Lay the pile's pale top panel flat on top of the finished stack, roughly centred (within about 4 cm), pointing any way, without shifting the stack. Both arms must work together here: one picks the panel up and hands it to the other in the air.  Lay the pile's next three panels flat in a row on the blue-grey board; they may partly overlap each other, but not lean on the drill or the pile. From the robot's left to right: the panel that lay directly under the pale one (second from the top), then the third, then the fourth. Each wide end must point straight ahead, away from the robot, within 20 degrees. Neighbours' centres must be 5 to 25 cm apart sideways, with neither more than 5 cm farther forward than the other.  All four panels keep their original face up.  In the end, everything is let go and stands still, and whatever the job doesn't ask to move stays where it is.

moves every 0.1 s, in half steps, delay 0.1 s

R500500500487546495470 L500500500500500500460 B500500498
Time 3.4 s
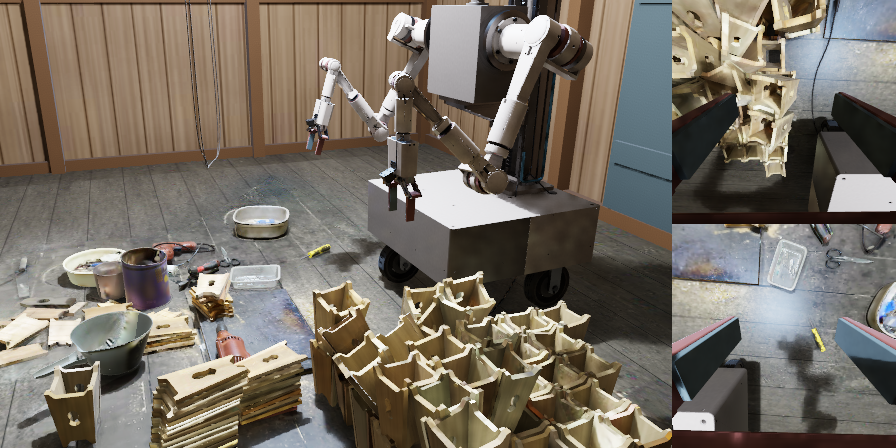C521 R478638797475596490459499591079e543625841 L540632601501600499461501592079e598611620 E500558

R498496495475592492470 L498500499502500501460
R503496488470602489478 L498500499502500501464
R501496487469602491500 L500500500500500500484
R500496489469602491500
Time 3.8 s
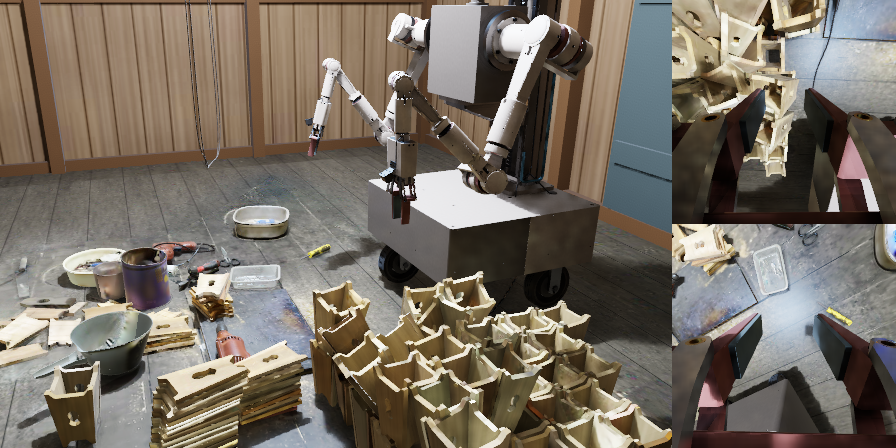C521 R477638798475596492523515596048e548627828 L540632601501600499462501592035e598611620 E500558

R502496490470602489500
R500496489483556495500e513496453
R498494488494510500500e500498494
R497496497
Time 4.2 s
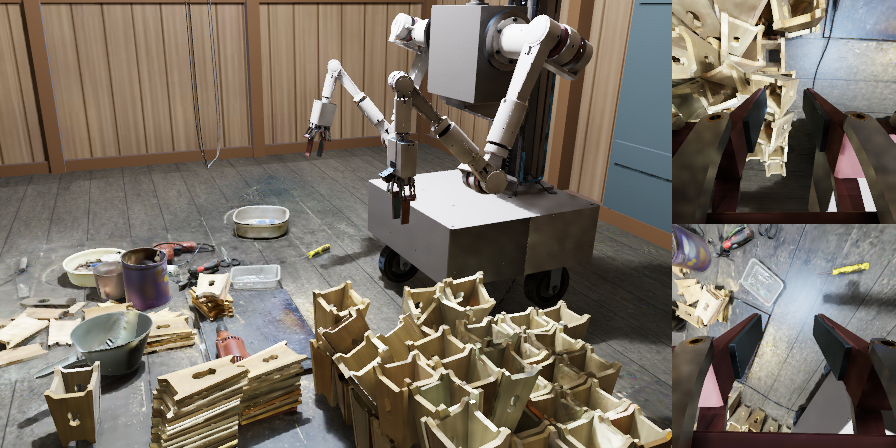C521 R479639797476597491571524566048e553627814 L540632601501600499462501592034e598611620 E500558

R497496497
R497494497
R498494495
R497498497
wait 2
B505501499
B510501499
B514502499
B518502498
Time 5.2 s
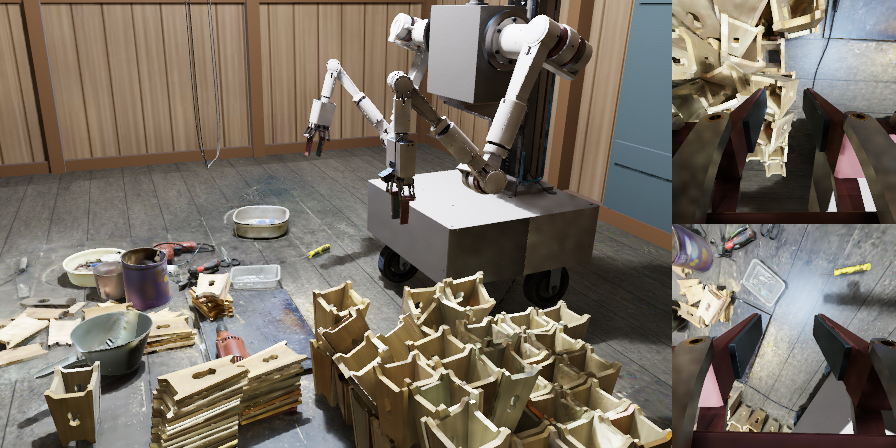C521 R478638797476596490571525567048e552627814 L539632601501600499462501592034e597611619 E500558

B519503498
B519503498
B519503499
B519503499
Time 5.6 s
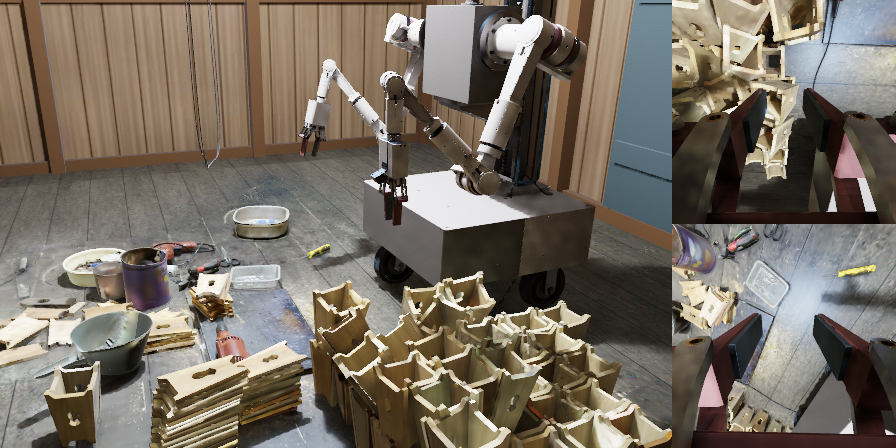C521 R473638795476596490571525566048e548627812 L534632599501600499462501593034e593611617 E500558

B519503499
B520503499
B520503498
B520503498
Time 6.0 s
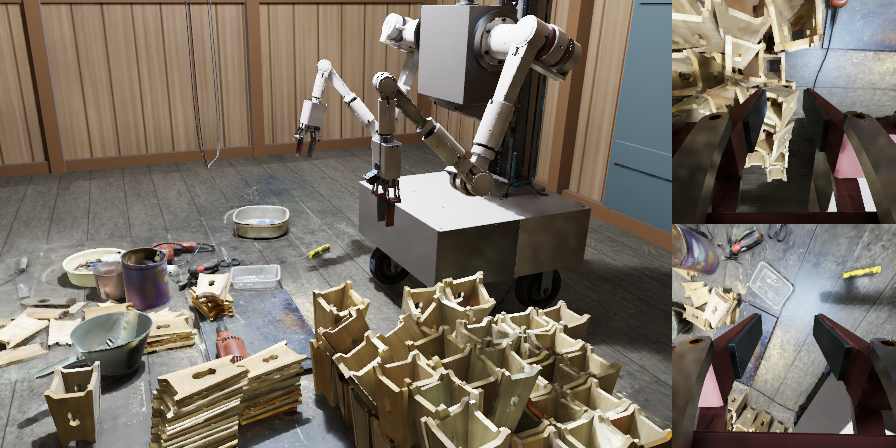C521 R469638793476596490571525566048e544627809 L530632597501600499462501593034e588611615 E500558

B520503498
B519503498
B519503499
B519503499
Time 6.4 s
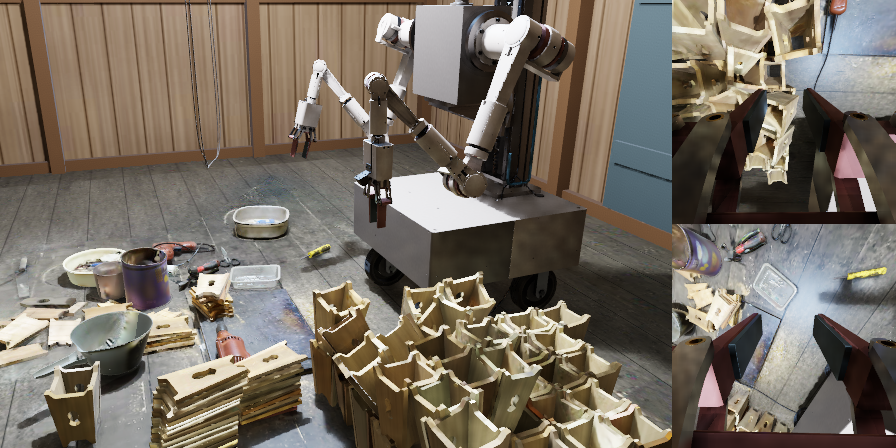C521 R465638791476596490571525566048e539627807 L525632595501600499463501593034e583611613 E500558

B519503499
B519503498
B520504498
B520504498
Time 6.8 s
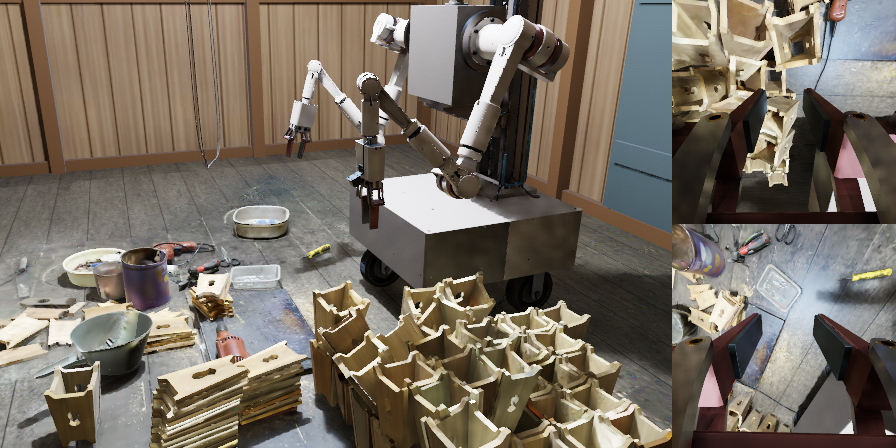C521 R461638789476596490571525566048e535627805 L520632592501600499463501593034e579611610 E500558

B520504499
B520503499
B519503499
B519503498
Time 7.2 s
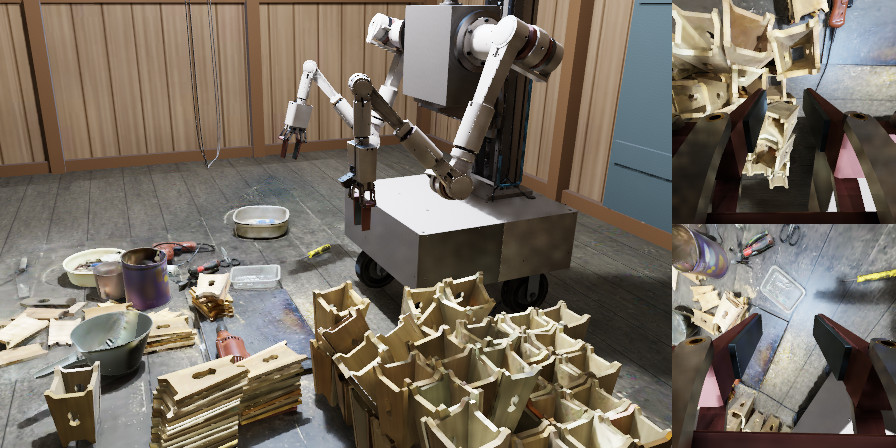C521 R456638786475596491571525566048e531627802 L515632590501600499463501593034e574611608 E500558

B519503498
B519503498
B519503498
B520503499
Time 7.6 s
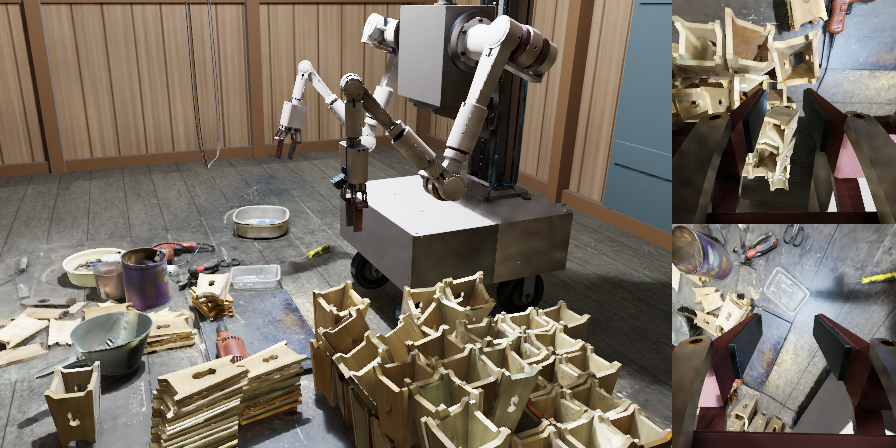C521 R452638785475596491572525565048e527627800 L510632588501600499463501593034e569611605 E500558

B520503499
B520503499
B520503498
B519503498
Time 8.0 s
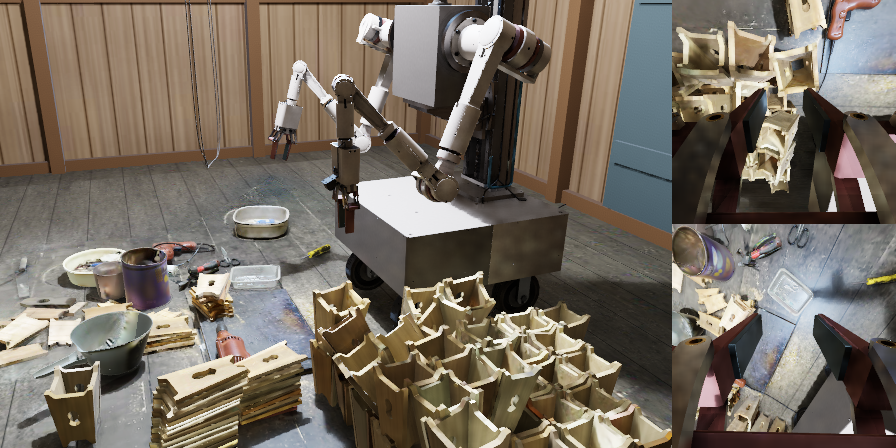C521 R448638782475596491572525565048e522627798 L506632586501600499464501593034e564611603 E500558

B519503498
B519503499
B519503499
B519503499
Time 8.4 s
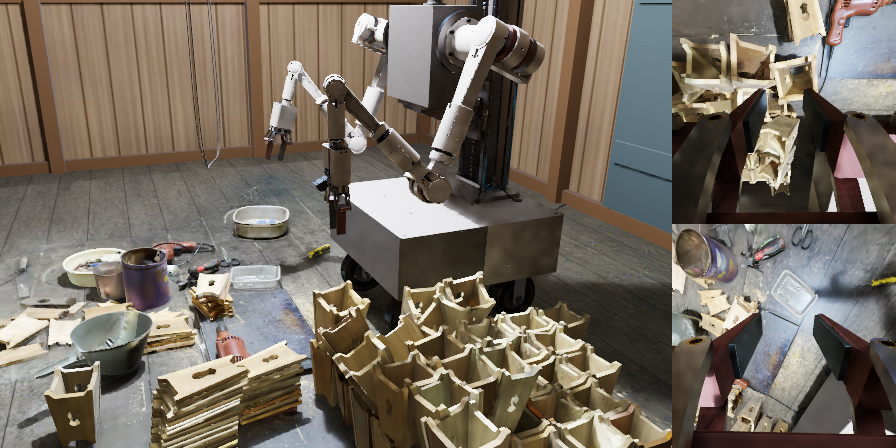C521 R443638780475596491572525565048e518627796 L501632584501600499464501593034e559611601 E500558

B519504498
B519504498
B519504498
B520503499
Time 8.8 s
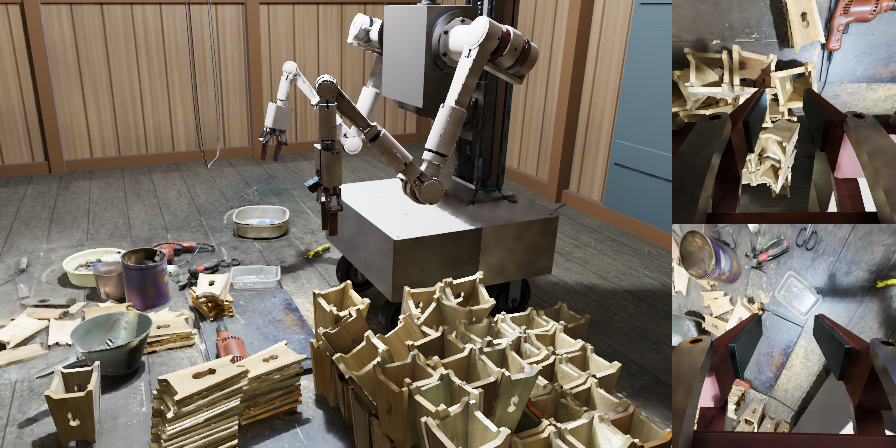C521 R439638778475596491572525565048e514627793 L496632581501600499464501593034e555611598 E500558

B520503499
B520503499
B520503498
B519503498
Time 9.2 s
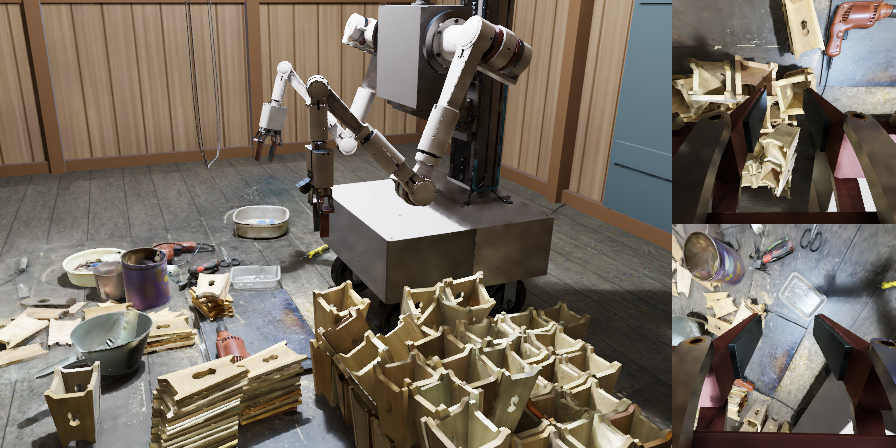C521 R435638776475596491572525565048e510627791 L491632579501600499464501593034e550611596 E500558

B519503498
B519503498
B519503499
B519503499
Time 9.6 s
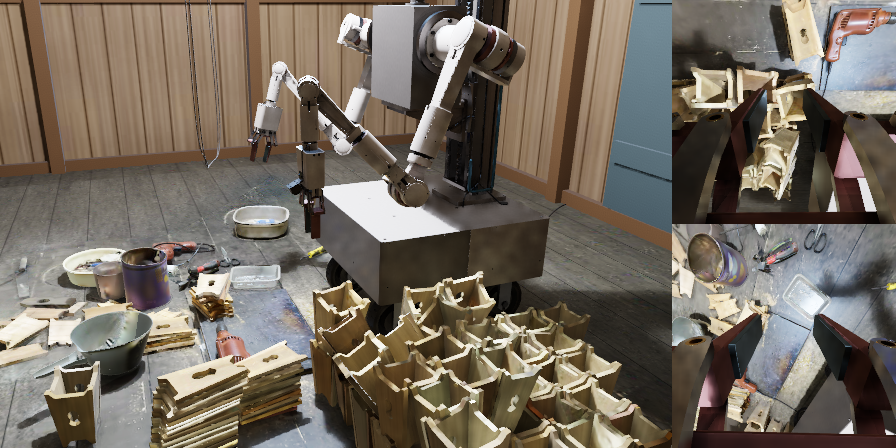C521 R430638774475596491572525564048e505627789 L486632577501600499465501594034e545611594 E500558

B519503499
B520503499
B520503498
B520503498
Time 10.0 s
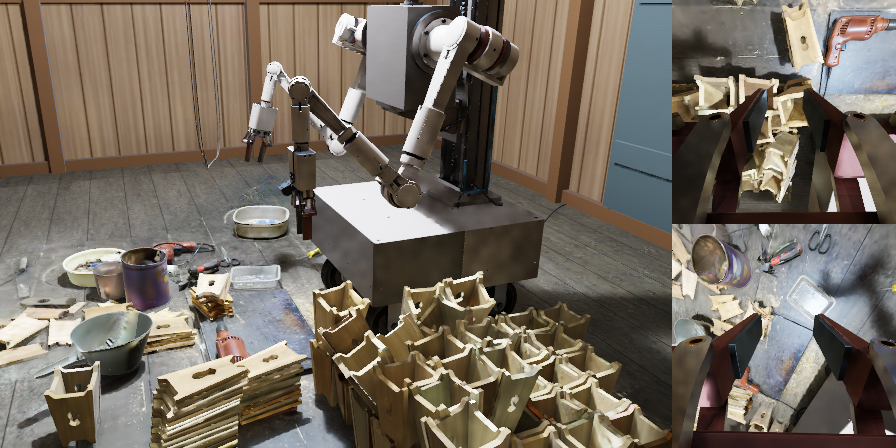C521 R426638772475596491573525564048e501627787 L482632575501600499465501594034e540611591 E500558

B519503498
B519504499
B519504498
B519504498
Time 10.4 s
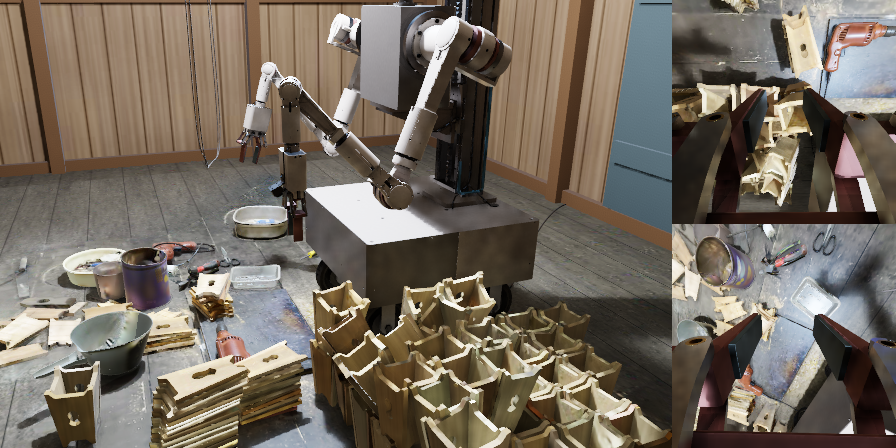C521 R422638770475596491573525564048e497627785 L477632573501600499465501594034e535611589 E500558

B520503499
B520503499
B520503499
B519503498
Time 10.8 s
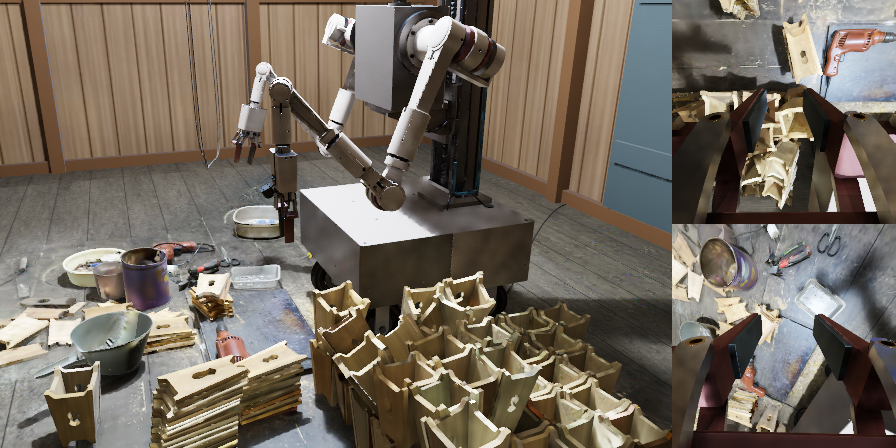C521 R417638768475596491573525564048e492627782 L472632570501600499465501594034e531611587 E500558

B519503498
B519503498
B519503499
B514503499
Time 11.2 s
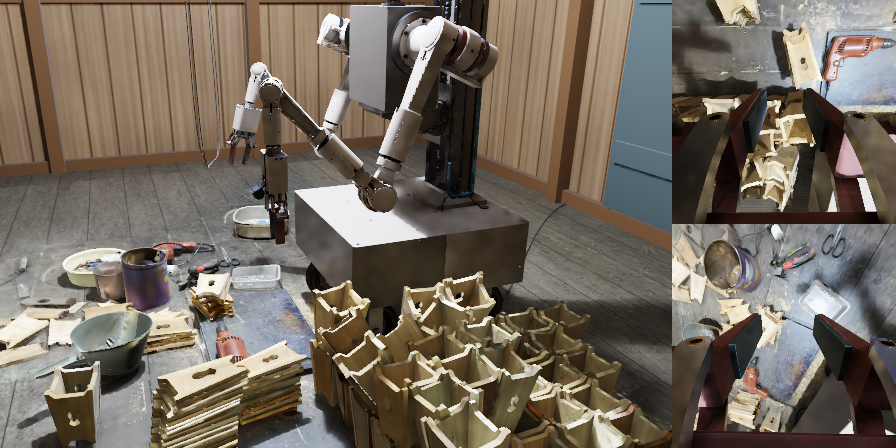C521 R413638766475596491573525564048e488627780 L467632568501600499466501594034e526611585 E500558

B510502499
B505501499
hold
hold
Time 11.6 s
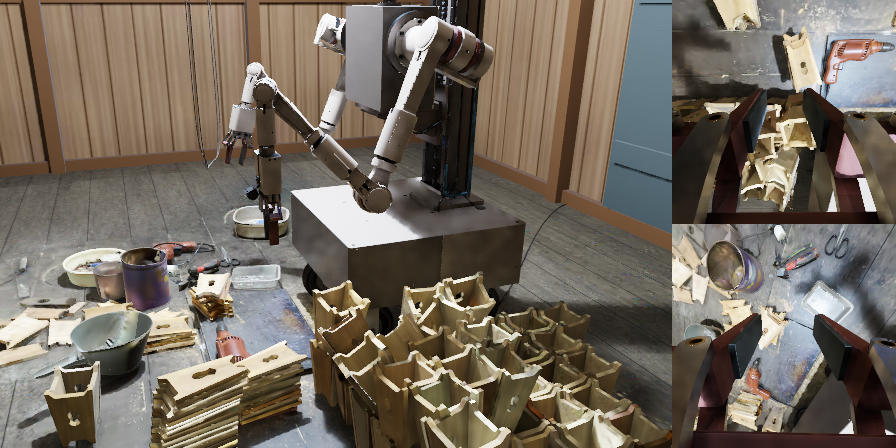C521 R411638765475596491573525564048e486627779 L464632567501600499466501594034e523611583 E500558

hold
hold
hold
hold
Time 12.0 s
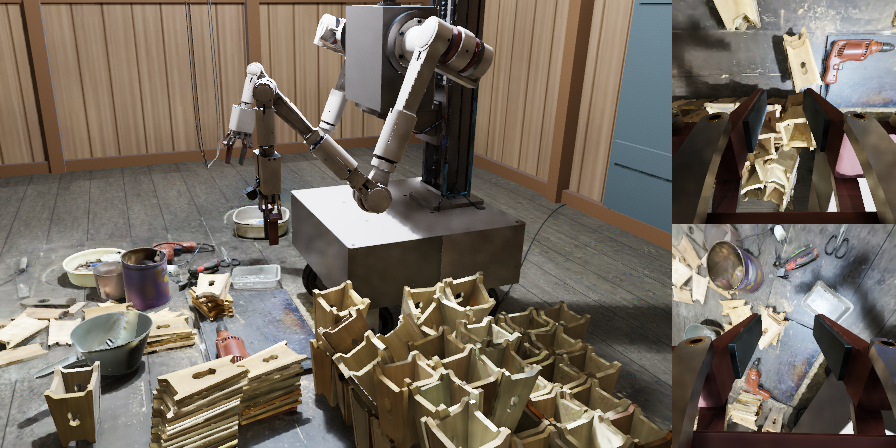C521 R411638765475596491573525564048e486627779 L464632567501600499466501594034e523611583 E500558

hold
R498502495e503500499
R488510481498504499500e499498497
R475524463495508496500e491498495
R465538444494508493500e486496493
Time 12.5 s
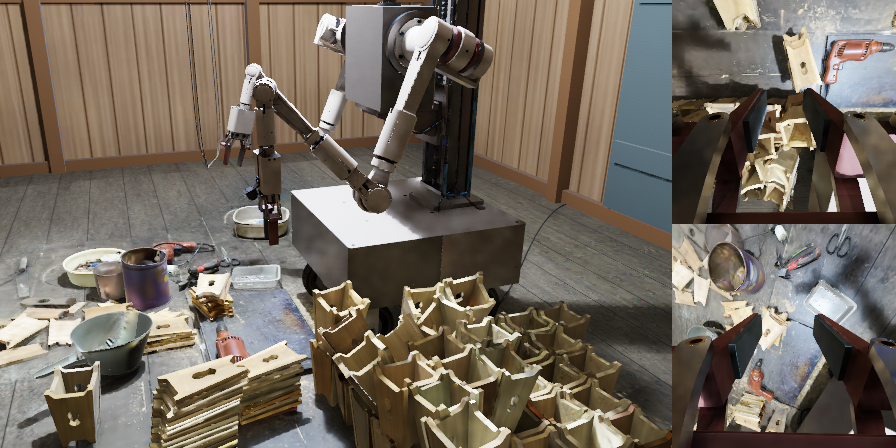C521 R409640763475596491575525561048e485627779 L464632567501600499466501594034e523611583 E500558

R461550428493510491500e480494490
R459562414494514487500e474492488
R463574405495516485500e471492485
R467584398497518486500e471490485
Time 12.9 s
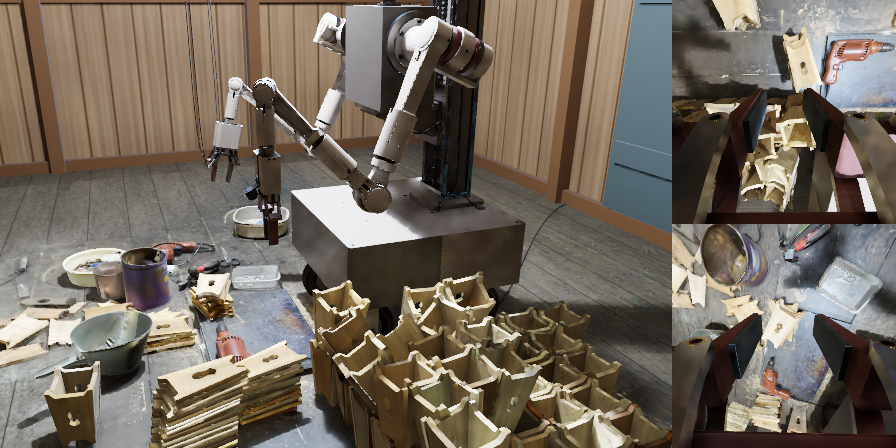C521 R400652747481598488583522552048e481626777 L464632567501600499466501594034e523611583 E500558

R478594398497520484500e471490487
R487600403499522485500e471488487
R495606415504526484500e471488487
R503610429506526485500e469488486
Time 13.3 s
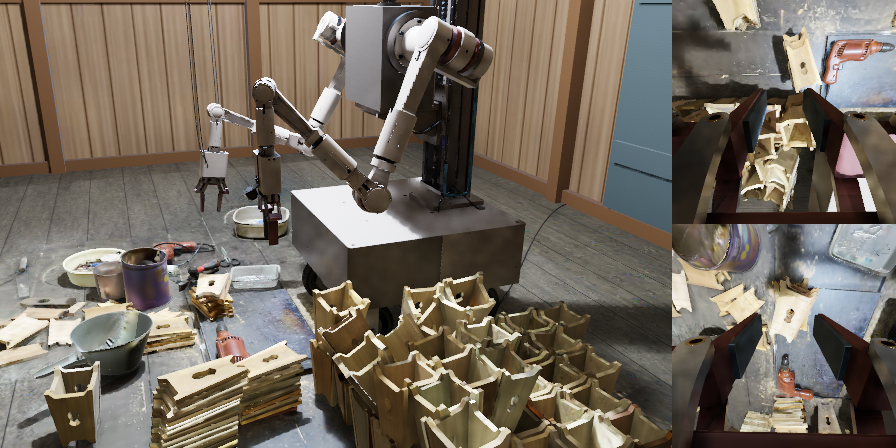C521 R395672727490599490592513536048e475624774 L464632567501600499466501594034e523611583 E500558

R508608443507528488500e473488488
R515604461509528488500e474488490
R516594474508524490500e476488491
R513580488509522493500e479490492
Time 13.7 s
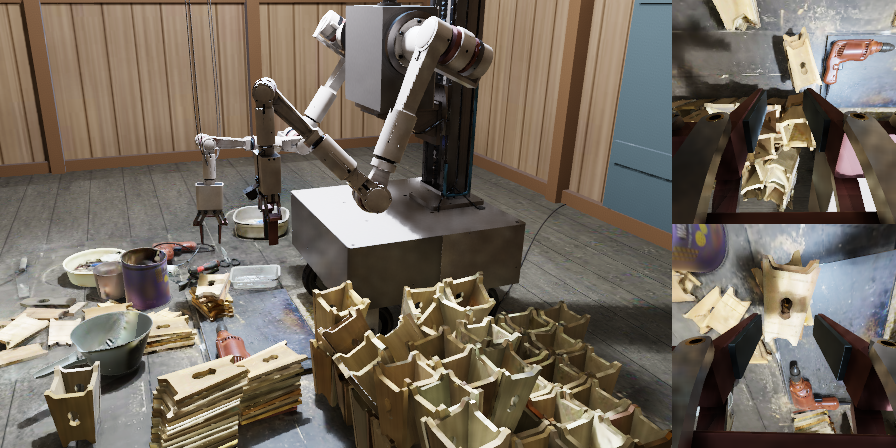C521 R397695716497600496599504515048e469621771 L464632567501600499466501594034e523611583 E500558

R511566498508520495500e483492494
R508548501505514498500e487494495
R506528502504508500500e493496497
R502510501e495496496
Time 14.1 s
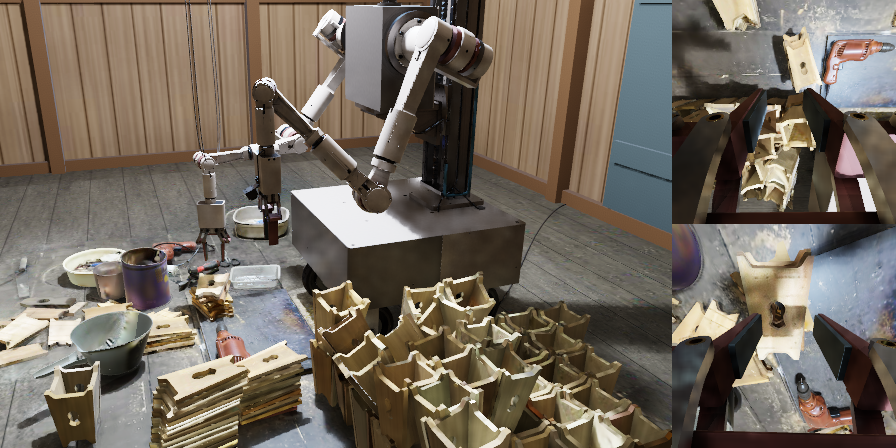C521 R399708715500600501600500503048e466620770 L464632567501600499466501594034e523611583 E500558

hold
hold
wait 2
R504520495499502497500e497498497
R513562483499506497500e491494490
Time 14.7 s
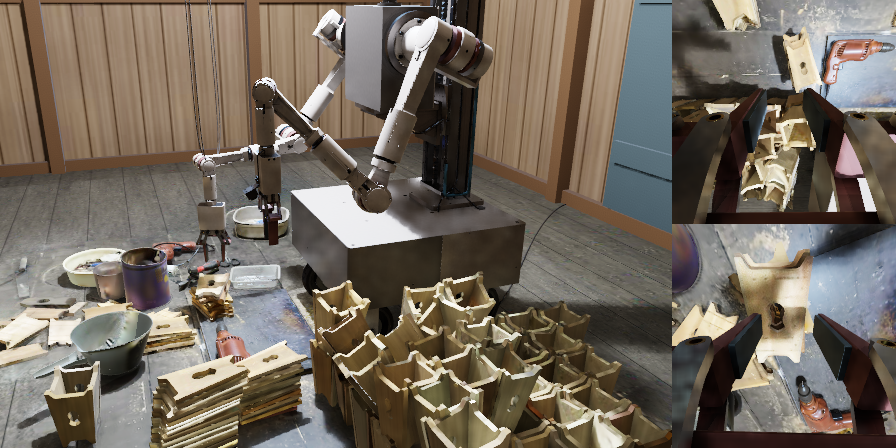C521 R399709715500600501600500502048e466620770 L464632567501600499466501594034e523611583 E500558

R520592480500508500500e490492486
R519576490502506501500e492494488
R509532499e496496494
hold
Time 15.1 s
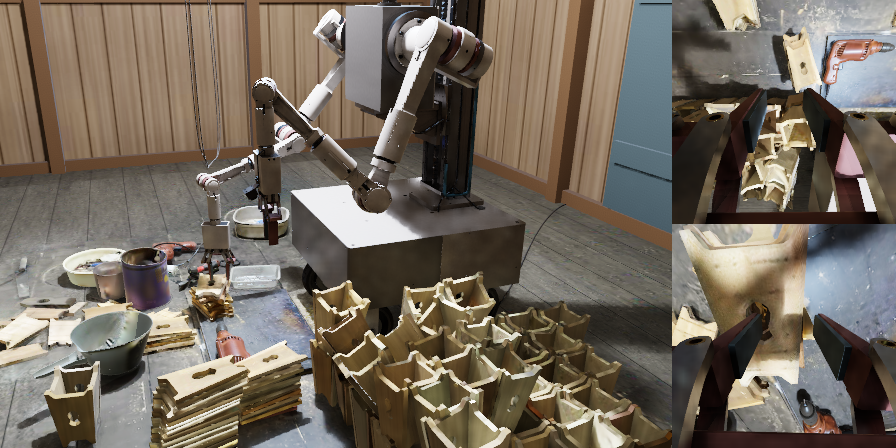C521 R403724712501600501600499497048e464618768 L464632567501600499466501594034e523611583 E500558

hold
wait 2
R499500497
R497500497
R497500497
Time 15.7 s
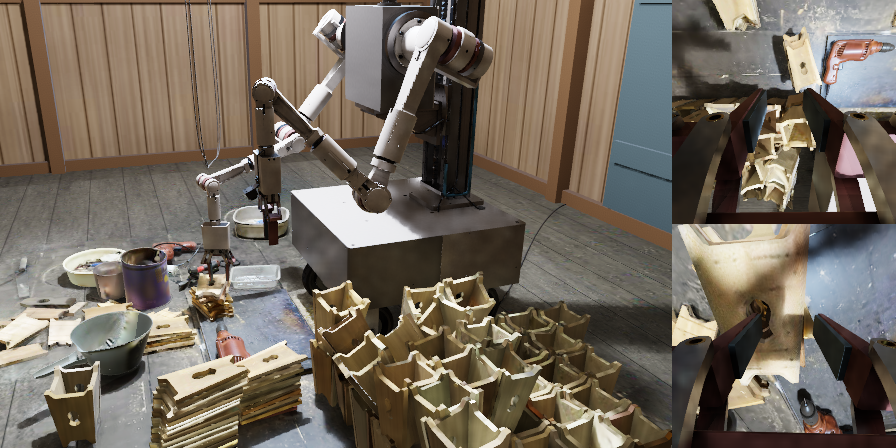C521 R402724711500600501600500497048e464618768 L464632567501600499466501594034e523611583 E500558

R498502495
R499506497
R499510497
R500512500
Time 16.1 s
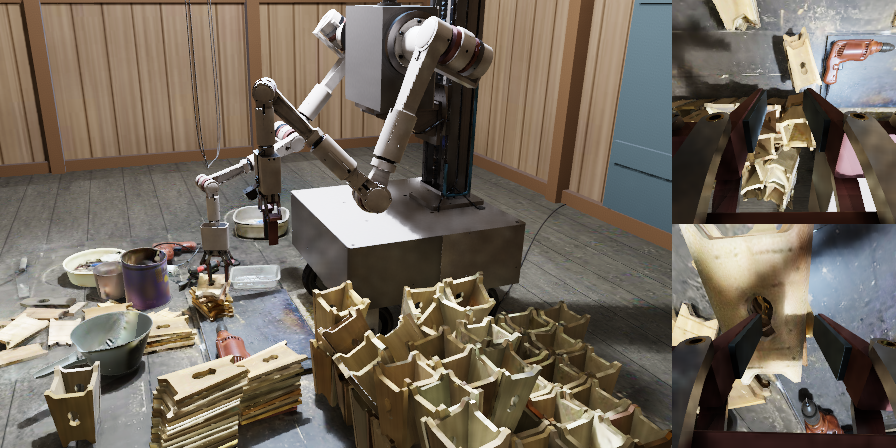C521 R402725711500600501600500497048e463618767 L464632567501600499466501594034e523611583 E500558

R500512500
R500510500
R500508500
R500504500500500500460
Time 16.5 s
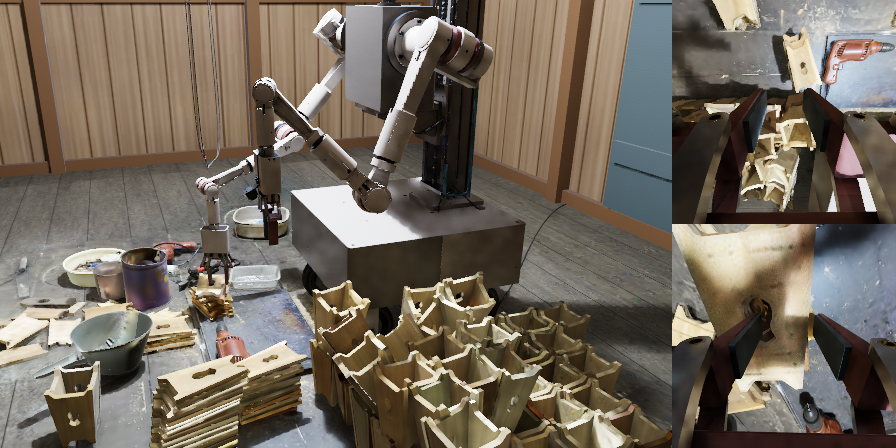C521 R402727711500600501600500496048e463617766 L464632567501600499466501594034e523611583 E500558

R500502500500500500460
R501500498500500500464
R501500498500500500468
R500500500500500500468
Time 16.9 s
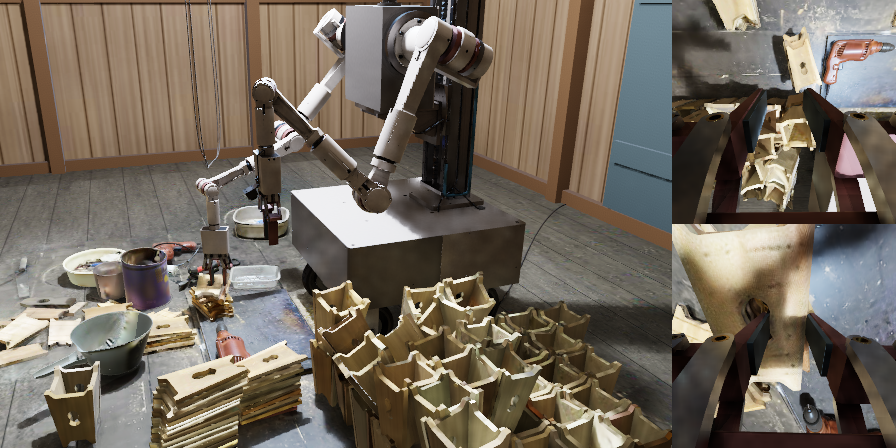C521 R402728711500600501600500496033e462617766 L464632567501600499466501594034e523611583 E500558

R500500500500500500468
R500488500
R500476500
R500484500
R500484500
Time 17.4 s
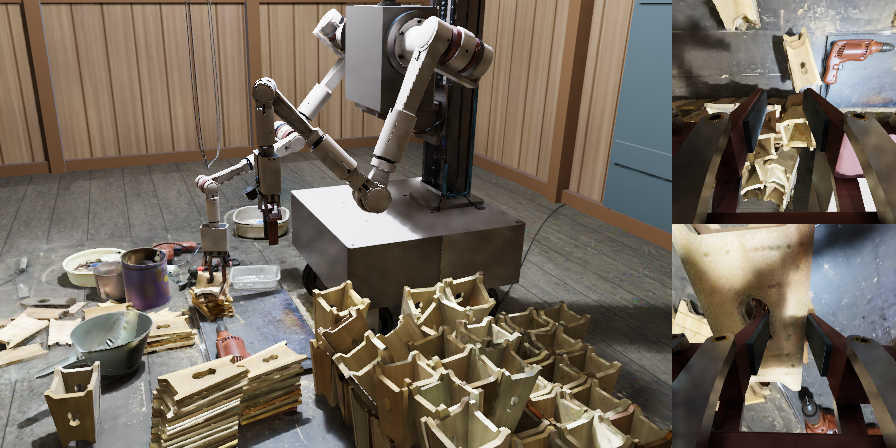C521 R402725710500600501600500497033e463617766 L464632567501600499466501594034e523611583 E500558

R500476500
R498472499
R499484502
R499496502
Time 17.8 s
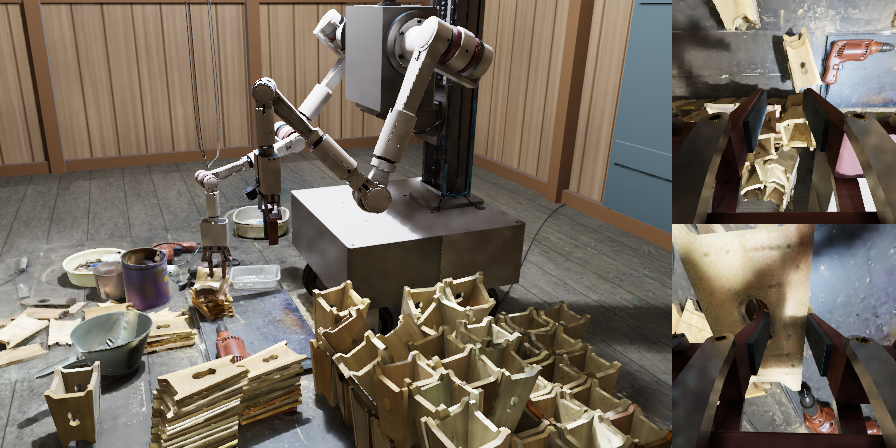C521 R402720710500600501600500497033e464618767 L464632567501600499466501594034e523611583 E500558

hold
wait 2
R501496496500496500490e499498497
R504490482498488499490e498498495
R507482464497474501490e495494492
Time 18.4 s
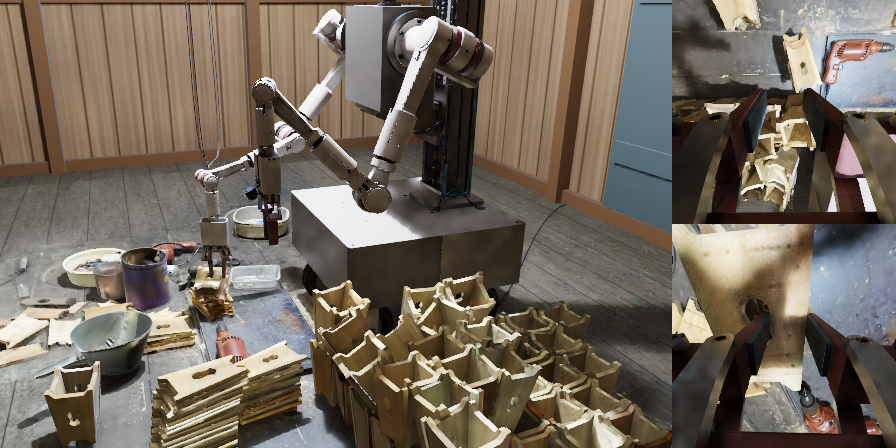C521 R402720709500600501600500499033e464618767 L464632567501600499466501594034e523611583 E500558

R513474447497460503490e493494489
R520468435497450503490e490492486
R529462428497442503490e489490483
R535458423496434505490e490488481
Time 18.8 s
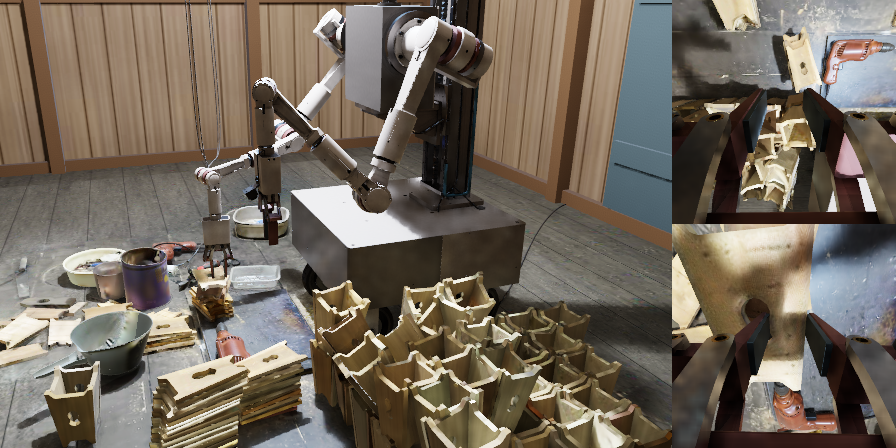C521 R406715699499600498595501530033e462617765 L464632567501600499466501594034e523611583 E500558

R542460422498426506490e488488481
R552460423500422504490e485484477
R559460428500420504490e485484477
R562466438500420504490e485486482
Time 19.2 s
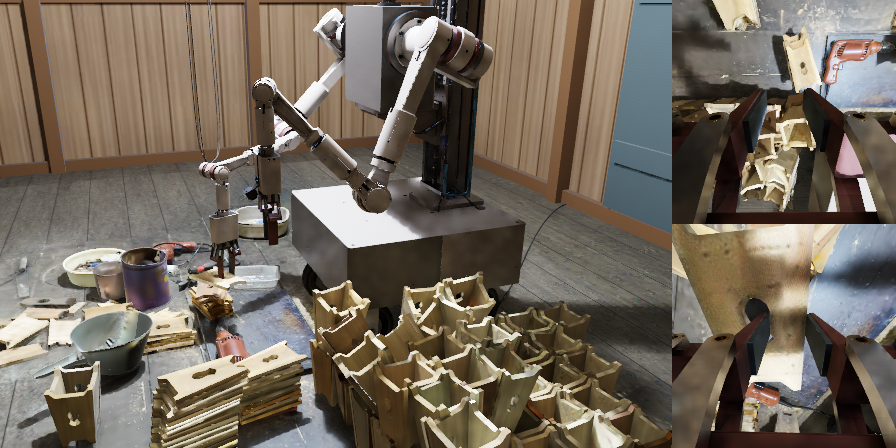C521 R416706682499600496564504577033e459614761 L464632567501600499466501594034e523611583 E500558

R564472447501422503490e485486482
R565474458503424503490e485484482
R563480468505430504490e487486482
R558486477506436502490e488486485
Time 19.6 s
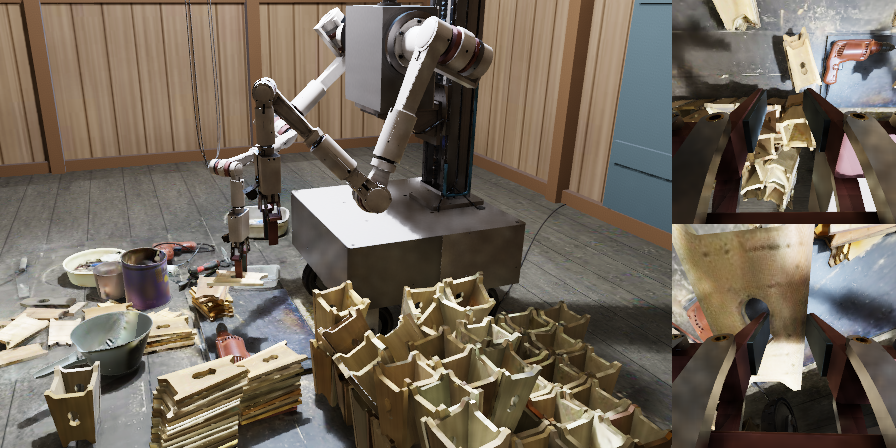C521 R429701672499600497512503599033e457611757 L464632567501600499466501594034e523611583 E500558

R551488485504444501490e490488488
R540492491504456501490e492490493
R529496498504468501490e494492493
R516496497502480501490e495494496
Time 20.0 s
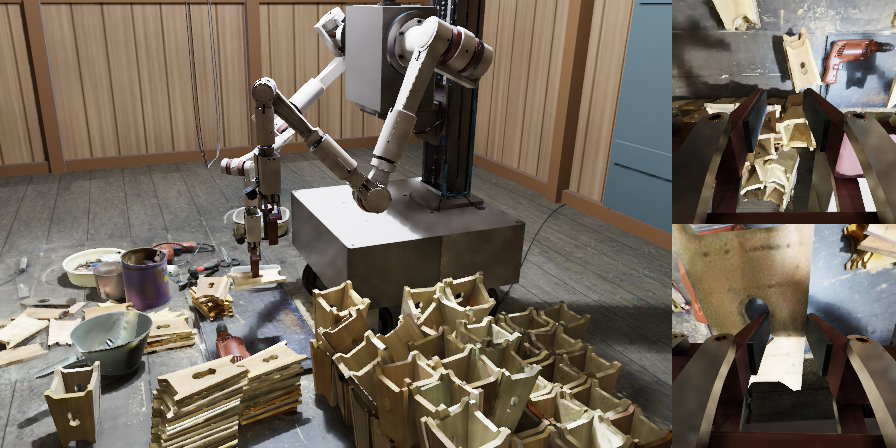C521 R439699669500600500474500597033e455609755 L464632567501600499466501594034e523611583 E500558

R506498500500492500490e499498497
hold
hold
hold
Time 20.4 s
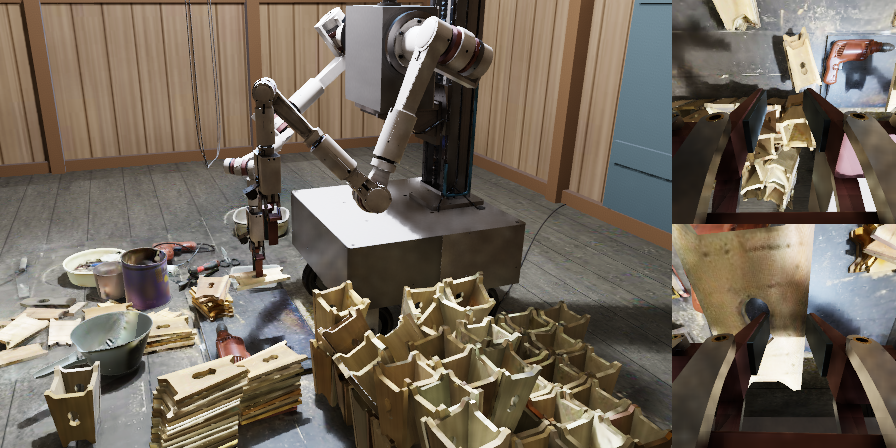C521 R441698668499600500468500595033e454609754 L464632567501600499466501594034e523611584 E500558

hold
L493506506e499500504
L475522521503496499500e493502512
L453542540507490498500e485500524
L436562564508488496500e477500538
L426578584509486493500e472500547
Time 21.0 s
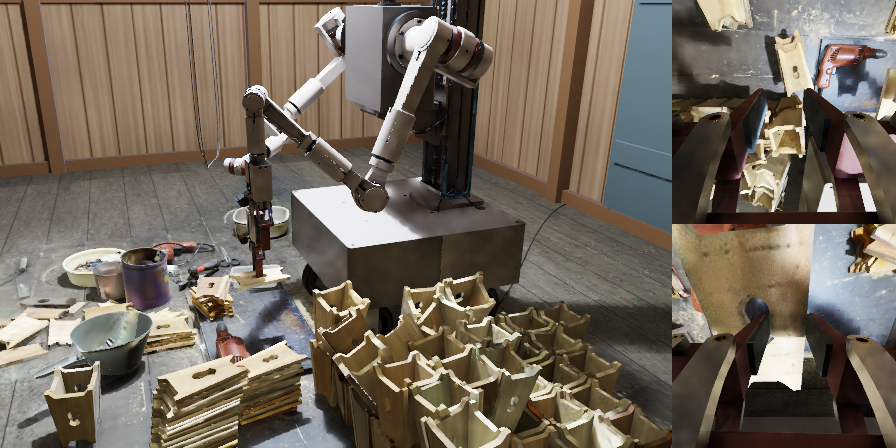C521 R441698668499600500468500595033e454609754 L457638573502600502461499592034e521612587 E500558

L419592604510484491500e467496554
L419602619510484491500e464494561
L427606633507484492500e465492566
L437606641505484491500e466490568
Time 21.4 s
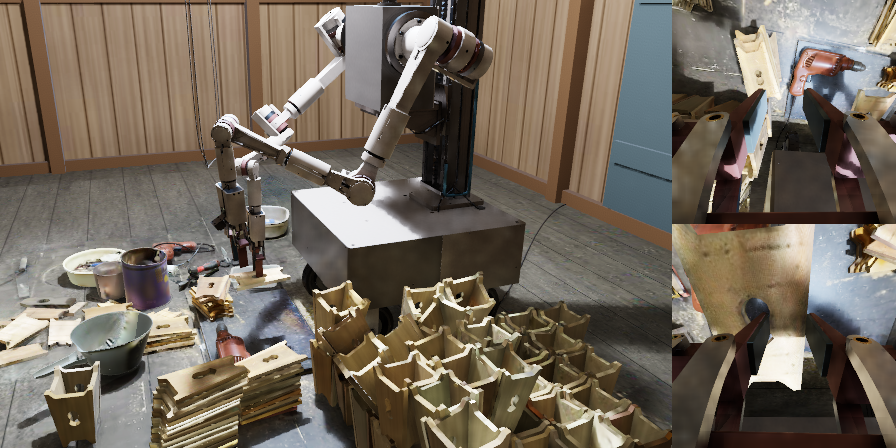C521 R441698668499600500468500595033e454609754 L440659595507599509449495586034e514611598 E500558

L451604644503486491500e464486568
L464598638501486492500e467484565
L477586626498488493500e471482560
L487572610498490493500e473482554
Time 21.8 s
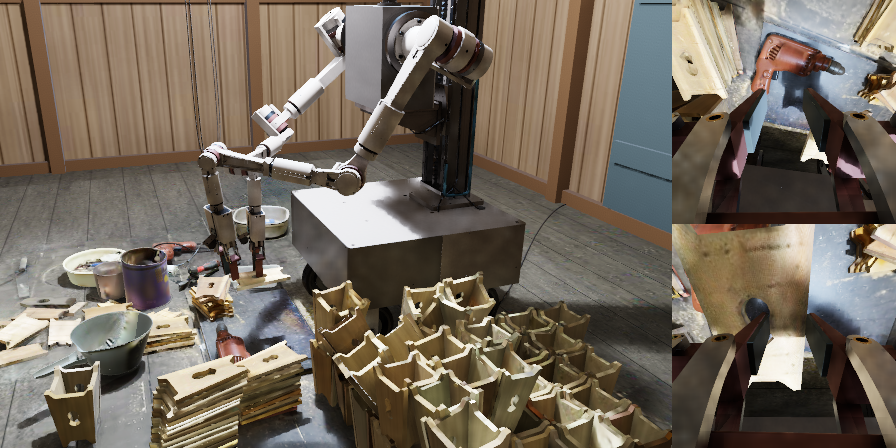C521 R441698668499600500468500595033e454609754 L430680624511599512439497579034e508608612 E500558

L492558591498492495500e479482545
L497542565499494497500e486488533
L501522539e493494519
L501508515e497496507
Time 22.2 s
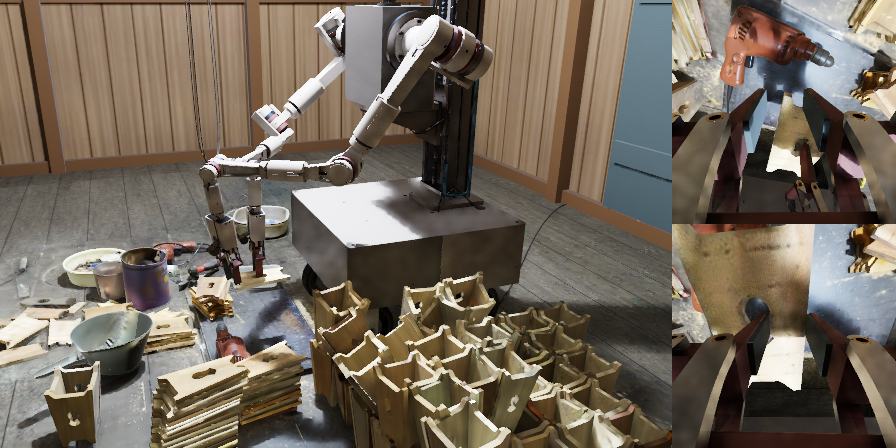C521 R441698668499600500468500595033e454609754 L428691641513599511434500576034e504606620 E500558

hold
hold
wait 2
L503514503e501500503
L511540511500498500500e505504508
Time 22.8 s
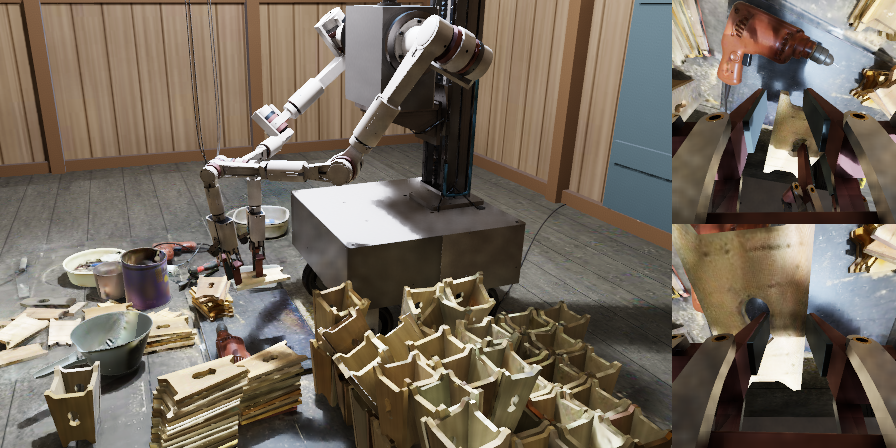C521 R441698668499600500468500595033e454609754 L428693642513599511434500575034e504605621 E500558

L513542511e507504509
L510522508e502502505
L503504503
hold
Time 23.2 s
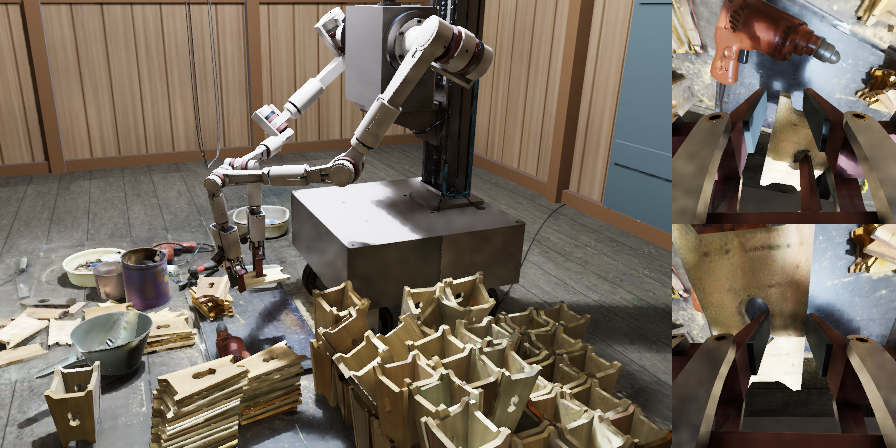C521 R441698668499600500468500595033e454609754 L430699643513598511434500575034e505606622 E500558

hold
hold
L501500498500500500467
L501500498500500500467
L500500500500500500478
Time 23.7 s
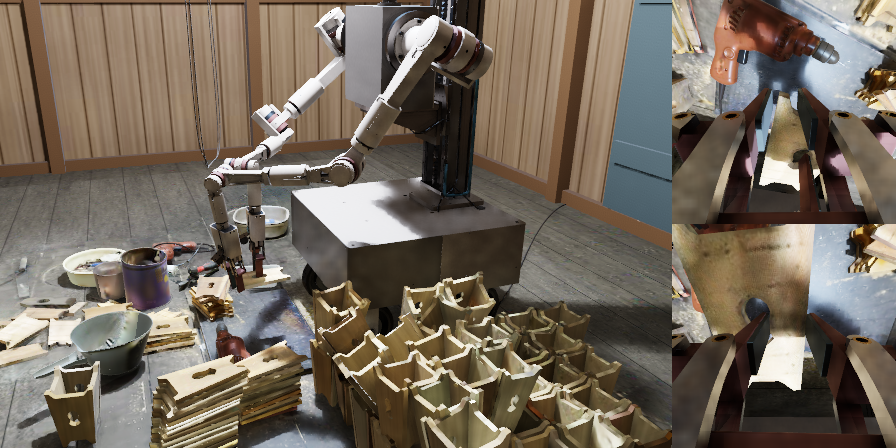C521 R441698668499600500468500595033e454609754 L430699644513599511434500575019e505606622 E500558

L500500500500500500487
L500500500500500500487
L500500500500500500487
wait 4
R500500500500500500514
R500500500500500500510
R500500500500500500508
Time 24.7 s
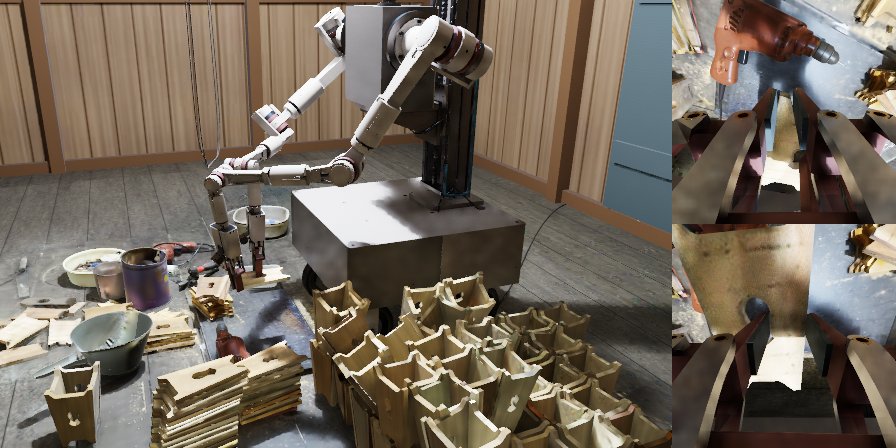C521 R441698668499600500468500595037e454609754 L430699643513599511434500575015e505606622 E500558

hold
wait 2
R500488500
R500476500
R499476497
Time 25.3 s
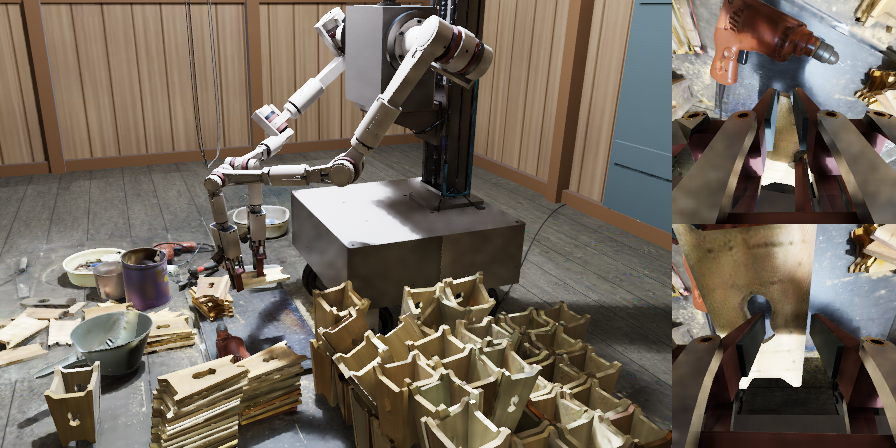C521 R442697668499600500467500594042e455609754 L430699644513599511434500575015e505606622 E500558

R498476499500502500507e524512494
R500472500500502500507e528514493
R504474500501502498505
R501484498
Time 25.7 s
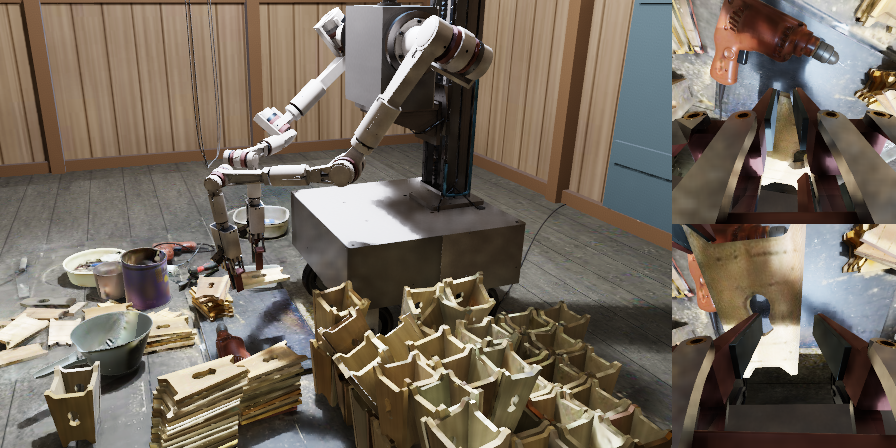C521 R441692669500600500469499595047e457610755 L430699643513599511434500575015e505606622 E500558

R499494497
hold
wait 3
L505506487501492498490e507504494
L522520453505470498490e528522476
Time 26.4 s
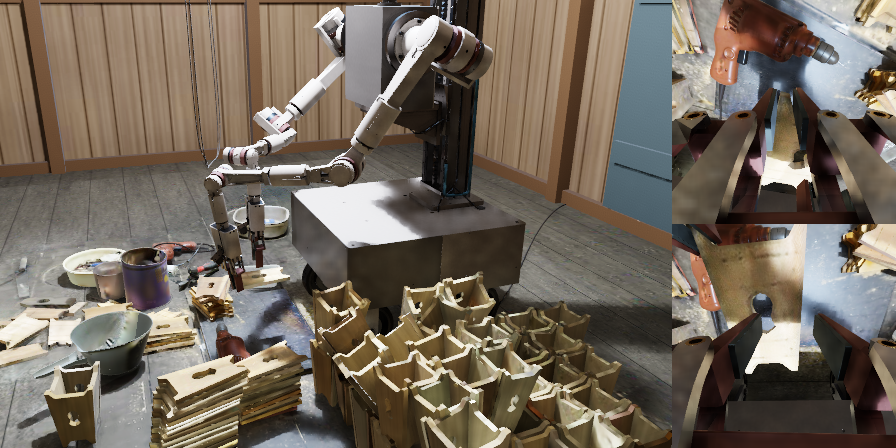C521 R441690669500600501468499595048e456610754 L430699643513598512433500574015e506607621 E500558

L544538405508444495490e560546454
L566552350509424493490e587558438
L587550300505410493490e607560429
L607540267500404496490e623556426
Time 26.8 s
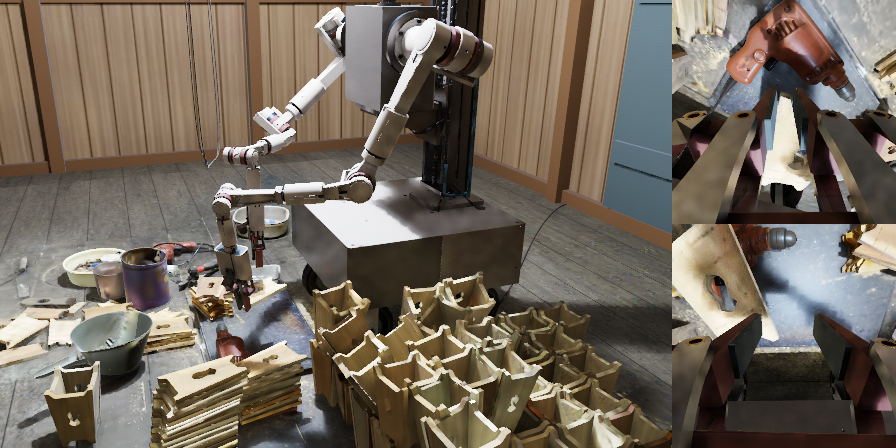C521 R441690669500600501469499595048e456610754 L439706620508597522407499537015e519616612 E500558

L621522255492406497490e624544429
L621504270490418498490e613530437
L602488312489438500490e588516452
L566486384492464499490e553508471
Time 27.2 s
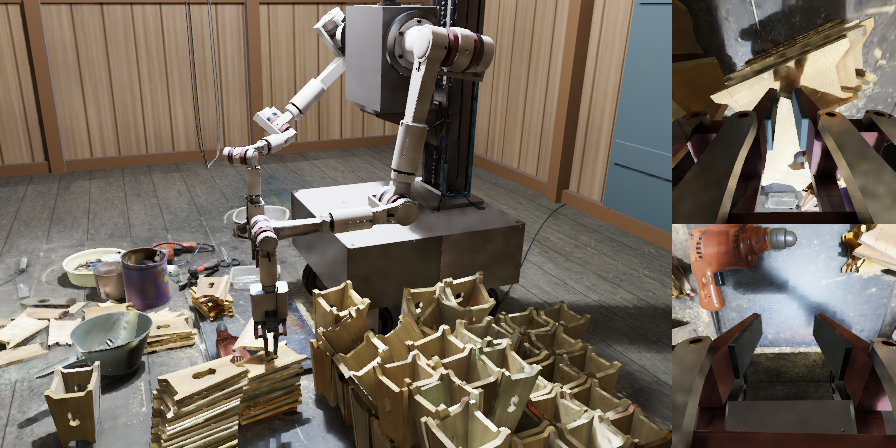C521 R441690669500600501468499595048e456610754 L463710572496598519403501474015e541624599 E500558

L527494455496486500490e521502489
L505500493
hold
hold
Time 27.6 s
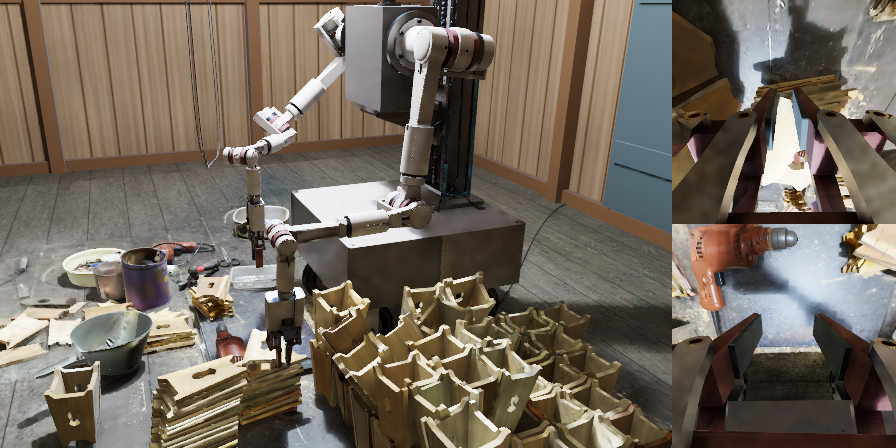C521 R441690669500600501468499595048e456610754 L469708562494599515407500463015e548625596 E500558

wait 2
L500510500
L500522500
L502526501
L502524501
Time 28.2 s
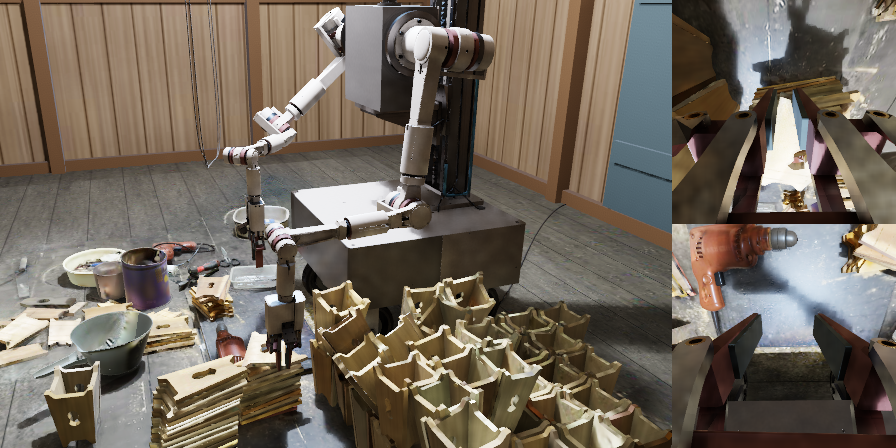C521 R441690669500600501468499595048e456610754 L469711562493599515407500463015e548625596 E500558

L500514500
L500508500
L500510500
L500510500
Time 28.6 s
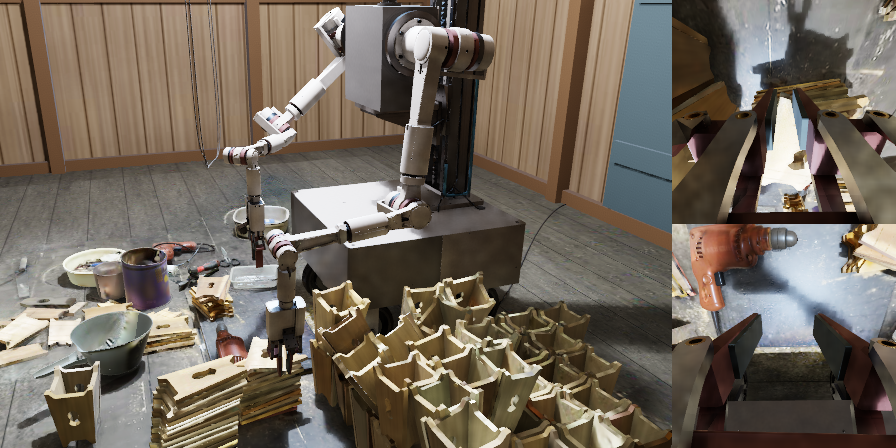C521 R441690669500600501468499595048e456610754 L469715562494599515407500463015e548625596 E500558

L500508500
L500502500500502500518
L500500500500502500518
L500500500500500500516
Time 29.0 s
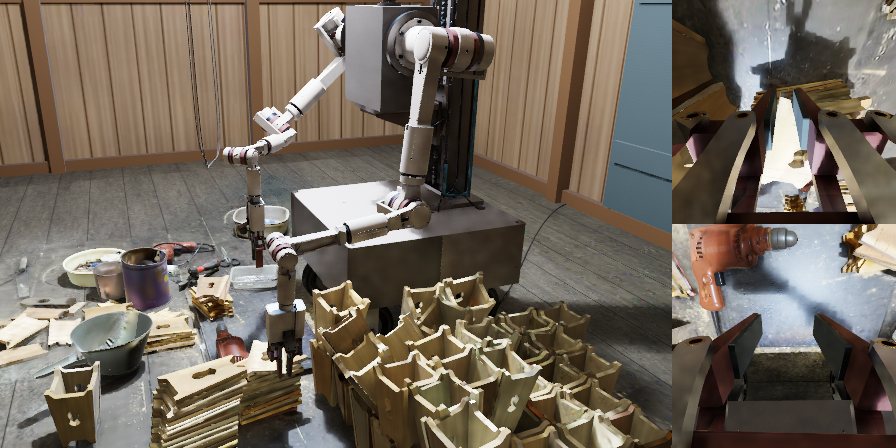C521 R441690669500600501468499595048e456610754 L469716562494599515407500463022e548625596 E500558

hold
hold
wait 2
L500488500
L500476500
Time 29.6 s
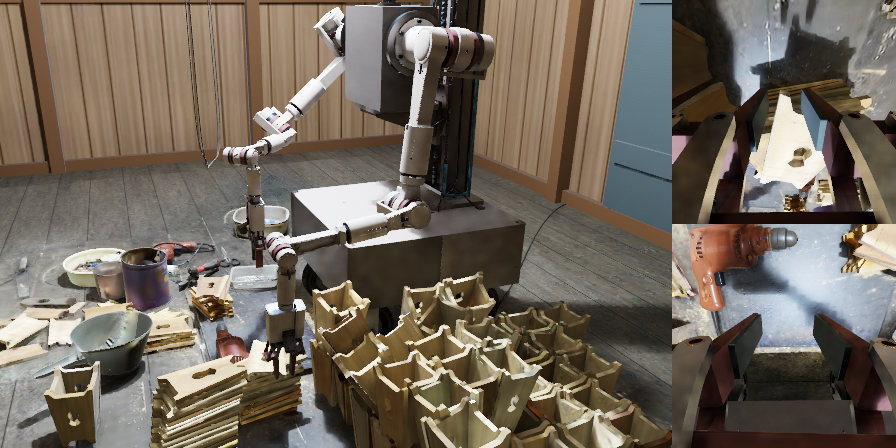C521 R441690669500600501468499595048e456610754 L469716562494599515407500463031e548625596 E500558

L500476500
L500476500500500500540
L500474500500500500540
L498472499500500500536
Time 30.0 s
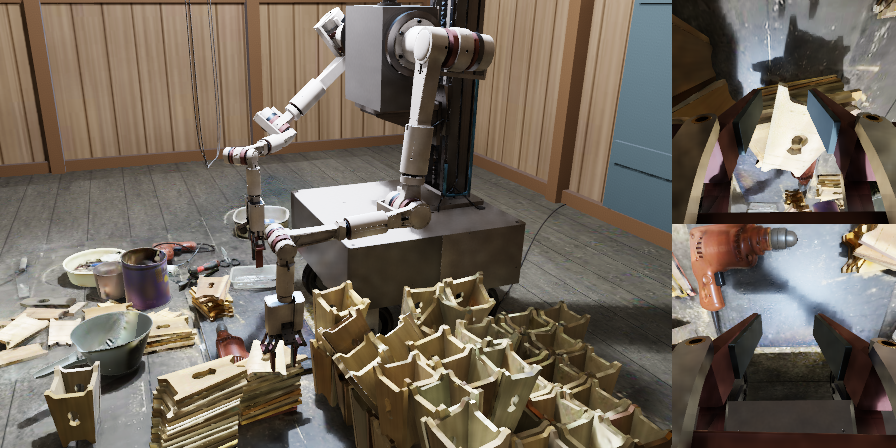C521 R441690669500600500468499595048e456610754 L469710562494599515407500464052e548625596 E500558

L498472499500500500518
L498482499500500500507
L500494500
hold
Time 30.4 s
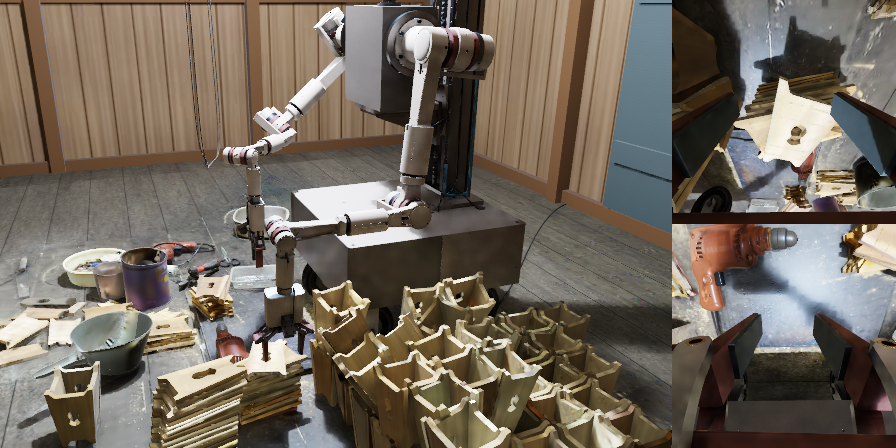C521 R441690669500600501468499595048e456610754 L469706563494599516407500464078e548625596 E500558

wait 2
R497500501500502500500e499502504
R487504506498512499500e500502506
R474508512498528499500e500506513
R463512520498540499500e501506515
R453516527499550497500e501508520
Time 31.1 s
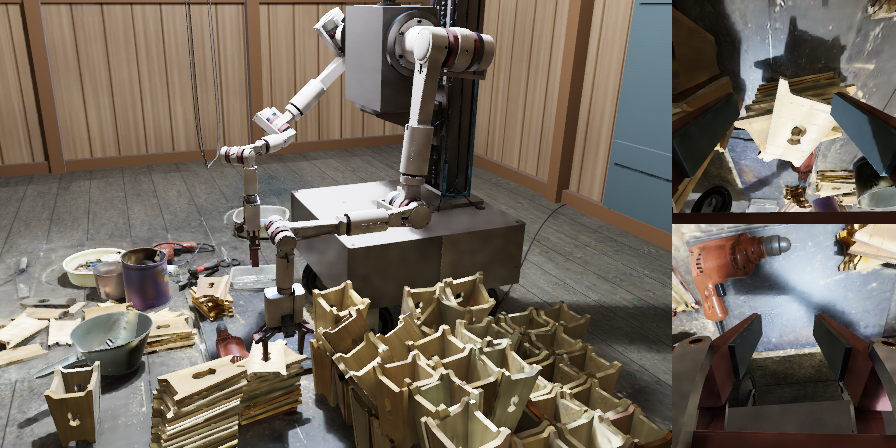C521 R438690669500600499482501598048e456610755 L469706563494599516407500464078e548625596 E500558

R444520535499560497500e500510523
R437524543499566497500e500510528
R436528553499572497500e501512530
R433530560501576498500e501512532
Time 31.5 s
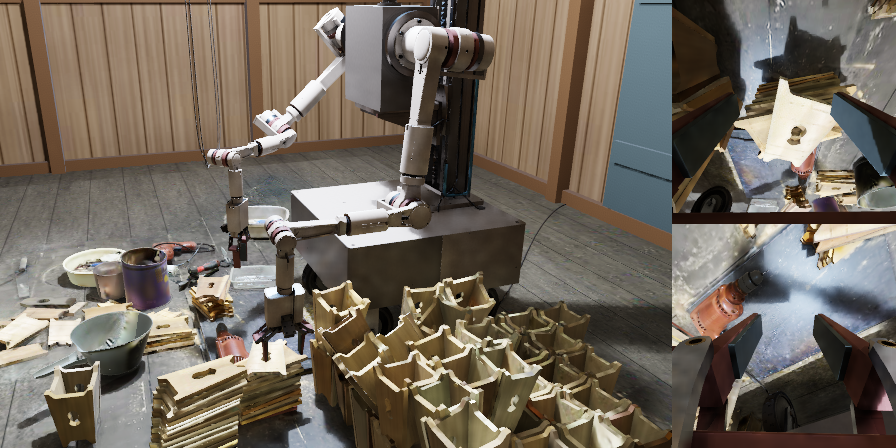C521 R425695677500600498528502596048e456612760 L469706563494599516407500464078e548625596 E500558

R432532567501576498500e501512532
R433532571501576498500e502512535
R436532579501576498500e502510535
R443532579503572499500e503510533
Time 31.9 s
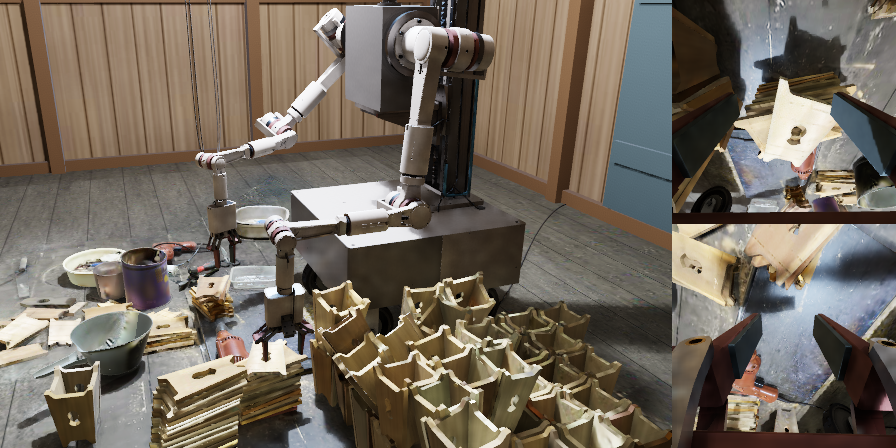C521 R411701691500600498576501565048e457614767 L469706563494599516407500464078e548625596 E500558

R449532579503568499500e501508530
R456528571503562499500e502508529
R462524567503552499500e502506524
R472520553500542500500e503504520
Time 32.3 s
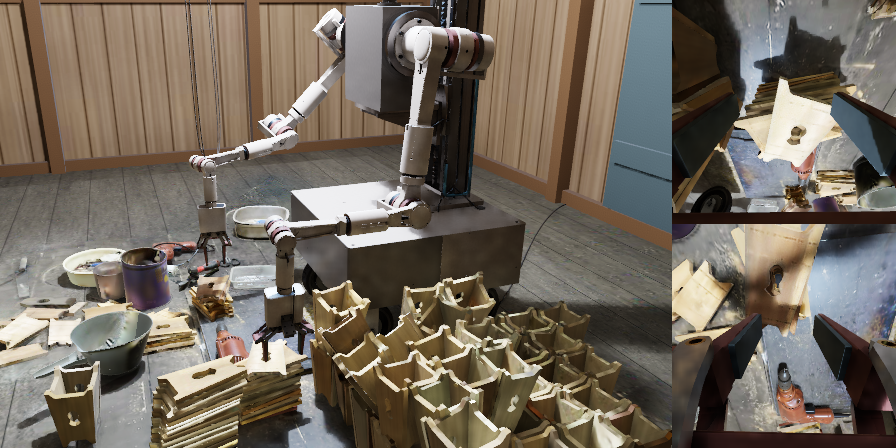C521 R401707706500600500598500521048e457616773 L469706563494599516407500464078e548625596 E500558

R480516542500532500500e503504516
R490510526503518499500e502502507
R497502509503506499500e499500502
hold
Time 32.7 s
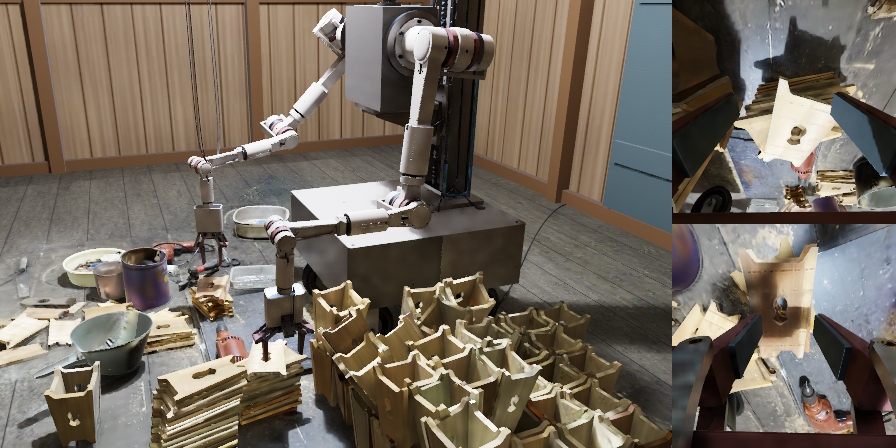C521 R397710714500600501600500501048e457617775 L469706563494599516407500464078e548625596 E500558

hold
hold
hold
R514536492498502499500e503500499
R533598485498506499500e501500492
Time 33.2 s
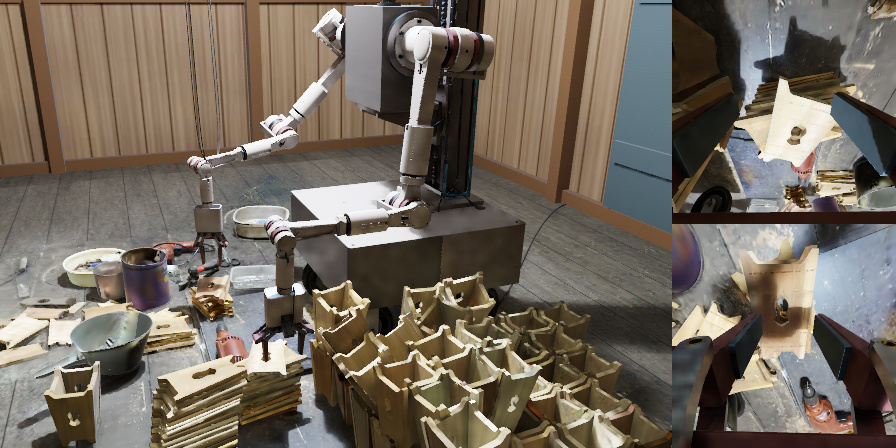C521 R397712714500600501600500501048e457617775 L469706563494599516407500464078e548625596 E500558

R537608499502508501500e499498491
R519554505e500498494
R503510503
hold
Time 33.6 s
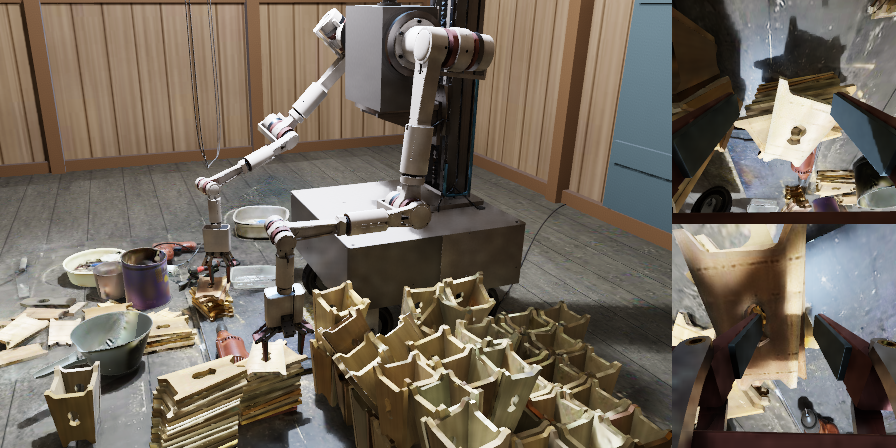C521 R403727714500600501600500496048e457617774 L469706563494599516407500464078e548625596 E500558

hold
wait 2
R497502497
R493504495
R495506496
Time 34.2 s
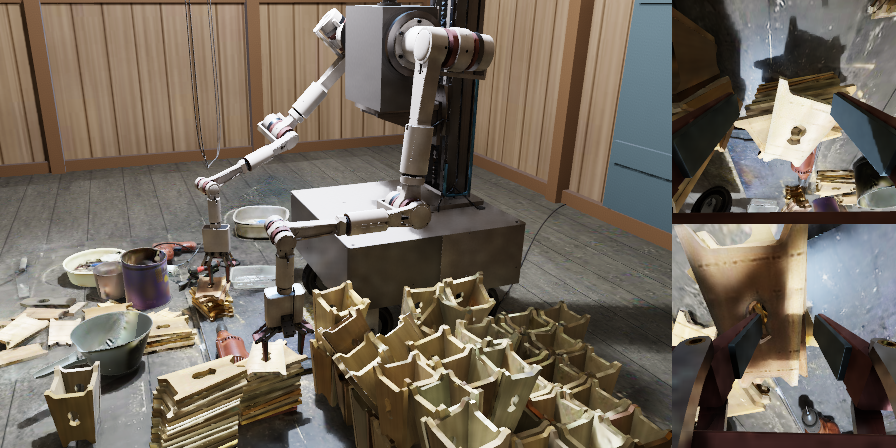C521 R402727713500600501600500496048e457617774 L469706563494599516407500464078e548625596 E500558

R499510497
R500514500
R500512500
R500510500
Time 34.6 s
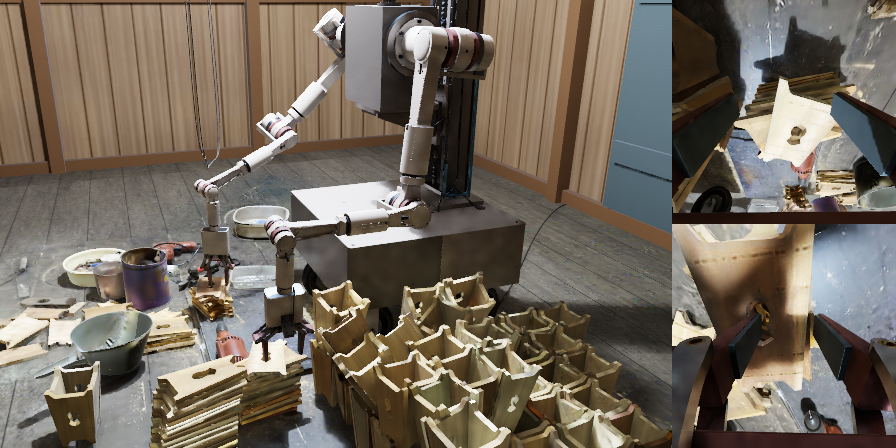C521 R401730713500600501600500496048e457616772 L469706563494599516407500464078e548625596 E500558

R500508500
R500504500500500500460
R500500500500500500460
R500498500500500500463
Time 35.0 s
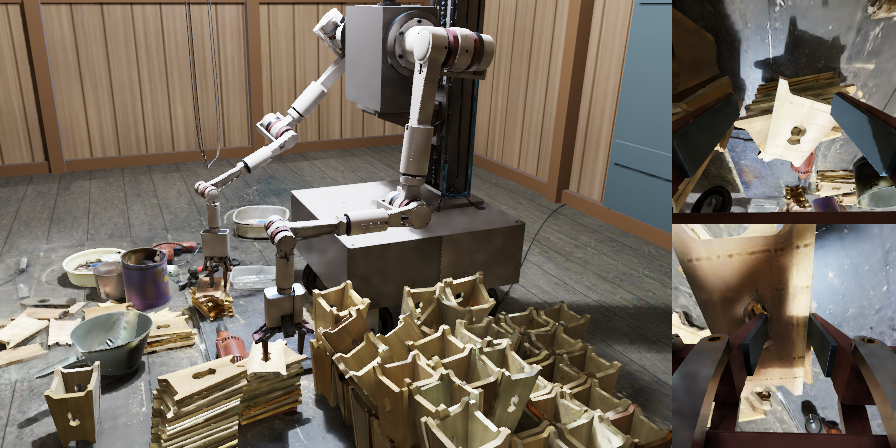C521 R401731713500600501600500496036e456616771 L469706563494599516407500464078e548625596 E500558

R500500500500500500466
R500500500500500500466
R500500500500500500466
R500488500
R500476500
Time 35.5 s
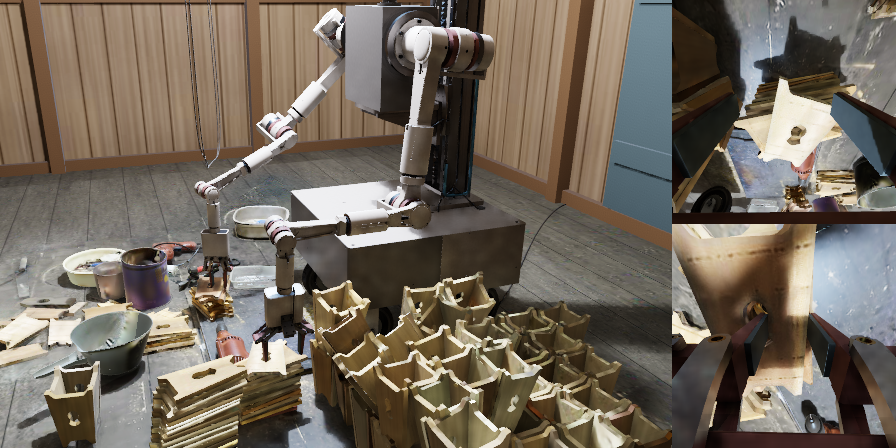C521 R402731713500600501600500496035e456616771 L469706563494599516407500464078e548625596 E500558

R498470499
R499472502
R500472500
R500484500
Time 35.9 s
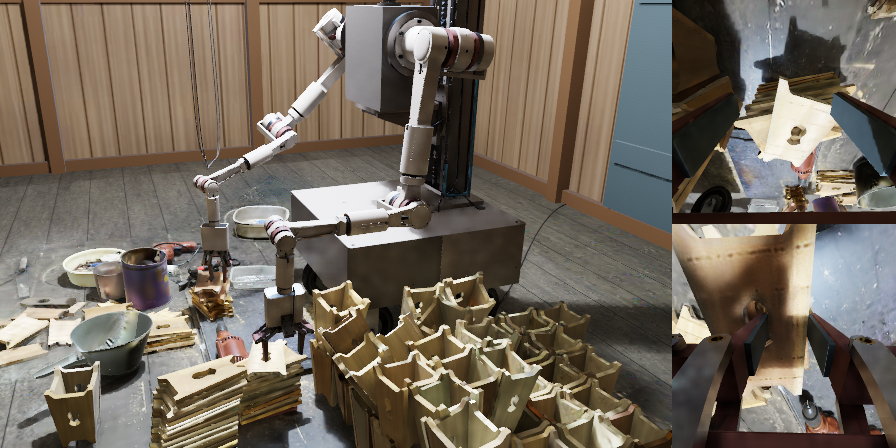C521 R402725712500600501600500497035e457616773 L469706563494599516407500464078e548625596 E500558

R498496499
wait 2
R503500499500498500490e501500498
R509500493500490500490e503500497
R518504487501480498490e507502492
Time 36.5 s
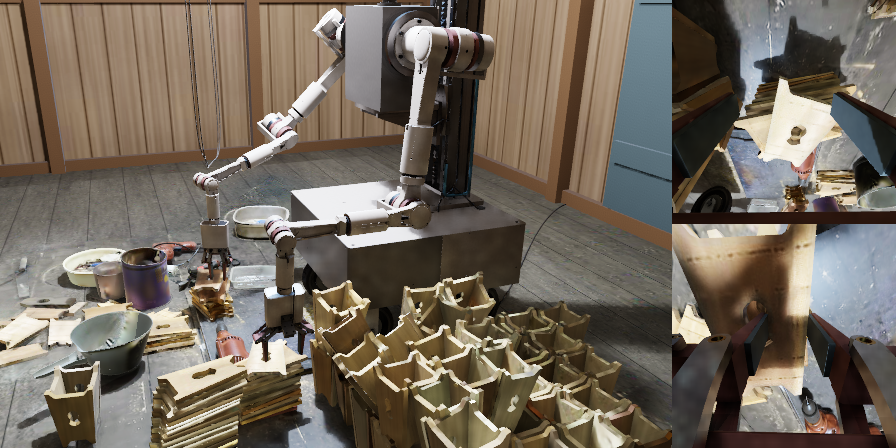C521 R402723712500600501600500498035e457617774 L469706563494599516407500464078e548625596 E500558

R529506481501470498490e511504487
R538506473500460500490e516506487
R545508470500454500490e518506485
R552508464501448498490e520506480
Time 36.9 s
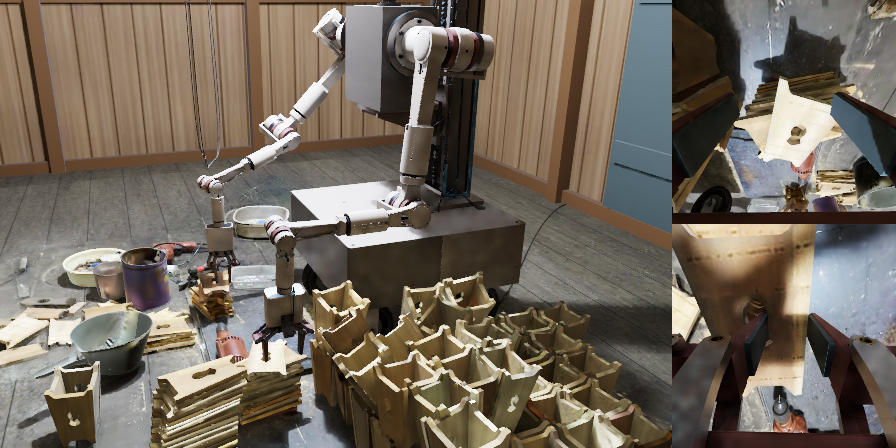C521 R407725708500600501597500523035e459618772 L469706563494599516407500464078e548625596 E500558

R556506459501442498490e524506477
R559506456501438498490e526506476
R564506455501436498490e528506476
R566504454500434500490e529508479
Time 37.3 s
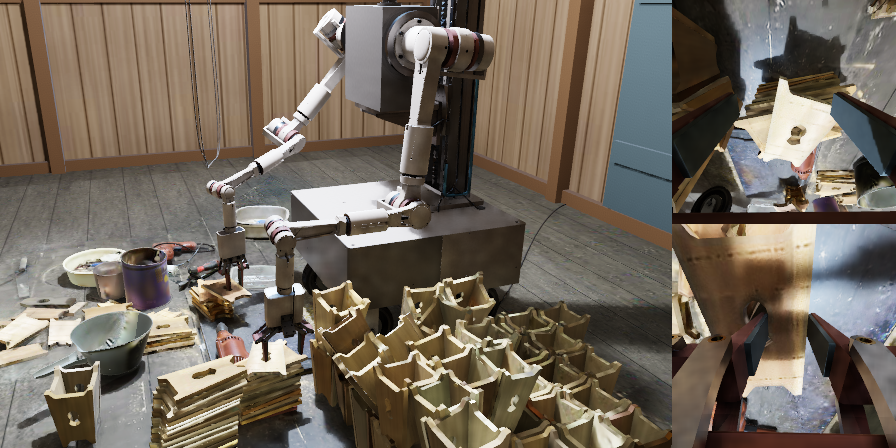C521 R419726700501600502578498563035e464619768 L469706563494599516407500464078e548625596 E500558

R569502453498434499490e531508480
R568502455498434499490e532506478
R567500457498436499490e532504478
R565498456498438499490e530502477
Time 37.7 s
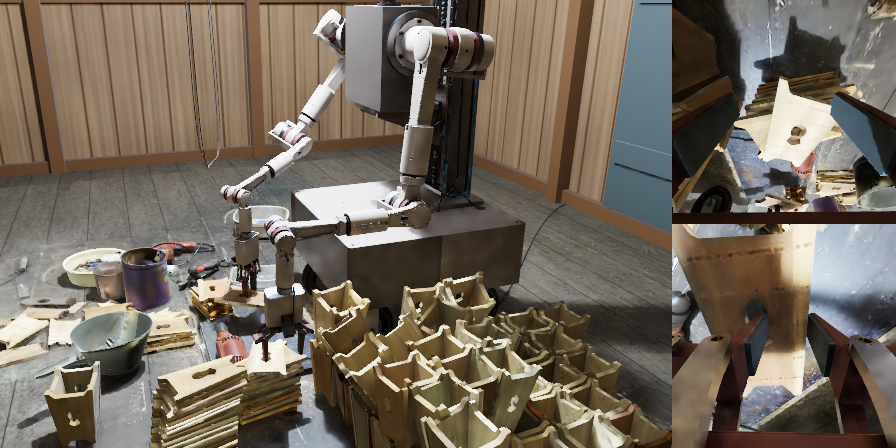C521 R432727691500600502538498593035e470620764 L469706563494599516407500464078e548625596 E500558

R562496459500442500490e525502477
R556496463500446500490e525500479
R549494467498452499490e523502483
R543494471498460499490e520502486
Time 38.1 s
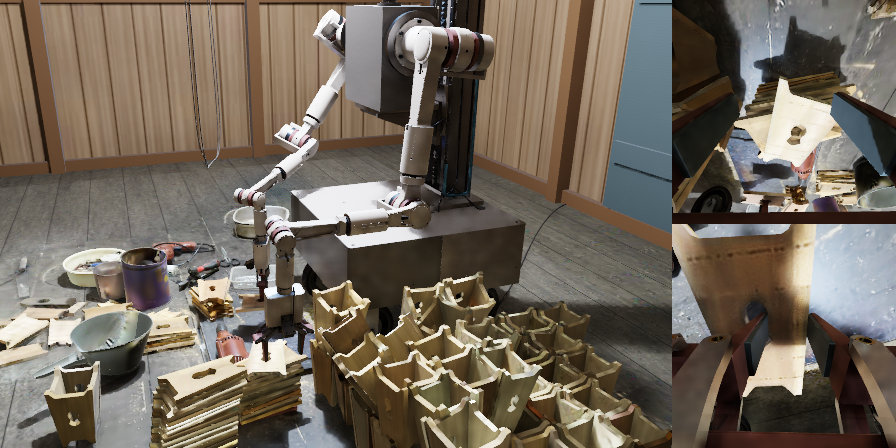C521 R444726683500600501496499600035e476621760 L469706563494599516407500464078e548625596 E500558

R536496477498468499490e517500489
R525496484500476500490e512500492
R516498491500486500490e506500496
R506500496e503500499
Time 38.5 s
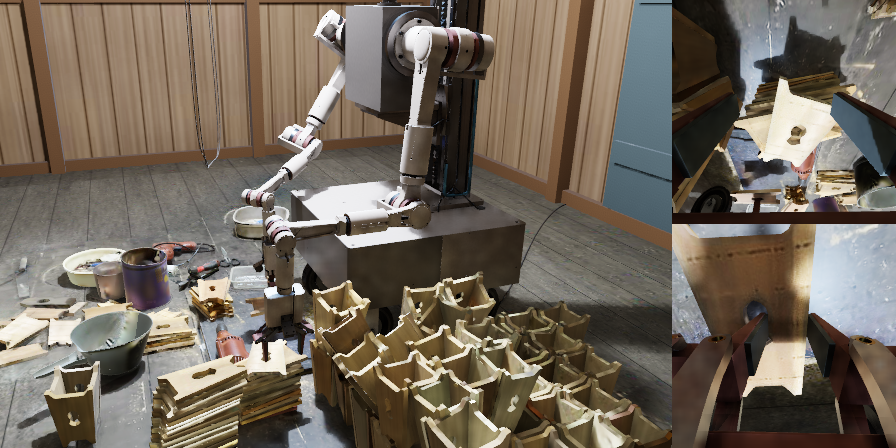C521 R450725679500600501475499597035e479621758 L469706563494599516407500464078e548625596 E500558

R500500500
hold
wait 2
R500512500
R500524500
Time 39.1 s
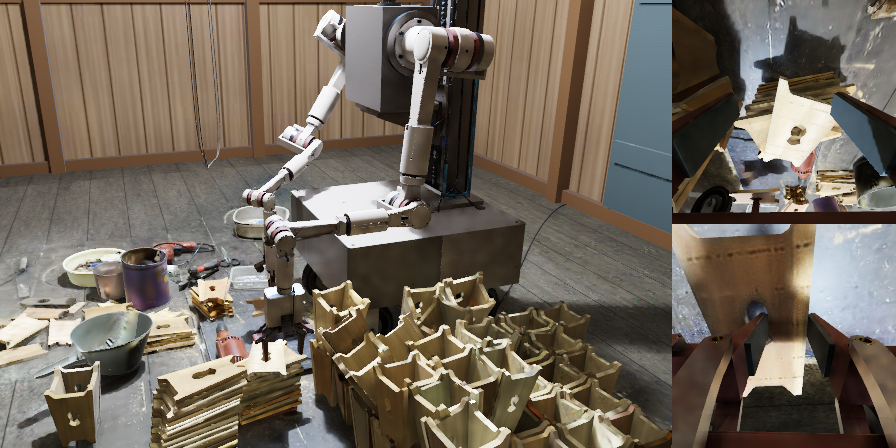C521 R451726678500600500473500596035e479621757 L469706563494599516407500464078e548625596 E500558

R502516501
R503514499
R500522500
R500516500
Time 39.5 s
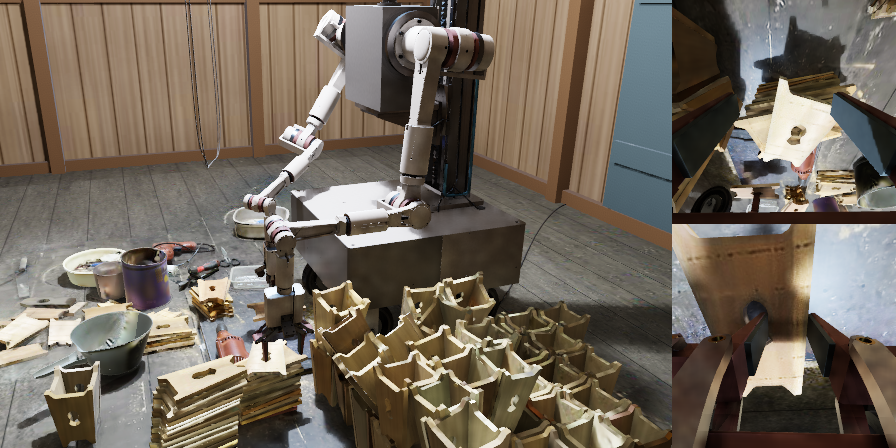C521 R451730679500600500473500596035e479621756 L469706563494599516407500464078e548625596 E500558

R500516500
R501522498
R502514501
R501516498
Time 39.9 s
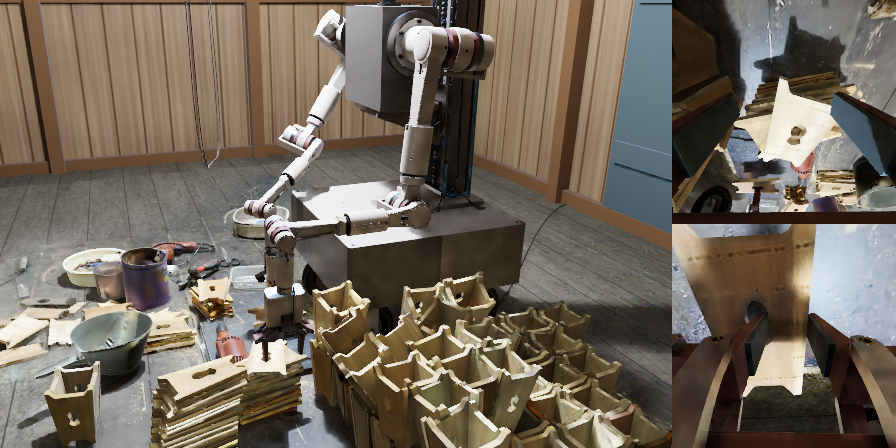C521 R451734679500600501473499596035e479620754 L469706563494599516407500464078e548625596 E500558

R501524498e490492488
R500514500e489494494
R495514502
R500524500
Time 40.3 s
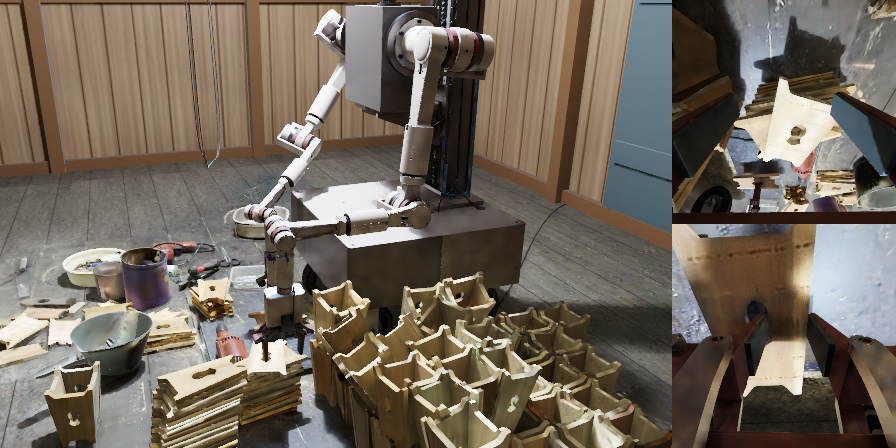C521 R451738679500600501473500596035e478619752 L469706563494599516407500464078e548625596 E500558

R502516501
R501514498
R498522499
R500514500
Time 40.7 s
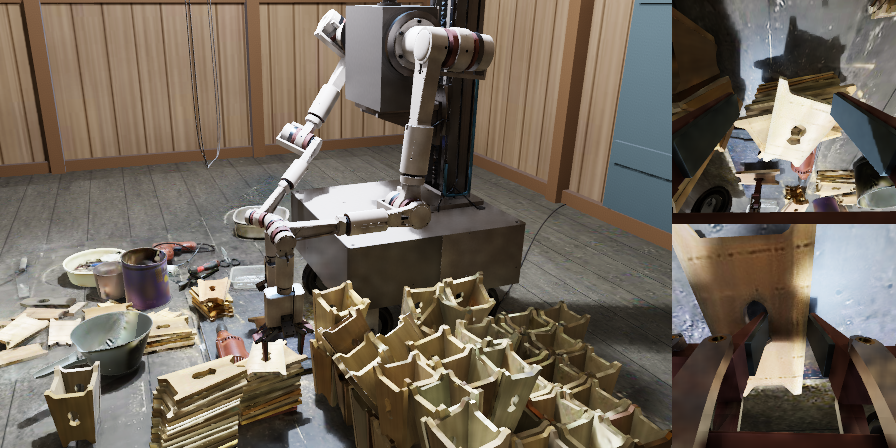C521 R451742679500600500473500596035e479617749 L469706563494599516407500464078e548625596 E500558

R501514498
R501520498
R503514499
R501510498
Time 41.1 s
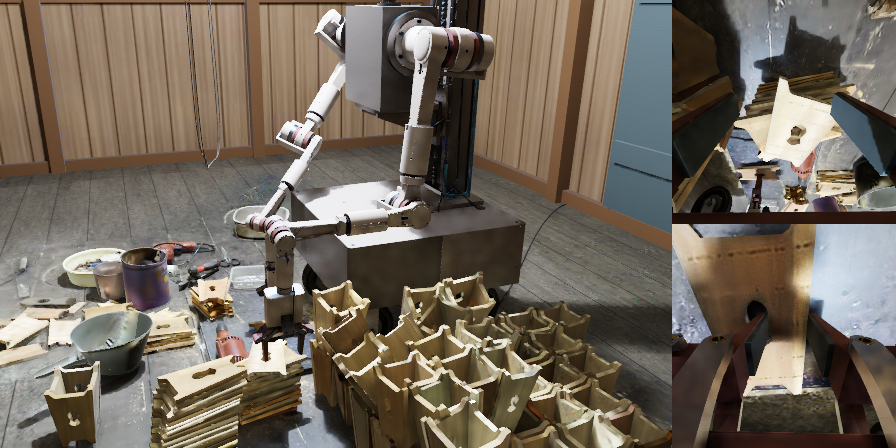C521 R451746679500600501473499596035e479615744 L469706563494599516407500464078e548625596 E500558

R500510500
R501508498
R501506498
R499502497500500500514
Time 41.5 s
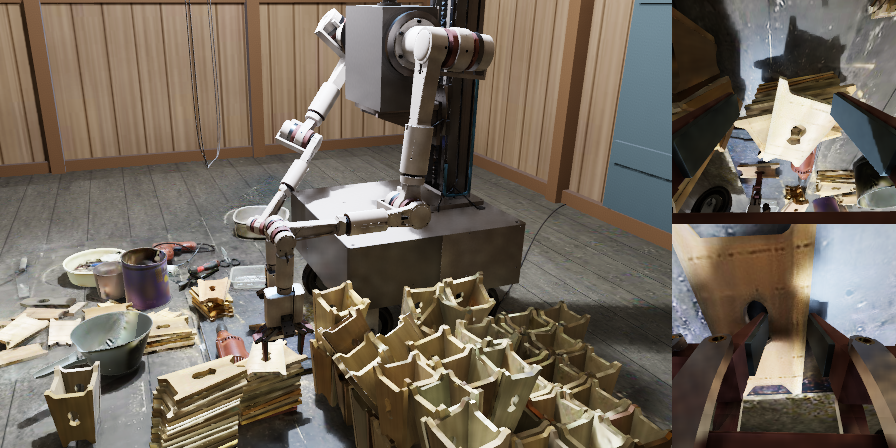C521 R452749679500600501473499596035e479613741 L469706563494599516407500464078e548625596 E500558

R500500500500500500508
R500498500500500500507
hold
hold
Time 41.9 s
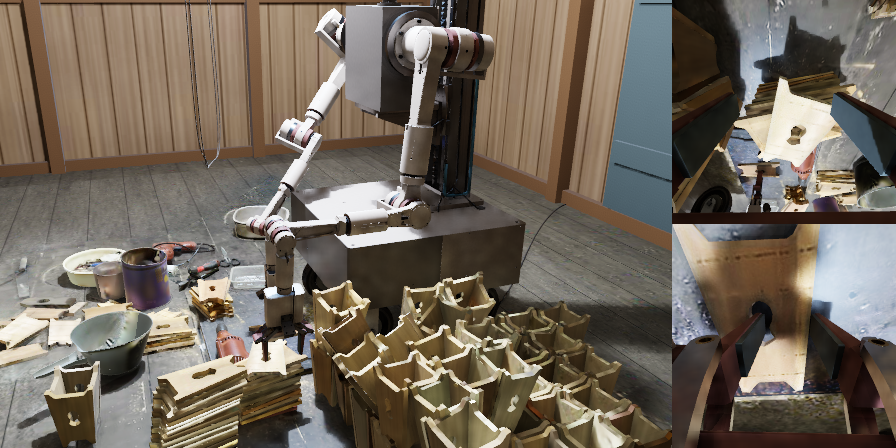C521 R451748678500600500473500596042e479612740 L469706563494599516407500464078e548625596 E500558

hold
R500488500
R500476500
R498478499
R499480502500500500507
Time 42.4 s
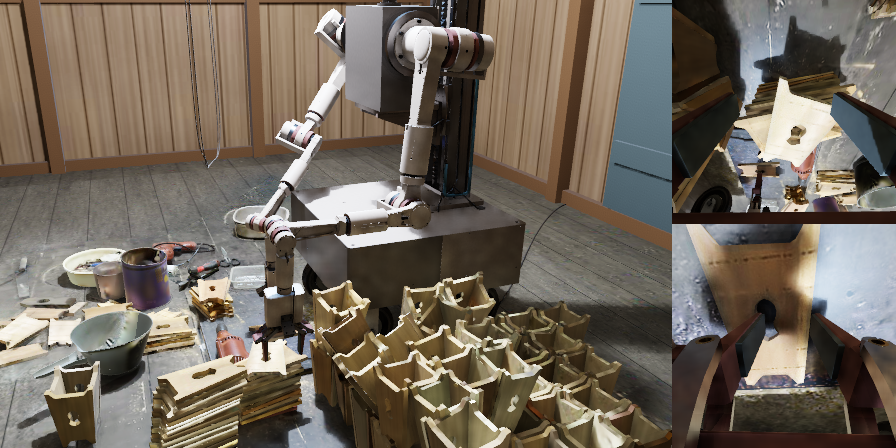C521 R452745677500600500473500596042e479615744 L469706563494599516407500464078e548625596 E500558

R499474502500500500507
R499472502500500500505
R499480502
R500492500
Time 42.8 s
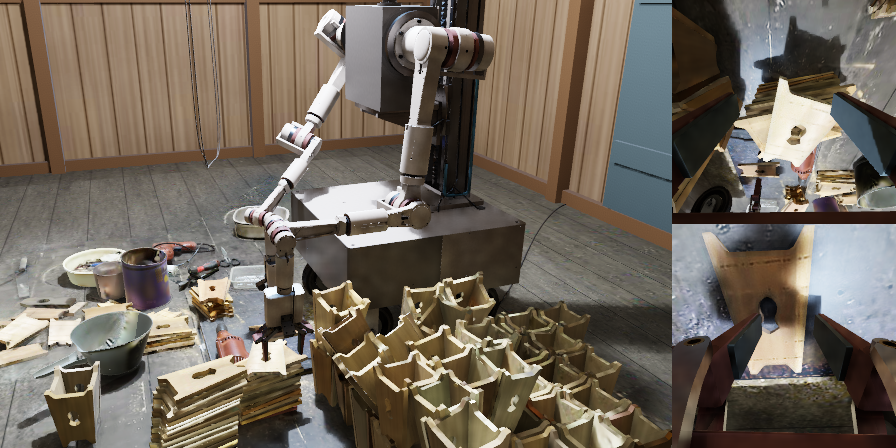C521 R452740677500600500473500596048e479617749 L469706563494599516407500464078e548625596 E500558

hold
hold
hold
R497498501500502500500e500502504
R490496505500510500500e497502507
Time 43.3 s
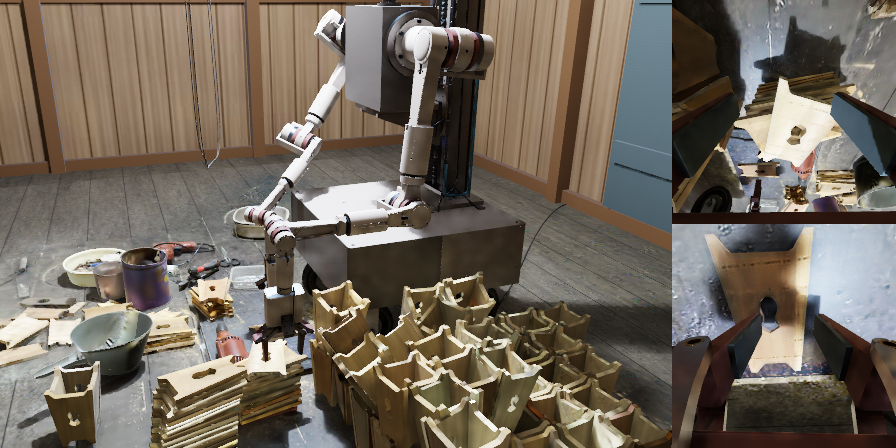C521 R451740678500600500473500596048e478618750 L469706563494599516407500464078e548625596 E500558

R481494510500520500500e491502512
R470490519500530500500e487502517
R459488523501536498500e484502520
R454484528501544498500e480502518
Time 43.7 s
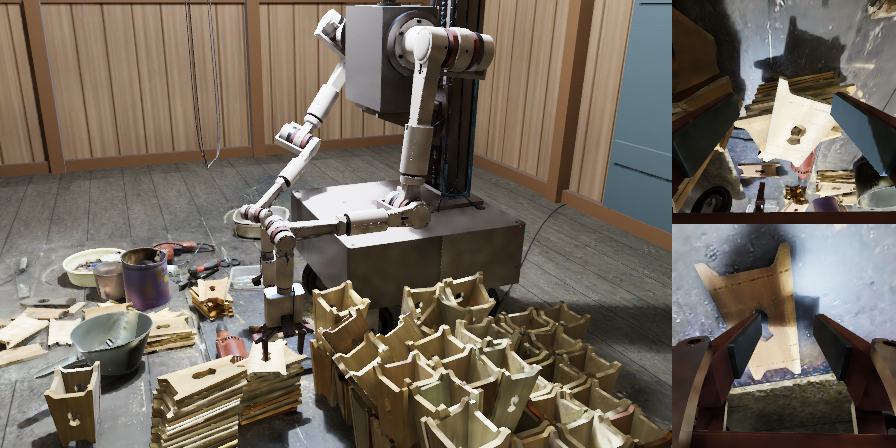C521 R447738680501600500490500599048e477618753 L469706563494599516407500464078e548625596 E500558

R448480532502550501500e478502524
R438478535502556501500e475500527
R432476539501560498500e473500526
R428472544500562500500e474500531
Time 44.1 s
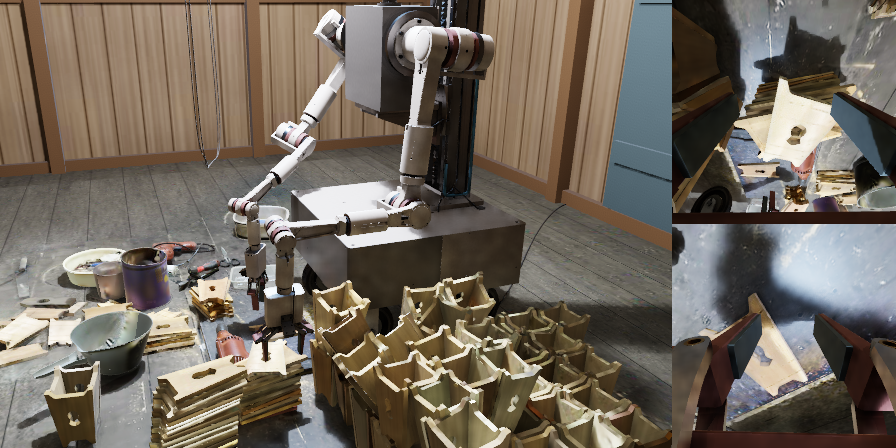C521 R436734687502600501529498596048e472619758 L469706563494599516407500464078e548625596 E500558

R425468547502564501500e473500533
R424466549502564501500e471498532
R424464549501566503500e473498533
R427462552501564503500e475498533
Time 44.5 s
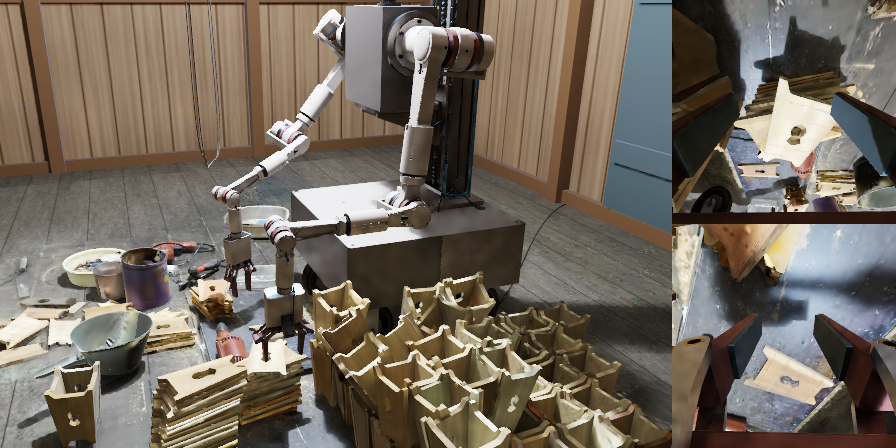C521 R422728697502600502571497570048e467619764 L469706563494599516407500464078e548625596 E500558

R427462552499560502500e475496533
R432464551499556502500e476496530
R438464547499554502500e479496527
R443466543499548502500e481494523
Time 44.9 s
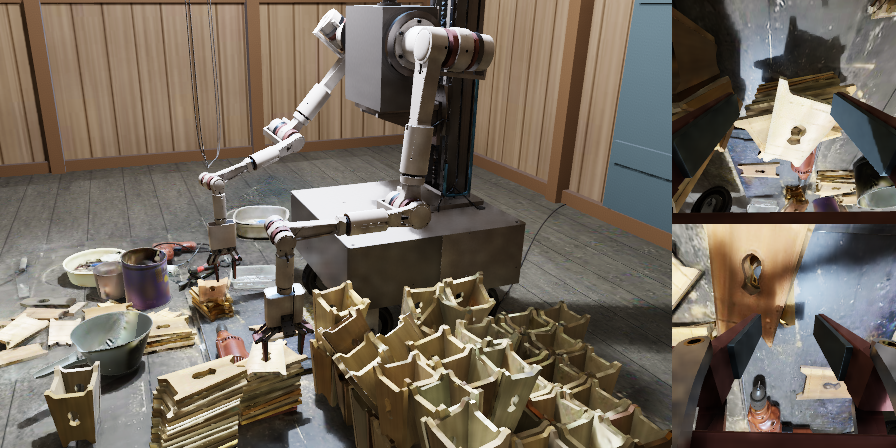C521 R408720707501600501595498532048e462618771 L469706563494599516407500464078e548625596 E500558

R452470538499540502500e482494521
R462476533499532502500e486496516
R471482526500524500500e489496511
R482488513500514500500e492496504
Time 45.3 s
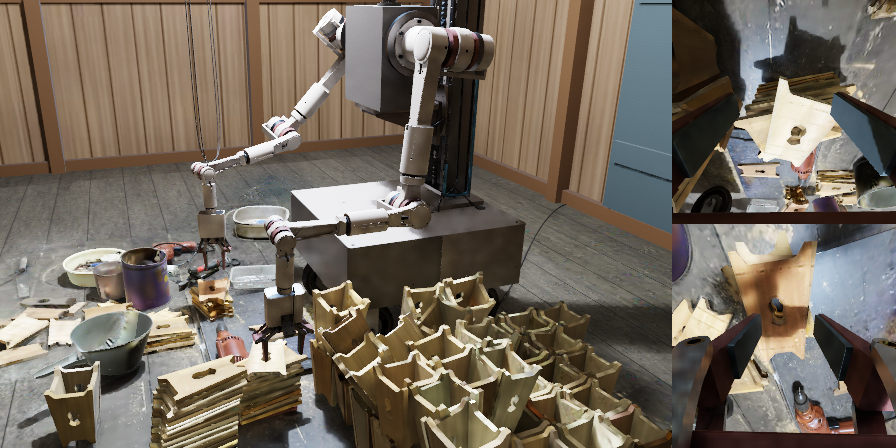C521 R399715715501600500600499505048e459618775 L469706563494599516407500464078e548625596 E500558

R492494504e497498501
hold
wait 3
R512534492498494499500e503502497
R534594483494486500500e512504492
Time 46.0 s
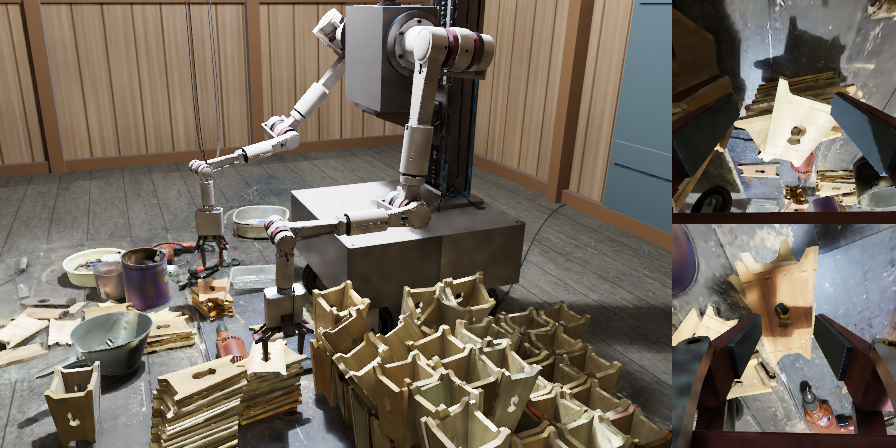C521 R397715715500600500600500501048e459618775 L469706563494599516407500464078e548625596 E500558

R543604488496486500500e514506492
R528554500500492500500e508502496
R508512501
hold
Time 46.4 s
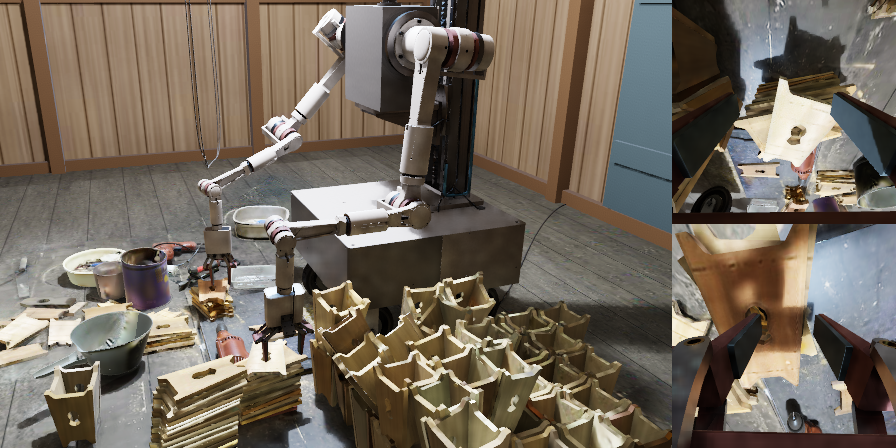C521 R403730715500600498600500508048e460618775 L469706563494599516407500464078e548625596 E500558

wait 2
R500500496
R498500493
R499500491
R500502494
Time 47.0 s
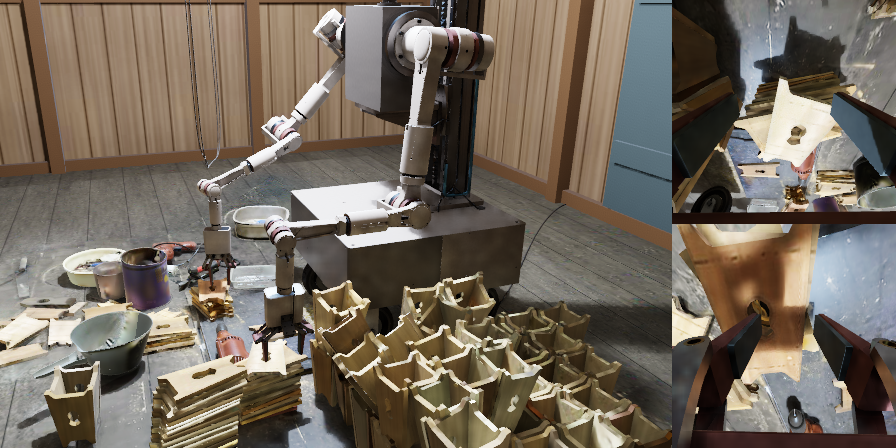C521 R403730713500600498600500509048e460618774 L469706563494599516407500464078e548625596 E500558

R499506497
R498510499
R500512500
R501512498
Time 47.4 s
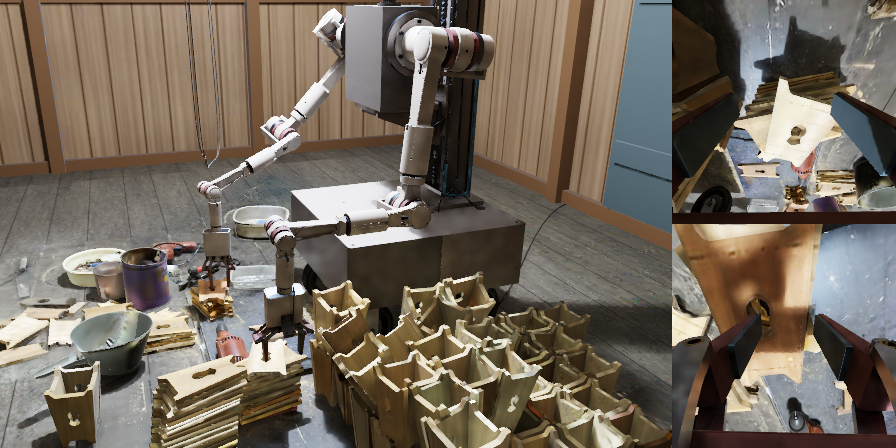C521 R402731713500600498600500509048e460618772 L469706563494599516407500464078e548625596 E500558

R500510500
R500508500
R500504500500500500460
R500500500501498498460
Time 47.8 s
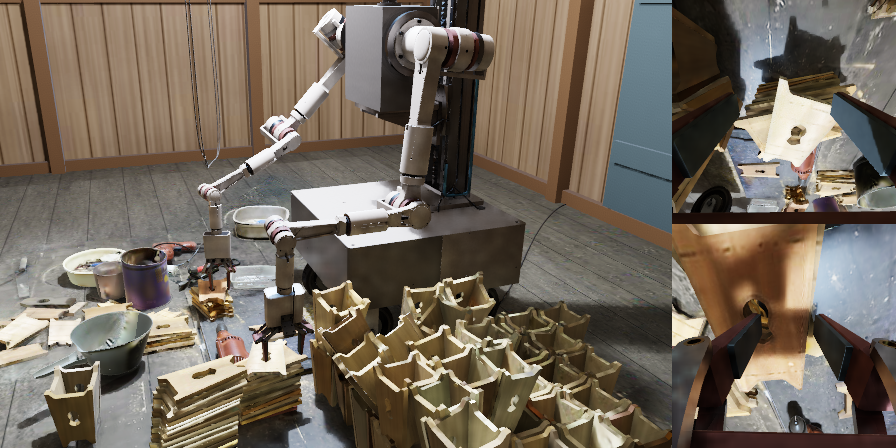C521 R402733713500600498600500509043e459617771 L469706563494599516407500464078e548625596 E500558

R500500500500500500463
R500500500500500500465
R500500500500500500465
R500500500500500500465
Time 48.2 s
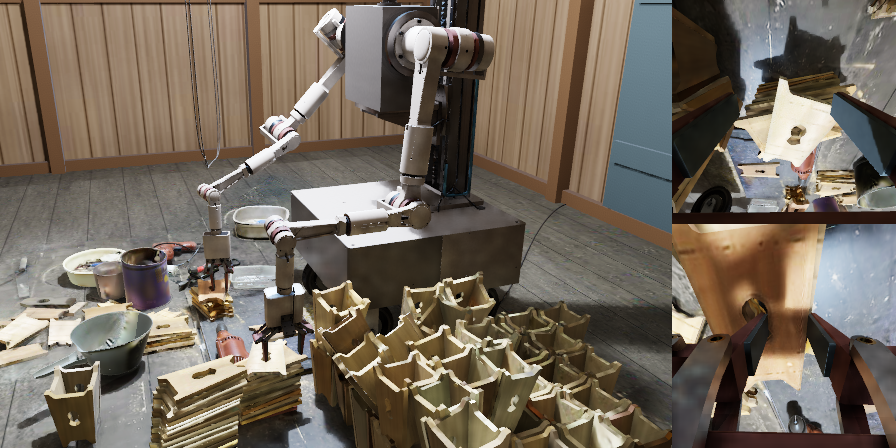C521 R402733712500600498600500509036e459617771 L469706563494599516407500464078e548625596 E500558

R500488500
R500474500
R498482499
R499484502
R500476500
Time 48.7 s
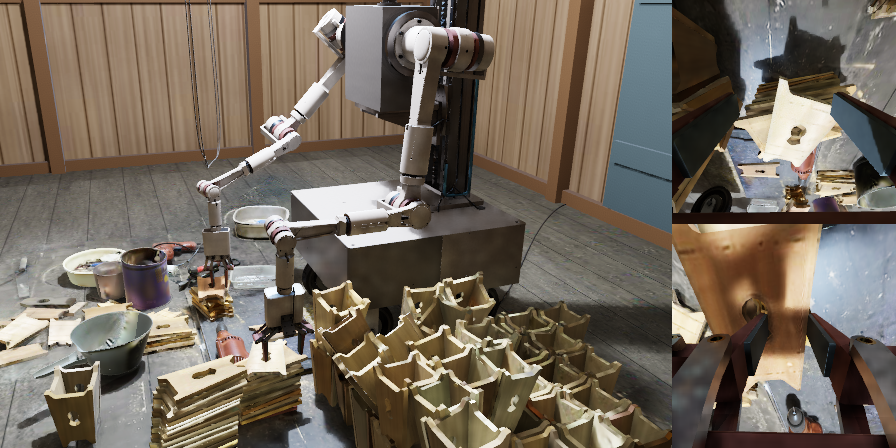C521 R403730712500600497600500510036e459617772 L469706563494599516407500464078e548625596 E500558

R498472499
R500484500
hold
hold
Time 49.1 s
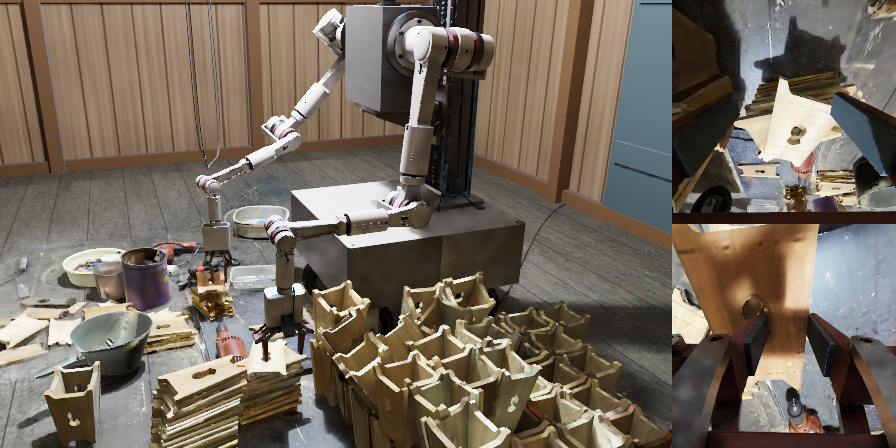C521 R402726712500600497600500510036e460618774 L469706563494599516407500464078e548625596 E500558

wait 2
R500500500500498500490e500500500
R504500500500490500490e501502503
R511502498500480500490e505502504
R518502496501470503490e507504505
R526502495501462503490e510506508
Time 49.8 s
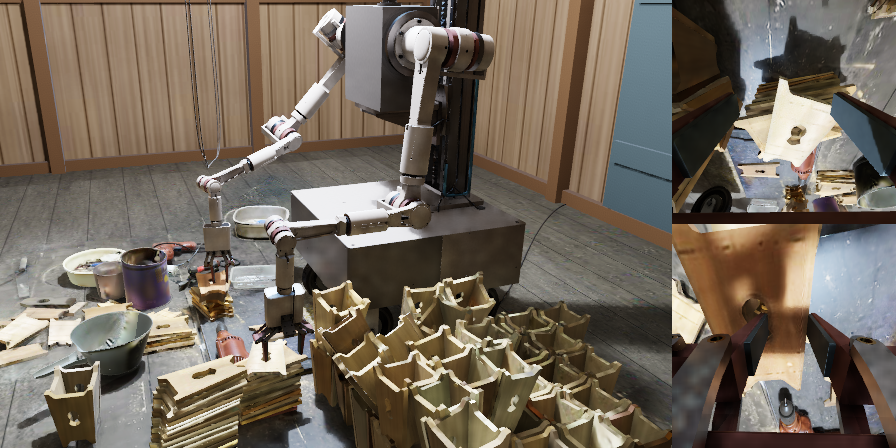C521 R404726711500600498598500520036e460618775 L469706563494599516407500464078e548625596 E500558

R531504492502454501490e511506506
R535504492502448501490e512506507
R540504491502442501490e514508509
R546504491502438501490e515510510
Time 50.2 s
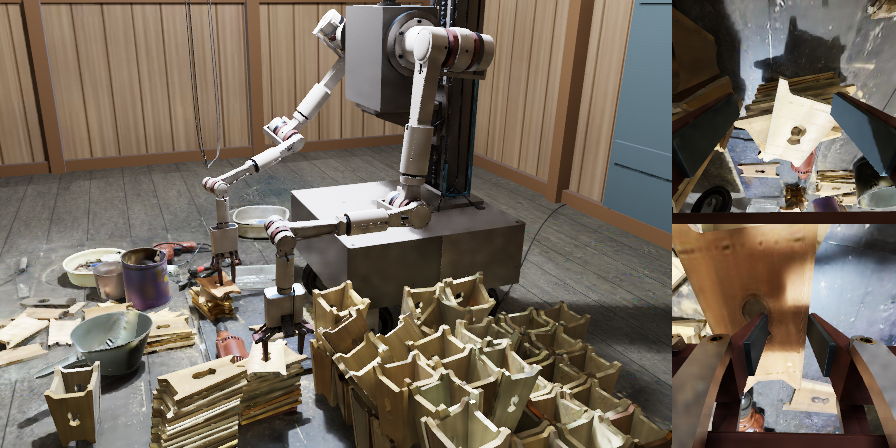C521 R410727710500600499584501554036e463620776 L469706563494599516407500464078e548625596 E500558

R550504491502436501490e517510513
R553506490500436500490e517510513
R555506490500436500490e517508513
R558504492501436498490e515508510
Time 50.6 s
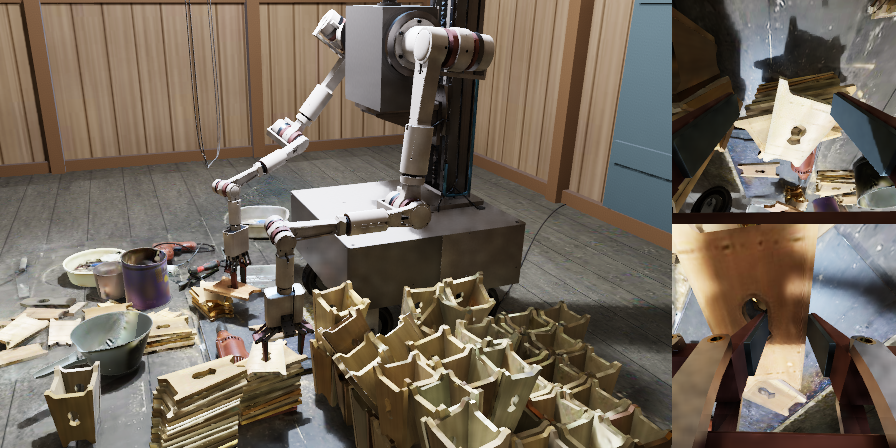C521 R421727708500600499549501587034e466622779 L469706563494599516407500464078e548625596 E500558

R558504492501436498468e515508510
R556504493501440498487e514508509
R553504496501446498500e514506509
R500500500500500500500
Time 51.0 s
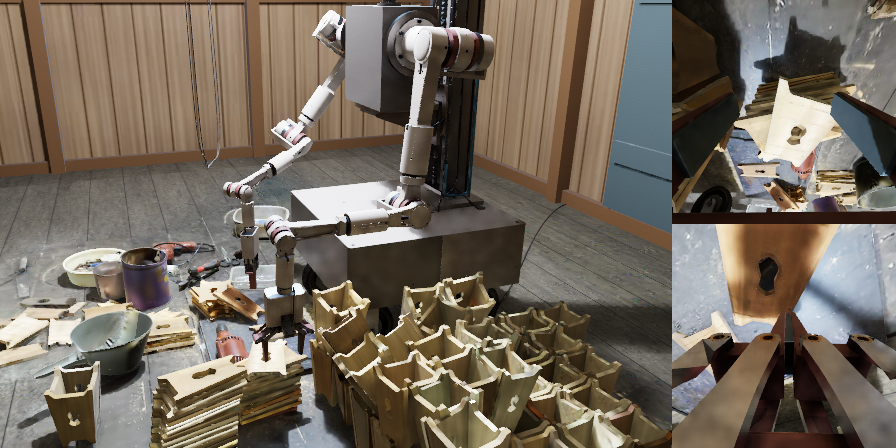C521 R432728706502600500505500600000e469624781 L469706563494599516407500464078e548625596 E500558

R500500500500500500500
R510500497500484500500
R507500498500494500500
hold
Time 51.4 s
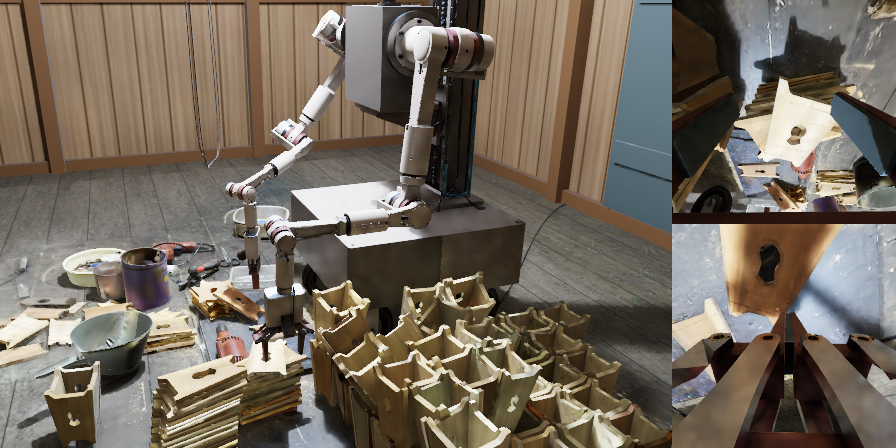C521 R434729707502600501500499600000e469624781 L469706563494599516407500464078e548625596 E500558

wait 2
R500500500500500500540
R500500500500500500540
R500500500500500500540
R500500500500500500522
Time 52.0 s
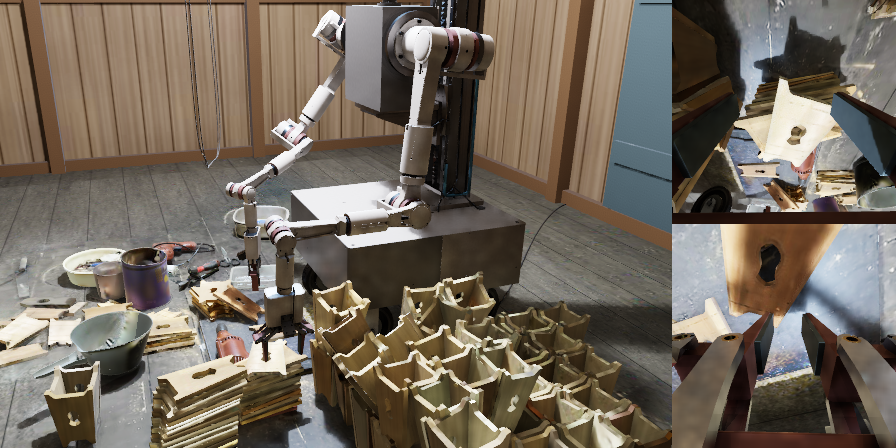C521 R434729706502600501500499600034e469624781 L469706563494599516407500464078e548625596 E500558

R500500500500500500508
hold
hold
hold
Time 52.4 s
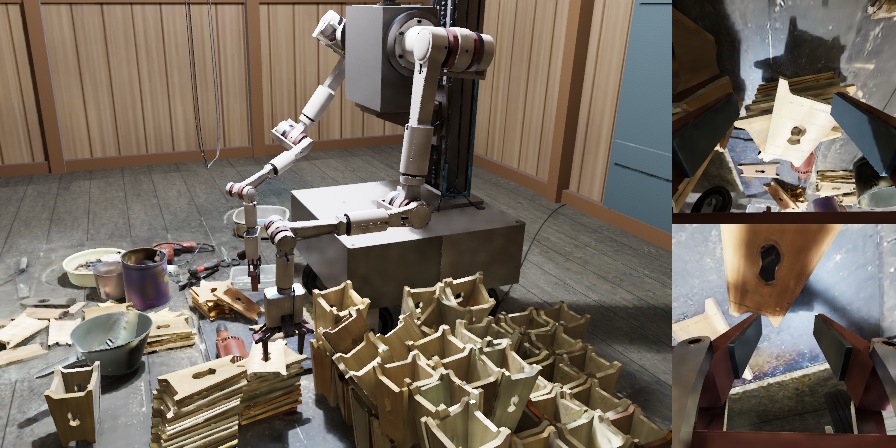C521 R434729706502600501500499600048e469624782 L469706563494599516407500464078e548625596 E500558

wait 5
R497500501499502502500e500500504
R492502504500510506500e502502511
R486504508498520512500e504504518
R483504506496528518500e507506528
R482506508493532519500e508506531
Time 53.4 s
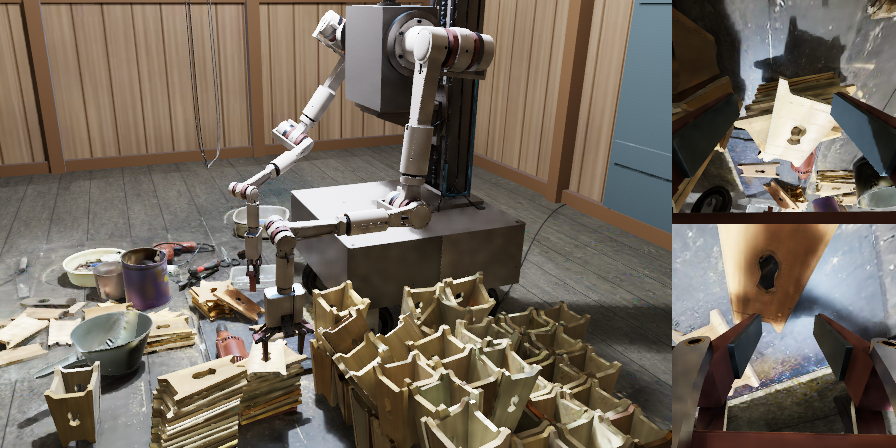C521 R432729706496600499512501599048e470624784 L469706563494599516407500464078e548625596 E500558

R485504505491532518500e509506533
R492502505490532515500e509504533
R496498500489526513500e508504531
R497498501489520511500e505502526
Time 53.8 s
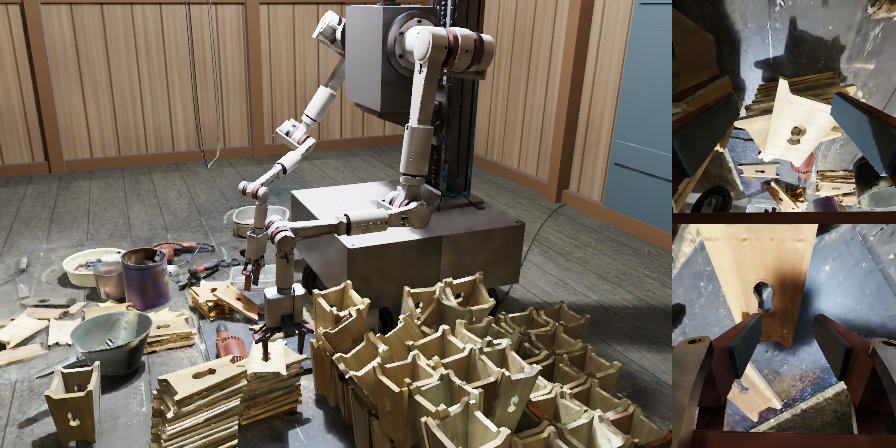C521 R429729707482598495534511593048e472626790 L469706563494599516407500464078e548625596 E500558

R500500500493512506500e504502517
Re502500505
hold
hold
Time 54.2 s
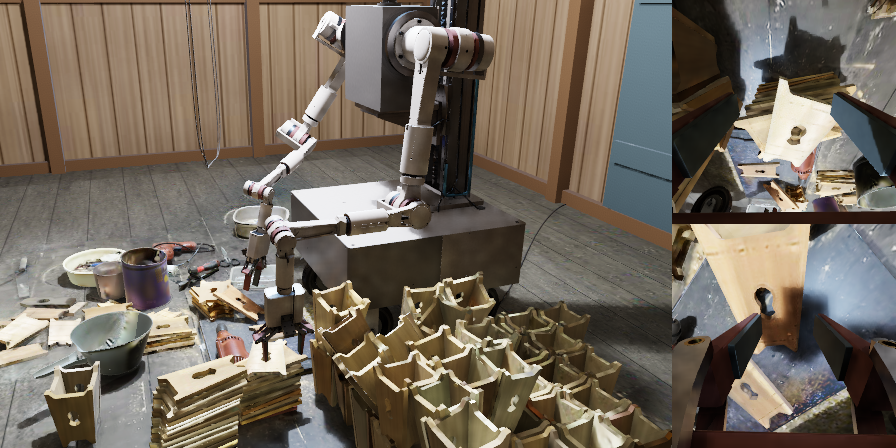C521 R429729707478597493541516590048e472626792 L469706563494599516407500464078e548625596 E500558

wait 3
R496516499501500503500e493498491
R485544501505502508500e476492472
R479546505507502509500e471488468
R487520501505498504500e484494481
R494502500
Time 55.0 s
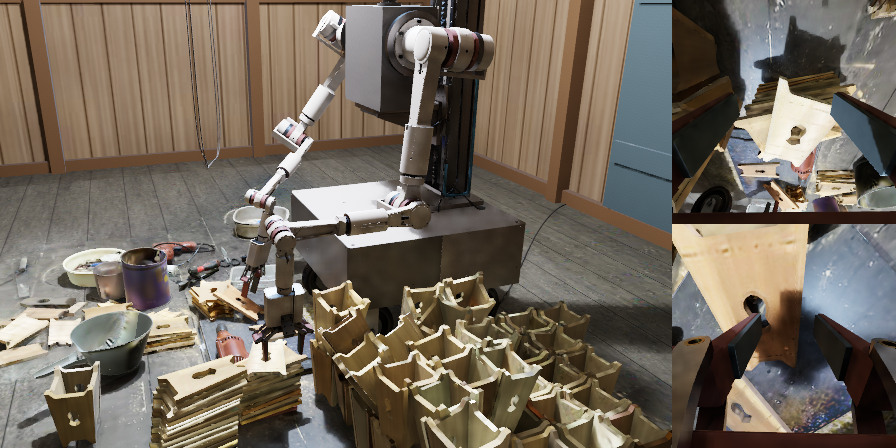C521 R426736708473596496541515590048e469625789 L469706563494599516407500464078e548625596 E500558

hold
hold
hold
R497502497
R495502496
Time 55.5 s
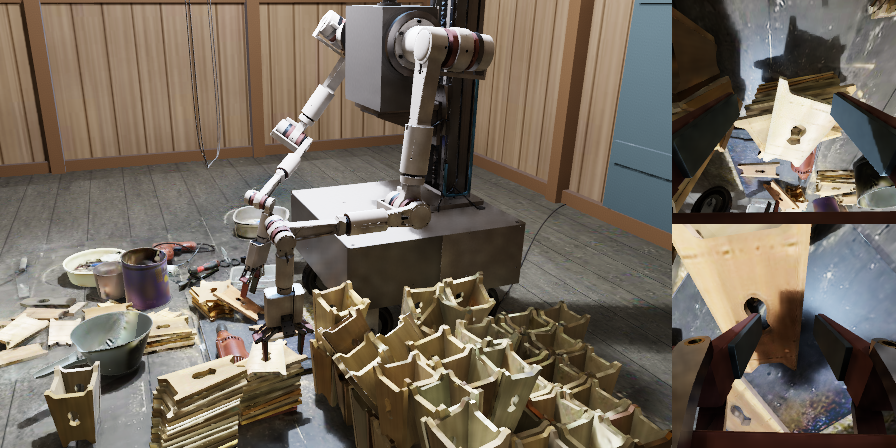C521 R426737708473596497541514590048e469625788 L469706563494599516407500464078e548625596 E500558

R494506498e528510489
R494512500e537512486
R502516501
R496514500
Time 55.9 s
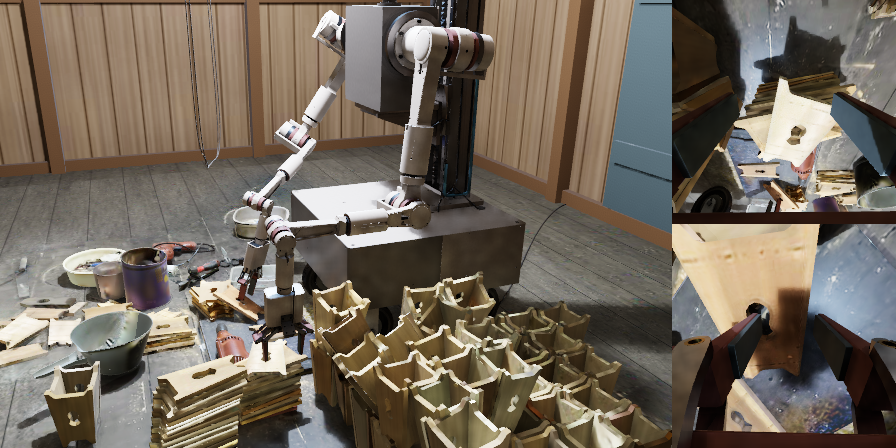C521 R424738708473596497541514590048e472626786 L469706563494599516407500464078e548625596 E500558

R494512500
R496510500e519504490
R498504499500500500460e520506492
R504502500500502500460
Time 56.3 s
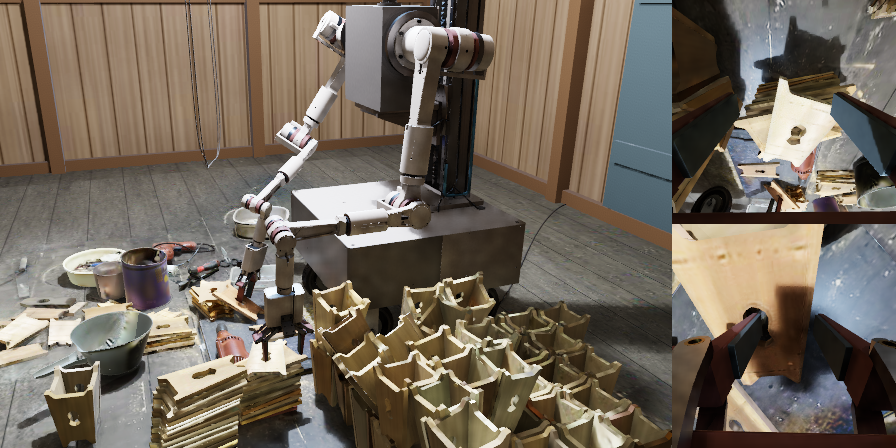C521 R422740708473596497540515590043e474626784 L469706563494599516407500464078e548625596 E500558

R502500501500500500463
R502500501500500500464
R500500500500500500464
hold
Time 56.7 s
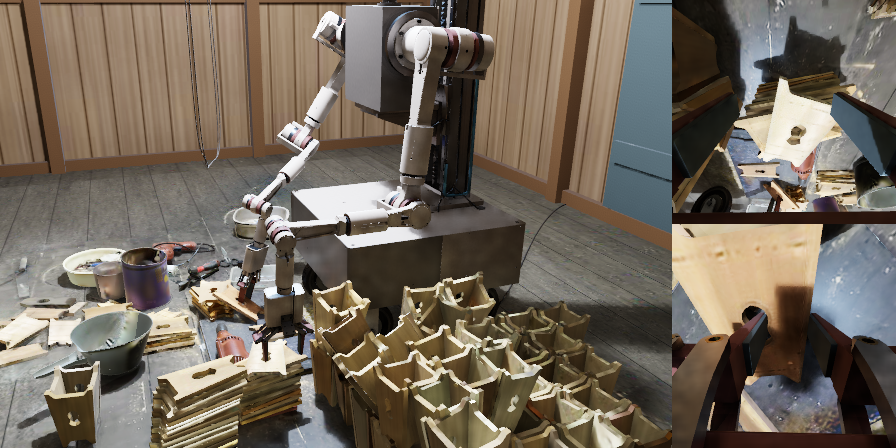C521 R423741707473596497540515590037e475626784 L469706563494599516407500464078e548625596 E500558

R500486500
R500474500
R499470497
R499480502
R500480500
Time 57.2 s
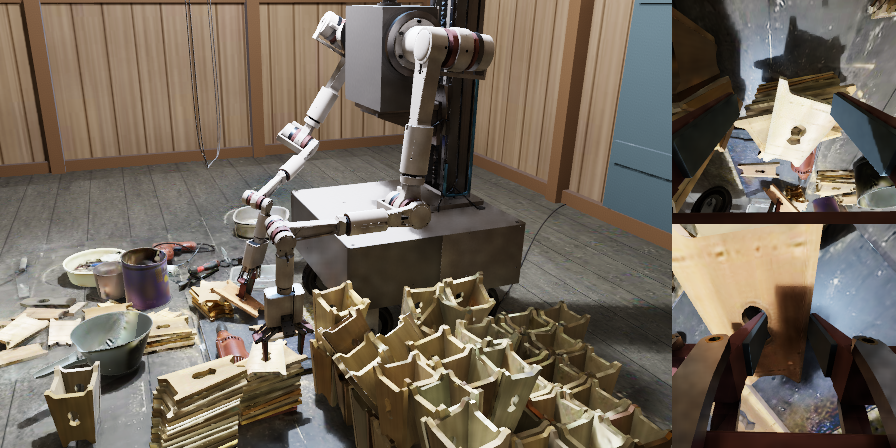C521 R423736707473596496540515590037e475626786 L469706563494599516407500464078e548625596 E500558

R500474500
R498472499
R500480500
R500490500
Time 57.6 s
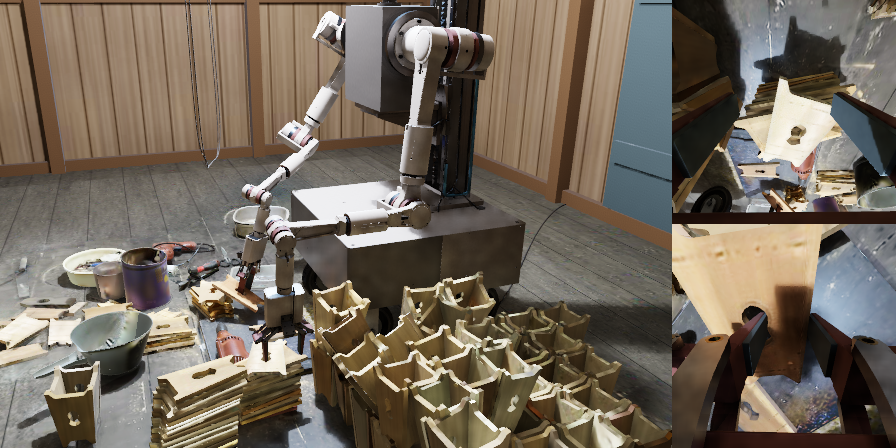C521 R423731707473596496540515591037e474626788 L469706563494599516407500464078e548625596 E500558

hold
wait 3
R500502500e501500498
R506504502504494495490e498498493
R511506504508486490490e492496486
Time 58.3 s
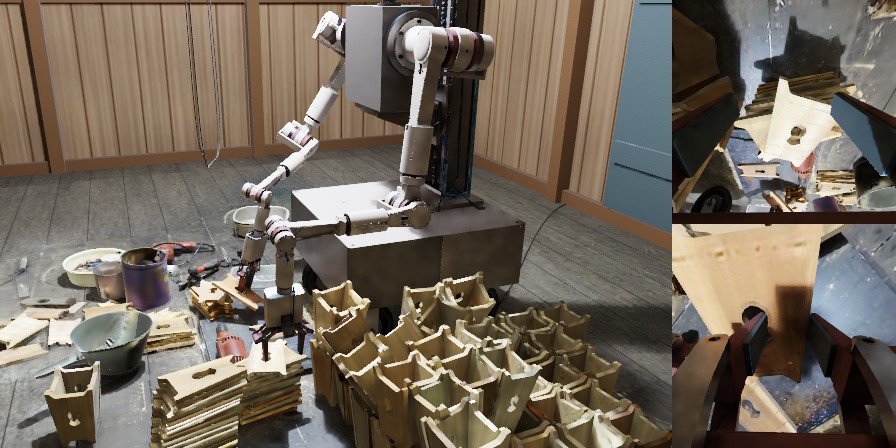C521 R424731707474596497539514591037e474626788 L469706563494599516407500464078e548625596 E500558

R514508507511480487490e489494483
R518508503511474483490e487494478
R523506500510470478490e486492474
R528502500510468478490e485490471
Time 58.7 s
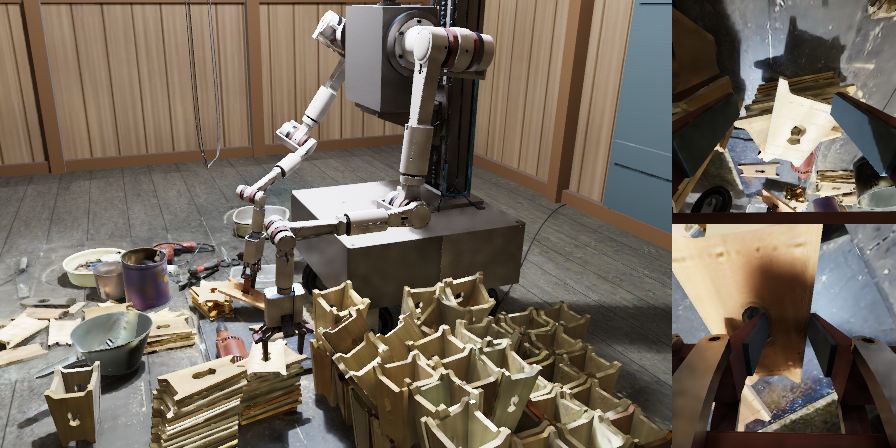C521 R428733709486599501524502597037e472625784 L469706563494599516407500464078e548625596 E500558

R531500497507464475490e483490470
R533496493505464474490e483488470
R531492490501466475490e483488470
R532490488498466476490e486490474
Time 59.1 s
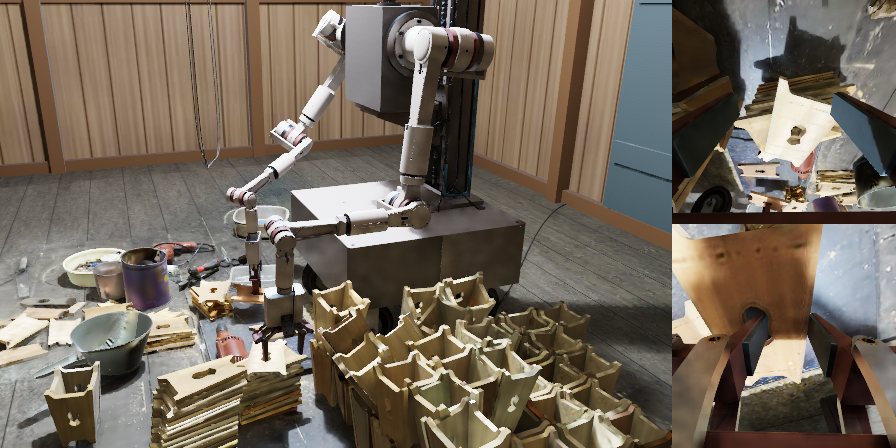C521 R435733709504600505497495600037e469623779 L469706563494599516407500464078e548625596 E500558

R529488490498472478490e488490476
R526486488496476482490e489490479
R519488490497482486490e491492484
R511494493498490493490e495496490
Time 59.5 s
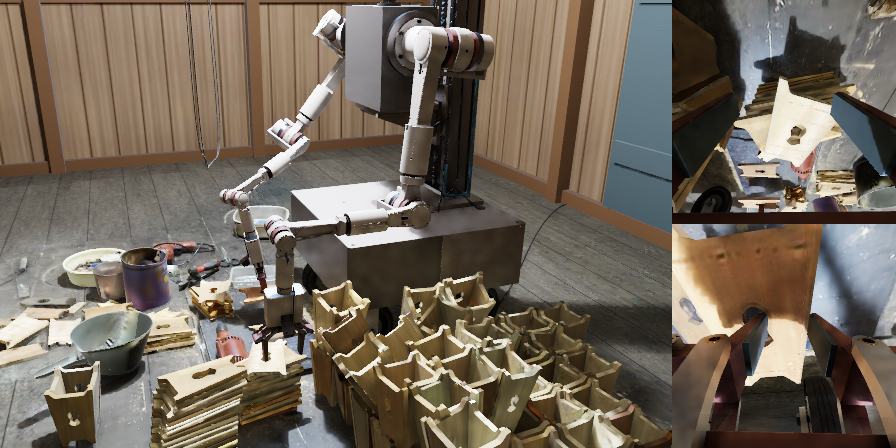C521 R441730707518598505476499597037e467622774 L469706563494599516407500464078e548625596 E500558

R503498497e498498495
hold
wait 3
R500510500
R500522500
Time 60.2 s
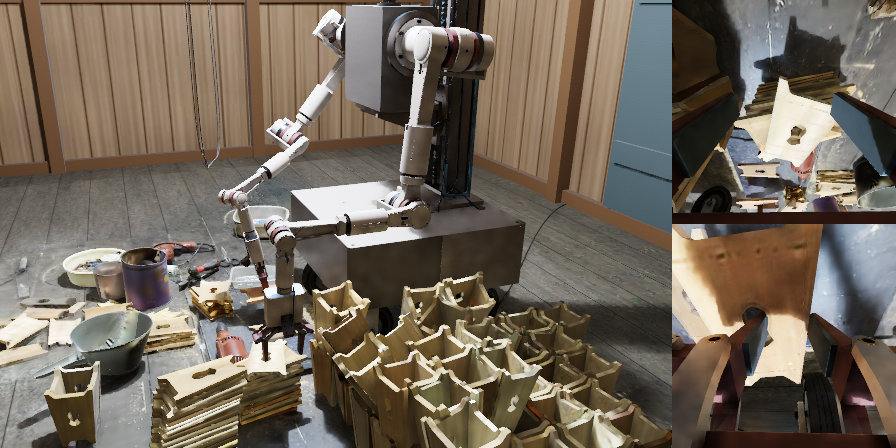C521 R442730706520598505473501596037e466621773 L469706563494599516407500464078e548625596 E500558

R500528500
R500526500
R500526500
R501526498
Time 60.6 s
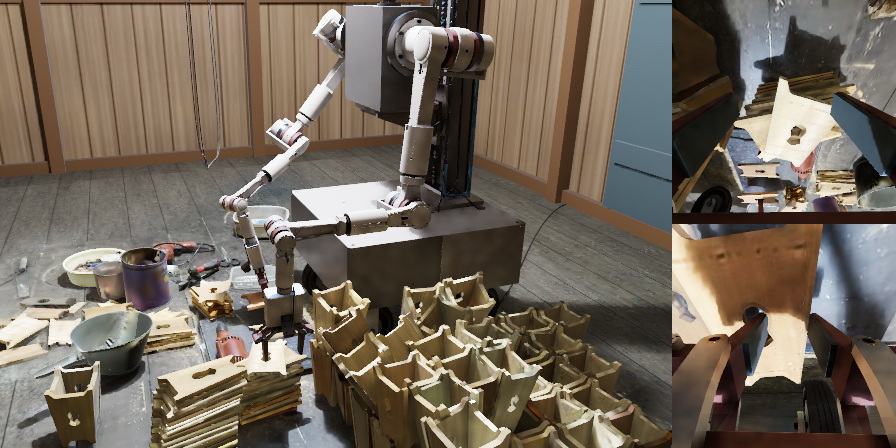C521 R442736706520598505473500596037e466621770 L469706563494599516407500464078e548625596 E500558

R503526499
R502526501
R500526500
R501526498
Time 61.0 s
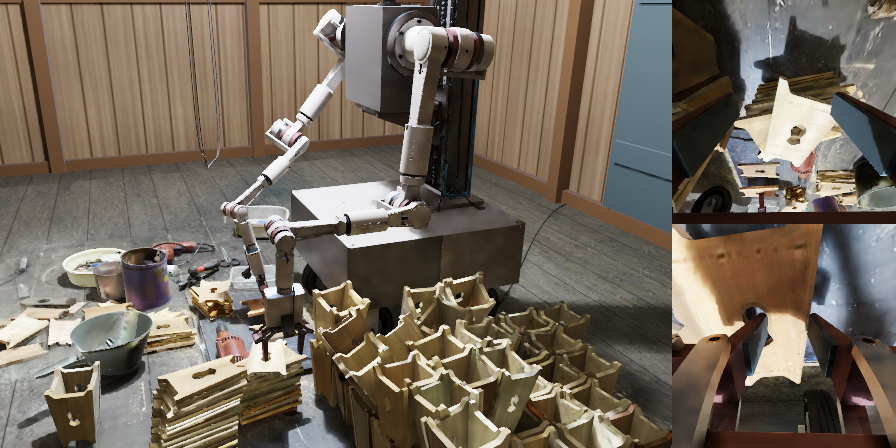C521 R442742706520598505473500596037e467620766 L469706563494599516407500464078e548625596 E500558

R503526499
R503524499
R500514500
R500508500
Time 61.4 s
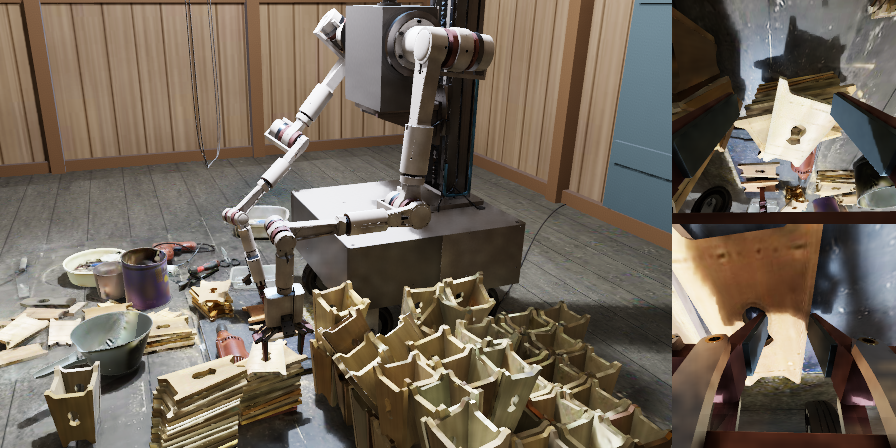C521 R442747706521598505473500596037e467618761 L469706563494599516407500464078e548625596 E500558

R501510498
R500510500
R501506498
R501502498500500500514
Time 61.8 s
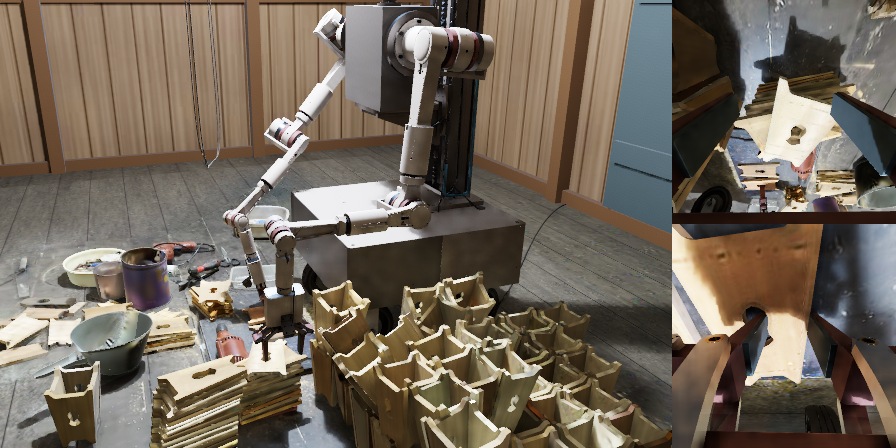C521 R442749706520598505473500596037e467617759 L469706563494599516407500464078e548625596 E500558

R500500500500500500506
R500500500500500500505
hold
hold
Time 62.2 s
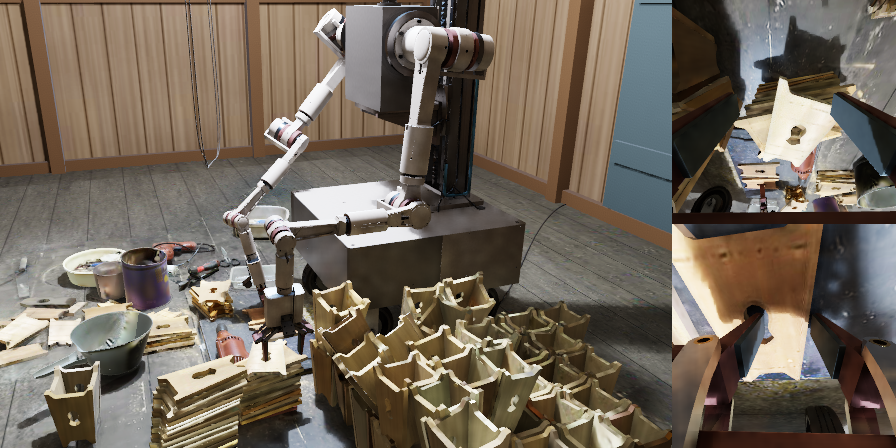C521 R442749706521598505473500596043e467617758 L469706563494599516407500464078e548625596 E500558

hold
R500488500
R500476500
R500478500
R499480504500500500506
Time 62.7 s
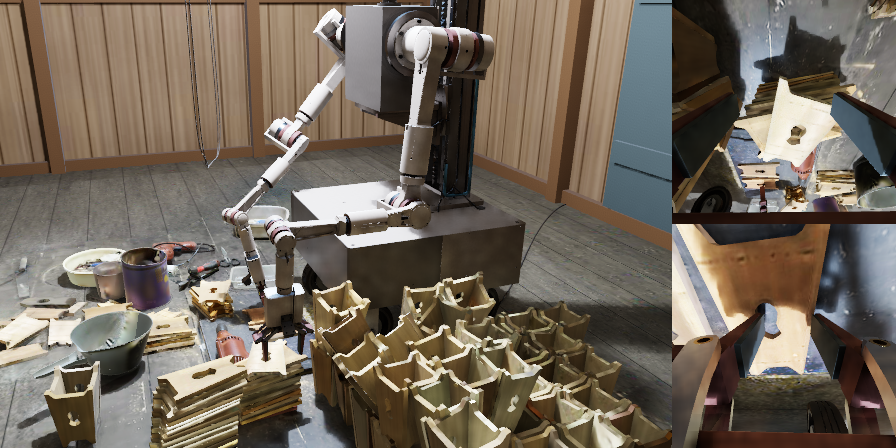C521 R442746705520598505473501596043e467618761 L469706563494599516407500464078e548625596 E500558

R500474500500500500506
R499472502
R499480502
R499492502
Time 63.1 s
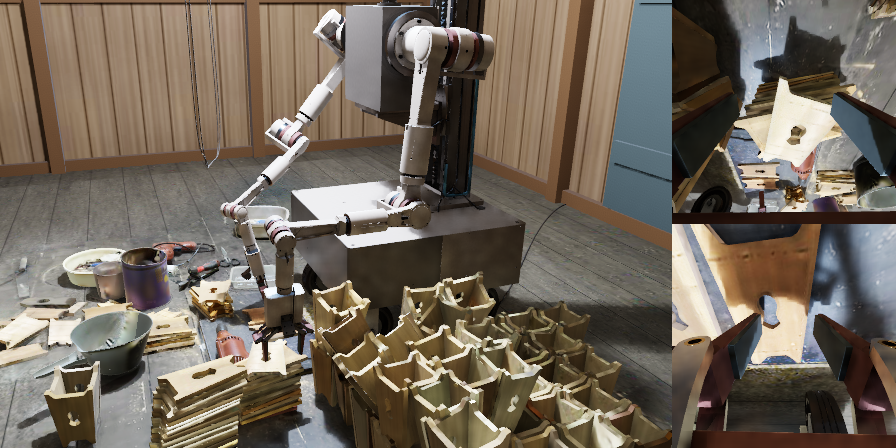C521 R442741705520598505472501596048e467620766 L469706563494599516407500464078e548625596 E500558

hold
hold
hold
R498500499500502500500e499498497
R494498500502508501500e498498499
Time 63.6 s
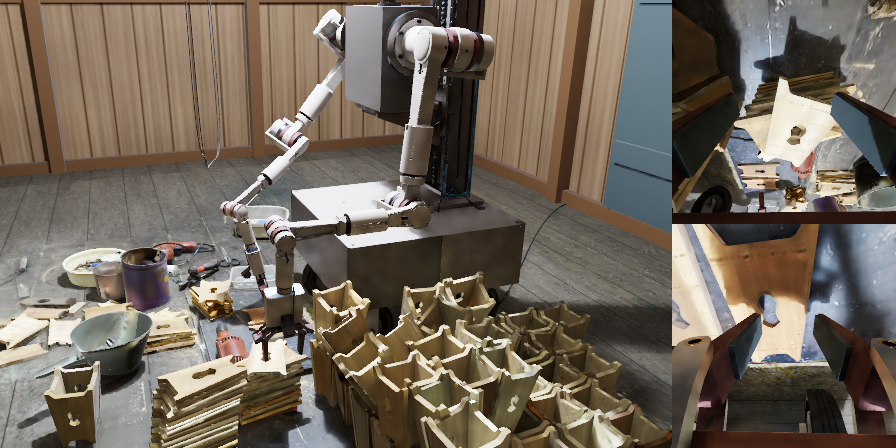C521 R442740705520598505473501596048e467620766 L469706563494599516407500464078e548625596 E500558

R487494500502516501500e497498501
R481488499503522503500e496500505
R475486499504528506500e496500505
R468484499504534506500e496498505
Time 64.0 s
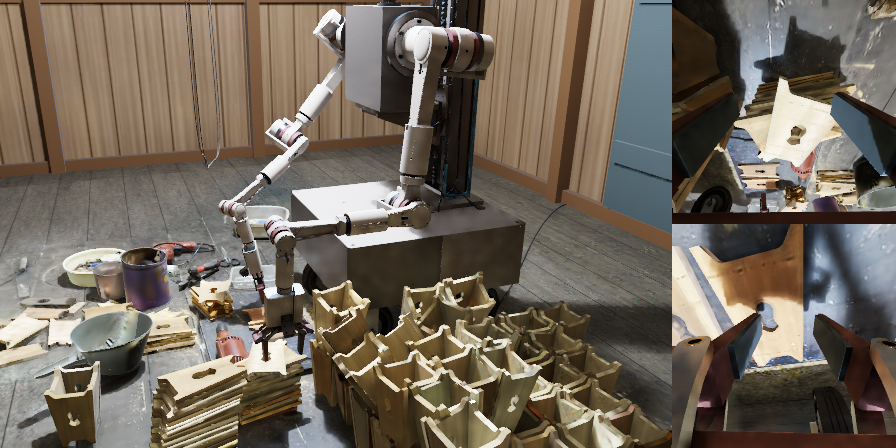C521 R439739705519598505486498599048e466620767 L469706563494599516407500464078e548625596 E500558

R464482499505538504500e493498506
R460478500504542506500e492498505
R454476502504548508500e492498510
R451476505506550507500e492498510
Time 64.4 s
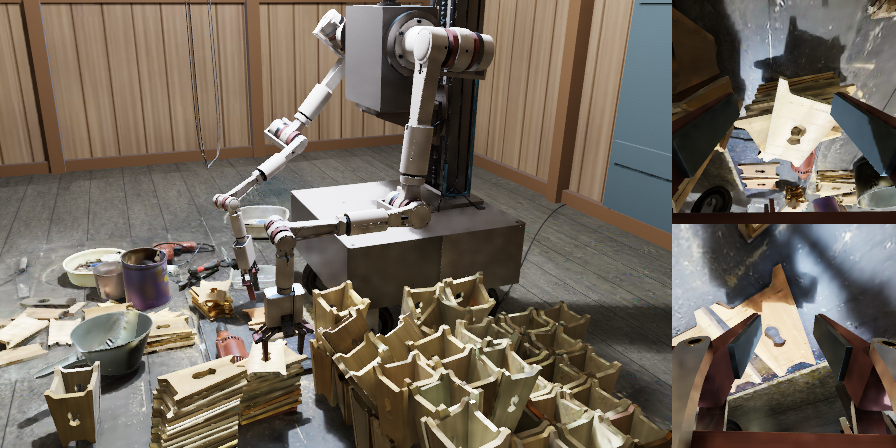C521 R431735705516599503517495598048e465619768 L469706563494599516407500464078e548625596 E500558

R449474506506552507500e492496505
R446470508504554508500e492498510
R445470511504554508500e493498512
R444472513504554508500e490496509
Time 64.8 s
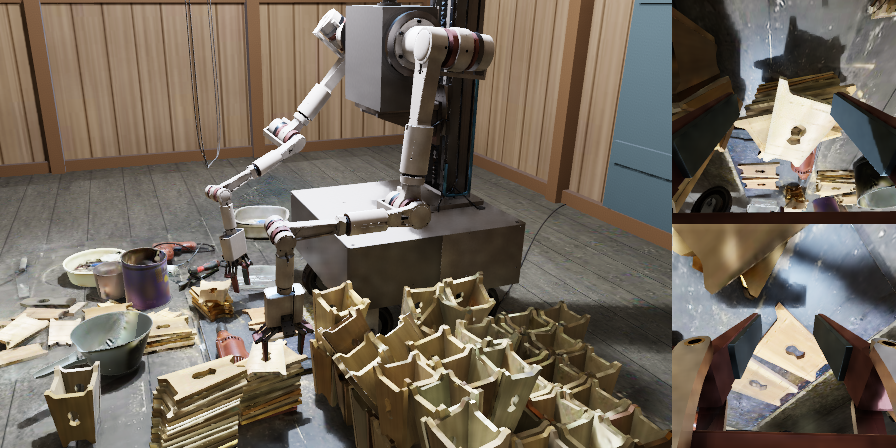C521 R421729707511599501555493583048e463619770 L469706563494599516407500464078e548625596 E500558

R446470512504554508500e491496507
R448470515504554508500e493498508
R449472515502550507500e493496508
R451472518502546507500e493496508
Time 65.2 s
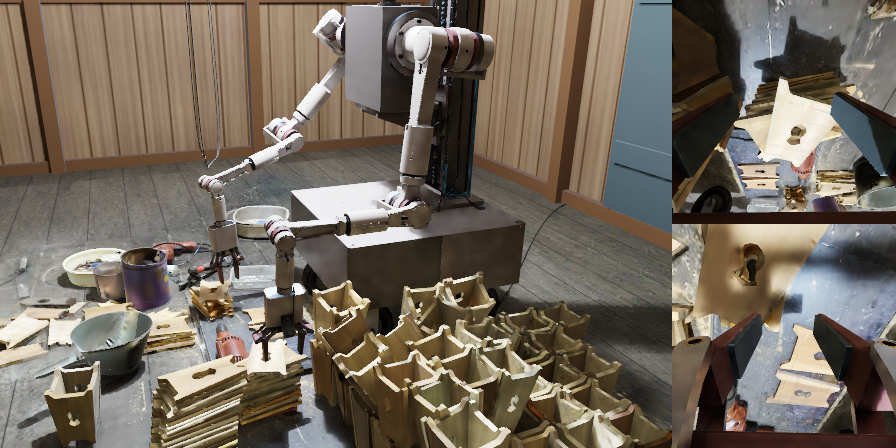C521 R410723710506600501584494554048e462618772 L469706563494599516407500464078e548625596 E500558

R455474517502544507500e493496508
R460478515500540504500e493498506
R467480515500532504500e494498504
R472482511499526504500e496498505
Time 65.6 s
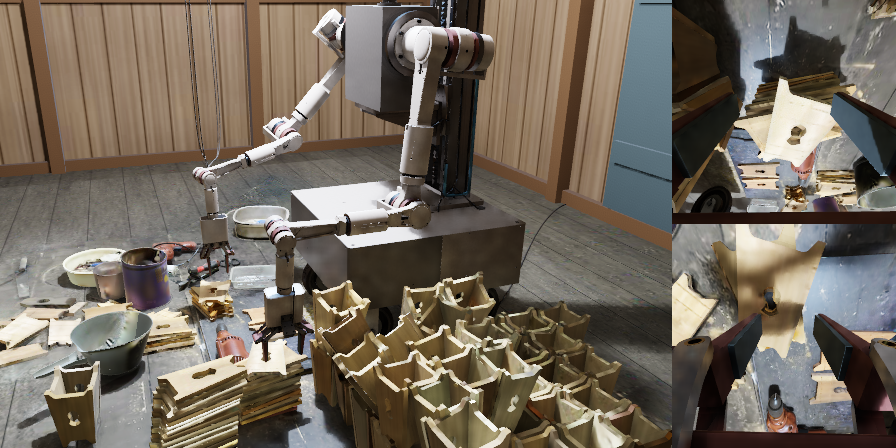C521 R401718714502600501597498526048e460618773 L469706563494599516407500464078e548625596 E500558

R480488508499518502500e497498503
R490494505499510502500e497498501
R495498502e499500502
hold
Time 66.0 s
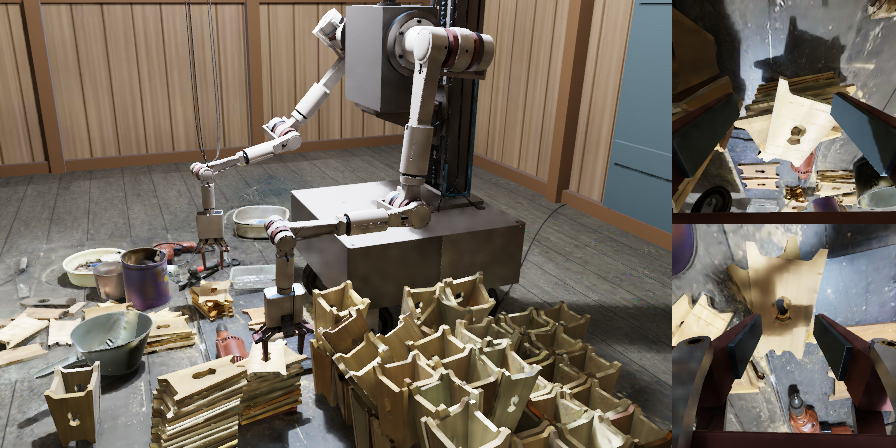C521 R397716715500600500599500515048e460618774 L469706563494599516407500464078e548625596 E500558

hold
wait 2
R515534493501508498500e500498496
R542598490501522498500e500498489
R545610504502524501500e503500493
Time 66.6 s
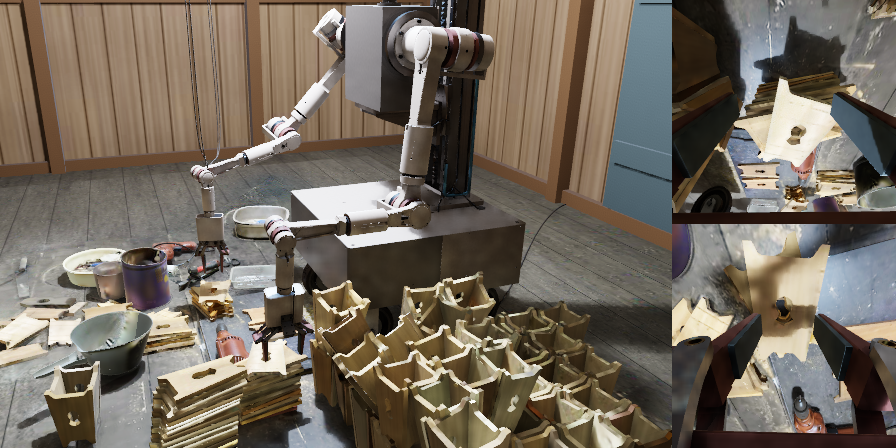C521 R399722715500600500600500508048e459618774 L469706563494599516407500464078e548625596 E500558

R524556509502510501500e501500496
R505510504
hold
hold
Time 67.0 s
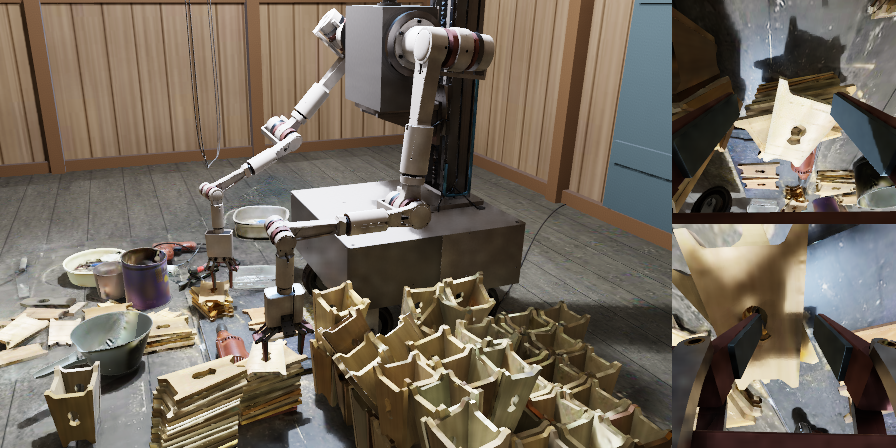C521 R404733716500600501600500501048e460618773 L469706563494599516407500464078e548625596 E500558

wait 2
R499500497
R498502495
R496502494
R498502495
R499506497
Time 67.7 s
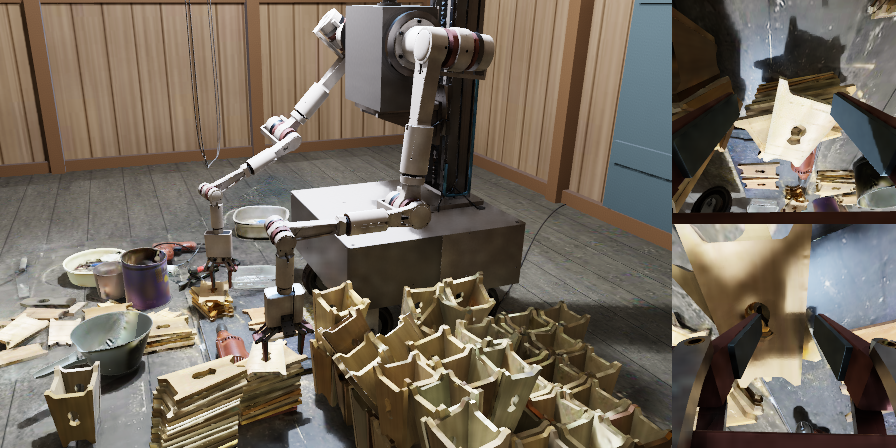C521 R403733715500600501600500501048e460618772 L469706563494599516407500464078e548625596 E500558

R501512498
R502514501
R500514500
R500512500
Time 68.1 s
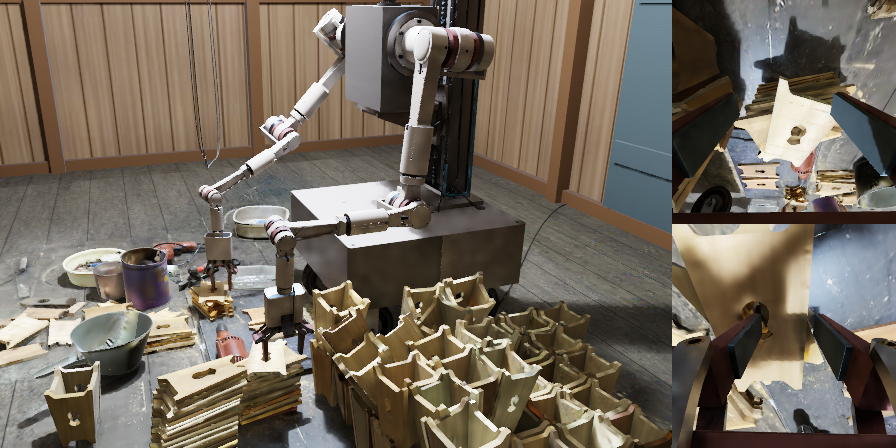C521 R403735715500600501600500501048e459617771 L469706563494599516407500464078e548625596 E500558

R501508498
R500504500501500498460
R500500500500500500460
R500500500500500500463
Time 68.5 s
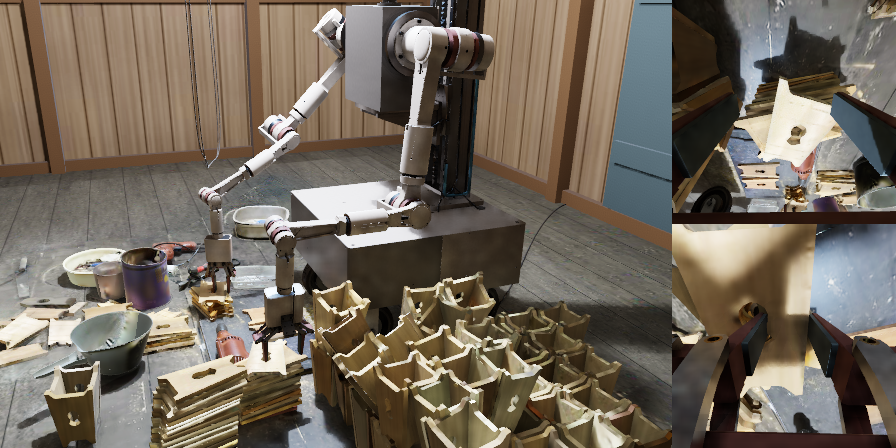C521 R403737715500600501600500501037e459616769 L469706563494599516407500464078e548625596 E500558

R500500500500500500465
R500500500500500500465
R502500501500500500465
R500488500
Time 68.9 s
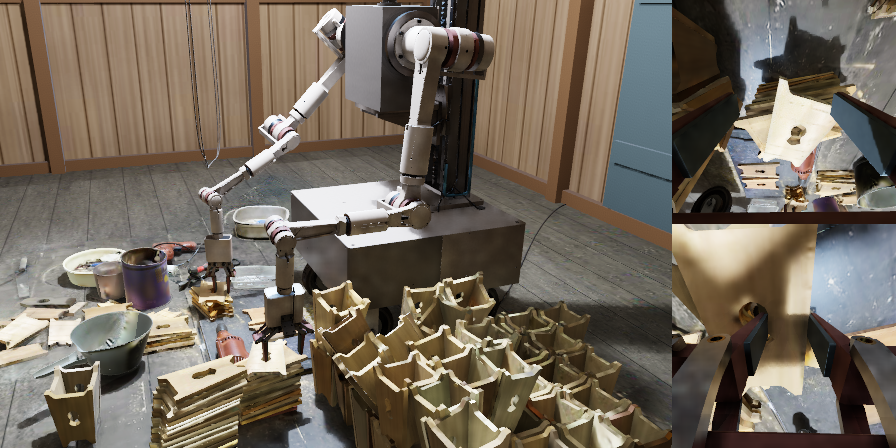C521 R403737715500600501600500501036e459616769 L469706563494599516407500464078e548625596 E500558

R500476500
R500472500
R500472500
R499472502
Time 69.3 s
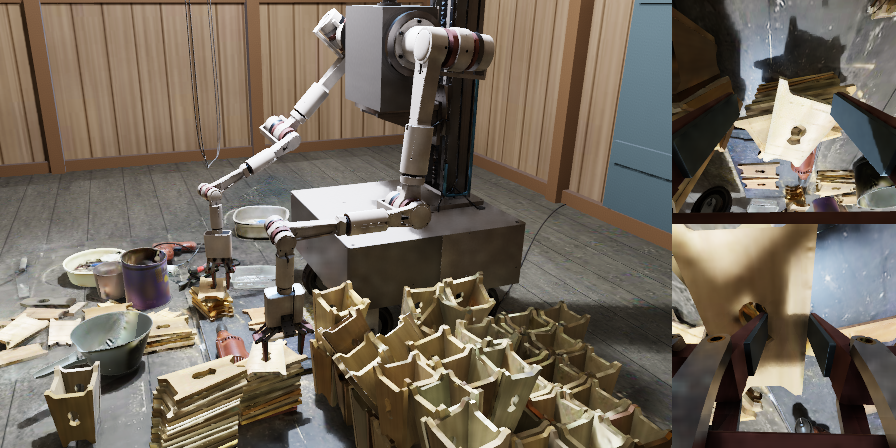C521 R403732713500600500600500501036e459617771 L469706563494599516407500464078e548625596 E500558

R499484502
hold
hold
hold
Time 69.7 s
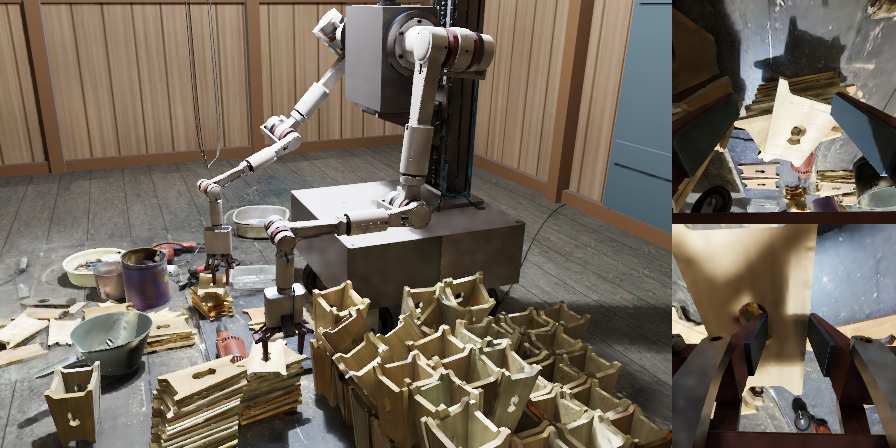C521 R403729714500600500600500501036e460618773 L469706563494599516407500464078e548625596 E500558

hold
R500500500500498500490e499498497
R501500503500492500490e499500502
R504502508502484501490e501502509
R505502510501476503490e503504514
R506502513499468502490e508508520
R508502518500462500490e509508522
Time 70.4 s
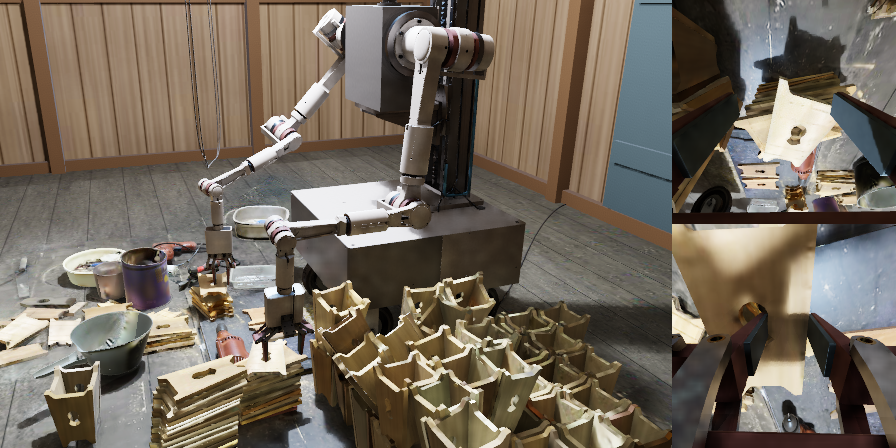C521 R404729715499600501599501516036e460619776 L469706563494599516407500464078e548625596 E500558

R512502519502458501490e509508527
R516504521501454503490e510510531
R519504522501448503490e512510536
R525504524502446501490e514510537
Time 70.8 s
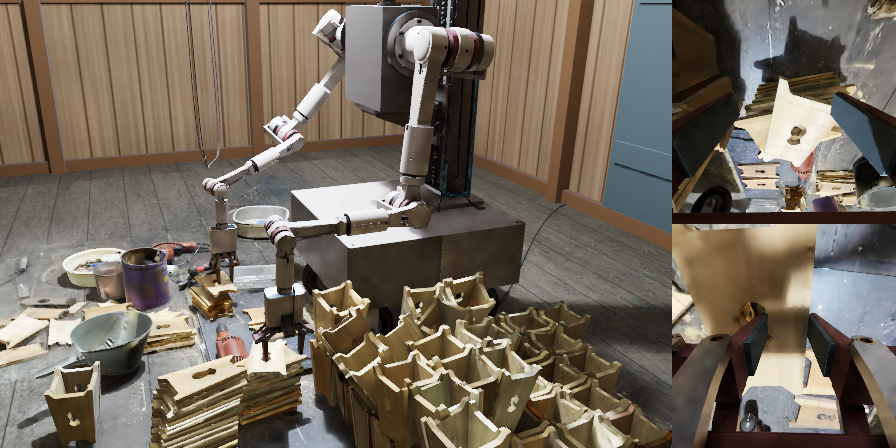C521 R406730719498600501588502548036e462621781 L469706563494599516407500464078e548625596 E500558

R528504523502444501490e514510537
R530506524502442501490e516510538
R533506525502440501490e515508540
R538504525503440499490e515508540
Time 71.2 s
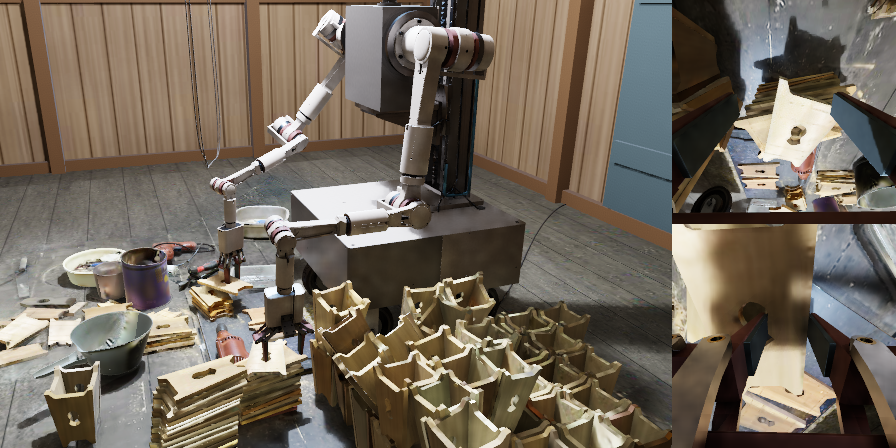C521 R412731723497600500559501580036e465623789 L469706563494599516407500464078e548625596 E500558

R540504525503442499490e516506538
R541504522501444498490e516506538
R541504522501446498490e515504535
R539504521501448498490e513504533
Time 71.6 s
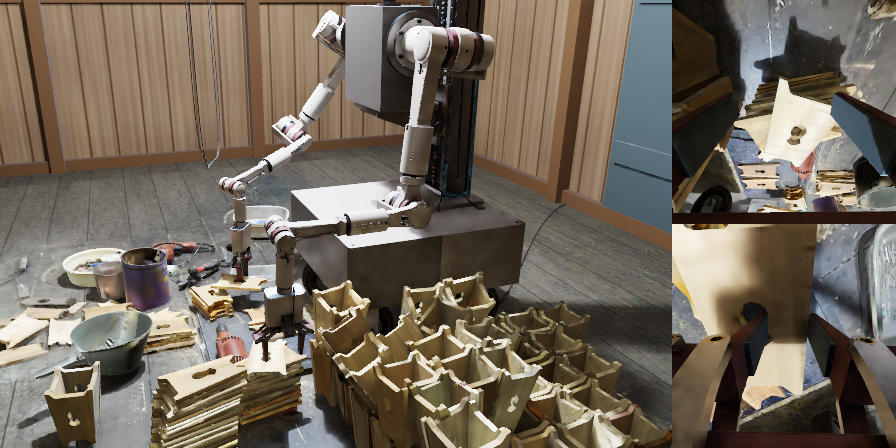C521 R420731728498600500520500598036e468624797 L469706563494599516407500464078e548625596 E500558

R540502519501452498490e512502530
R537502516501458498490e511502528
R531502514501464498490e509500522
R526502512501472498490e508500518
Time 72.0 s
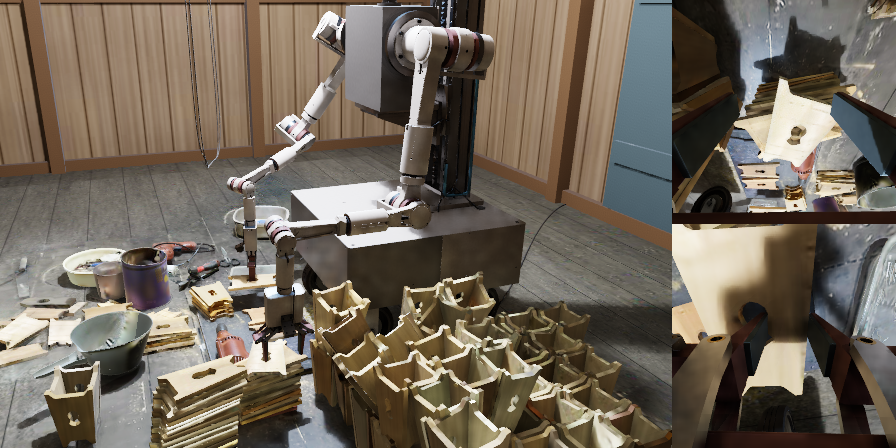C521 R428732731499600500485500599036e471624803 L469706563494599516407500464078e548625596 E500558

R520500510501480498490e506500513
R511500506500488500490e504500508
Re503500503
hold
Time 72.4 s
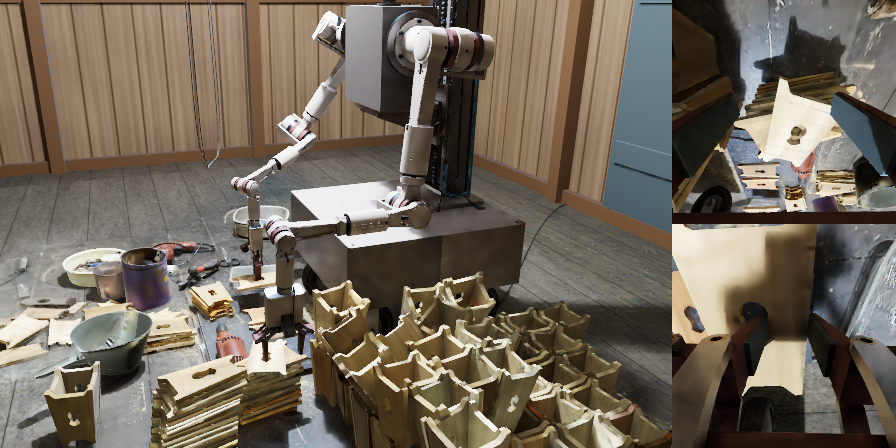C521 R431732733500600501473499596036e472625805 L469706563494599516407500464078e548625596 E500558

hold
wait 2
R501512498
R500524500
R502516501
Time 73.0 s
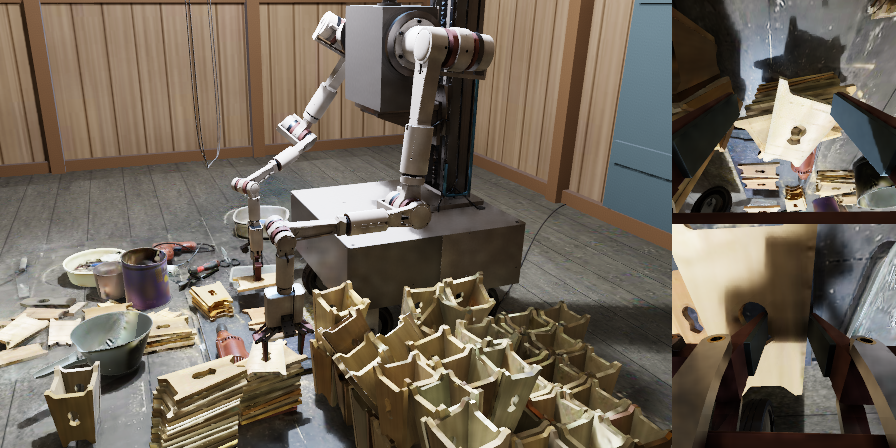C521 R431733733500600500473499596036e472625805 L469706563494599516407500464078e548625596 E500558

R503516499
R500524500
R502518501
R502516501
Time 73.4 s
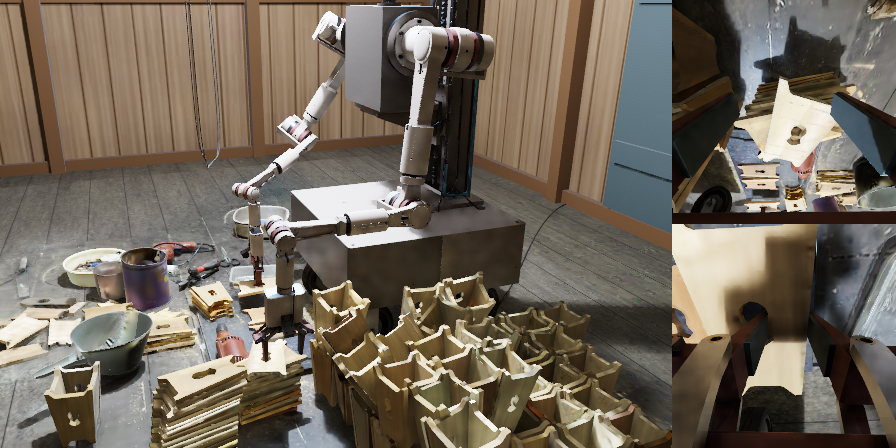C521 R431738734500600501473499596036e472625803 L469706563494599516407500464078e548625596 E500558

R500524500
R500518500
R502516501
R500524500
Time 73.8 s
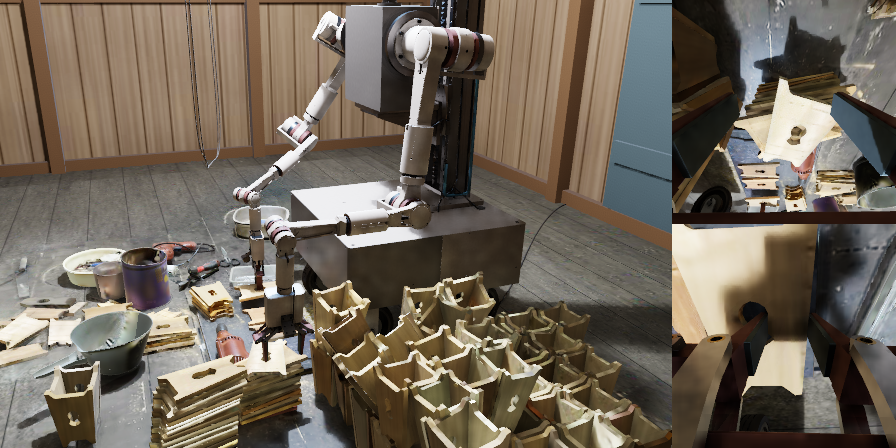C521 R432742734500600501473499596036e473625802 L469706563494599516407500464078e548625596 E500558

R501516498
R501516498
R500524500
R502518501
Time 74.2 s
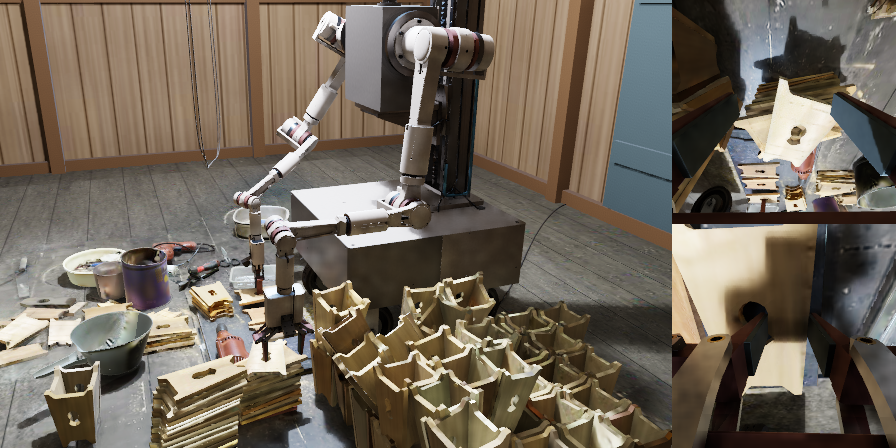C521 R432746734500600501473499596036e473626800 L469706563494599516407500464078e548625596 E500558

R500510500
R500510500
R500508500
R500506500
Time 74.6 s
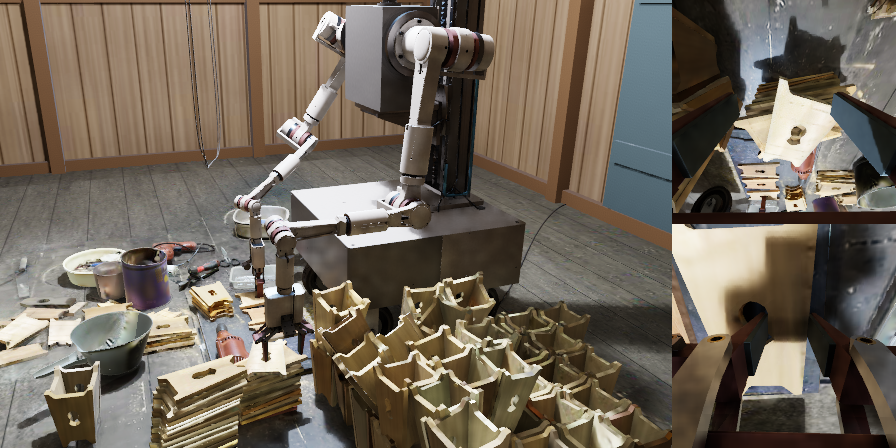C521 R432749734500600501473499596036e473626798 L469706563494599516407500464078e548625596 E500558

R500504500500500500514
R500502500500500500507
R500500500500500500506
hold
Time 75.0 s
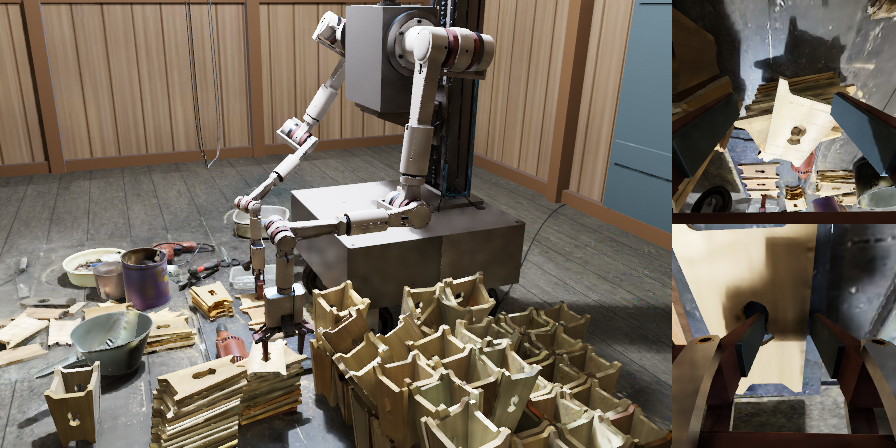C521 R432750734500600501473499596043e473626798 L469706563494599516407500464078e548625596 E500558

hold
hold
R500488500
R500474500
R498476499
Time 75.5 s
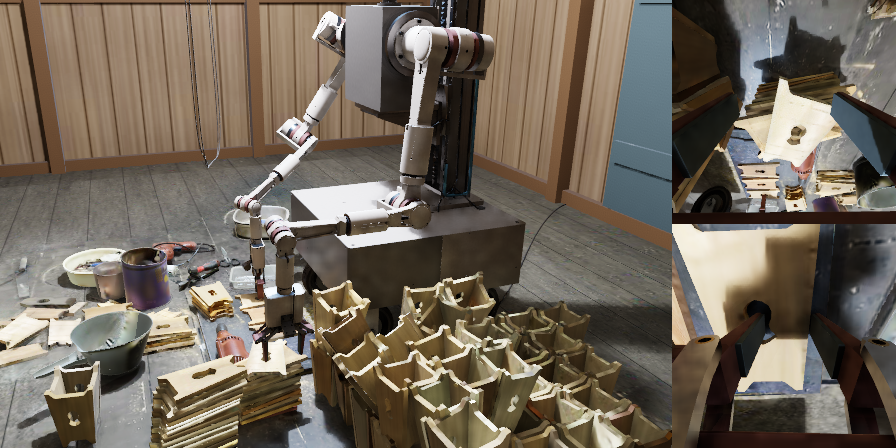C521 R432748733500600501472499596043e473626798 L469706563494599516407500464078e548625596 E500558

R497478501500500500536
R500474500500500500536
R500472500500502500525
R499476502500502500507
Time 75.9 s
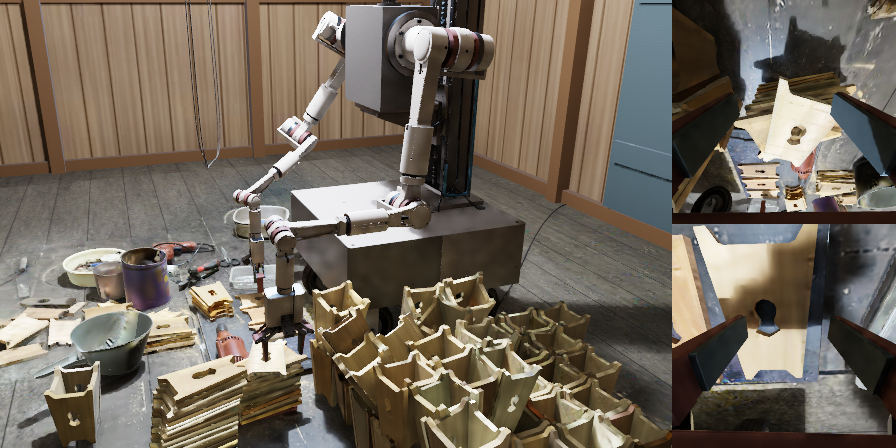C521 R432743733500600500472500596074e473625801 L469706563494599516407500464078e548625596 E500558

R499474502
R500472500
R498472499
R498476499
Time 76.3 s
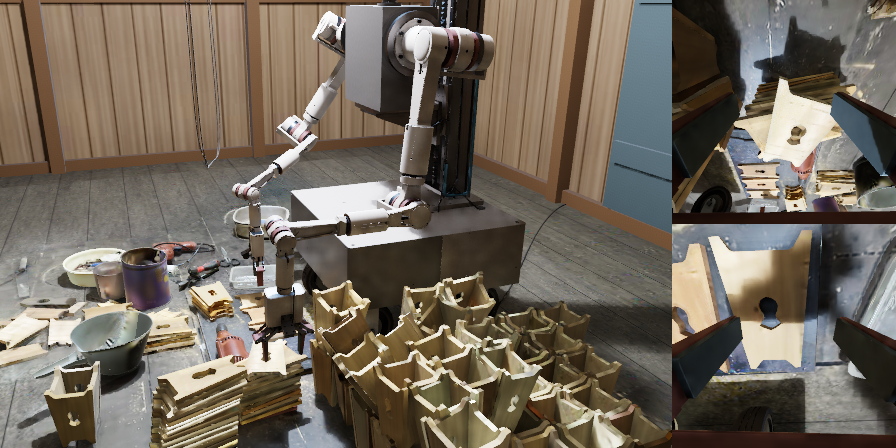C521 R432737733500600500473500596078e472625803 L469706563494599516407500464078e548625596 E500558

R499486502
R499496502
hold
hold
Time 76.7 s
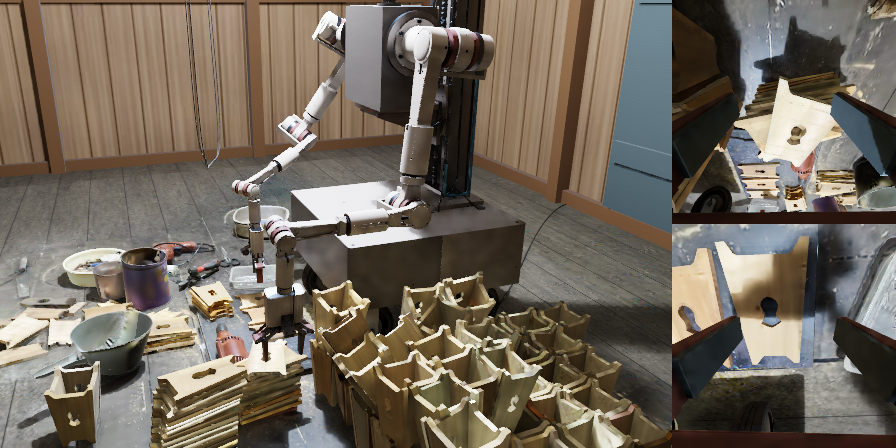C521 R432735733500600500473500596078e472625804 L469706563494599516407500464078e548625596 E500558

hold
hold
hold
hold
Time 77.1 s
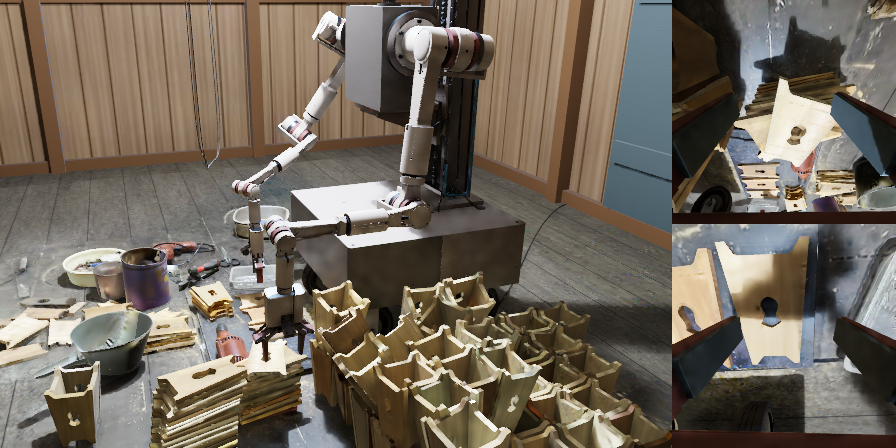C521 R432735733500600500473500596078e472625804 L469706563494599516407500464078e548625596 E500558

hold
hold
hold
hold
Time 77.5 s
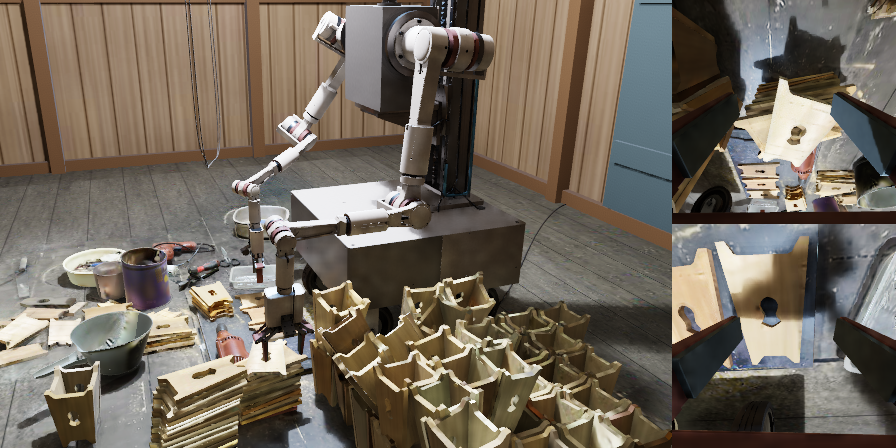C521 R432735733500600500473500596078e472625804 L469706563494599516407500464078e548625596 E500558

hold
hold
hold
hold
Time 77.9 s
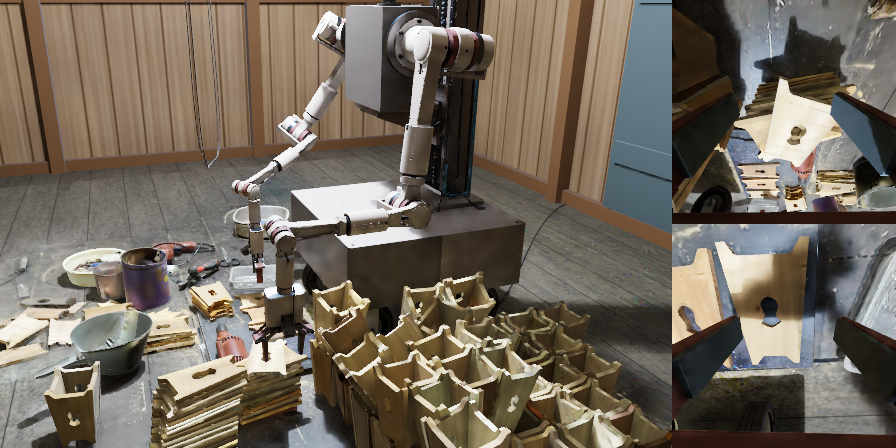C521 R432735733500600500473500596078e472625804 L469706563494599516407500464078e548625596 E500558

done
